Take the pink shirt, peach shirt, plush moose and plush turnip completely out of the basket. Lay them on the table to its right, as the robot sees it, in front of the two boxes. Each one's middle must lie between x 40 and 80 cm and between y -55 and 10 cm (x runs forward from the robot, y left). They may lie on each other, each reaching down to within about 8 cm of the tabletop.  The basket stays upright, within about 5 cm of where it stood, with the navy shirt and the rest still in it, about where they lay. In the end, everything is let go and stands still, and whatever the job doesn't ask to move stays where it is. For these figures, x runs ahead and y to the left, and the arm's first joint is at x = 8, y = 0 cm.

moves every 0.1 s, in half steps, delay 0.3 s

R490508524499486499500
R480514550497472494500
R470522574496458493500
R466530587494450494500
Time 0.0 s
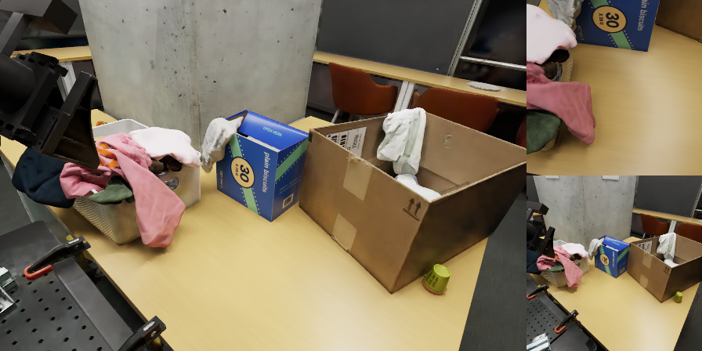C532 R439553337537568563586500449074

R466534590493448493500
R467530588494448492500
R464526588497446492500
R464526588497446492500
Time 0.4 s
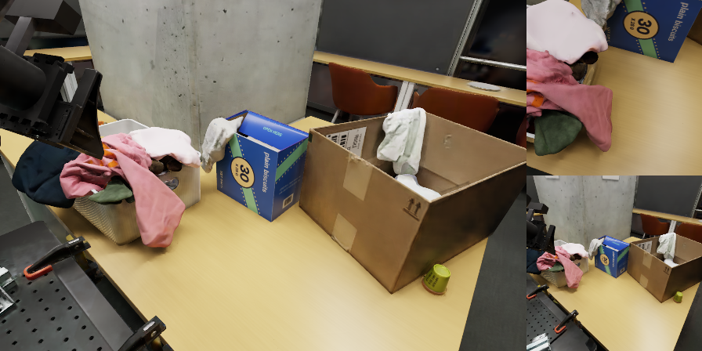C532 R435556348526569568595496468074

R475522563497460494500
R475522557497464494500
R478522548496466496500
R477522550496466496500
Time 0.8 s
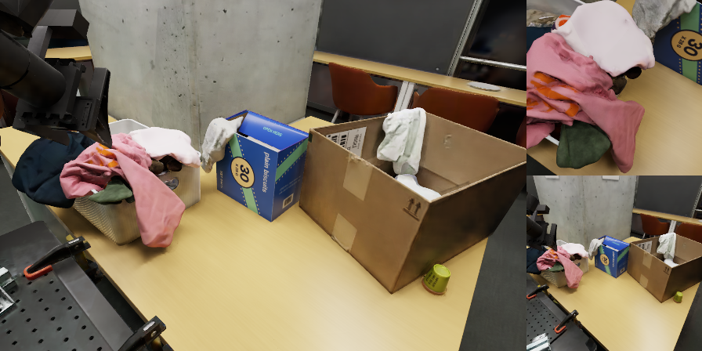C532 R430559361511569571599493491074

R479526541494472497500
R481528531493476499500
R482528527493478499500
R482526524493480499500
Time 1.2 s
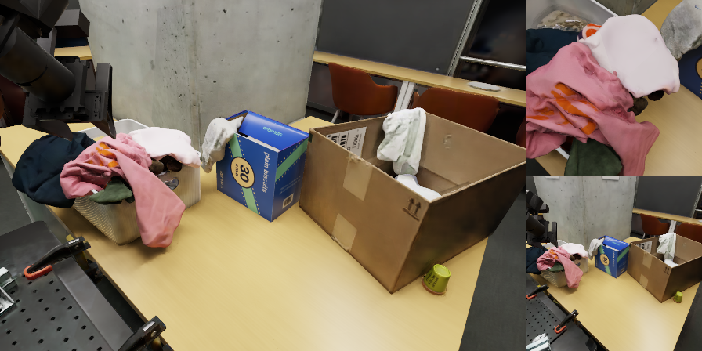C532 R428560367503569573599490505074

R483526520492482500500
R483528517492484500500
R485530516490484502500
R485532513490484502500
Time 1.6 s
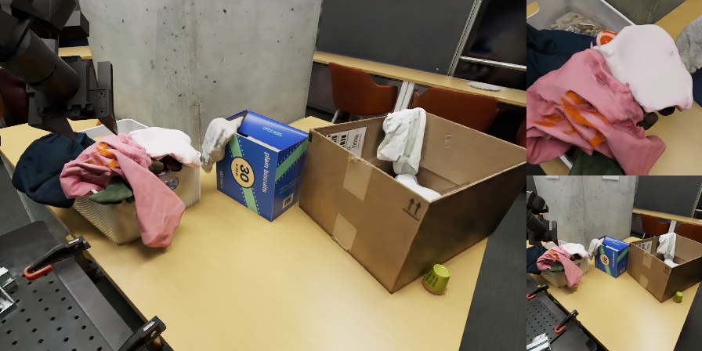C532 R426560372499568573598488513074

R486532509490486502500
R486532503490490504500
R487530499490492504500
R489528497490494504500
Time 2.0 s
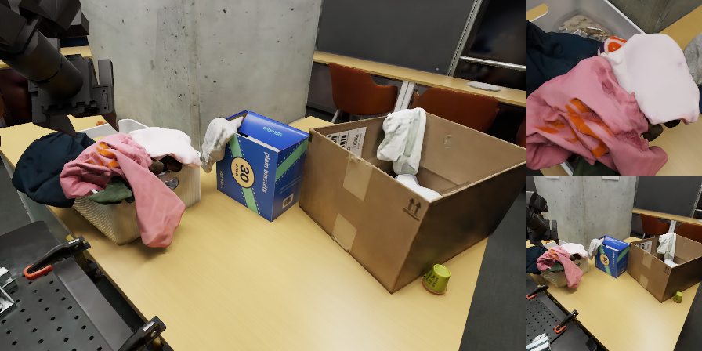C532 R426561374496568573597487518074

R490528499490496504500
R491528497490496504500
R491526497492496503500
R493518496493496502500
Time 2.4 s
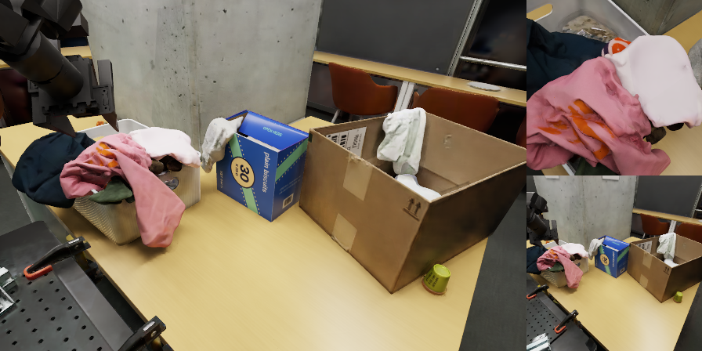C532 R425561374495569573597487519074

R497508497
hold
hold
hold
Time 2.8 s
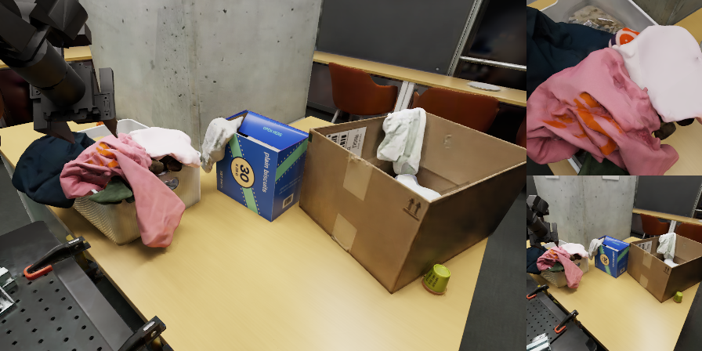C532 R424565374492572569597489522074

hold
R495510523504490499500
R488522544506478497500
R481536568510468496500
R476542582513460496500
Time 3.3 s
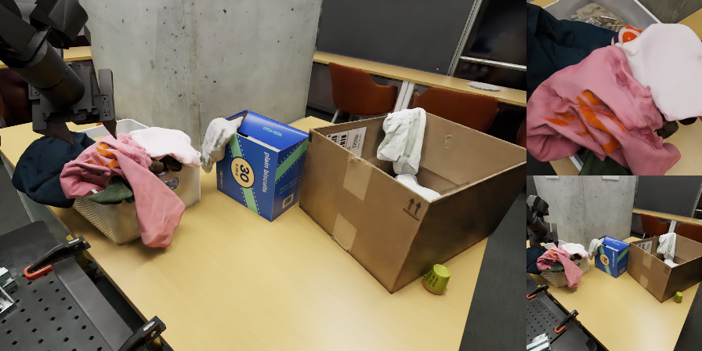C532 R424565374492572569597489523074

R481524563513468496500
R483516567517466494500
R481512571520462494500
R485506564518470495500
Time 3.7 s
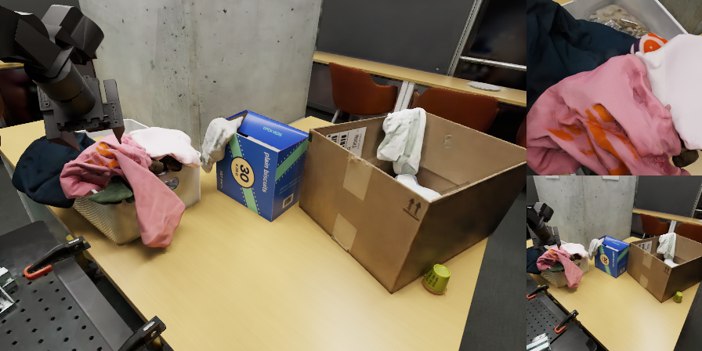C532 R421574383480572567592490538074

R482526558515472496500
R481544548511476497500
R485552544510482496500
R488556541508488497500
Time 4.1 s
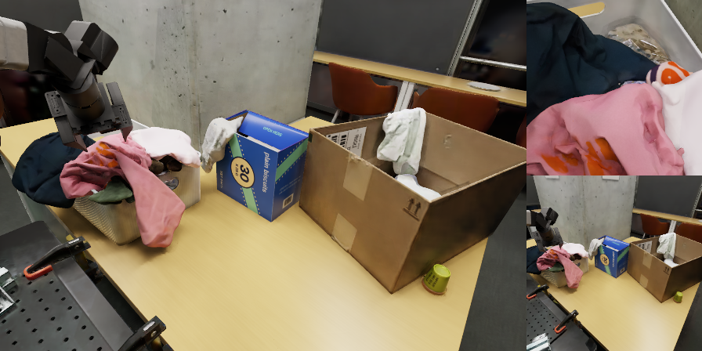C532 R419577391471568567585486551074

R492548531508494497500
R496542524508498497500
R497530514507498498460
R499524507504500499460
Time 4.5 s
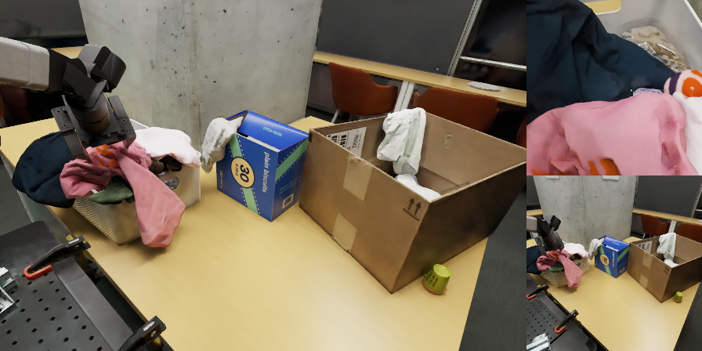C532 R416586397467568566581485557074

R500520503501500499460
R503526497499502499460
R504524499499502499460
R504524499499502499460
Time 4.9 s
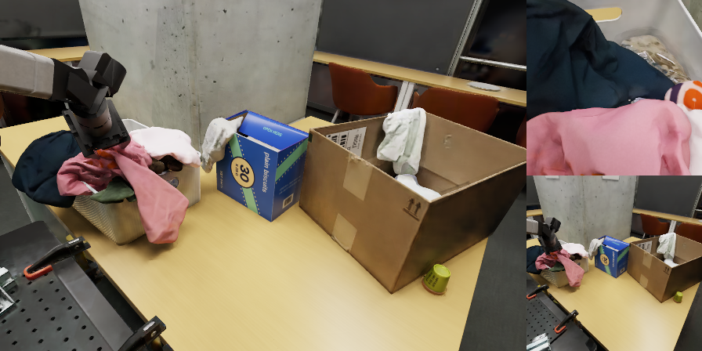C532 R415587399466565568580483557042

R503522497499502499460
R506496491
R505470486
R510438479
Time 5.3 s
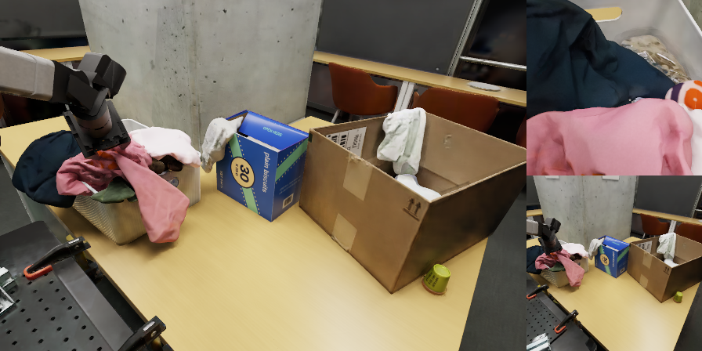C532 R415587399465564568580483557042

R511406472
R515374462
R519346460
R518358467508502497490
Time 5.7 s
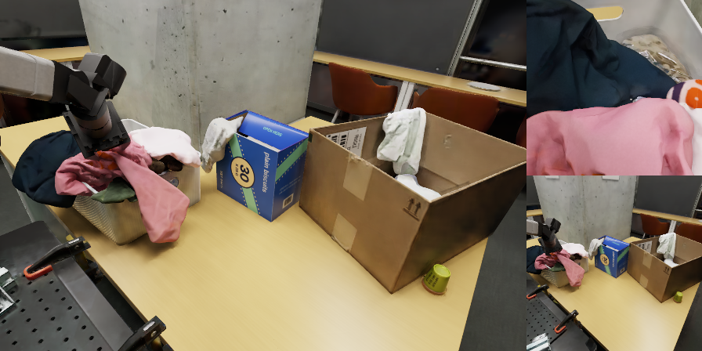C532 R415586397465567565580485558042

R516352466511502497490
R514354463511500497490
R514356463513498498490
R511356463514498497490
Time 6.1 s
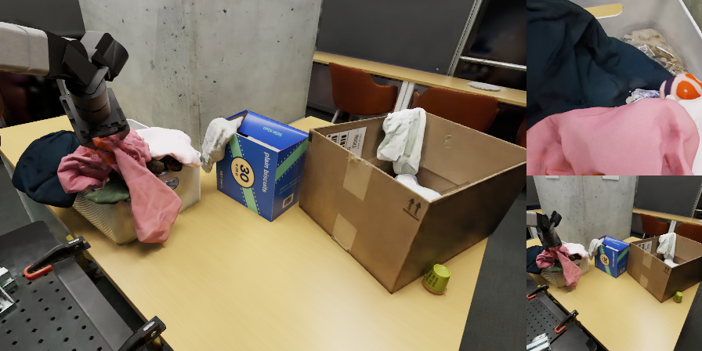C532 R419575393466569564581487557042

R508378469516498498490
R500400475514498500490
R494416480514496500490
R491424486513496501490
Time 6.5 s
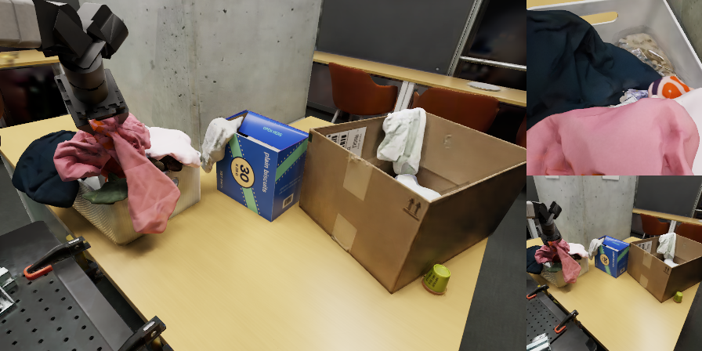C532 R421567391467570564581486557042

R493424490514496500490
R496422493516498498490
R497428494516498498490
R499442496513500498490
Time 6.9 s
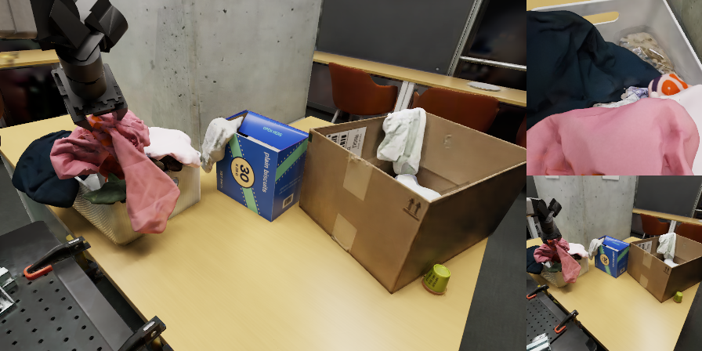C532 R421565389466570563581488558042

R500464497508500500490
R500492500
R500516503
R503522503
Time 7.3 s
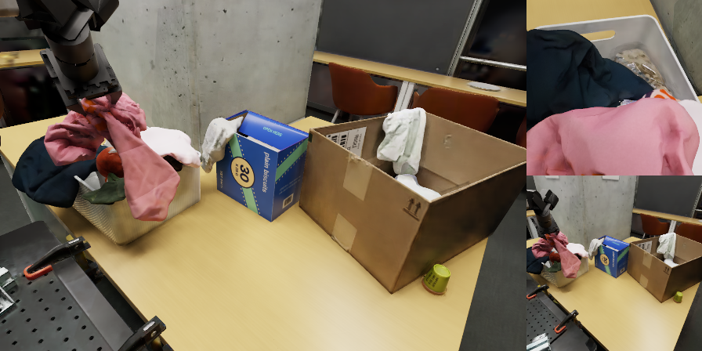C532 R421554388467565568580482557042

R503522503
R503522503
R503520503
R501520501
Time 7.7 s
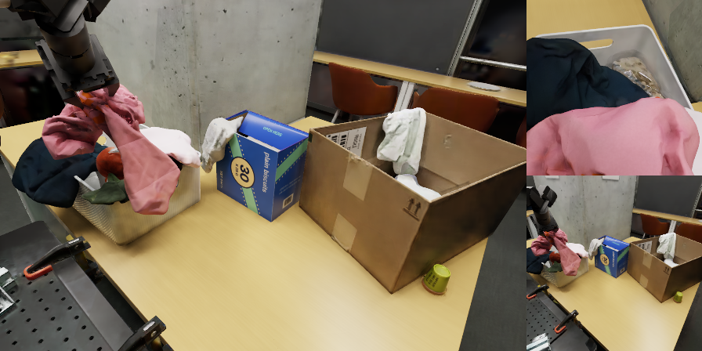C532 R420554388466564569580482557042

R501520501
R501520501
R501518501
R501512501
R501504501
hold
R501496501
R501496501
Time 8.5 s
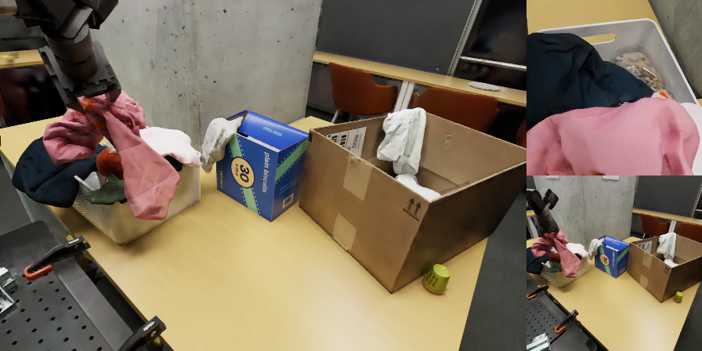C532 R420556388466566567580484557042

hold
R528498488501506499490
R555498472501512499490
R553498471501510499490
R563486464503512497490
R560468464508510494490
R563464458508510494490
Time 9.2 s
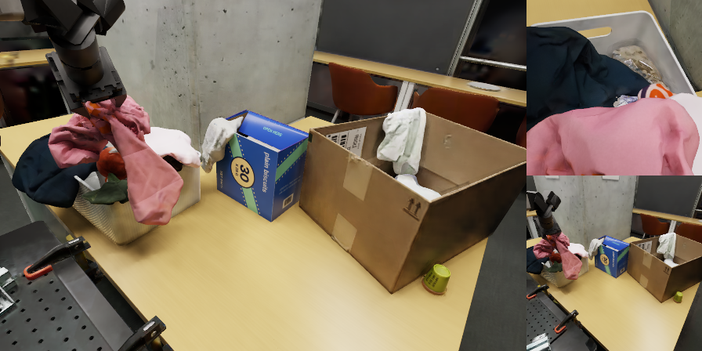C532 R428561385469568567584487552042

R566462452508510494490
R571460449511512494490
R570460448511512494490
R545460460510506496490
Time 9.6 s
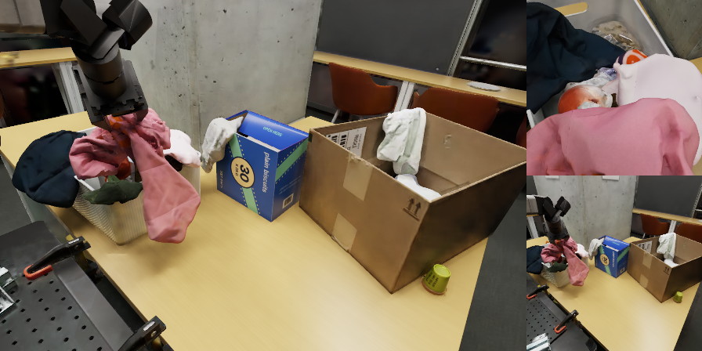C532 R441562380476568569589487544042

R543458464511504494490
R545460463511504494490
R553462454510506496490
R542464460510506496490
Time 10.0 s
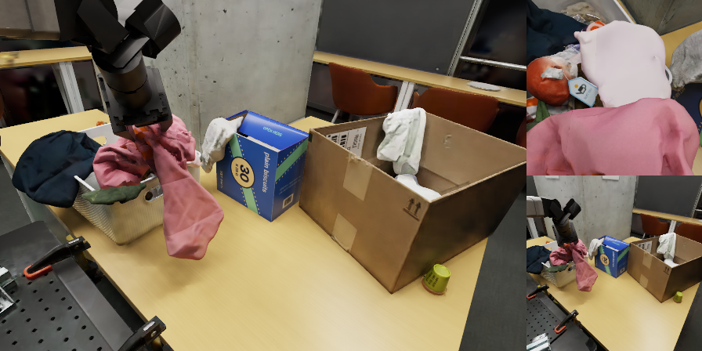C532 R452563373483569571592486536042

R546466455508506494490
R543470456507506496490
R550470451508508494490
R538470461508504497490
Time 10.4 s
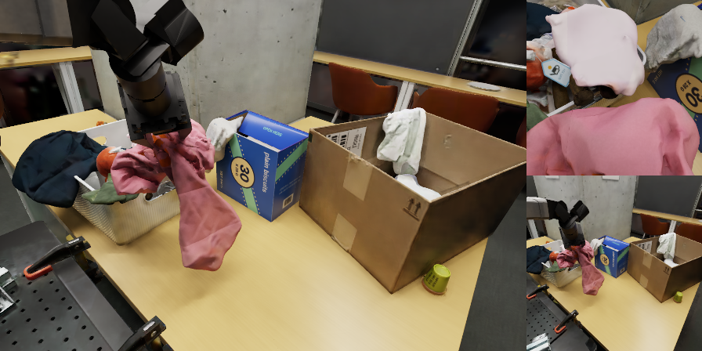C532 R462563367488568572595486529042

R542474457507506496490
R543476456507506496490
R549480453507508496490
R538482461507504496490
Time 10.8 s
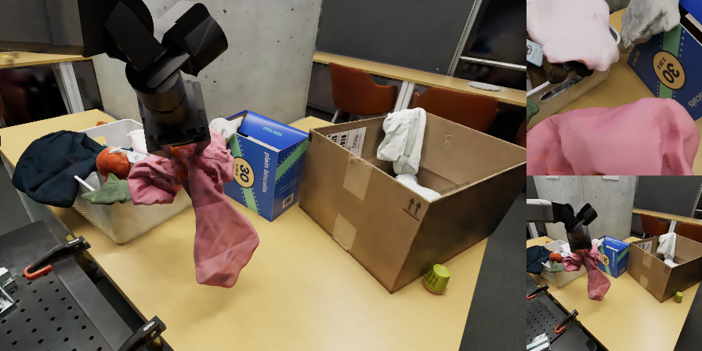C532 R473563359495568573597485521042

R543488458506506497490
R545492460506506497490
R555498455506508497490
R545498465506504497490
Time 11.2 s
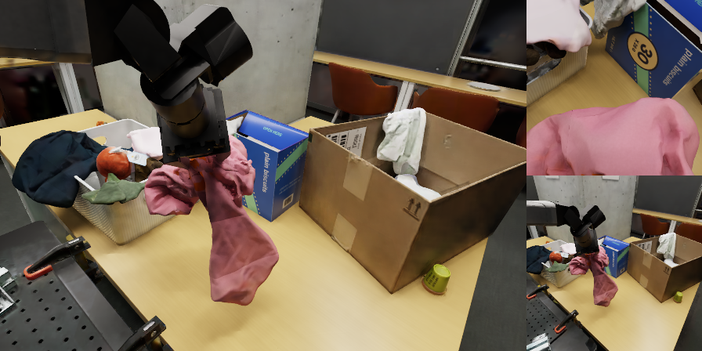C532 R481563352501568574598484514042

R550504465504506499490
R553508465504506499490
R562506462504508499490
R553496471506504494490
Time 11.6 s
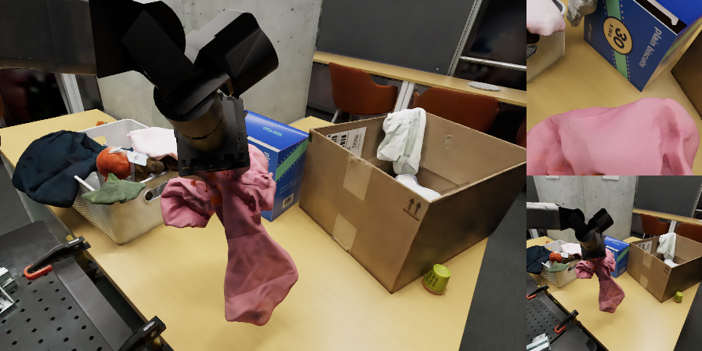C532 R490565343507567574599484505042

R559488468507506493490
R560484467507506493490
R569488464507508493490
R556490471506506494490
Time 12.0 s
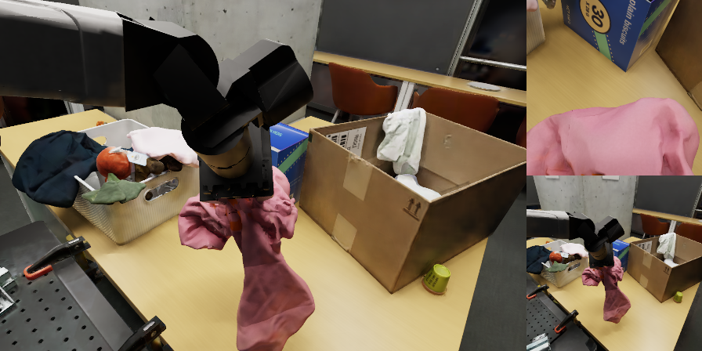C532 R498569336511568572599486499042

R555496467504506496490
R558496467504506496490
R566498461504508496490
R549496467503506497490
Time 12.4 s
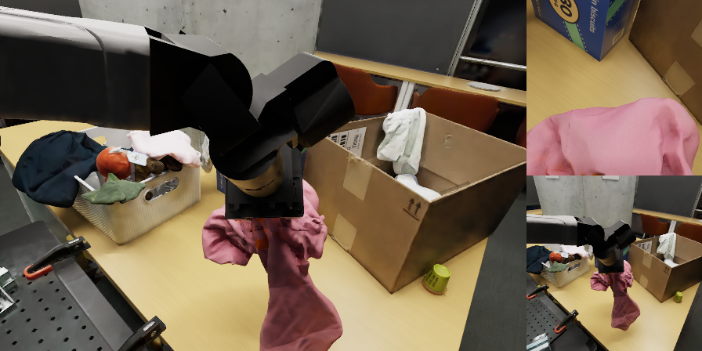C532 R508570328517567572598484491042

R548510468501510499490
R548520471503512500490
R559530471501516499490
R553522479503514497490
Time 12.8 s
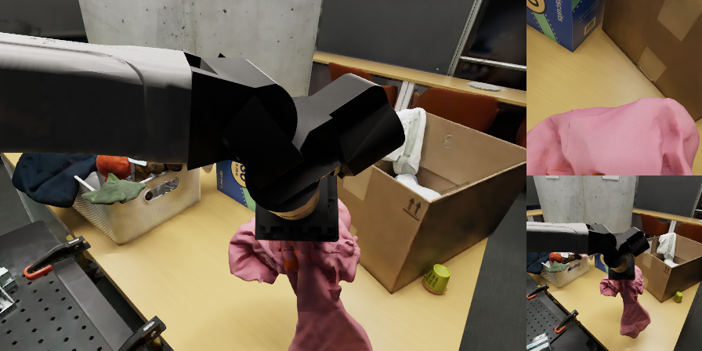C532 R518572322524567571597483484042

R548534491499512496490
R541544501493508496490
R543560511490504496490
R535552509491502497490
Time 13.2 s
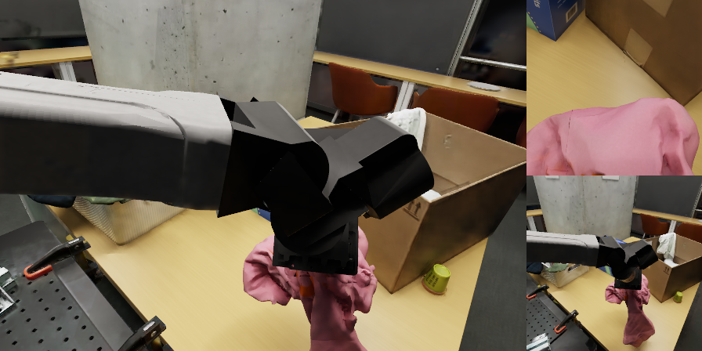C532 R524579318526567569596486477042

R522558524491500497490
R509554534491498497490
R503560545491498497490
R501556542493498499490
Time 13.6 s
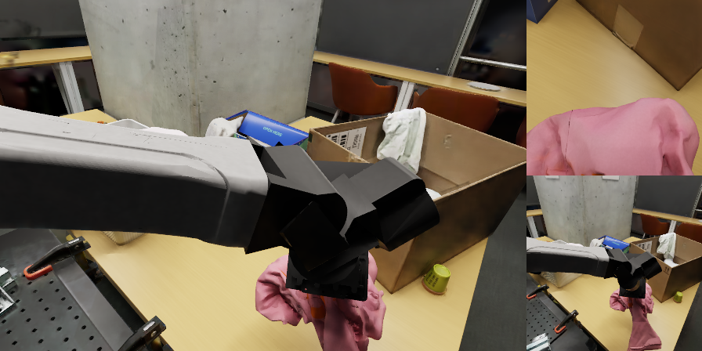C532 R528591317527571565596486475042

R495574540492500503490
R492584534492500506490
R492590534492502506490
R490574527492502506490
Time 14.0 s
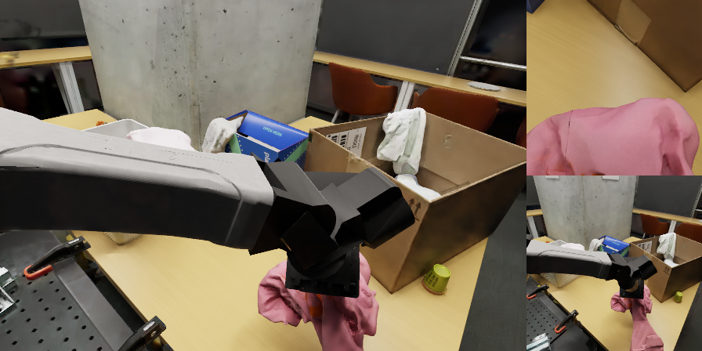C532 R529599325528573563596483478042

R489570528492502506490
R489562523492502506490
R490558521493502507490
R488556519493502507490
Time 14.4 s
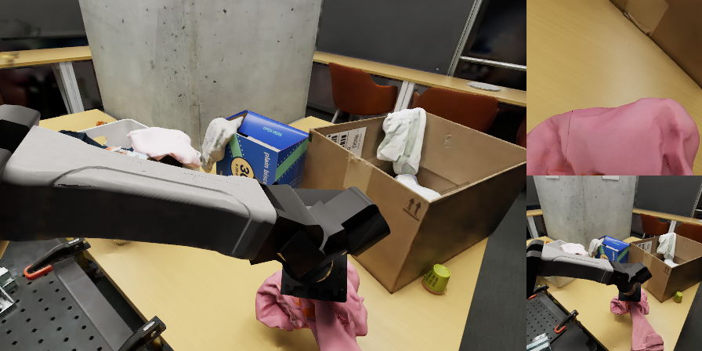C532 R528609329527575560596483478042

R487544513494502506490
R490538510496502507490
R489538506496502507490
R489540506494502509490
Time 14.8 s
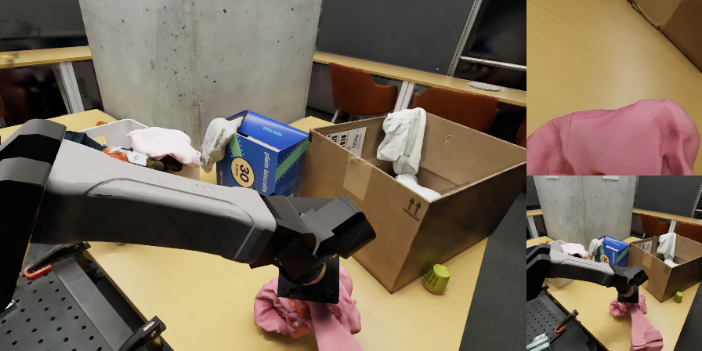C532 R528614332527576559596482479041

R487542504494502509490
R485548507493502510490
R482550510493500510490
R479552510492500511490
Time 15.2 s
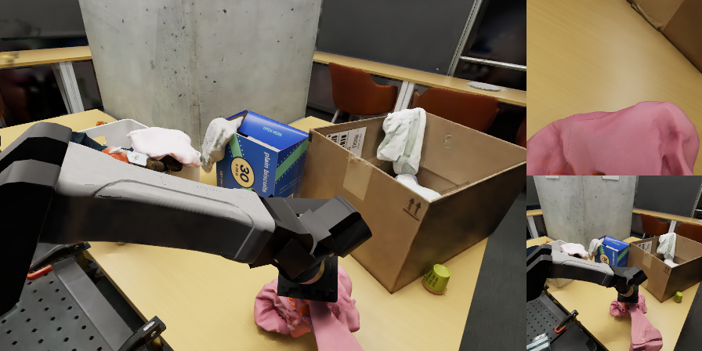C532 R529615333528576559596482478041

R476550510493498513517
R472546509493498513517
R470544507495498514517
R470538505495498514500
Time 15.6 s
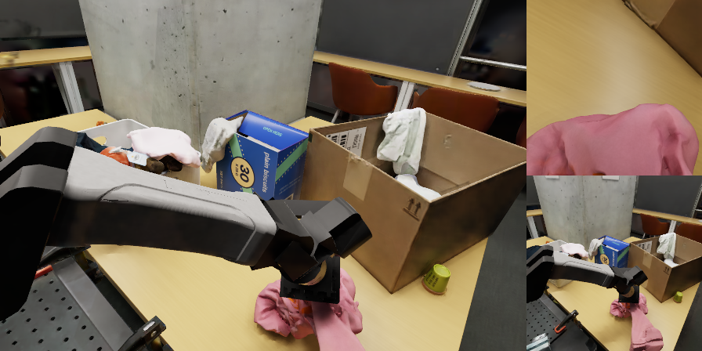C532 R530617333530576558595480477041

R475532500493498513500
R477524497495500511500
R484514496496500507500
R496500499
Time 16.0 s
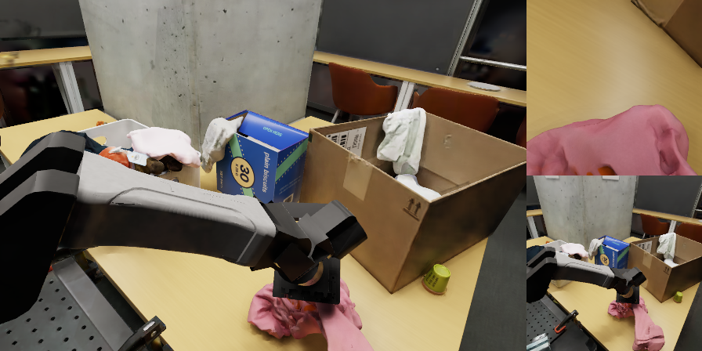C532 R528620335527577557596482478059

R501496499
R504494499
R504494499
R504494499
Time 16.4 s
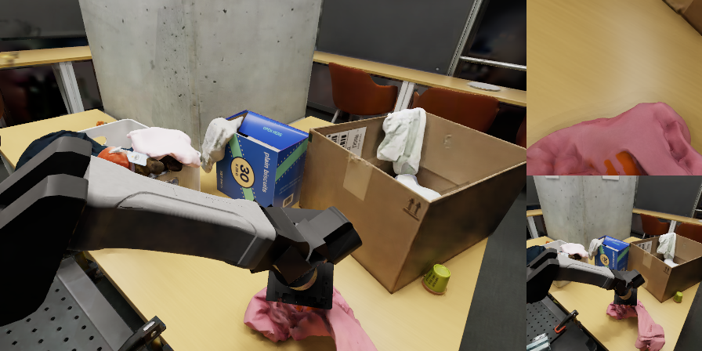C532 R526623334524579556597486479059

R504494499
R506494500
R506494500
R504494501
R503494500
R503494500
R503494500
R503494500
R503494500
R503494500
R503496500
R503496500
R503496500
R503496500
R501496501
R501496501
R501496501
R503496500
R503496500
R501496501
R501496501
R496468496501496499500
R489438489503494500500
R470402488503488500500
R453374488504482501500
R422370500506476503500
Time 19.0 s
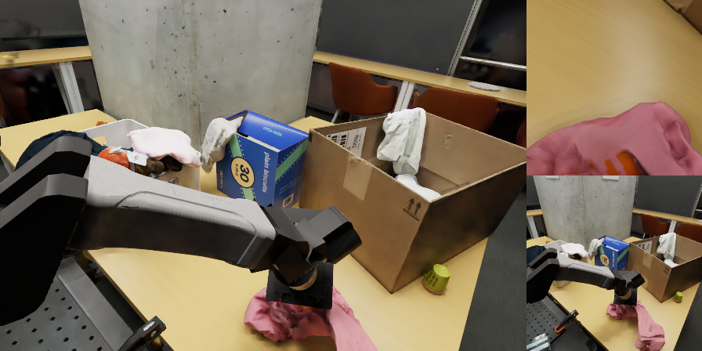C532 R526622334524579556597485479058

R397382514507474504500
R380422526506474508506
R382456536503476511506
R389478545503478511505
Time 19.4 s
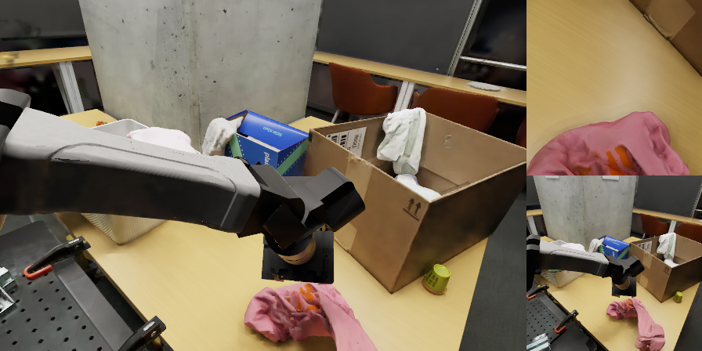C532 R520600332525577559597481484058

R414494534503484511500
R420492528503486511500
R421482532504488507500
R413474538506488506500
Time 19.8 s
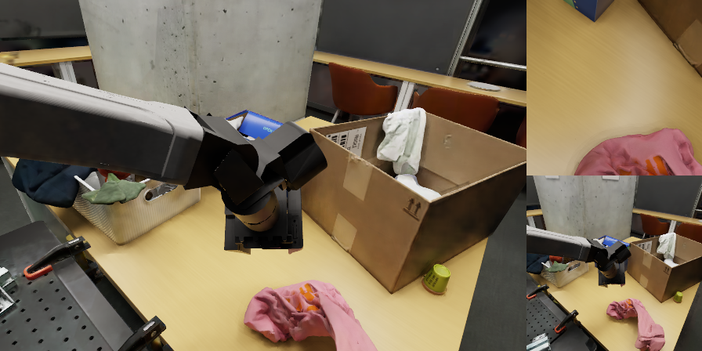C532 R503593338517578561598484494065

R428474534506490503500
R430476541507490501500
R430480538507492501500
R419486538504492504500
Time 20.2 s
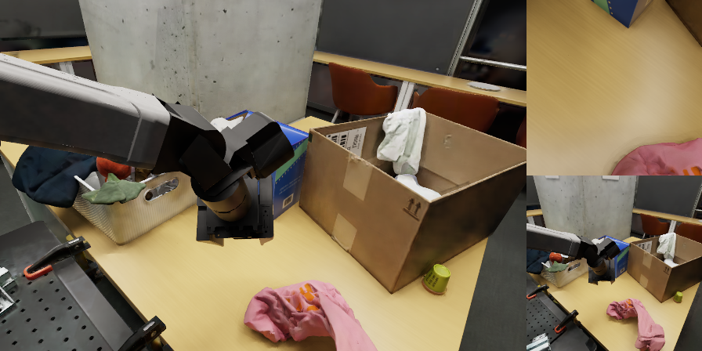C532 R492590343512578562599485499065

R435490529504494504500
R435486535503492503500
R431486534504494501500
R418486535503492503500
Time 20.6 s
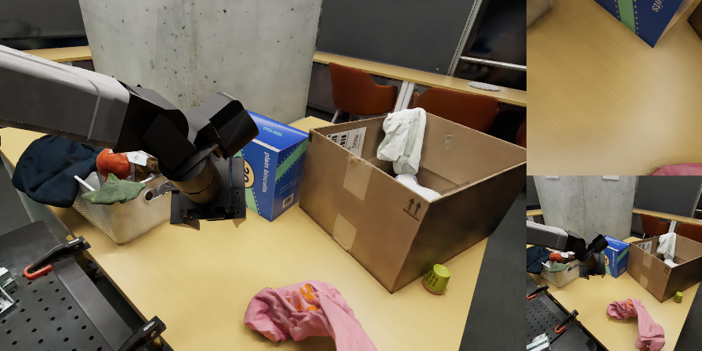C532 R482588347509577563599486503065

R434488528503494503500
R434484533503492503500
R433486532503494503500
R421488532501494504500
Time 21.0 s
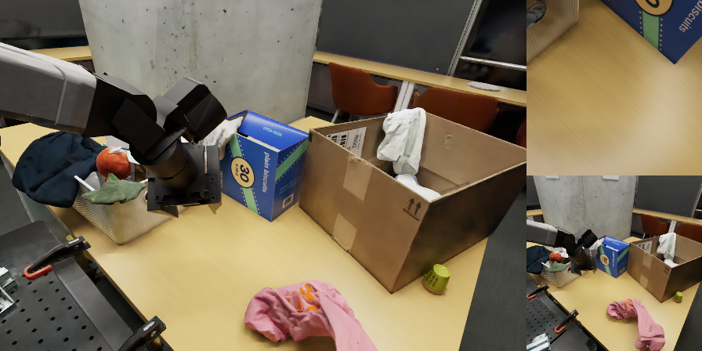C532 R471586353507576564599485507065

R432492524501494504500
R431490528501494504500
R431490528503494503500
R423490531501494504500
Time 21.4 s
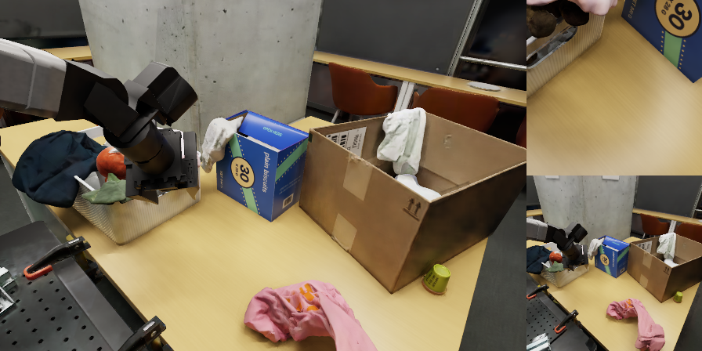C532 R460583359504575566598485512065

R435492524501494504500
R431490528501494504500
R430492526500494503500
R421492529500494503500
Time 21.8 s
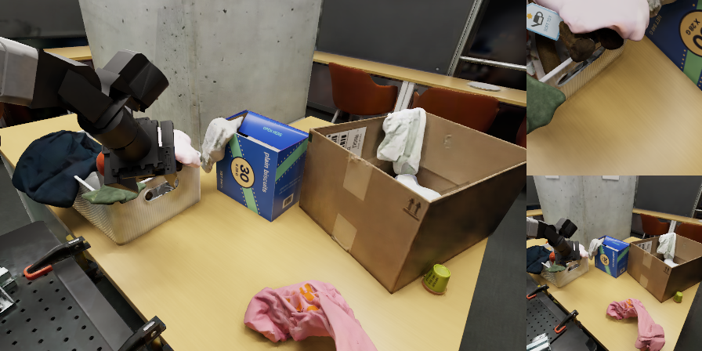C532 R451581363502575566598485515065

R434494522500494503500
R438494521501494504500
R447494518500496503500
R448496516499496504500
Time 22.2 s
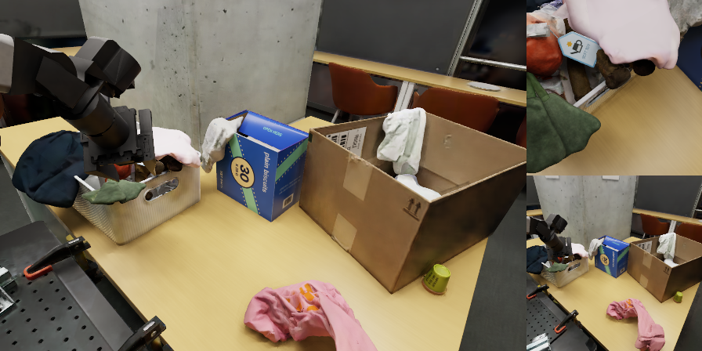C532 R440579369499574567597484519065

R448496516
R462496510
R472492509500498503500
R477490509
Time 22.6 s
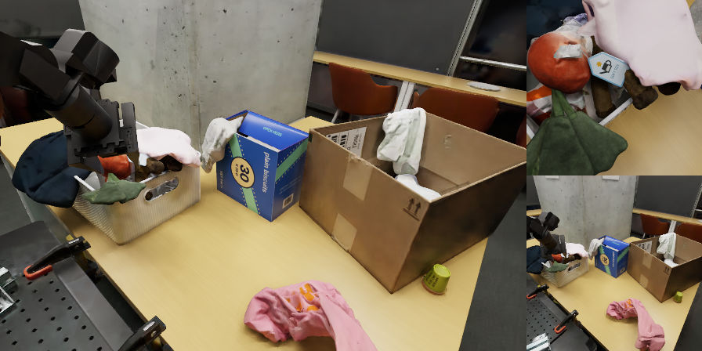C532 R432578372497574567596484522065

R476490510501498501500
R475488512
R473486513503496503500
R476486513503496503500
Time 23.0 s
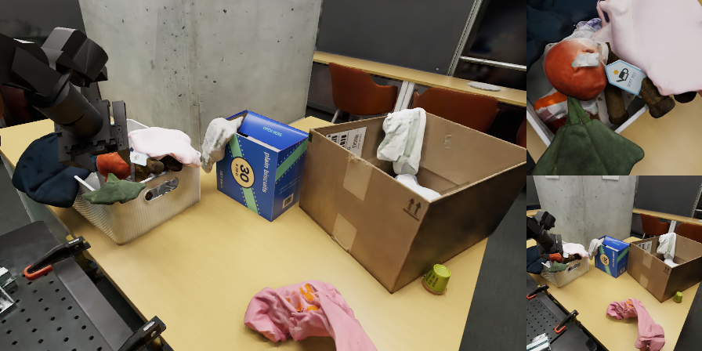C532 R429578373497575566596485522065

R478484514504496501500
R482484513
R486484512
R492484511
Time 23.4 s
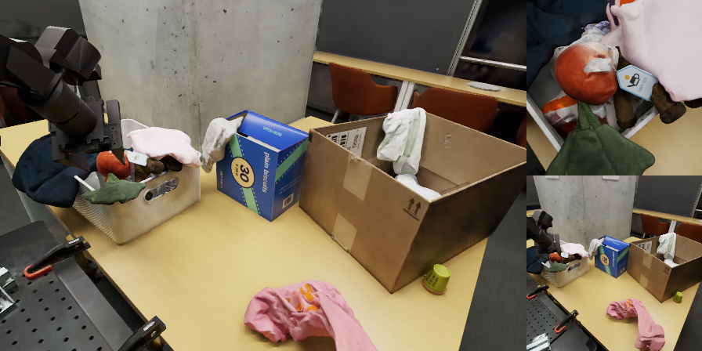C532 R426578374496575566596485523065

R496484510
R494486509
R494490506
R494496503
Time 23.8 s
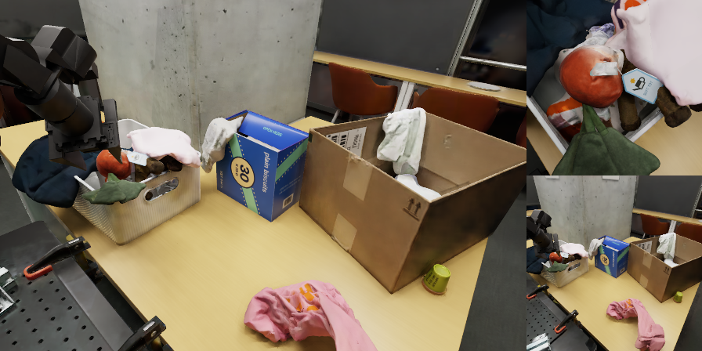C532 R425577375496574567596485523065

R494498500
hold
hold
hold
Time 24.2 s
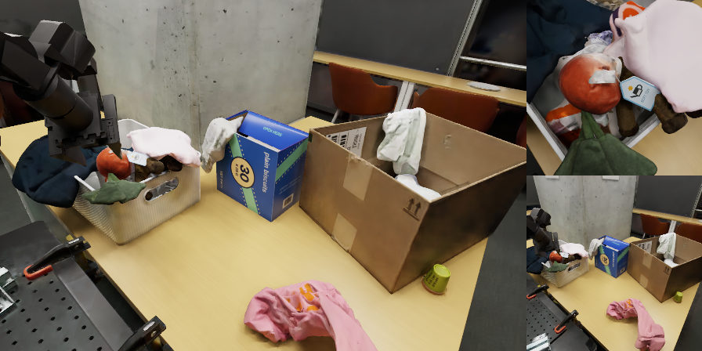C532 R425576375496574568596484523065

hold
hold
hold
hold
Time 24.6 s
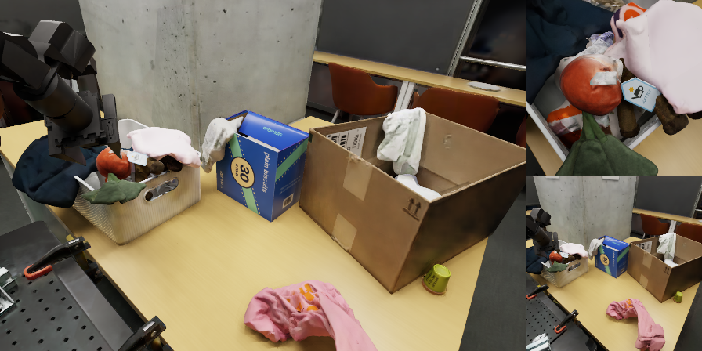C532 R425576375495573568596485524065

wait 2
R492516520487494502500
R481530543477488500500
R473546565466482500500
R468580564455478501500
R475594529452482501500
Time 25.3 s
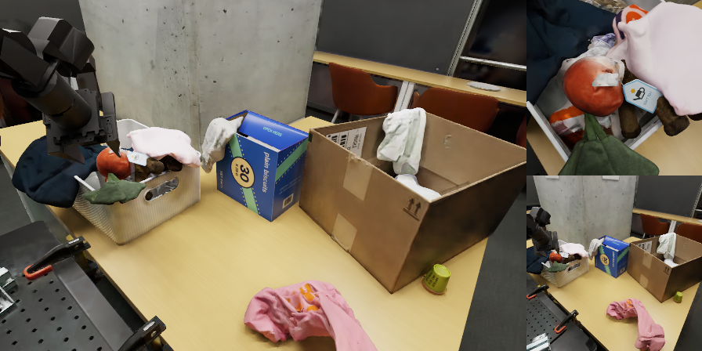C532 R424573379494574567596485525065

R480606512448482499500
R483608506443482498500
R493588504456486496500
R491604494465490496500
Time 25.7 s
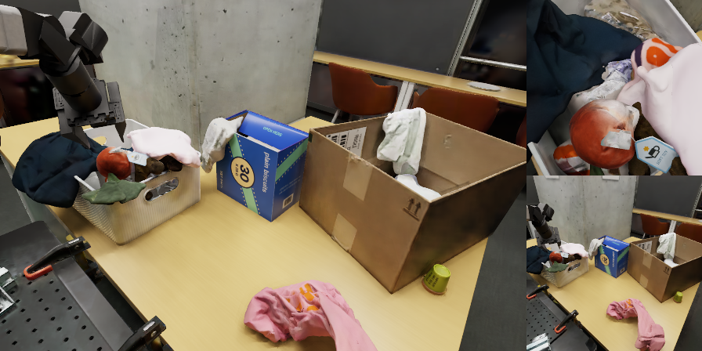C532 R418578392486581556592490537065

R493622473469494498500
R503608483477498497500
R508620489482498496500
R510626496484498496500
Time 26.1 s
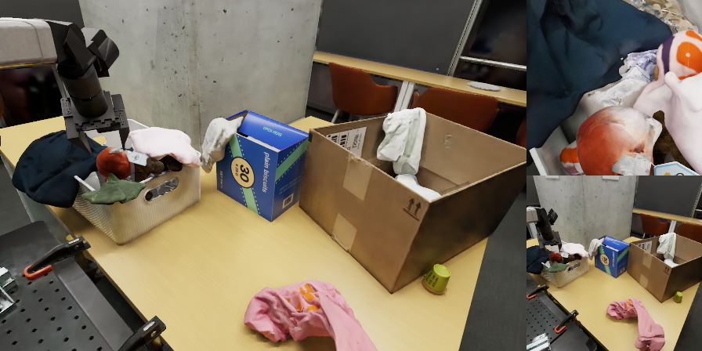C532 R415586395483588545590495543065

R510622498489498495500
R510616501491498494500
R508594500493498496460
R510572501494498494460
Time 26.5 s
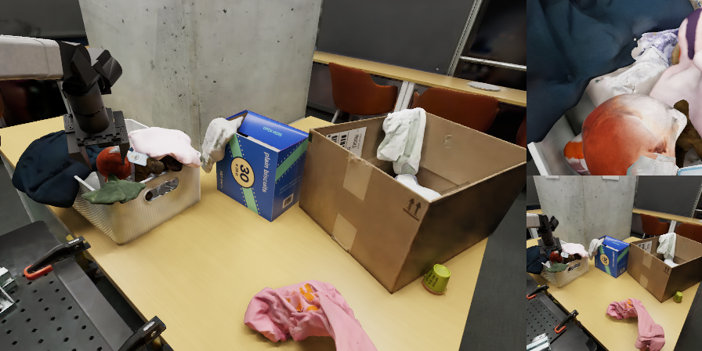C532 R415595394483589542590497544065

R507560501493498496460
R506560494491498497470
R503562491490498499485
R503560491490498499486
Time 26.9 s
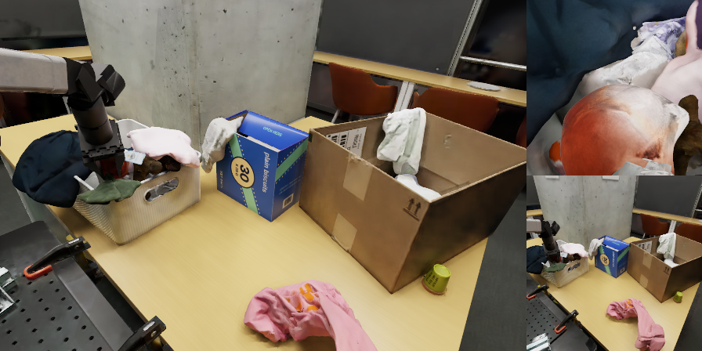C532 R416599395484589543590495543015

R503558491490498499486
R503554491490498499486
R504528484493498502490
R504500479496498501490
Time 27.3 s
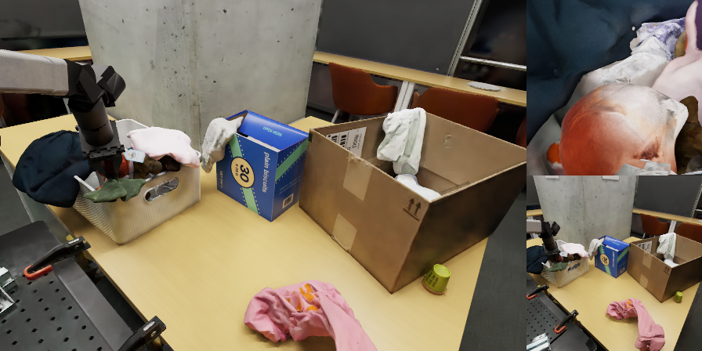C532 R416600396485589543590495544014

R511468469501498504490
R512434459504498507490
R518408450507498510490
R526386450511498508490
R528382454514498508490
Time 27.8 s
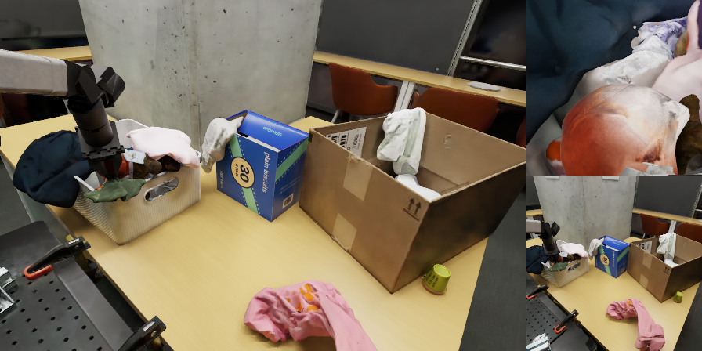C532 R416599394483589543589495545014

R526390459516498507490
R514424469511496505490
R502456475504496504490
R494476480
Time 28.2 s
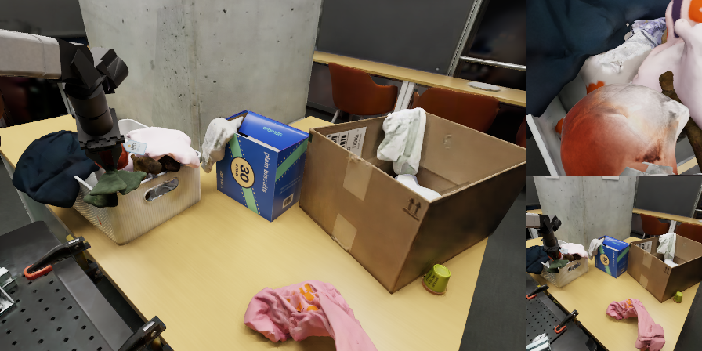C532 R421586389481586548590496544014

R495482482
R496482485
R497482486
R497480489
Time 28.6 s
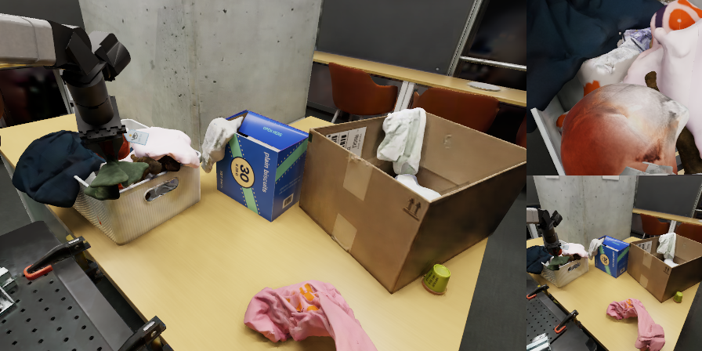C532 R422583387480585549590496544014

R498480493
R500480497
R501486501
R501496501
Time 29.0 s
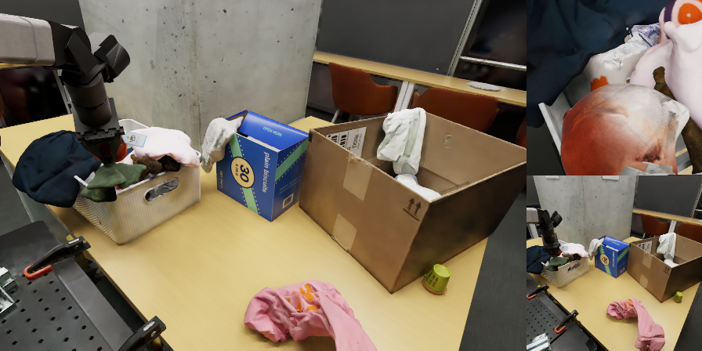C532 R421582385478585548589498545014

R501504501
R501506501
R501506501
R501506501
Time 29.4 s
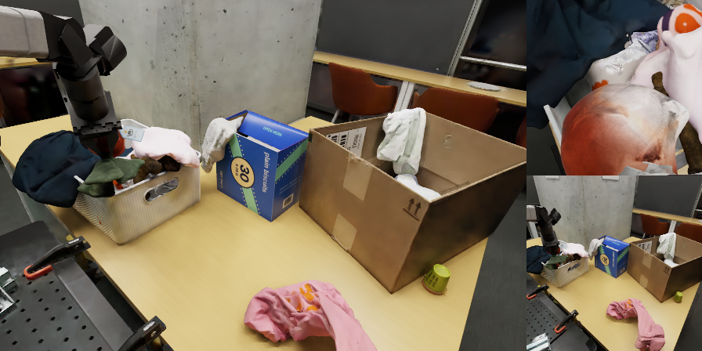C532 R421580385478584549589497545014

R501506501
R501506501
R501504501
R501504501
R501504501
R501504501
R501504501
R501504501
R501504501
R501504501
R524504481499502499490
R546504464497504500490
R567504445496506499490
R575490437499506499490
R564476443501504496490
R554464444504500496490
R550464446504500496490
R553470440
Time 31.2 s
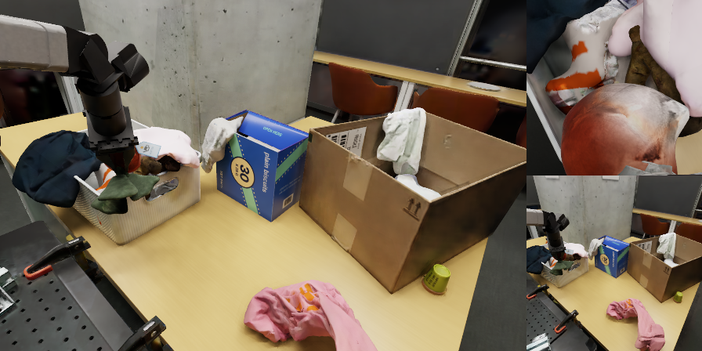C532 R434585376481587546592499539014

R533478454
R539482451501500499490
R542482448501500499490
R549480441500500500490
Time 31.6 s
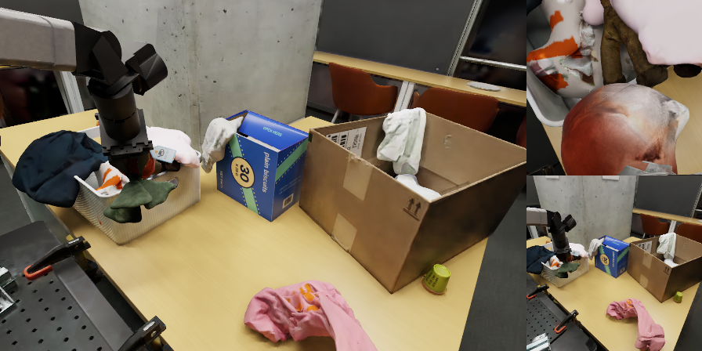C532 R444582369484587547593498537014

R536476454
R540486453500500497490
R539494454501500496490
R546504450501500496490
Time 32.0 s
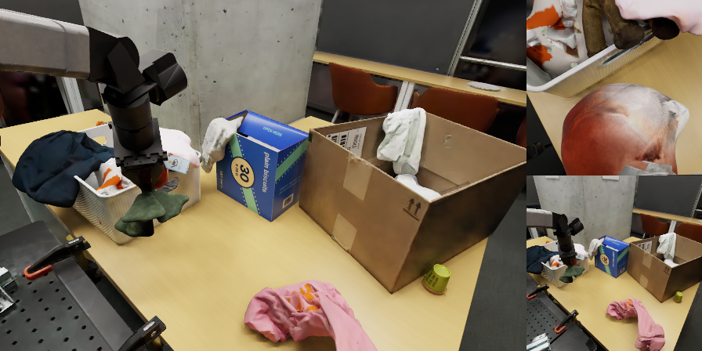C532 R452583361485588545594499534014

R531500463
R532516470501502496490
R524534478503502494490
R522556480500502494490
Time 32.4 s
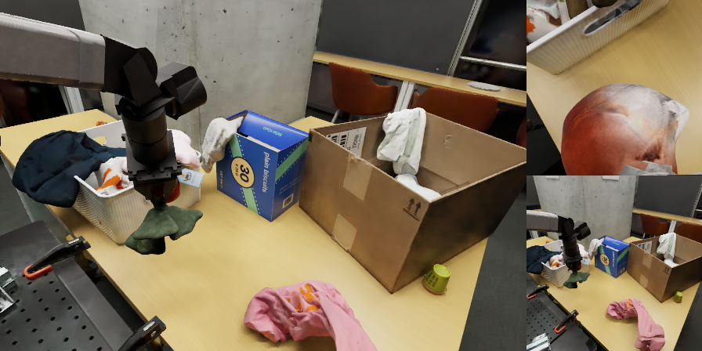C532 R460586353486589543595500531014

R518568487500504494490
R521570498503506491490
R520580508503506489490
R516562510501504490490
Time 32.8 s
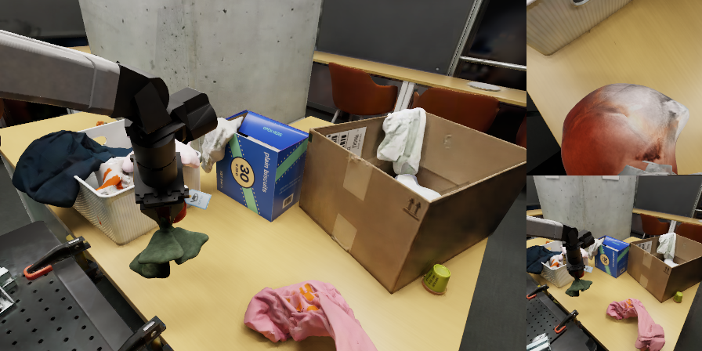C532 R461595349485590541595502530014

R514568511500506492490
R513576513500508494490
R507592510499510496490
R502576507497508497490
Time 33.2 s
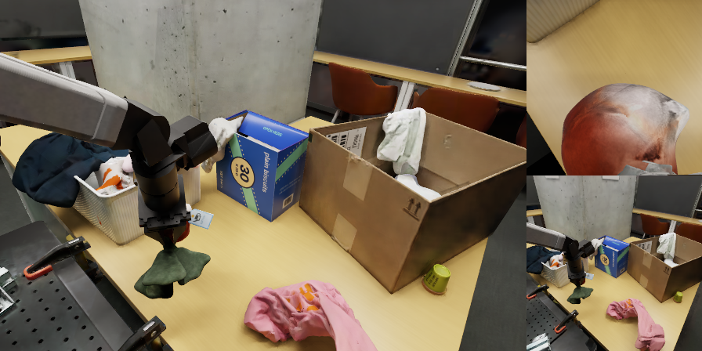C532 R463606348490590542596498528014

R502578507497506497490
R503576511500504494490
R507578513501504493490
R502580507
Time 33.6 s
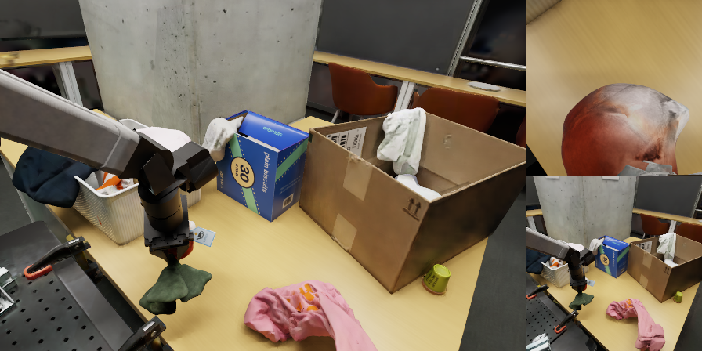C532 R463617348491591541597499525014

R500570506
R502554507
R504542510
R504532507
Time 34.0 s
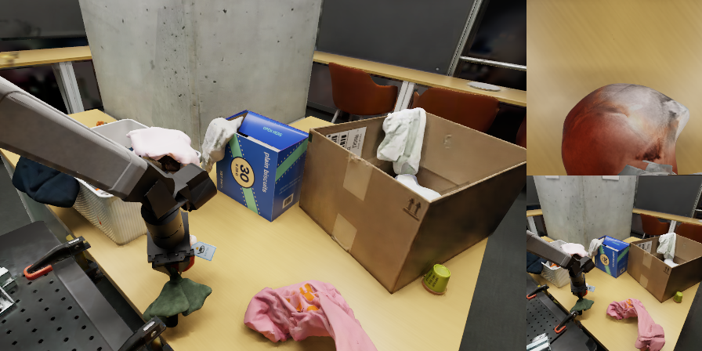C532 R462628348491591541597498524014

R501530504
R497532500
R494534497
R493536496
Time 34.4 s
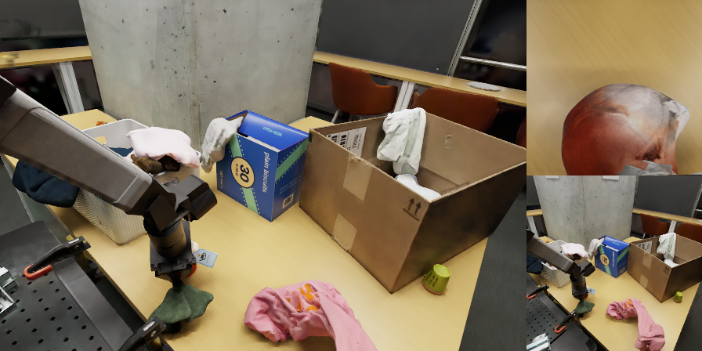C532 R464631349493590542597496524014

R493536496
R494530497
R494524497497500500531
R493522496496500501531
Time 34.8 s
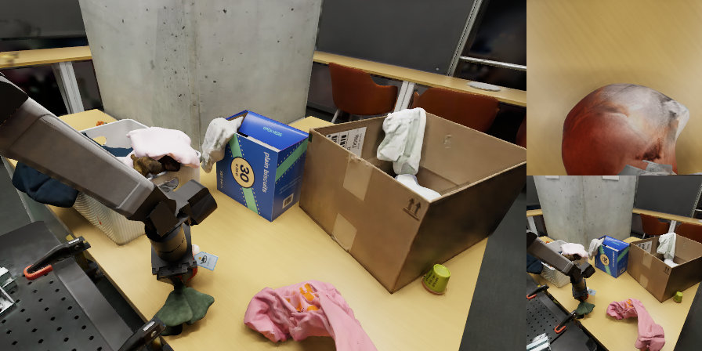C532 R464634350493590543597496524014

R491522494496500501528
R491520494496500501507
R493518496
R493516496
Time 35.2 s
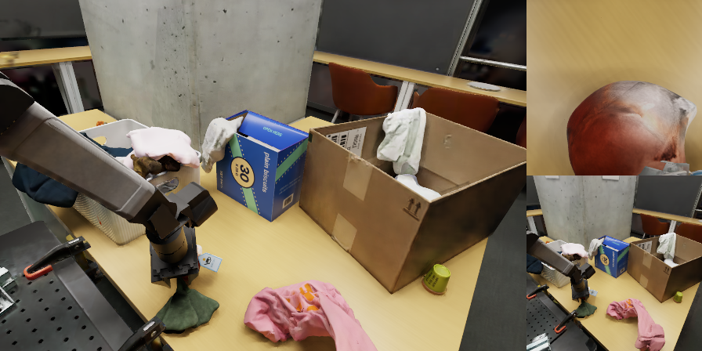C532 R464635350494590543597496524046

R493512496
R494506497
R497502497
hold
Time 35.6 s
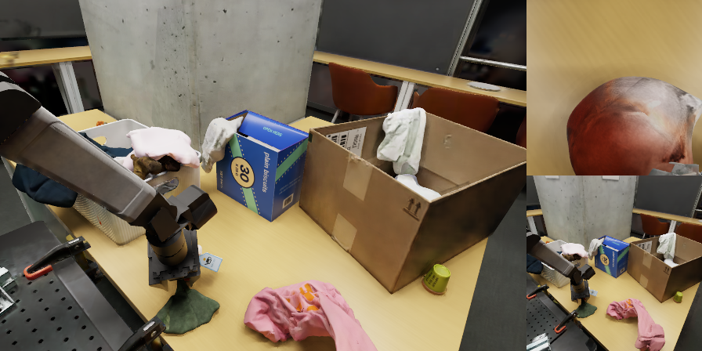C532 R463637349493591542597496524045

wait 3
R499470499503502500500
R497440497507504498500
R496398501508506497500
R499356510514508494500
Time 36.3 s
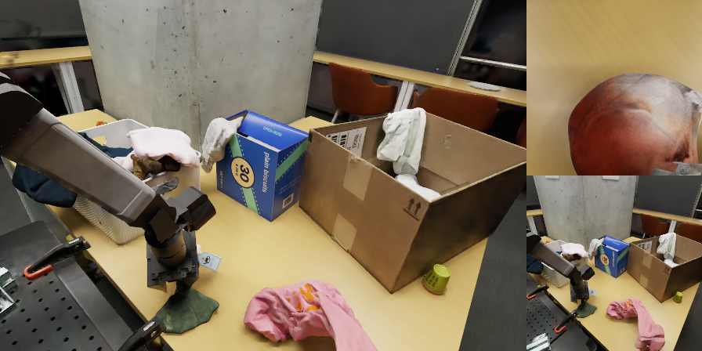C532 R463638349493591541597496524045

R502324527520508491500
R503360525517506491500
R490368521514504494500
R479372527513506498520
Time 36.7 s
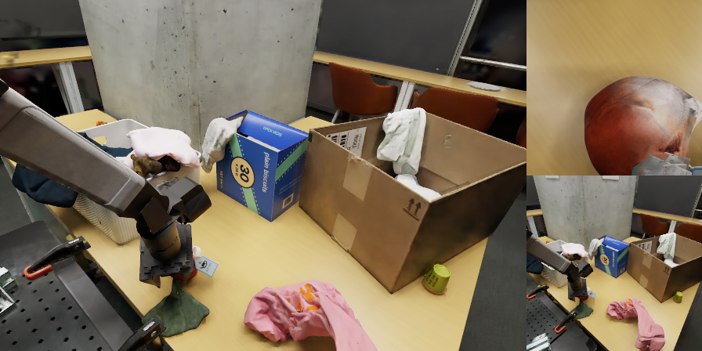C532 R462625349496590544598495521045

R472352537514508497520
R463336567521510493511
R475366560521508490500
R466380564520510491500
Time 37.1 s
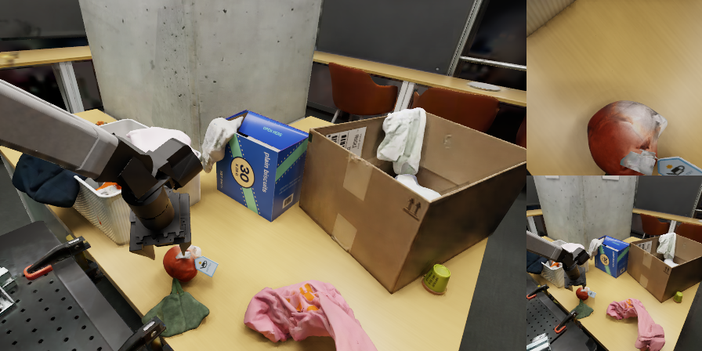C532 R459610351497588547598493518068

R461408554513510496500
R460416559513512496500
R459412566514510494500
R470424549511508494500
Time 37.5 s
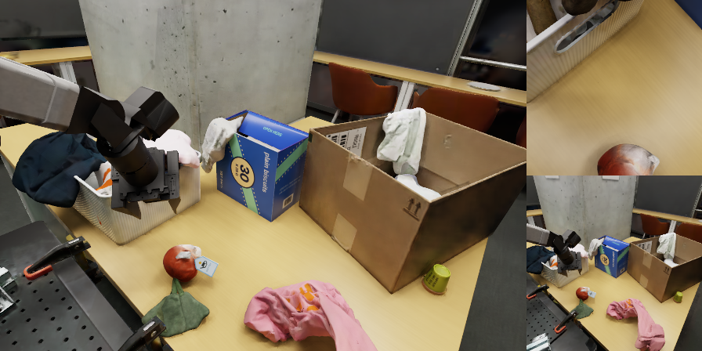C532 R451595363502584555598488514066

R472428548511510494500
R470434551511510494500
R463436559511510494500
R470446549510508496500
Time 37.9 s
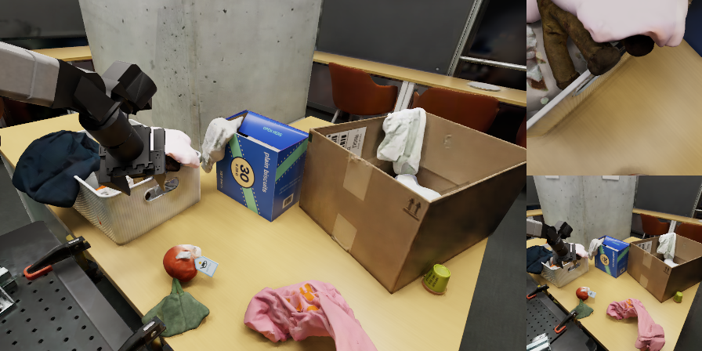C532 R445589372504581558598486513066

R467456551508508497500
R464466551507508498500
R460466561507510498500
R470468546504508499500
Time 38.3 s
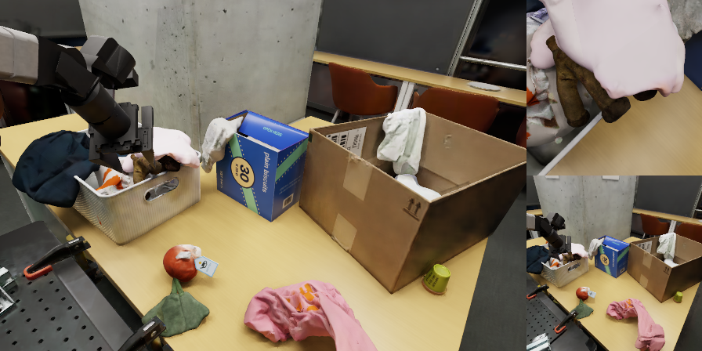C532 R438581381507578562598483510066

R468464544506506497500
R474466539504508499500
R478466537506508497500
R482470533504508499500
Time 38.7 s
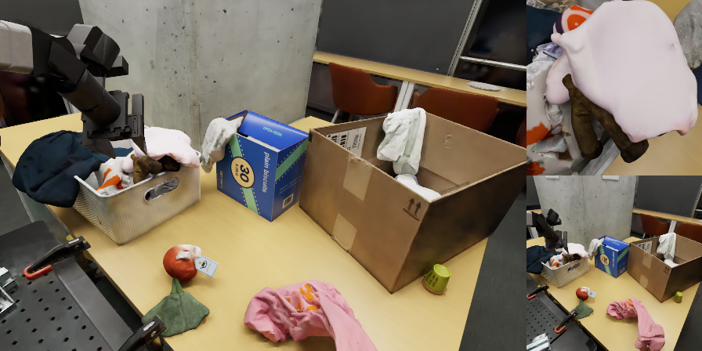C532 R430578390510576565598481507066

R485478519503506500500
R487480516
R492480514501504499500
R492480517
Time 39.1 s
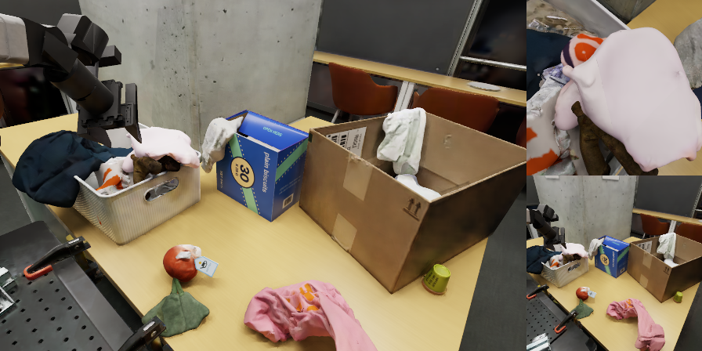C532 R427576395512574566598480505066

R490478516
R489478514503502500500
R490480513
R490480513504502499500
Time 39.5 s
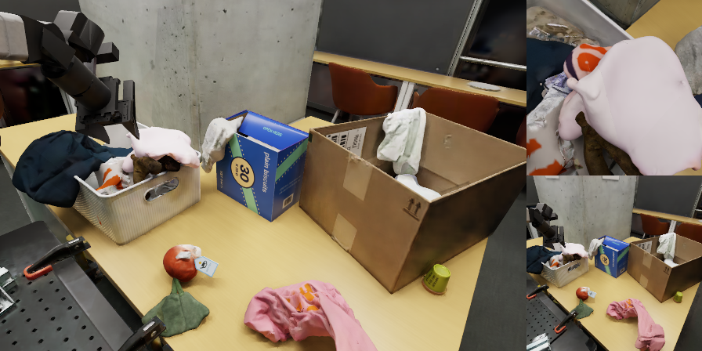C532 R426575397513574566598480503066

R493482510
R494482509
R500482508
R503482506
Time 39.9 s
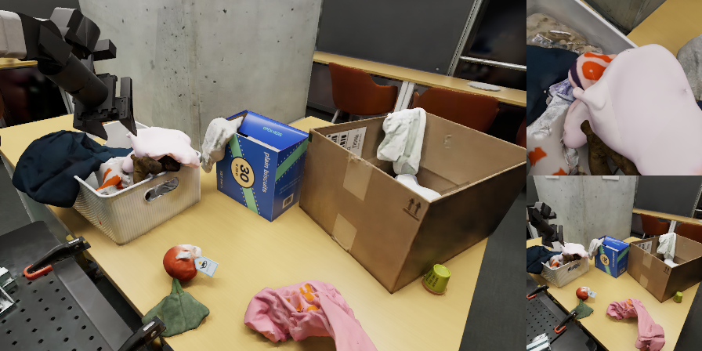C532 R424574399513573567598480502066

R503482506
R501484504
R501484504
R501486501
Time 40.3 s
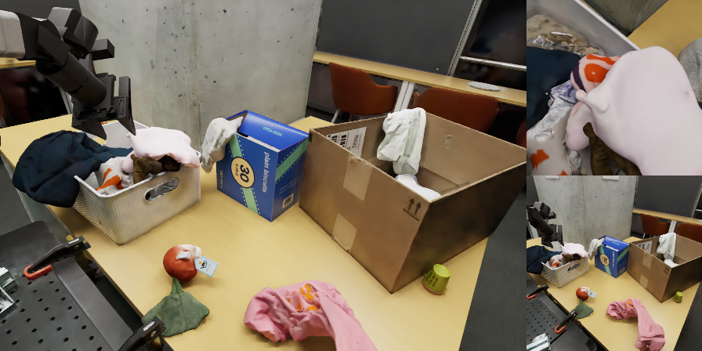C532 R424574400514573567598480502066

R501490501
R500498497
hold
hold
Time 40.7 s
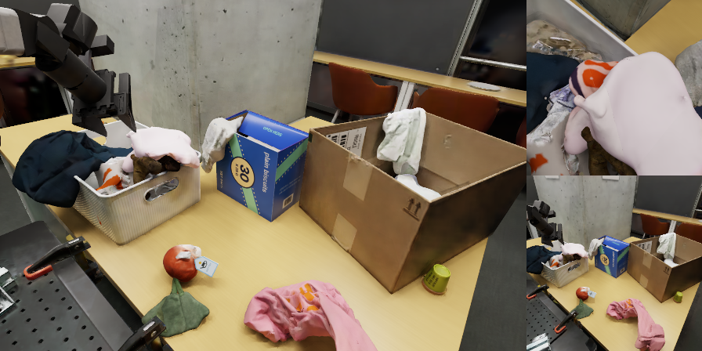C532 R424572400514572568598479502066

hold
R502510524
R504522548
R505534572
R504548576
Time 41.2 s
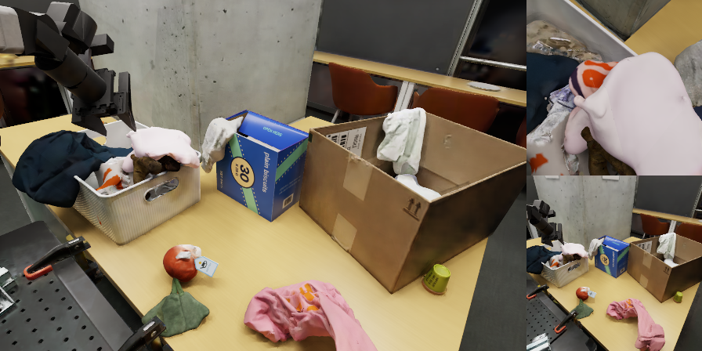C532 R424572400514573567598479502066

R499544555
R499552544494500500500
R499556538
R500542531
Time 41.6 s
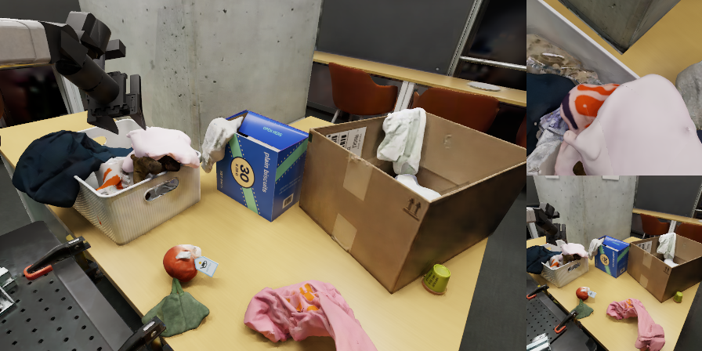C532 R425578413514571568598479502066

R500552523
R499560516
R500556517
R500558520
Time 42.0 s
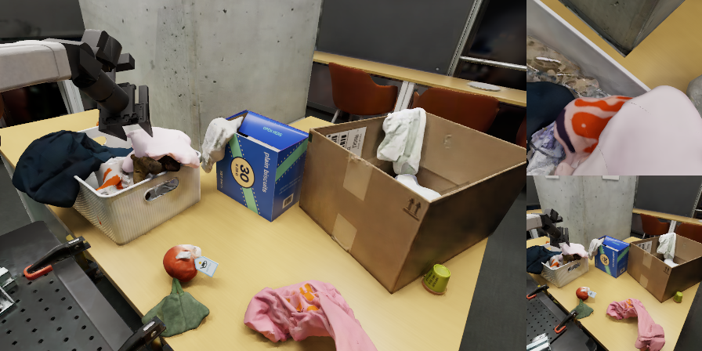C532 R426586419514573567598479502066

R499546516501500501460
R499532513501500501460
R499520510503500500460
R504520504500502497469
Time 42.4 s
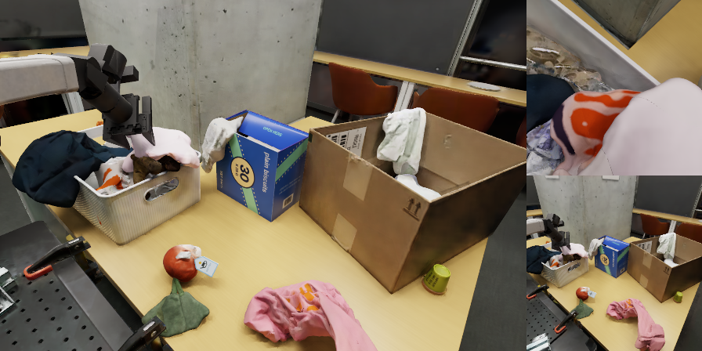C532 R426592420514573566598480502042

R508526497496502499482
R507532490493502499485
R507532490493502499486
R507532490493502499486
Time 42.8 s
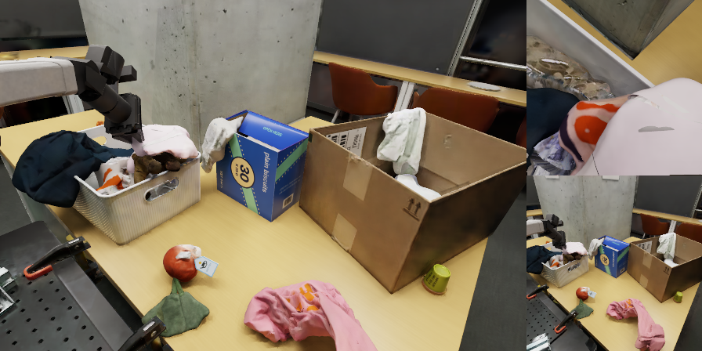C532 R424591423513571569598480502015

R507518487493502499490
R505504486493502499490
R504486484493504499490
R504468482496504499490
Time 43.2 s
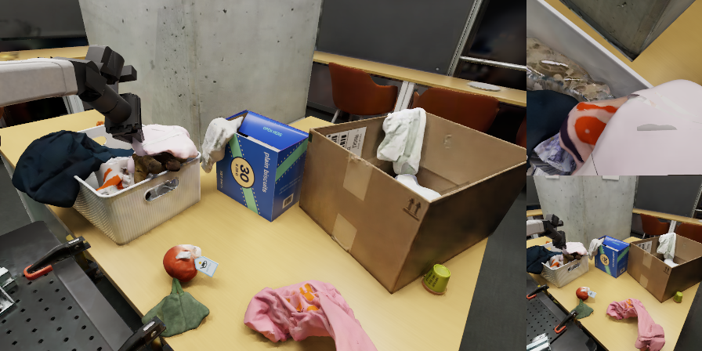C532 R424591423513570570598480502014

R507446479497506497490
R511428480503506497488
R515400476507508496488
R518378473513508493488
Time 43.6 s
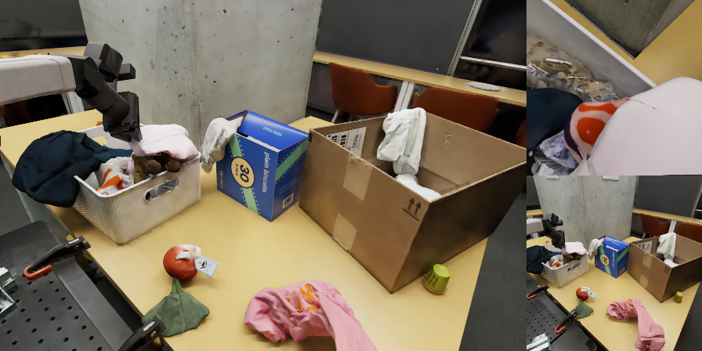C532 R423590422513572568598480502012

R524356467515510493490
R524360470515510493490
R528348468520510491490
R532348470520510491490
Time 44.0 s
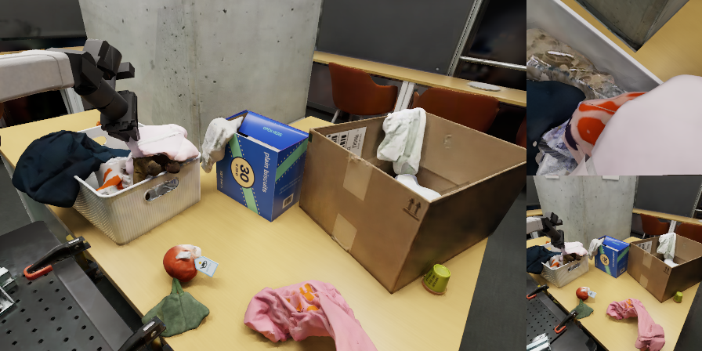C532 R423586418513574566598482502012

R534364477520510491490
R538362475521510490490
R539374482521510490490
R538378487522510488490
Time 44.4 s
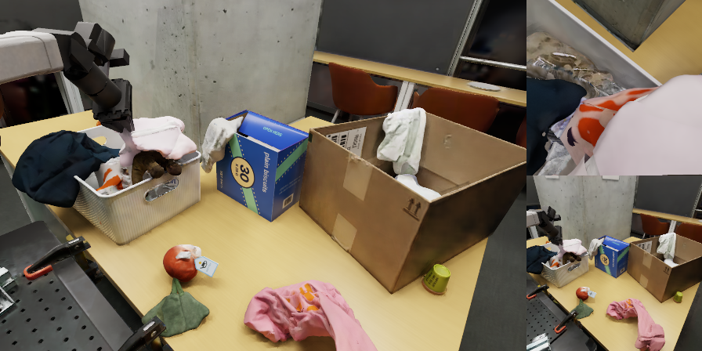C532 R422580415513574566598482502012

R538386490522510488490
R538390492522510488490
R538394492521510490490
R535398492521508490490
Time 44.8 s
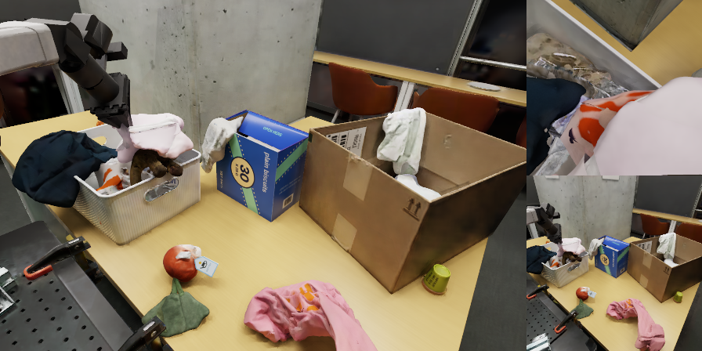C532 R422577414513574566598482501012

R534404494520508488490
R528416497518508490490
R517444500513504493490
R503480506507500496490
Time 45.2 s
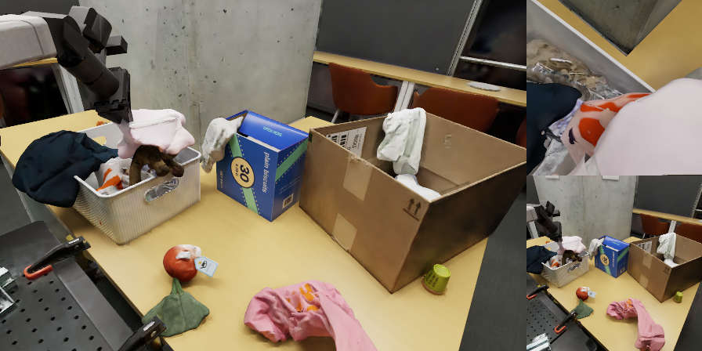C532 R426569413516570569598480497012

R492508511
R483522512497494503490
R480524512497492503490
R480524512499492504490
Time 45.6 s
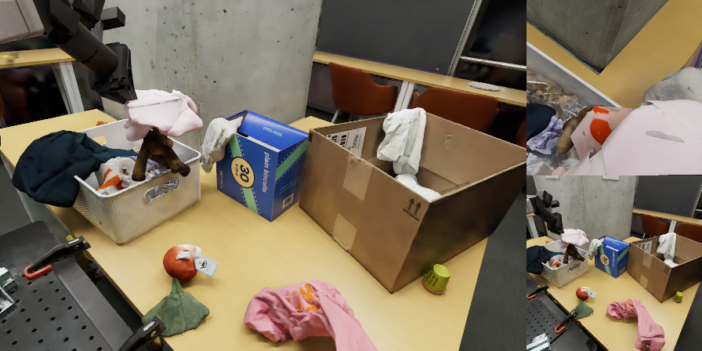C532 R430561412523566572597476492011

R483522512499494504490
R486522509497494506490
R487520507496496504490
R490520504497496503490
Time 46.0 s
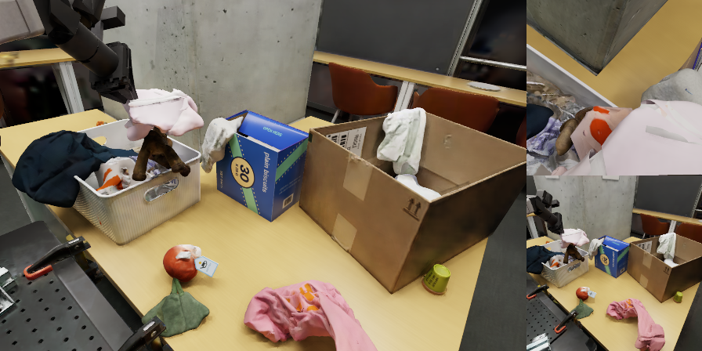C532 R429561412522566572597476493011

R493516502
R497508497
R503500494
R504496496
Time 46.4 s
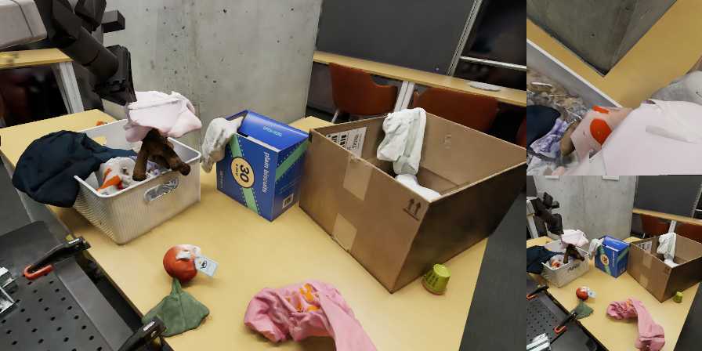C532 R427564414519566572597478495011

R503496494
R501496496
R501496496
R492502503
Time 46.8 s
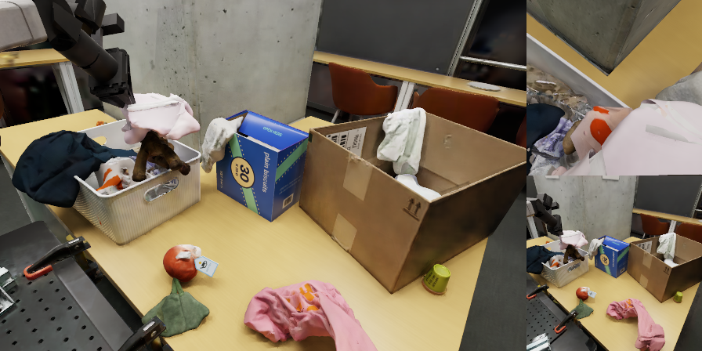C532 R427564414519567572597478495011

R480506512
R472510517501502499490
R469514523
R468518525503502500490
R476516524504504501490
R485512521506504503490
R488506521509506503490
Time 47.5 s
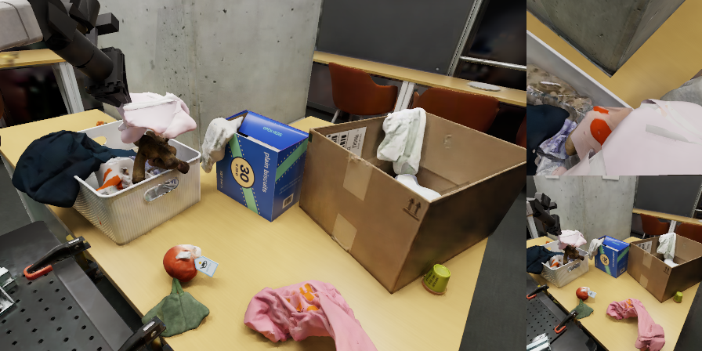C532 R423565415519567572597476497011

R488504524510506501490
R483508526510504501490
R482508524507504501490
R485506521507502501490
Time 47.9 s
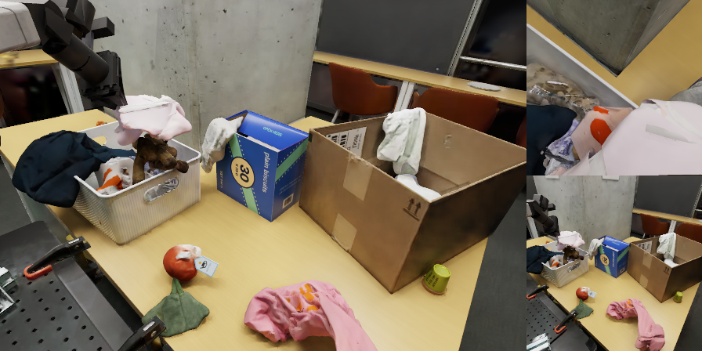C532 R421566417519566572597476496011

R490502519507504501490
R497500517507504501490
R499500516507504501490
R499502516507504501490
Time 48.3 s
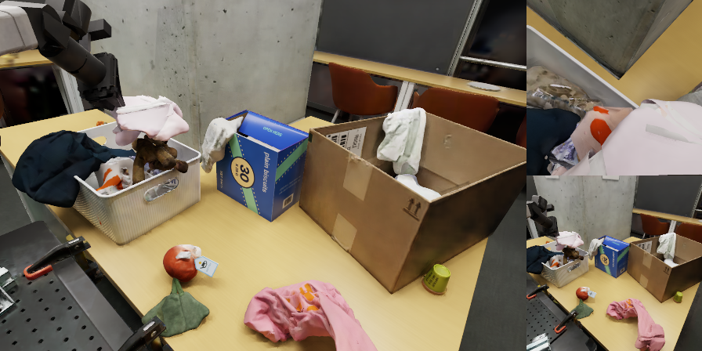C532 R419567418519566573597476496011

R497502514506504503490
R496504513506502503490
R497508509
R497508506
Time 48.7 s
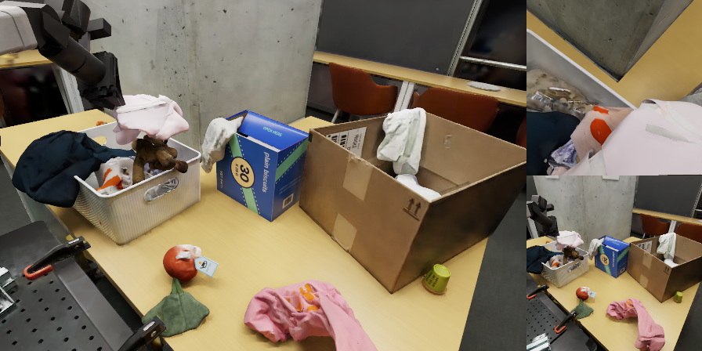C532 R419566419520564574597476495011

R496506501
R497506500
R499506499
R499506499
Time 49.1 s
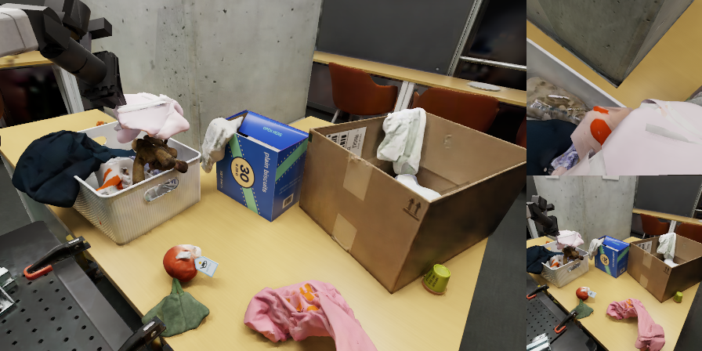C532 R419567420520563575597477493011

hold
hold
hold
hold
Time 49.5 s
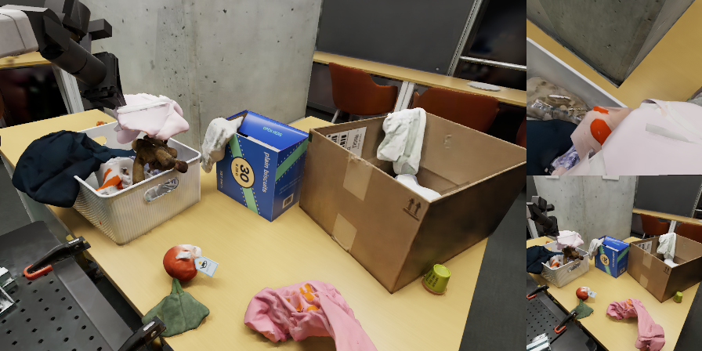C532 R419567420520563575597477494011

hold
hold
R490490502503500500490
R479480505506500500490
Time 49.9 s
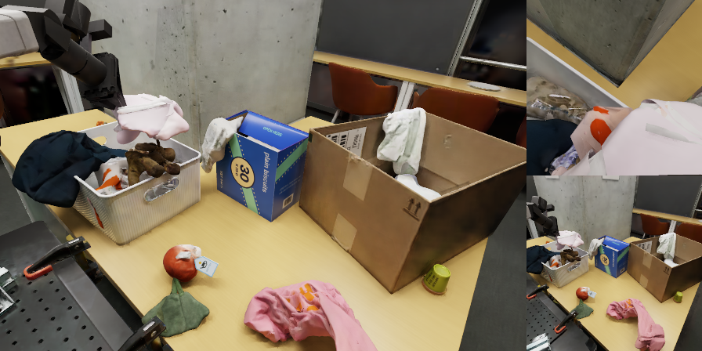C532 R419567420520563575597477494011

R466470509508500500490
R459458513513500498490
R461448515517502497490
R468440516520504497490
R487442513520504497490
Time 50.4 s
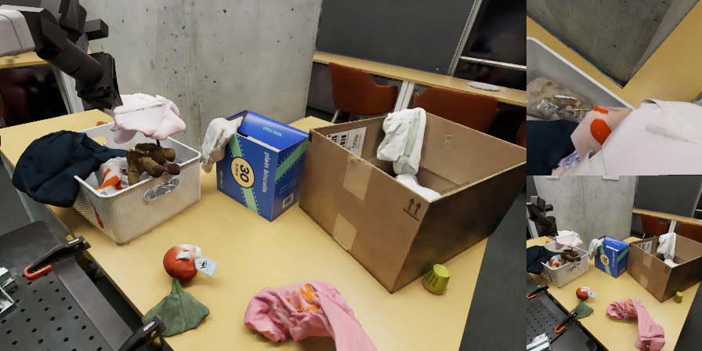C532 R414567420519563575597477495011

R502446507517506497490
R511450503514506497490
R513452498511506497490
R513450498511506497490
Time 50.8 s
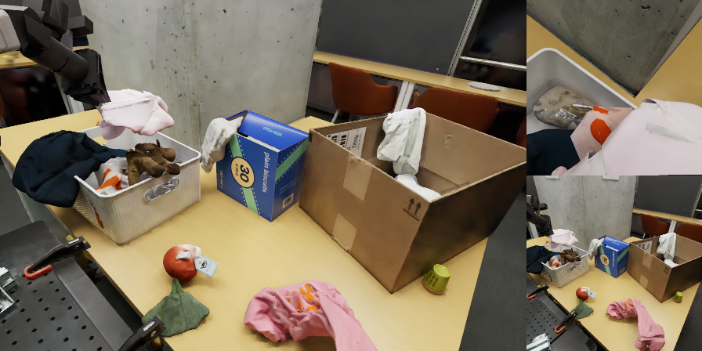C532 R408566423518560578597477495011

R511450497510504498490
R510452498510504498490
R507452498510502498490
R507454498510502498490
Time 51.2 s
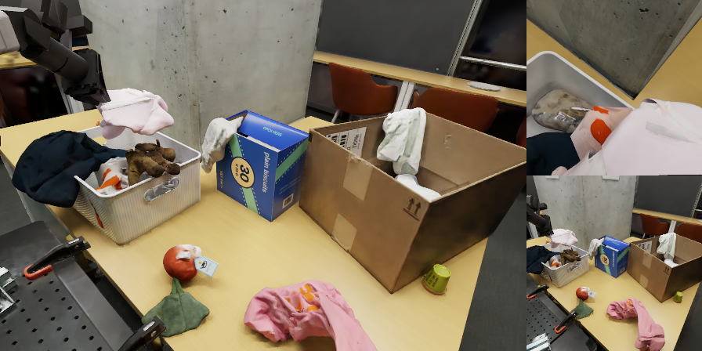C532 R409566423519560578597476494011

R504460499508500500490
R504468499507500501490
R503482500
hold
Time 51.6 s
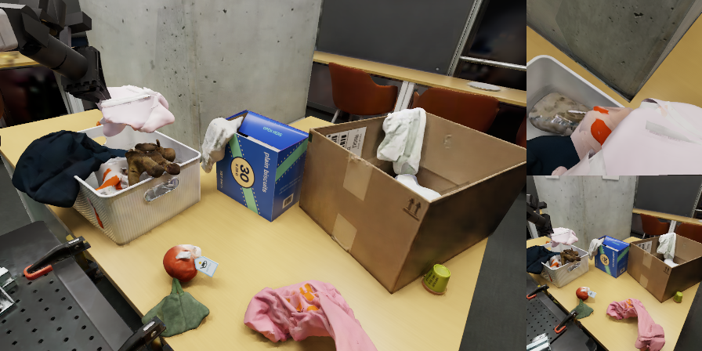C532 R409562422520557579597476492011

R496512501
R496518501
R496518501
R496516501
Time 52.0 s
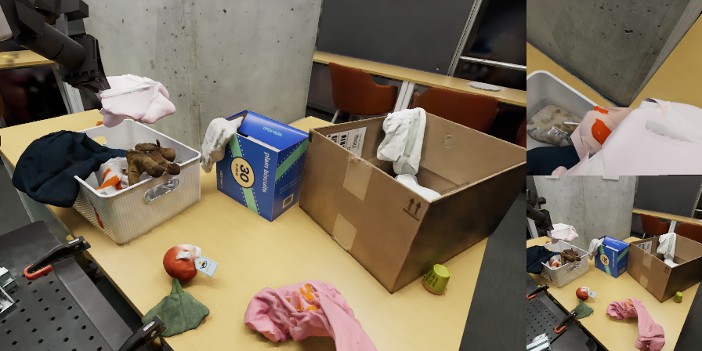C532 R410558422521555581597476491011

R496516501
R496516501
R496516501
R496516501
R497516500
R499514501
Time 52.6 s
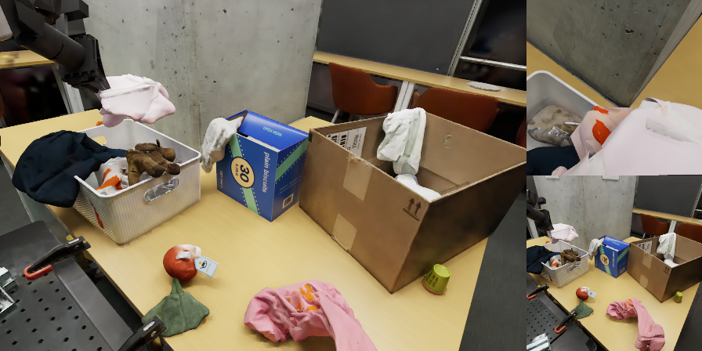C532 R410558423520555581597477492011

R500514500
R500514500
R515514487
R532512473
R545508460
R555474455
R553434468515500496490
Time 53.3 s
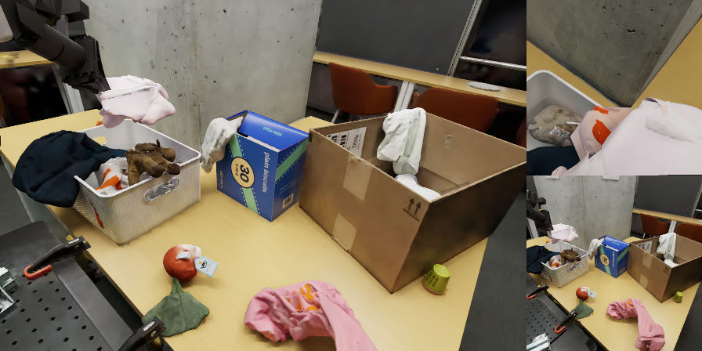C532 R410563422519558579597477493011

R539412480523498494490
R525414488523496494490
R517430488517496494490
R514450488513496496490
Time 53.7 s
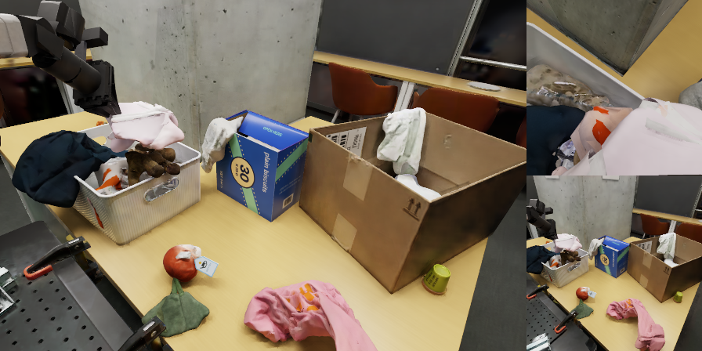C532 R419568414520563575597479491011

R513466484507496496490
R515470481507496496490
R522464480507498496490
R521456481510498496490
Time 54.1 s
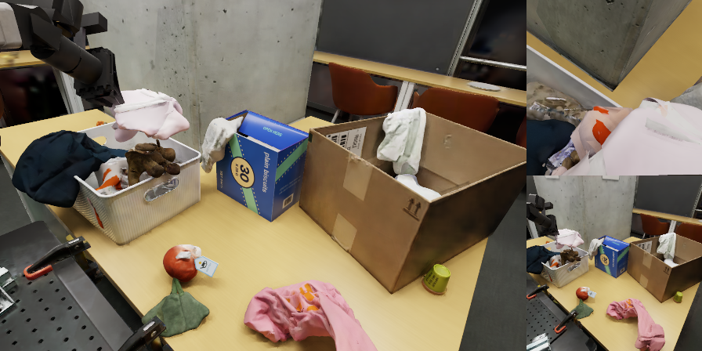C532 R420565413519560578597479492011

R515448487511498494490
R508448491511498494490
R503448494511498494490
R501454496510498496490
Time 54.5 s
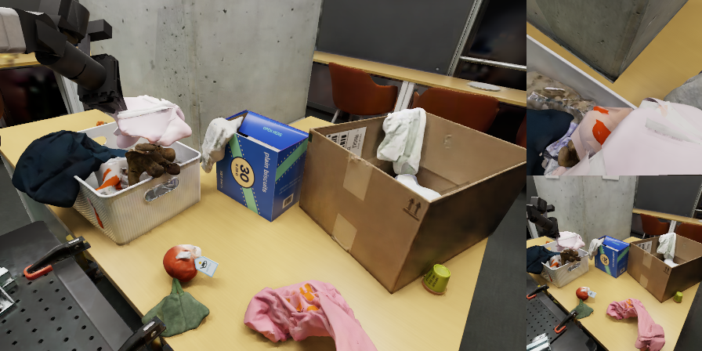C532 R423566411520561577597479492011

R503456494510498496490
R503456494510498496490
R501458496510498496490
R501468499507500496490
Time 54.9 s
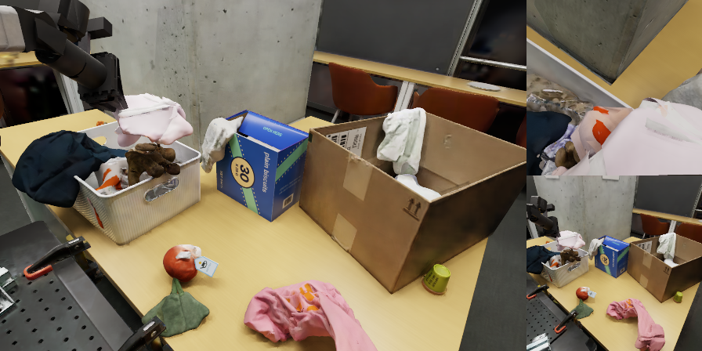C532 R423565412520560578597479492011

R503486500
R503506500
R501518499
R501518499
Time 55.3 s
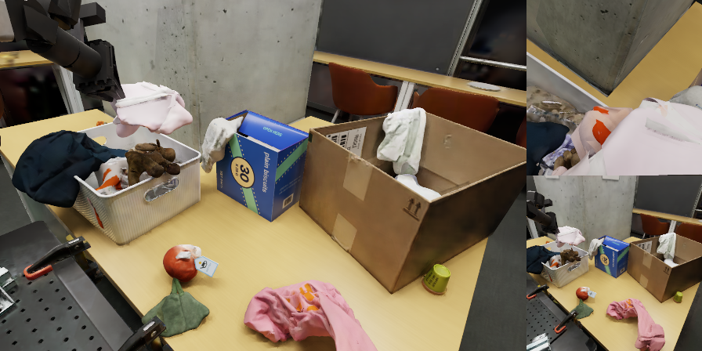C532 R423557411520555581597477492011

R501518499
R501516499
R501516499
R501516499
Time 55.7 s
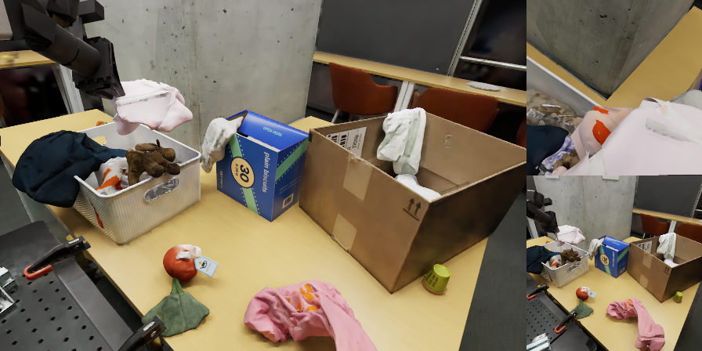C532 R423558411520555581597477492011

R501516499
R500514500
R500514500
R500512500
R500512500
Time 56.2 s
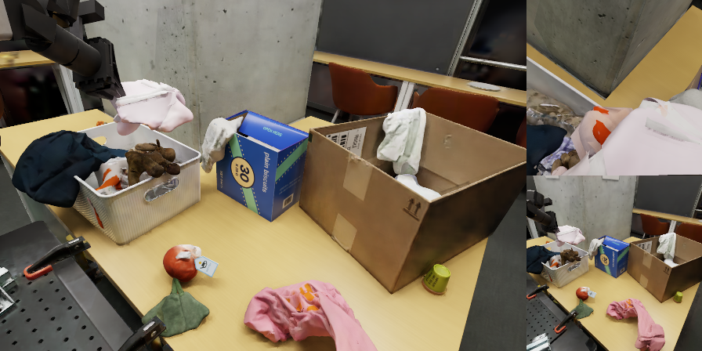C532 R423558411521555581597476491011

R500512500
R499512501
R499508501
R499504501
hold
R500494500
R500492500
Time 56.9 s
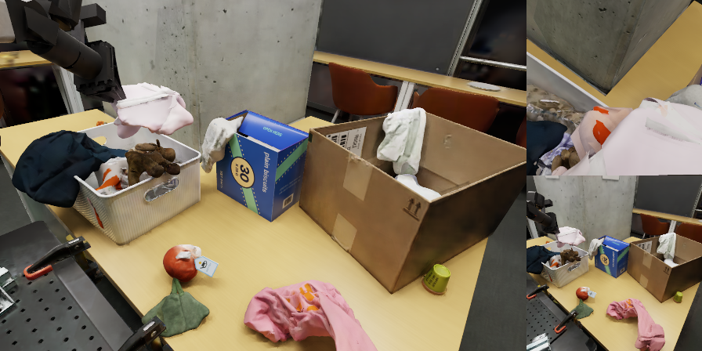C532 R423560411521557580597477492011

R500492500
R525494485
R550494471499502501490
R573492457499504501490
R586476449501506501490
R577464449
R564450451507500498490
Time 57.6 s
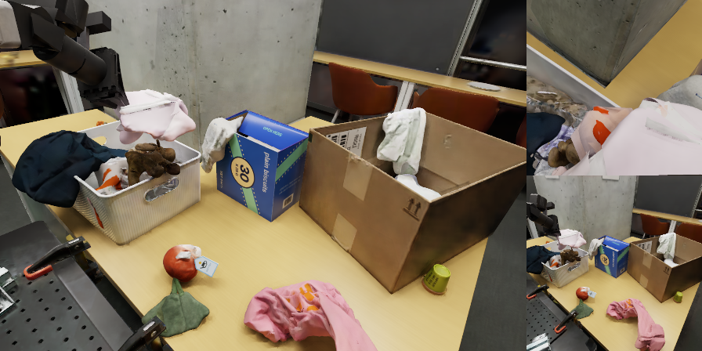C532 R429564408522560577597477490011

R557440453508498500490
R560440452508496500490
R535446464507494498490
R540456458504496499490
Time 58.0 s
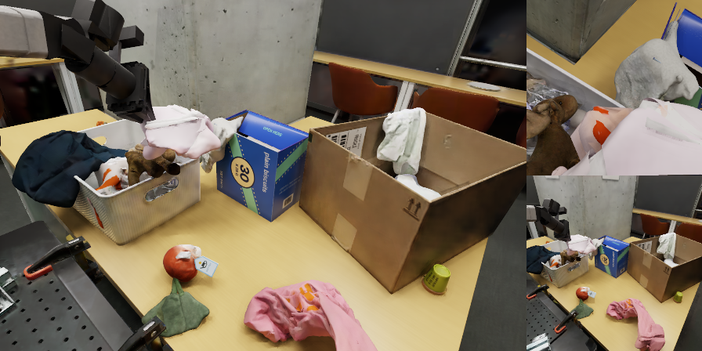C532 R444566401527562574596478484011

R545462454
R554464447503498500490
R539462457
R546460455504498499490
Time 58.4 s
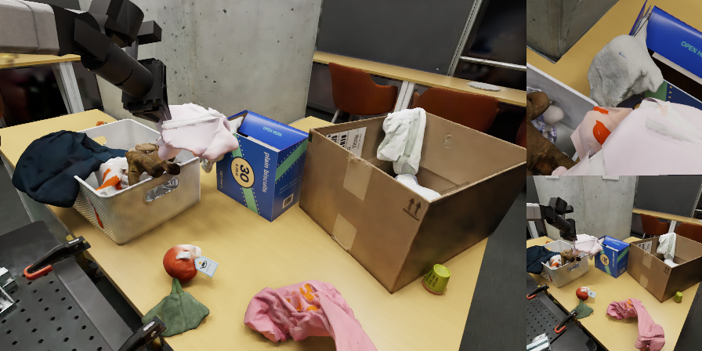C532 R454564396528562573596478483011

R547458454504498499490
R553458451503496500490
R535456464504496499490
R545458465506496497490
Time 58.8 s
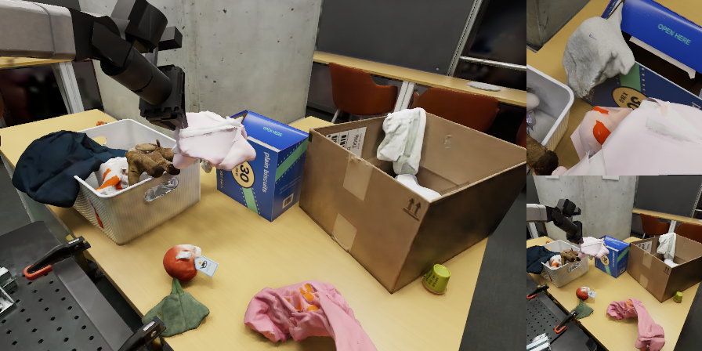C532 R464565389529564571596479480011

R552460470506496497490
R560464469507496498490
R545468480507496498490
R552494481504498499490
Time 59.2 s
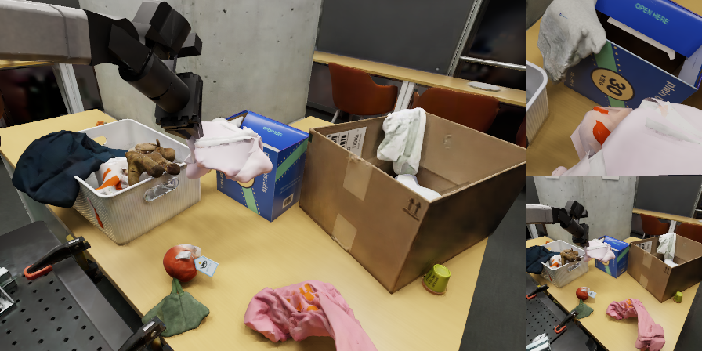C532 R473566382530566569595479478011

R552520484499498501490
R561536484497498503490
R541526492
R547528489499498501490
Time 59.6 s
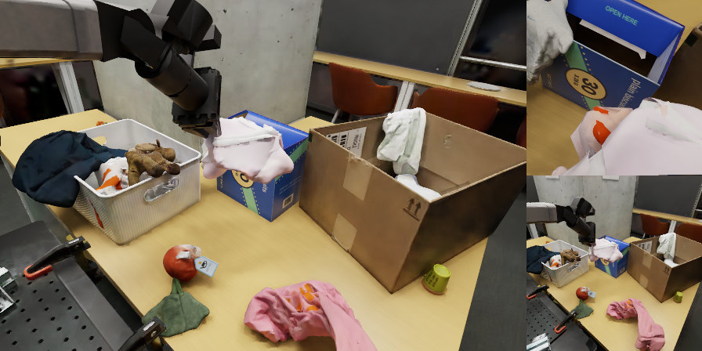C532 R484565377533565569594479475011

R549528492
R558534498501498499490
R544526501
R545532505504500499490
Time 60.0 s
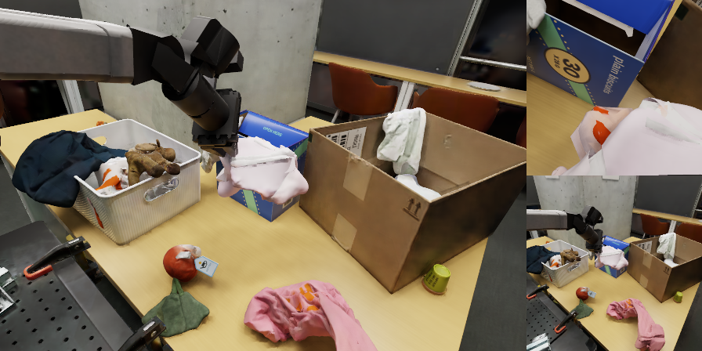C532 R491571374533568566594480474011

R545536511506500497490
R554542516507500496490
R546528519508498494490
R545534516506498494490
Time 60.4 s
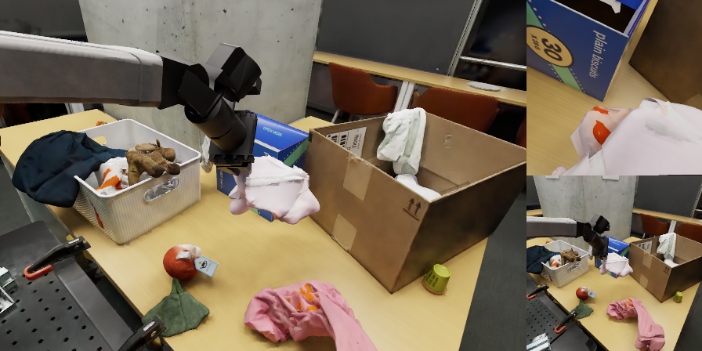C532 R497581371533571562594481472011

R547536518507498493490
R553542523508500491490
R544528521508498491490
R543536516506500494490
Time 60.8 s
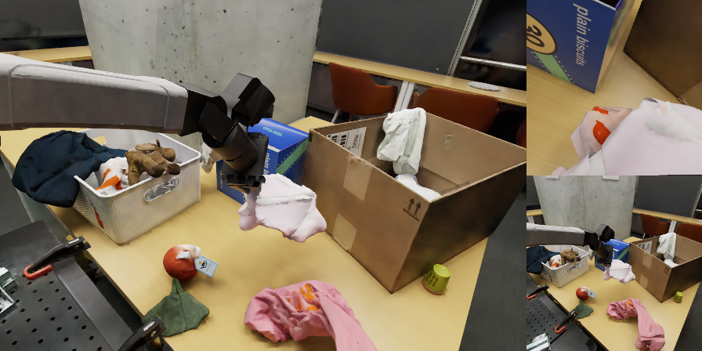C532 R504592372533572561594481470010

R545540516506502494490
R553546520507502493490
R543532516507502493490
R538542512506502494490
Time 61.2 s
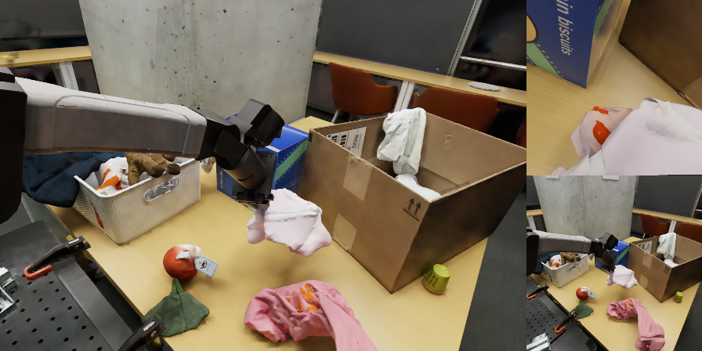C532 R508601372534573560593482470010

R536546512506502494490
R538546518507502493490
R536544518507500493490
R528538514507500493490
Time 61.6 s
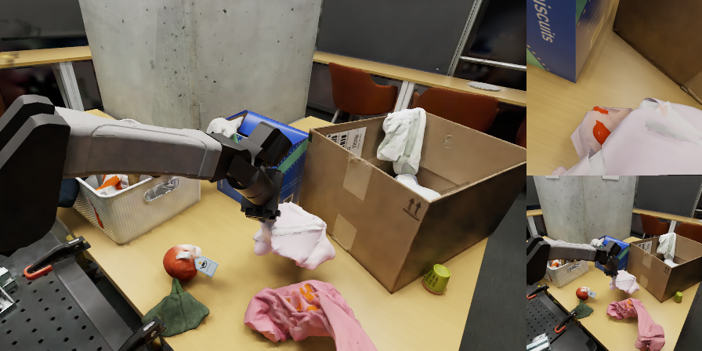C532 R512612373534573559593482468010

R526526514507500493490
R524512515508500491490
R524502515508500491490
R520506514507500493490
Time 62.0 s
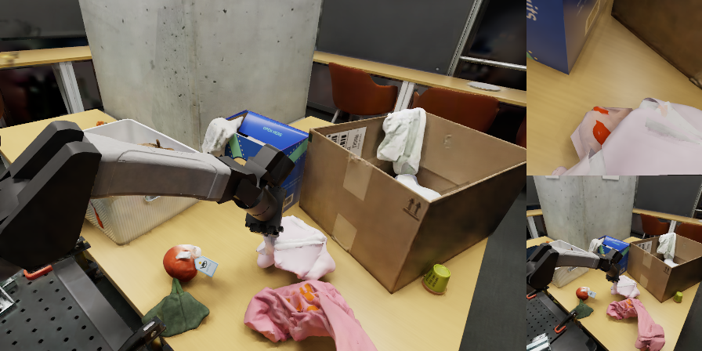C532 R514621374534574558593482468010

R516510513506500494490
R513514510504498496490
R511520508
R509524508
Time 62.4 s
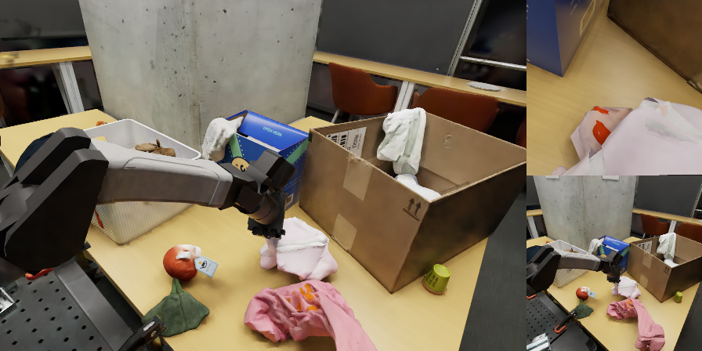C532 R516622375536572560592481467010

R506528506
R503528503500498500525
R500526500499498501525
R500526500499498501523
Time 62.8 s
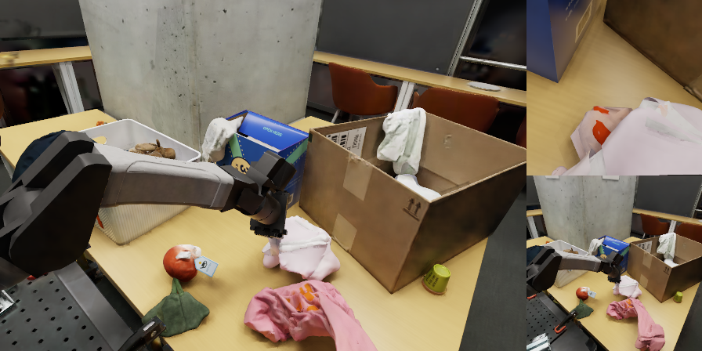C532 R517622376537570561592480467010

R497524497
R496520499
R496518499
R496518499
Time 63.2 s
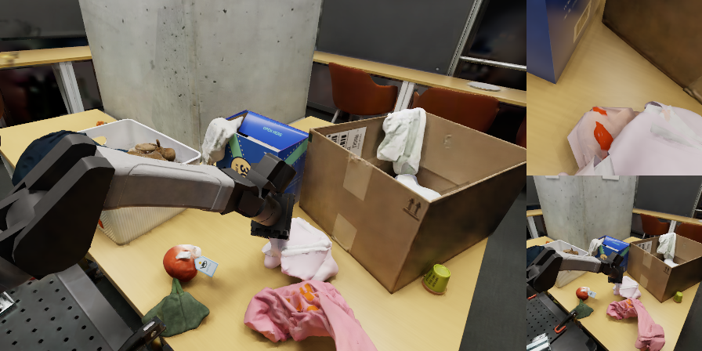C532 R517624376538570561592479467035

R496516499
R496510499
R496506499
R496506499
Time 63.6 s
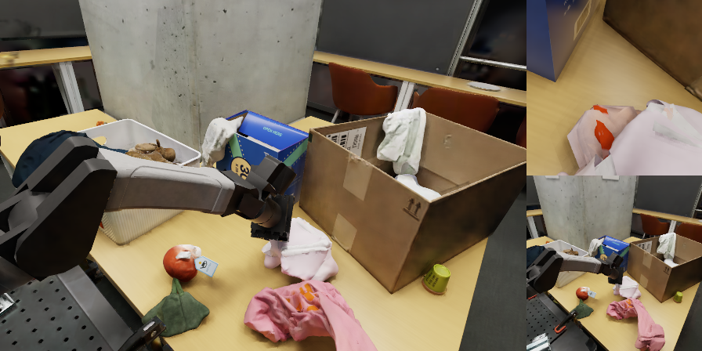C532 R517625376538570561592479467035

R496506499
R496506499
R496506499
R496506499
R496504499
R496504499
R496504499
R496504499
R496504499
R496504499
R496504499
R496504499
R497504497
R496504499
R497504497
R497504497
R499504499
R499504499
R499504499
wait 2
R489474492497494500500
R480446483496486499500
R460408475493474499500
R447370471491466497500
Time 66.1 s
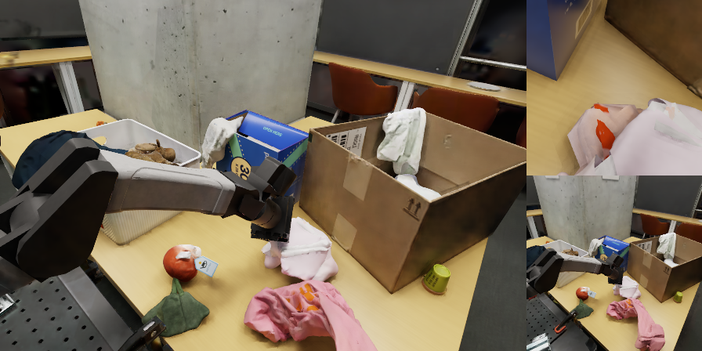C532 R517625376537570561593479468035

R430340480493460493517
R457348495501468487517
R446336506504466484509
R427346518504464482500
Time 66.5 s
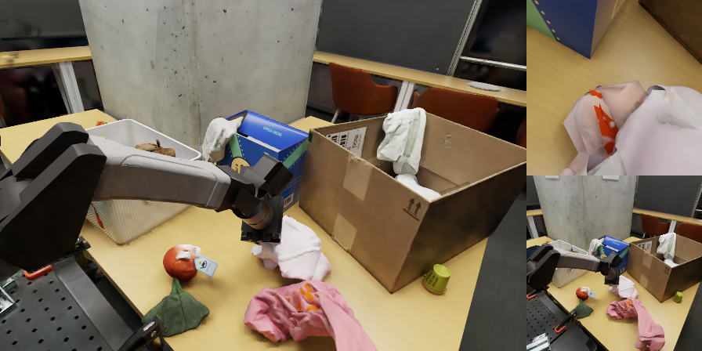C532 R508621371523577559597483483043

R390358521500458486500
R413382524501468487500
R425392528505472486500
R440404522507478484500
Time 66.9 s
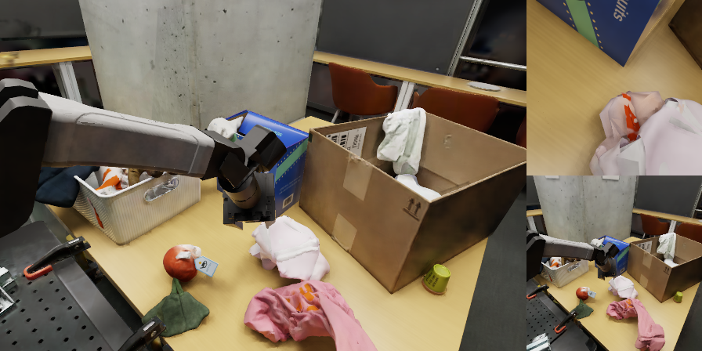C532 R494605370512579560598483503053

R435410512504482487500
R452412512505486486500
R448404522508484483500
R438400526508480483500
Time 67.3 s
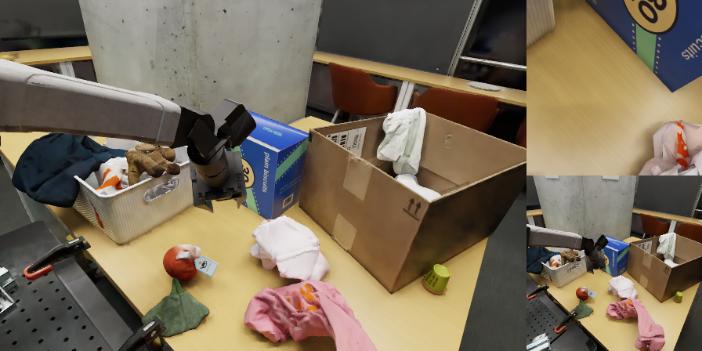C532 R483601373505580559598484514053

R428400525507478484500
R445406519507482484500
R444408518508484486500
R441412515508482486500
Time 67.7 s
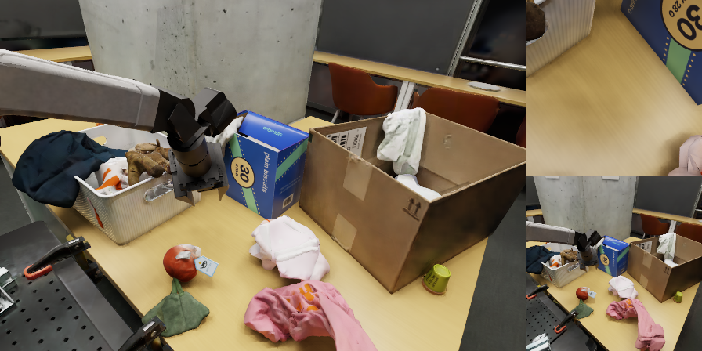C532 R472596376499582558596484525053

R431412517507480484500
R446414515508484486500
R447412518508484486500
R452414515508486486500
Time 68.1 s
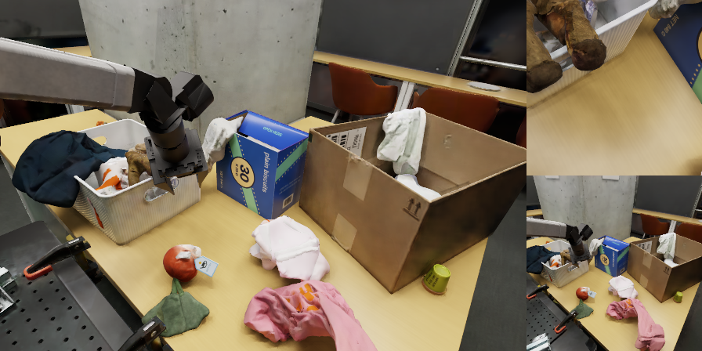C532 R461592378493583556592484535053

R458414515510488484500
R468408516514490483500
R485406519517492483500
R493406518518494481500
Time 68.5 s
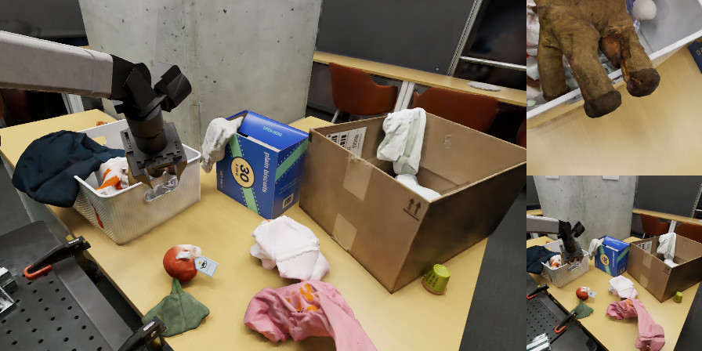C532 R450591379487585551589487544053

R497410517517496483500
R496412518517496483500
R496410518517496483500
R495410520520496483500
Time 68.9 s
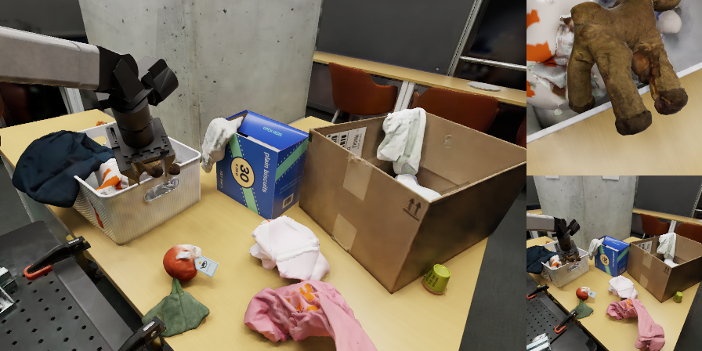C532 R445589380485585550587487548053

R496412518520496483500
R497414517518496484500
R500416517518498484500
R506416517520498483500
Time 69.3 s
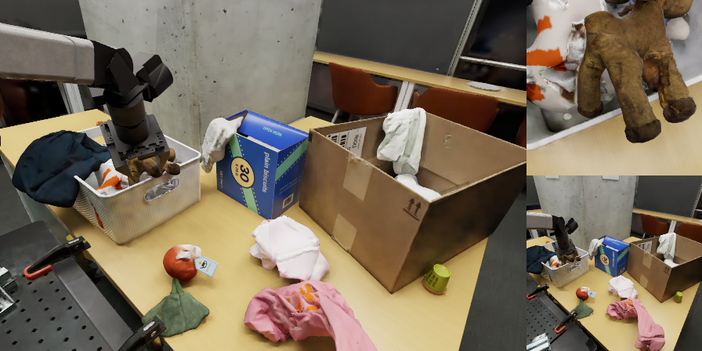C532 R442588381483586549585488551053

R509418517520500483500
R513420515520500483500
R513420515520502483500
R514420517520502483500
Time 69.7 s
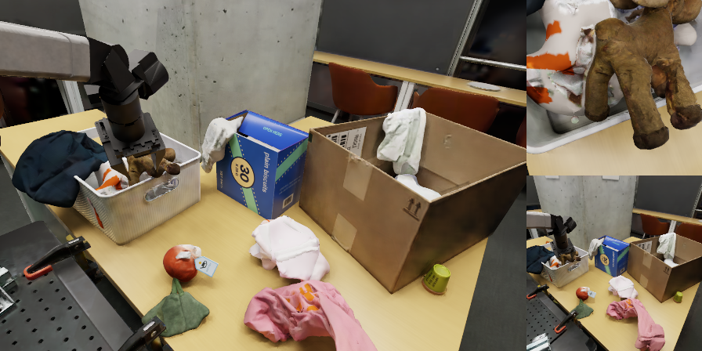C532 R441587381482586548584488552053

R514418517520502483500
R512424517520500486500
R510438515517500488500
R509464511513500493500
R504492507
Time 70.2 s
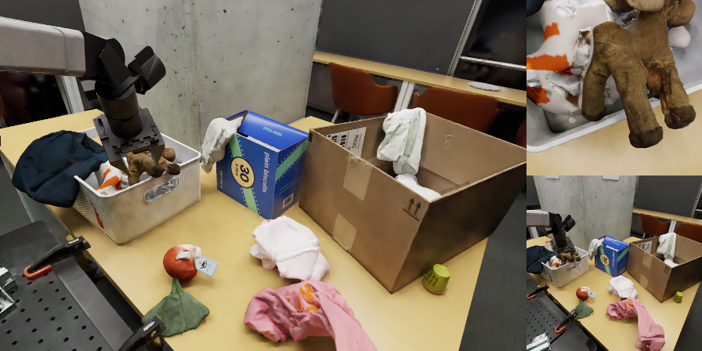C532 R441582381486585551584483551053

R501514501
R500520497
R499520496494500503500
R499520496494500503500
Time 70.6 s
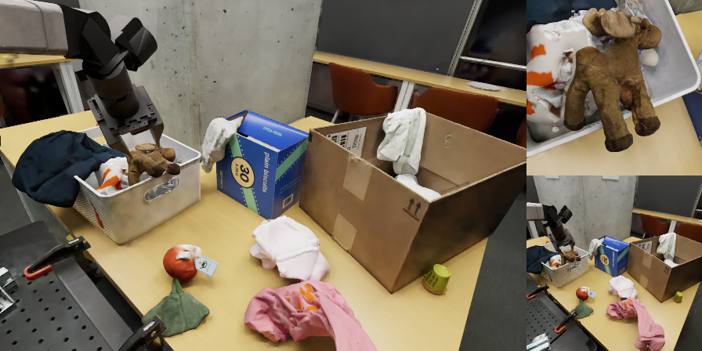C532 R443574383490581557583475550053

R499520496494500503500
R499520496494500503500
R499520496494500503500
R499520496494500503500
R499518496
R499516496
R499508496
R499502496
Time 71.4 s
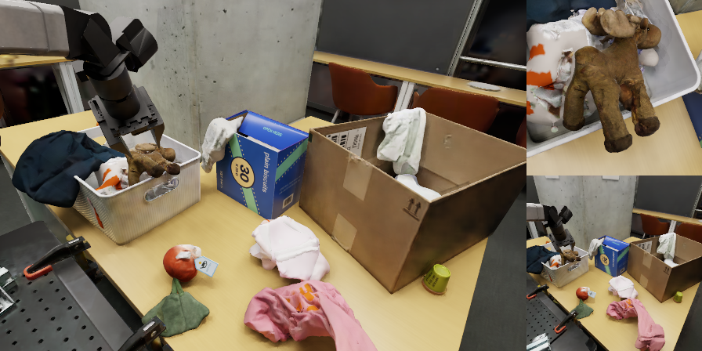C532 R443576384490582557583476550053

hold
hold
hold
hold
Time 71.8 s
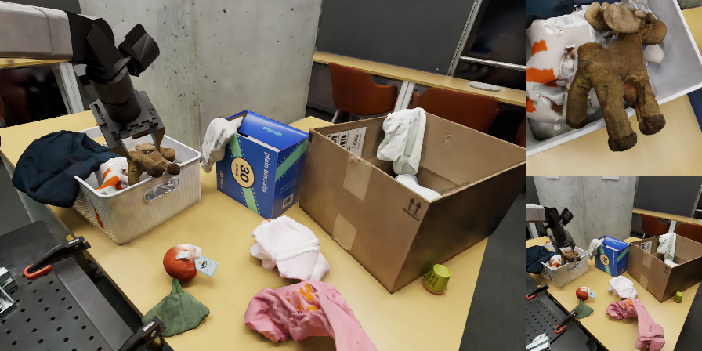C532 R443577383489582555583477550053

hold
R499516521504484501500
R496532541508470500500
R494548558511456503500
R491550569516450501500
R490544574518458501500
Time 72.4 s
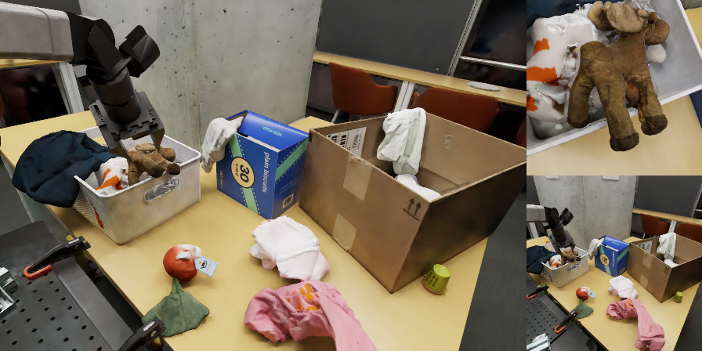C532 R442579384486583554581478555053

R487538571517470500500
R488518558517482500500
R490518557516490498500
R481520560516494498500
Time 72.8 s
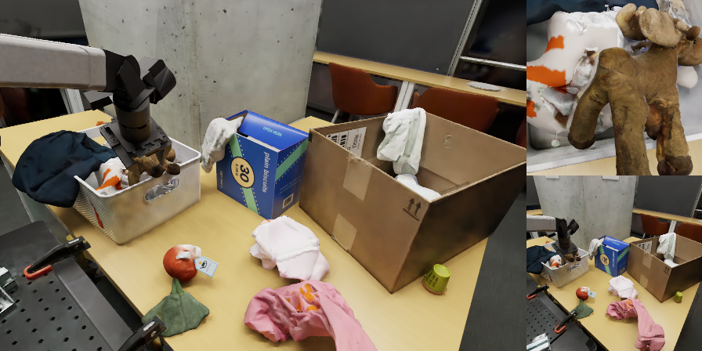C532 R441593392473582551569479569053

R481524563514494497500
R482526558513496498500
R492510545513500498460
R501492537513502498460
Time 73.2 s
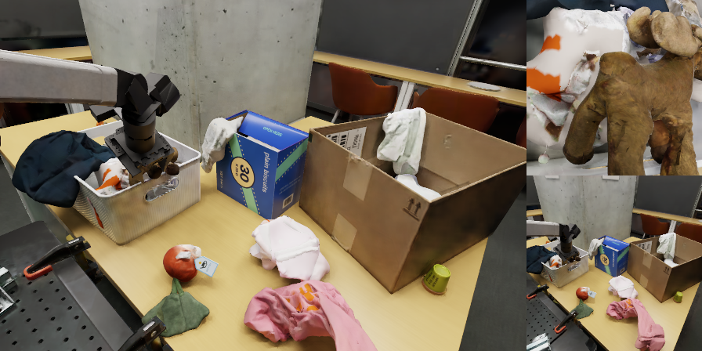C532 R438601397471581551566478572053

R496486530511500500461
R493488524507500501475
R493488524508500500477
R495488523508500500477
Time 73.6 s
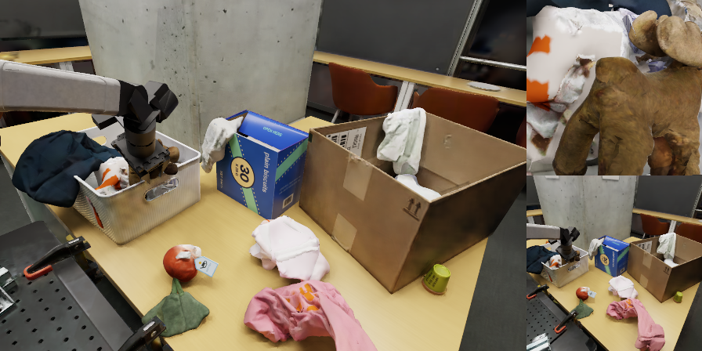C532 R438602399472580553566476572024

R495488523508500500477
R493460521510502501490
R492432523511504503490
R489396514513506504490
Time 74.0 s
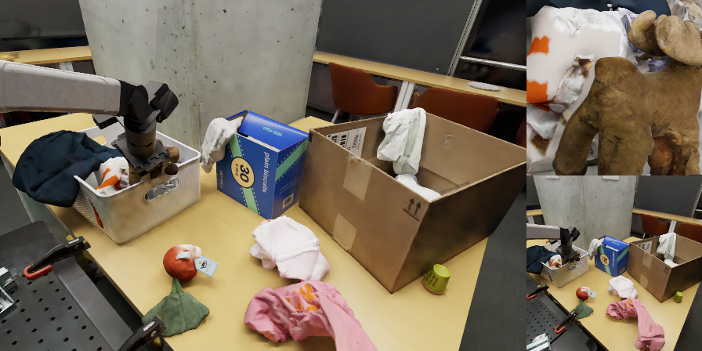C532 R438602399472580552566477571023

R487366507516508507490
R484352493516508507490
R488346469511510508490
R495346459510510507490
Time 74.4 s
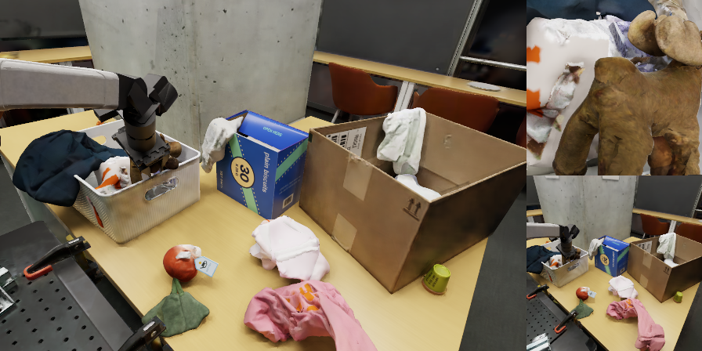C532 R438596403473578556569475568023

R499348458511510505490
R501380465509508503490
R502416469506506503490
R505444472
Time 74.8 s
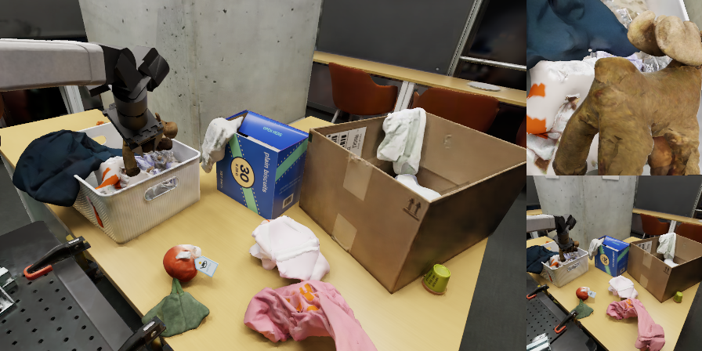C532 R435582402472575560572475565023

R505458472
R507458473
R508458474
R508458477
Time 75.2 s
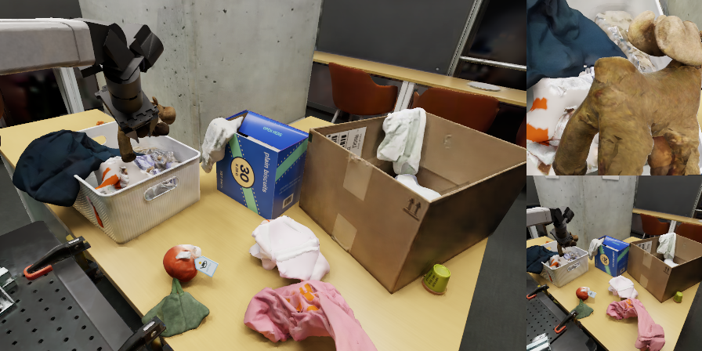C532 R435576401472574562573474563023

R505464483
R500480492
R496502496
R496520499
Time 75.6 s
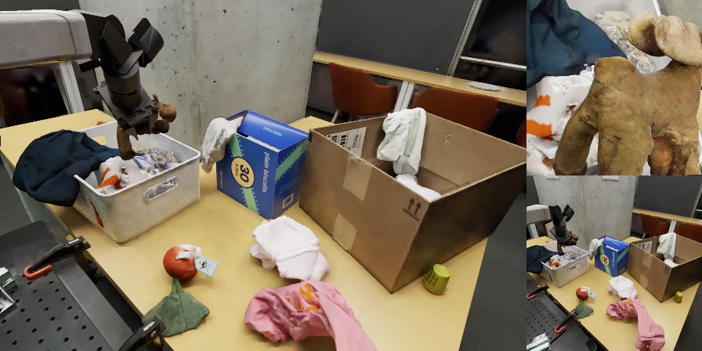C532 R436569399474572564574473562023

R497524500493498502490
R499516501
R500512506
R504510510
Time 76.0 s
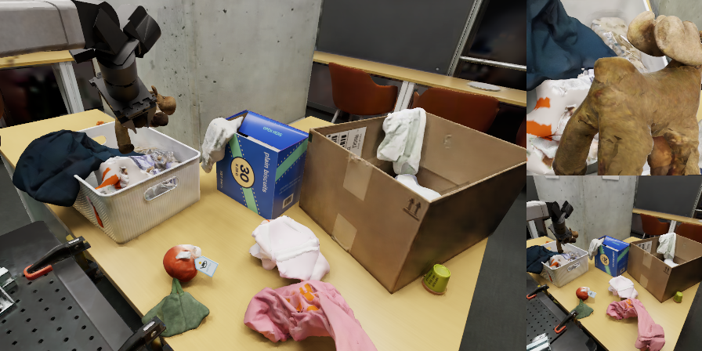C532 R436569398473573563574473562023

R504512510
R504514507
R503512503
R503506503
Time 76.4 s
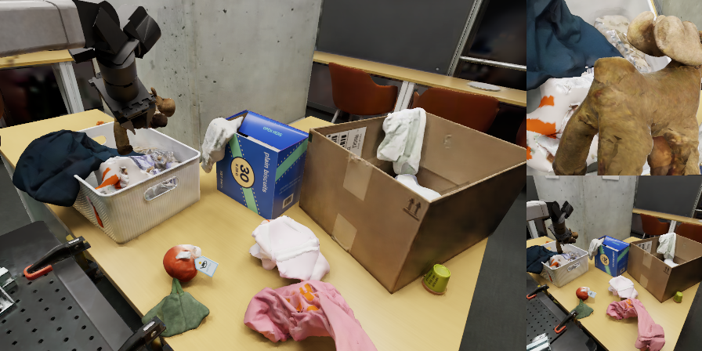C532 R436569398473573563574474562023

hold
R501496501
R500494500
R500496500
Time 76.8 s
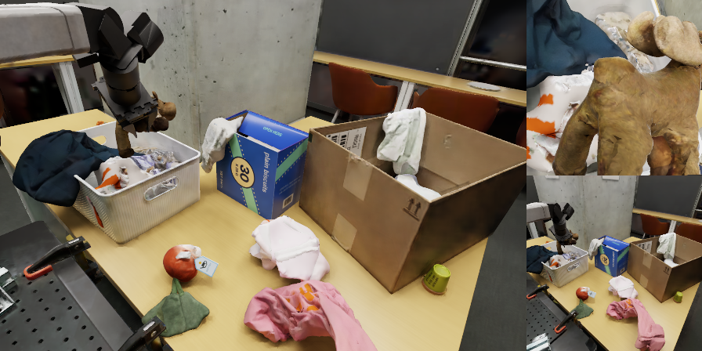C532 R436571398473574562574475563023

R500496500
R500496500
R527496484501504499490
R552496470501508499490
R546496470501508499490
R562492460503510500490
R564476457507510498490
R563464458510508496490
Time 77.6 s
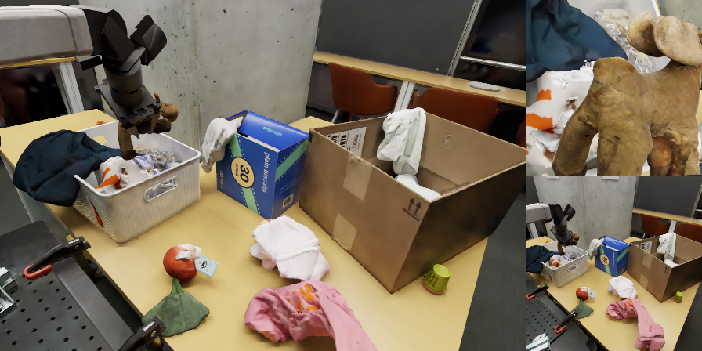C532 R440574396474575561575476561023

R567456454510510496490
R570454454511510494490
R570458451510510496490
R546466461508506497490
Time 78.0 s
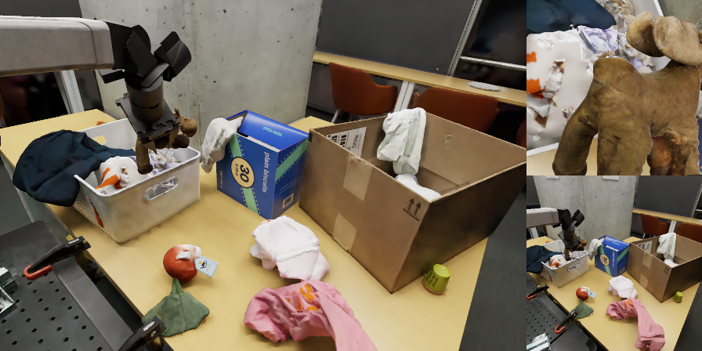C532 R453576388478575562580477556023

R546472461507506498490
R547476457507506498490
R557478453507506498490
R542478460506506500490
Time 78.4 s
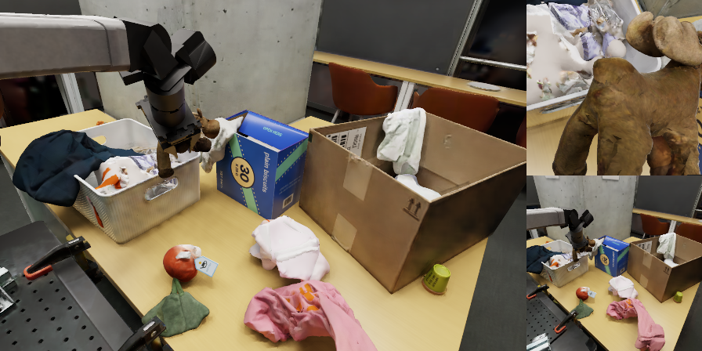C532 R465575382483575564583476550023

R546494461503508497490
R542514465500508497490
R546532467497508497490
R534526477499506499490
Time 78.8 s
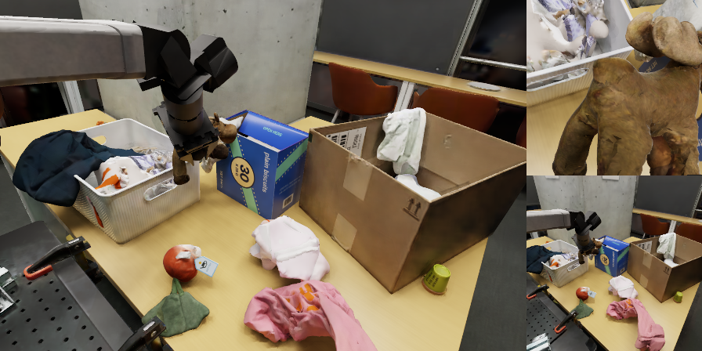C532 R474575376487574566585475546023

R528544488493504496490
R523572497486504495490
R518602501479504493490
R513594498479504496490
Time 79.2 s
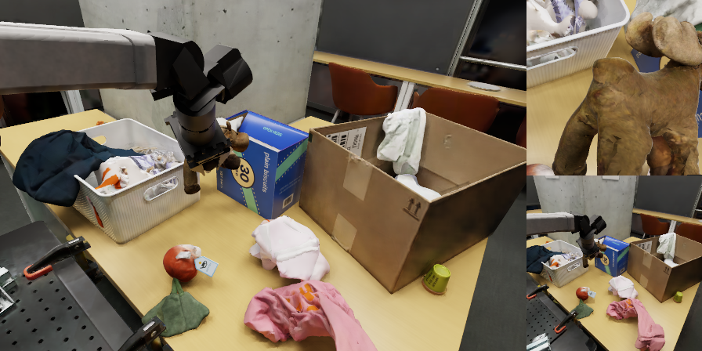C532 R479578372490575566586474543023

R504598501480502497490
R499594507482502496490
R497600511484502493490
R497586509486502495490
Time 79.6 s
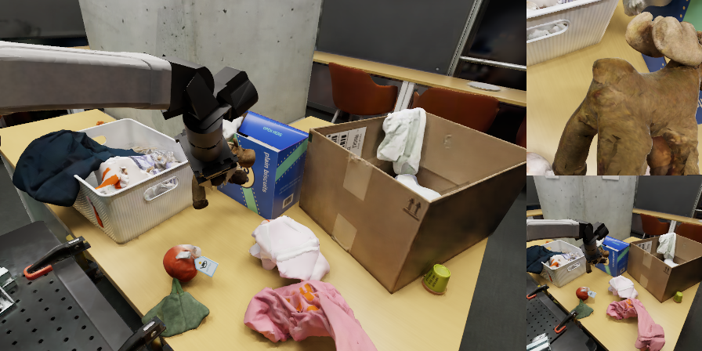C532 R481589372491580560586477544023

R496592507484504496490
R500594508483504495490
R503596508483506495490
R500576503486506495490
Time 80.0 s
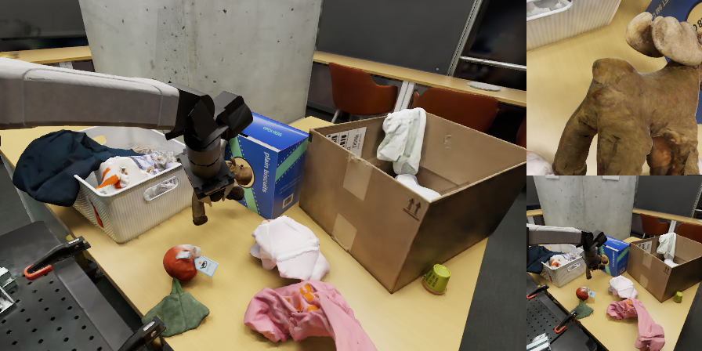C532 R480600375492584554586478547023

R500566503490506496490
R503550503496506496490
R504548504496506496490
R501558499496506499490
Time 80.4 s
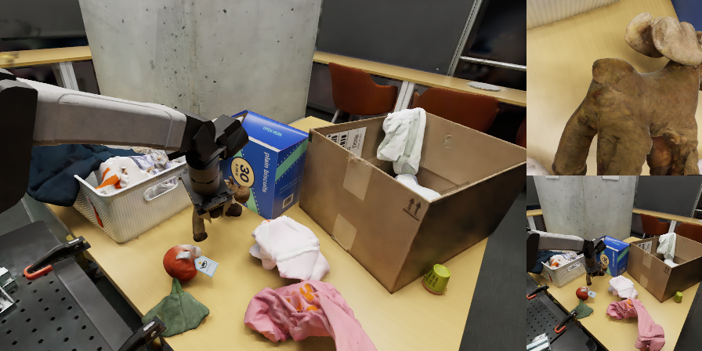C532 R479612376493587548585480549023

R496558496493504502490
R493552493493504502490
R494546494493504502490
R493540496494504500490
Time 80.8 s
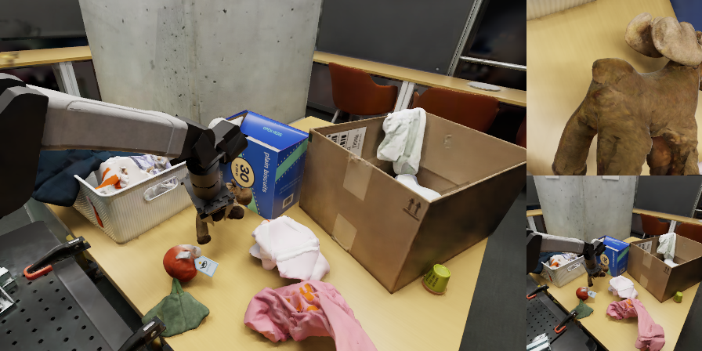C532 R481616377496587549585477548023

R493540496496504501490
R493544496496504501490
R493544493494504503490
R491542492494504503490
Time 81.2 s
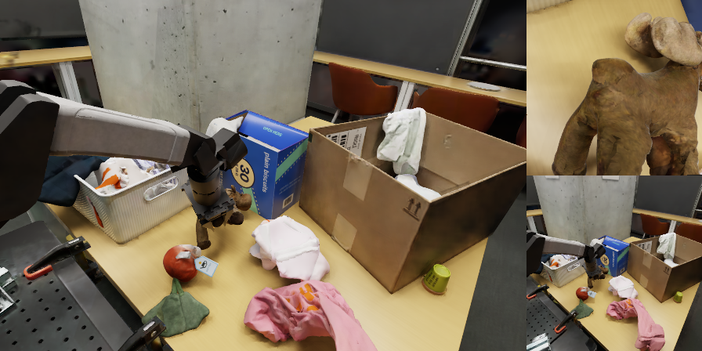C532 R481619378496587549585477548023

R490536490494504503490
R490530490494504503490
R491526492494504503490
R491524492494504503490
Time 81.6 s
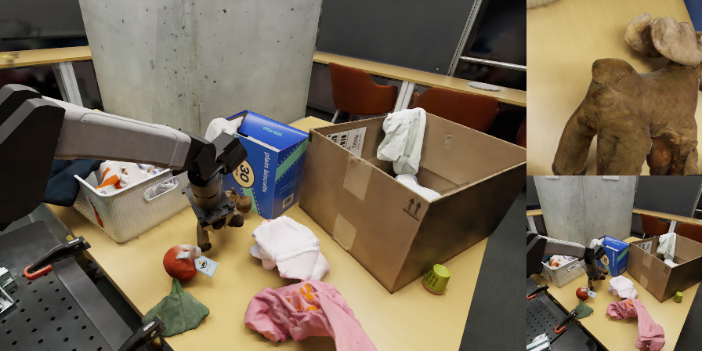C532 R481621378496587549585477548023

R491524492494504503490
R491522492494504503490
R493518493
R497512494
R499508496
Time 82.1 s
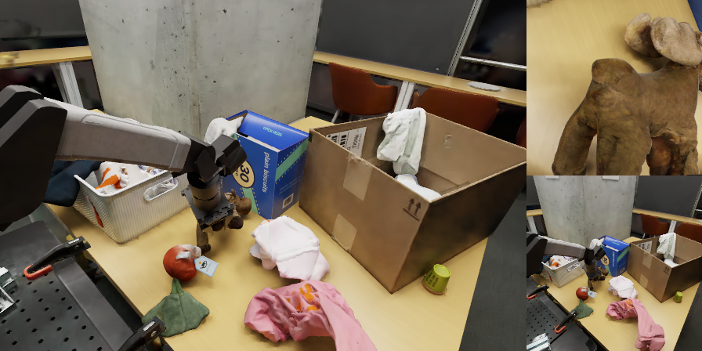C532 R480623377496588548585478547023

R499506496
R499506496
R499506496
R499506496
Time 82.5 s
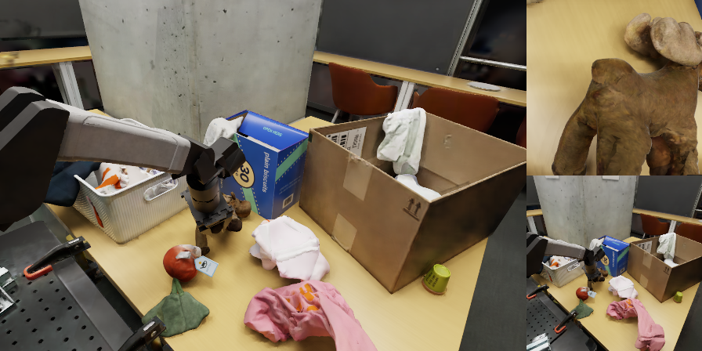C532 R480624377496588547586479547023

R499504496
R499504496
R499504496
R499504496
R499504496
R499504496
R499504496
R499504496
R499502496
R499502496
R499502496
R499502496500500500530
R499502496500500500530
R497500497500500500528
R501490504501500499507
R509482511
R509480514506500497500
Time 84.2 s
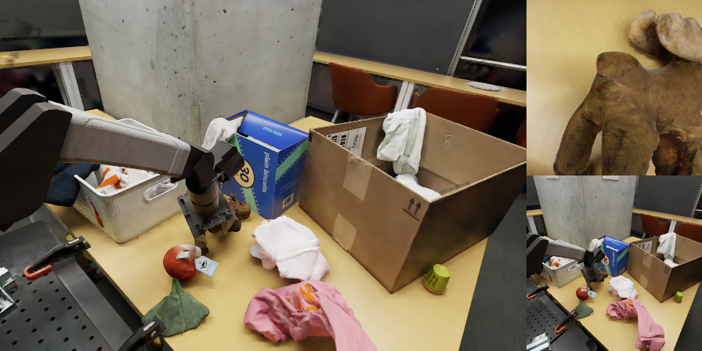C532 R478626375495589545586481547054

R507482513506500497500
R507482513506500497500
R507462513
R507444513
R506416508
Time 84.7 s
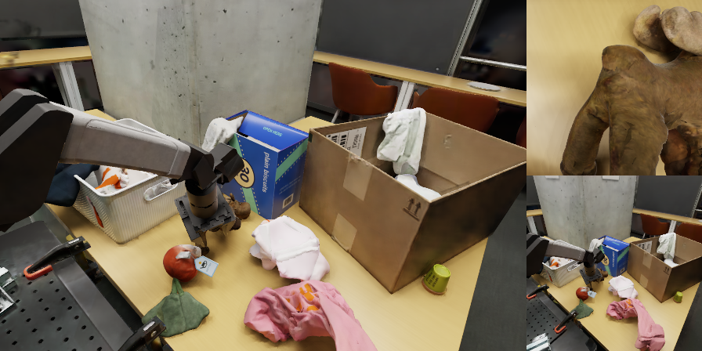C532 R479626375495589545586481547053

R500398503
R488374486
R483348475
R474336461
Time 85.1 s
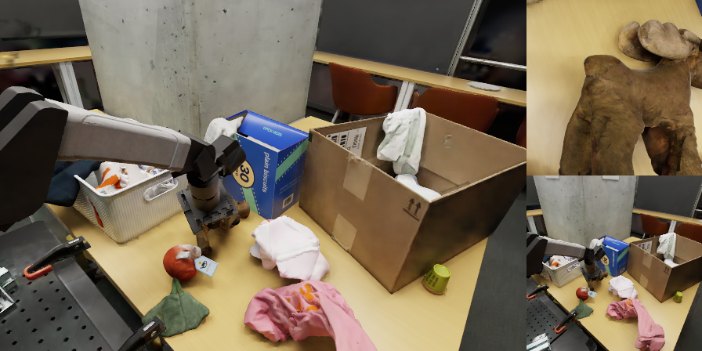C532 R480621377496589546586480547053

R471338455506500497500
R467366451
R462402447
R470450457
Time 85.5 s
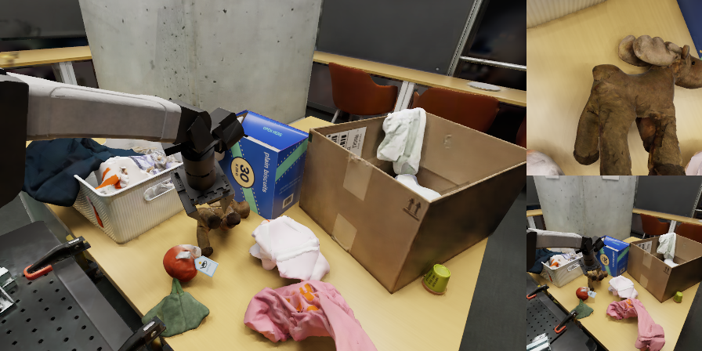C532 R477601374496588547586479546053

R478480468496498504500
R487492479
R491492483
R494484486
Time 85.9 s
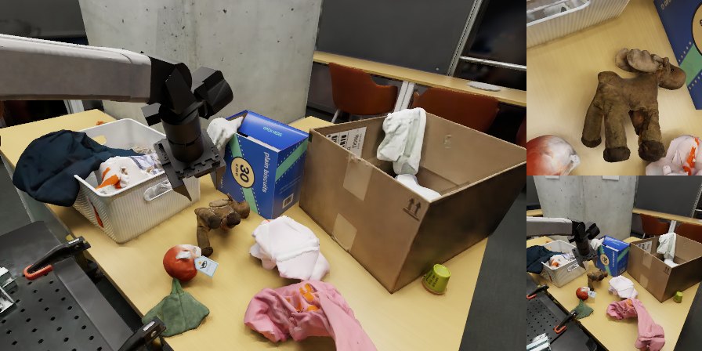C532 R474590370497588548586478546053

R496484487
R496482490
R499480496
R499484501
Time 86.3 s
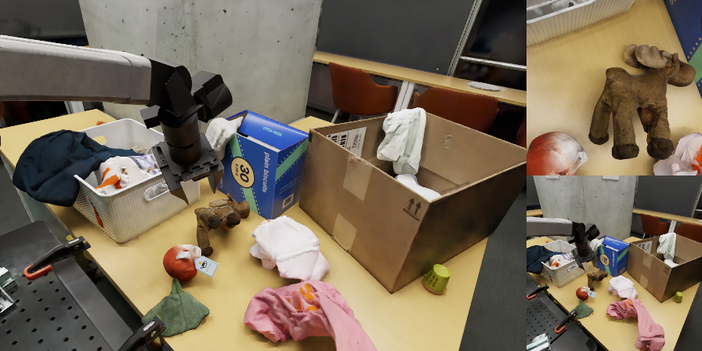C532 R473591367496589546586480547053

R497492503
hold
R499508501
R499508501
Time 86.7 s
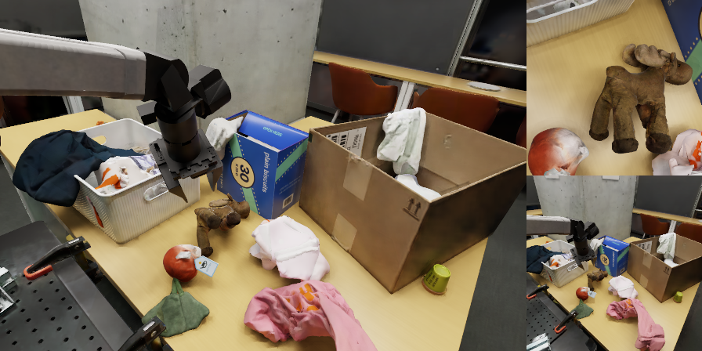C532 R473588367497588547586478547053

R499508501
R500506500
R500506500
R500506500
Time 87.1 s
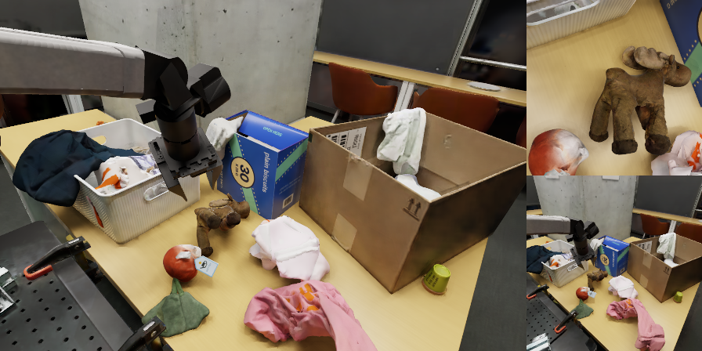C532 R473588367496588548586478547053

R500506500
R500506500
R500506500
R500506500
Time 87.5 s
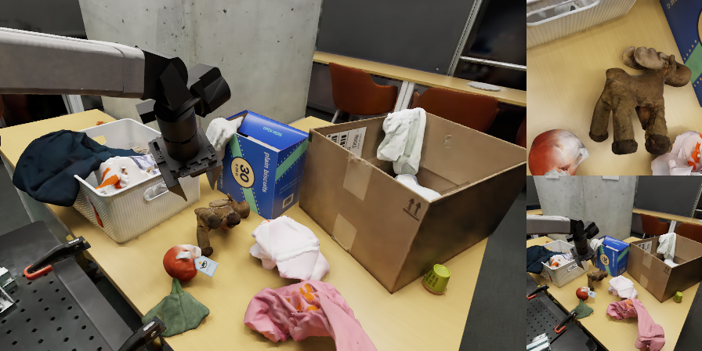C532 R473588367496588548586478547053

R500506500
R500506500
R500506500
R500506500
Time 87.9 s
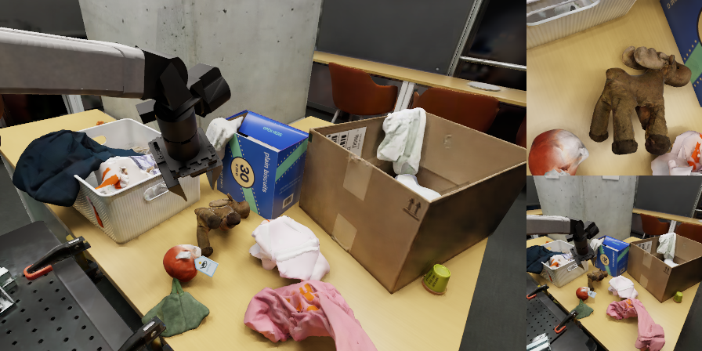C532 R473588367496588548586478547053

R500506500
R500506500
R500506500
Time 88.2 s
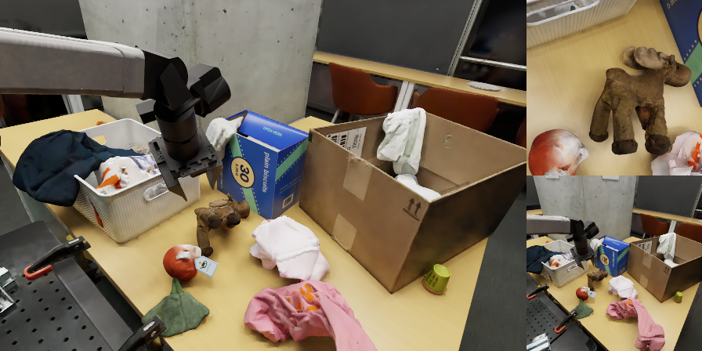C532 R473588367496588548586478547053

R500504500
done
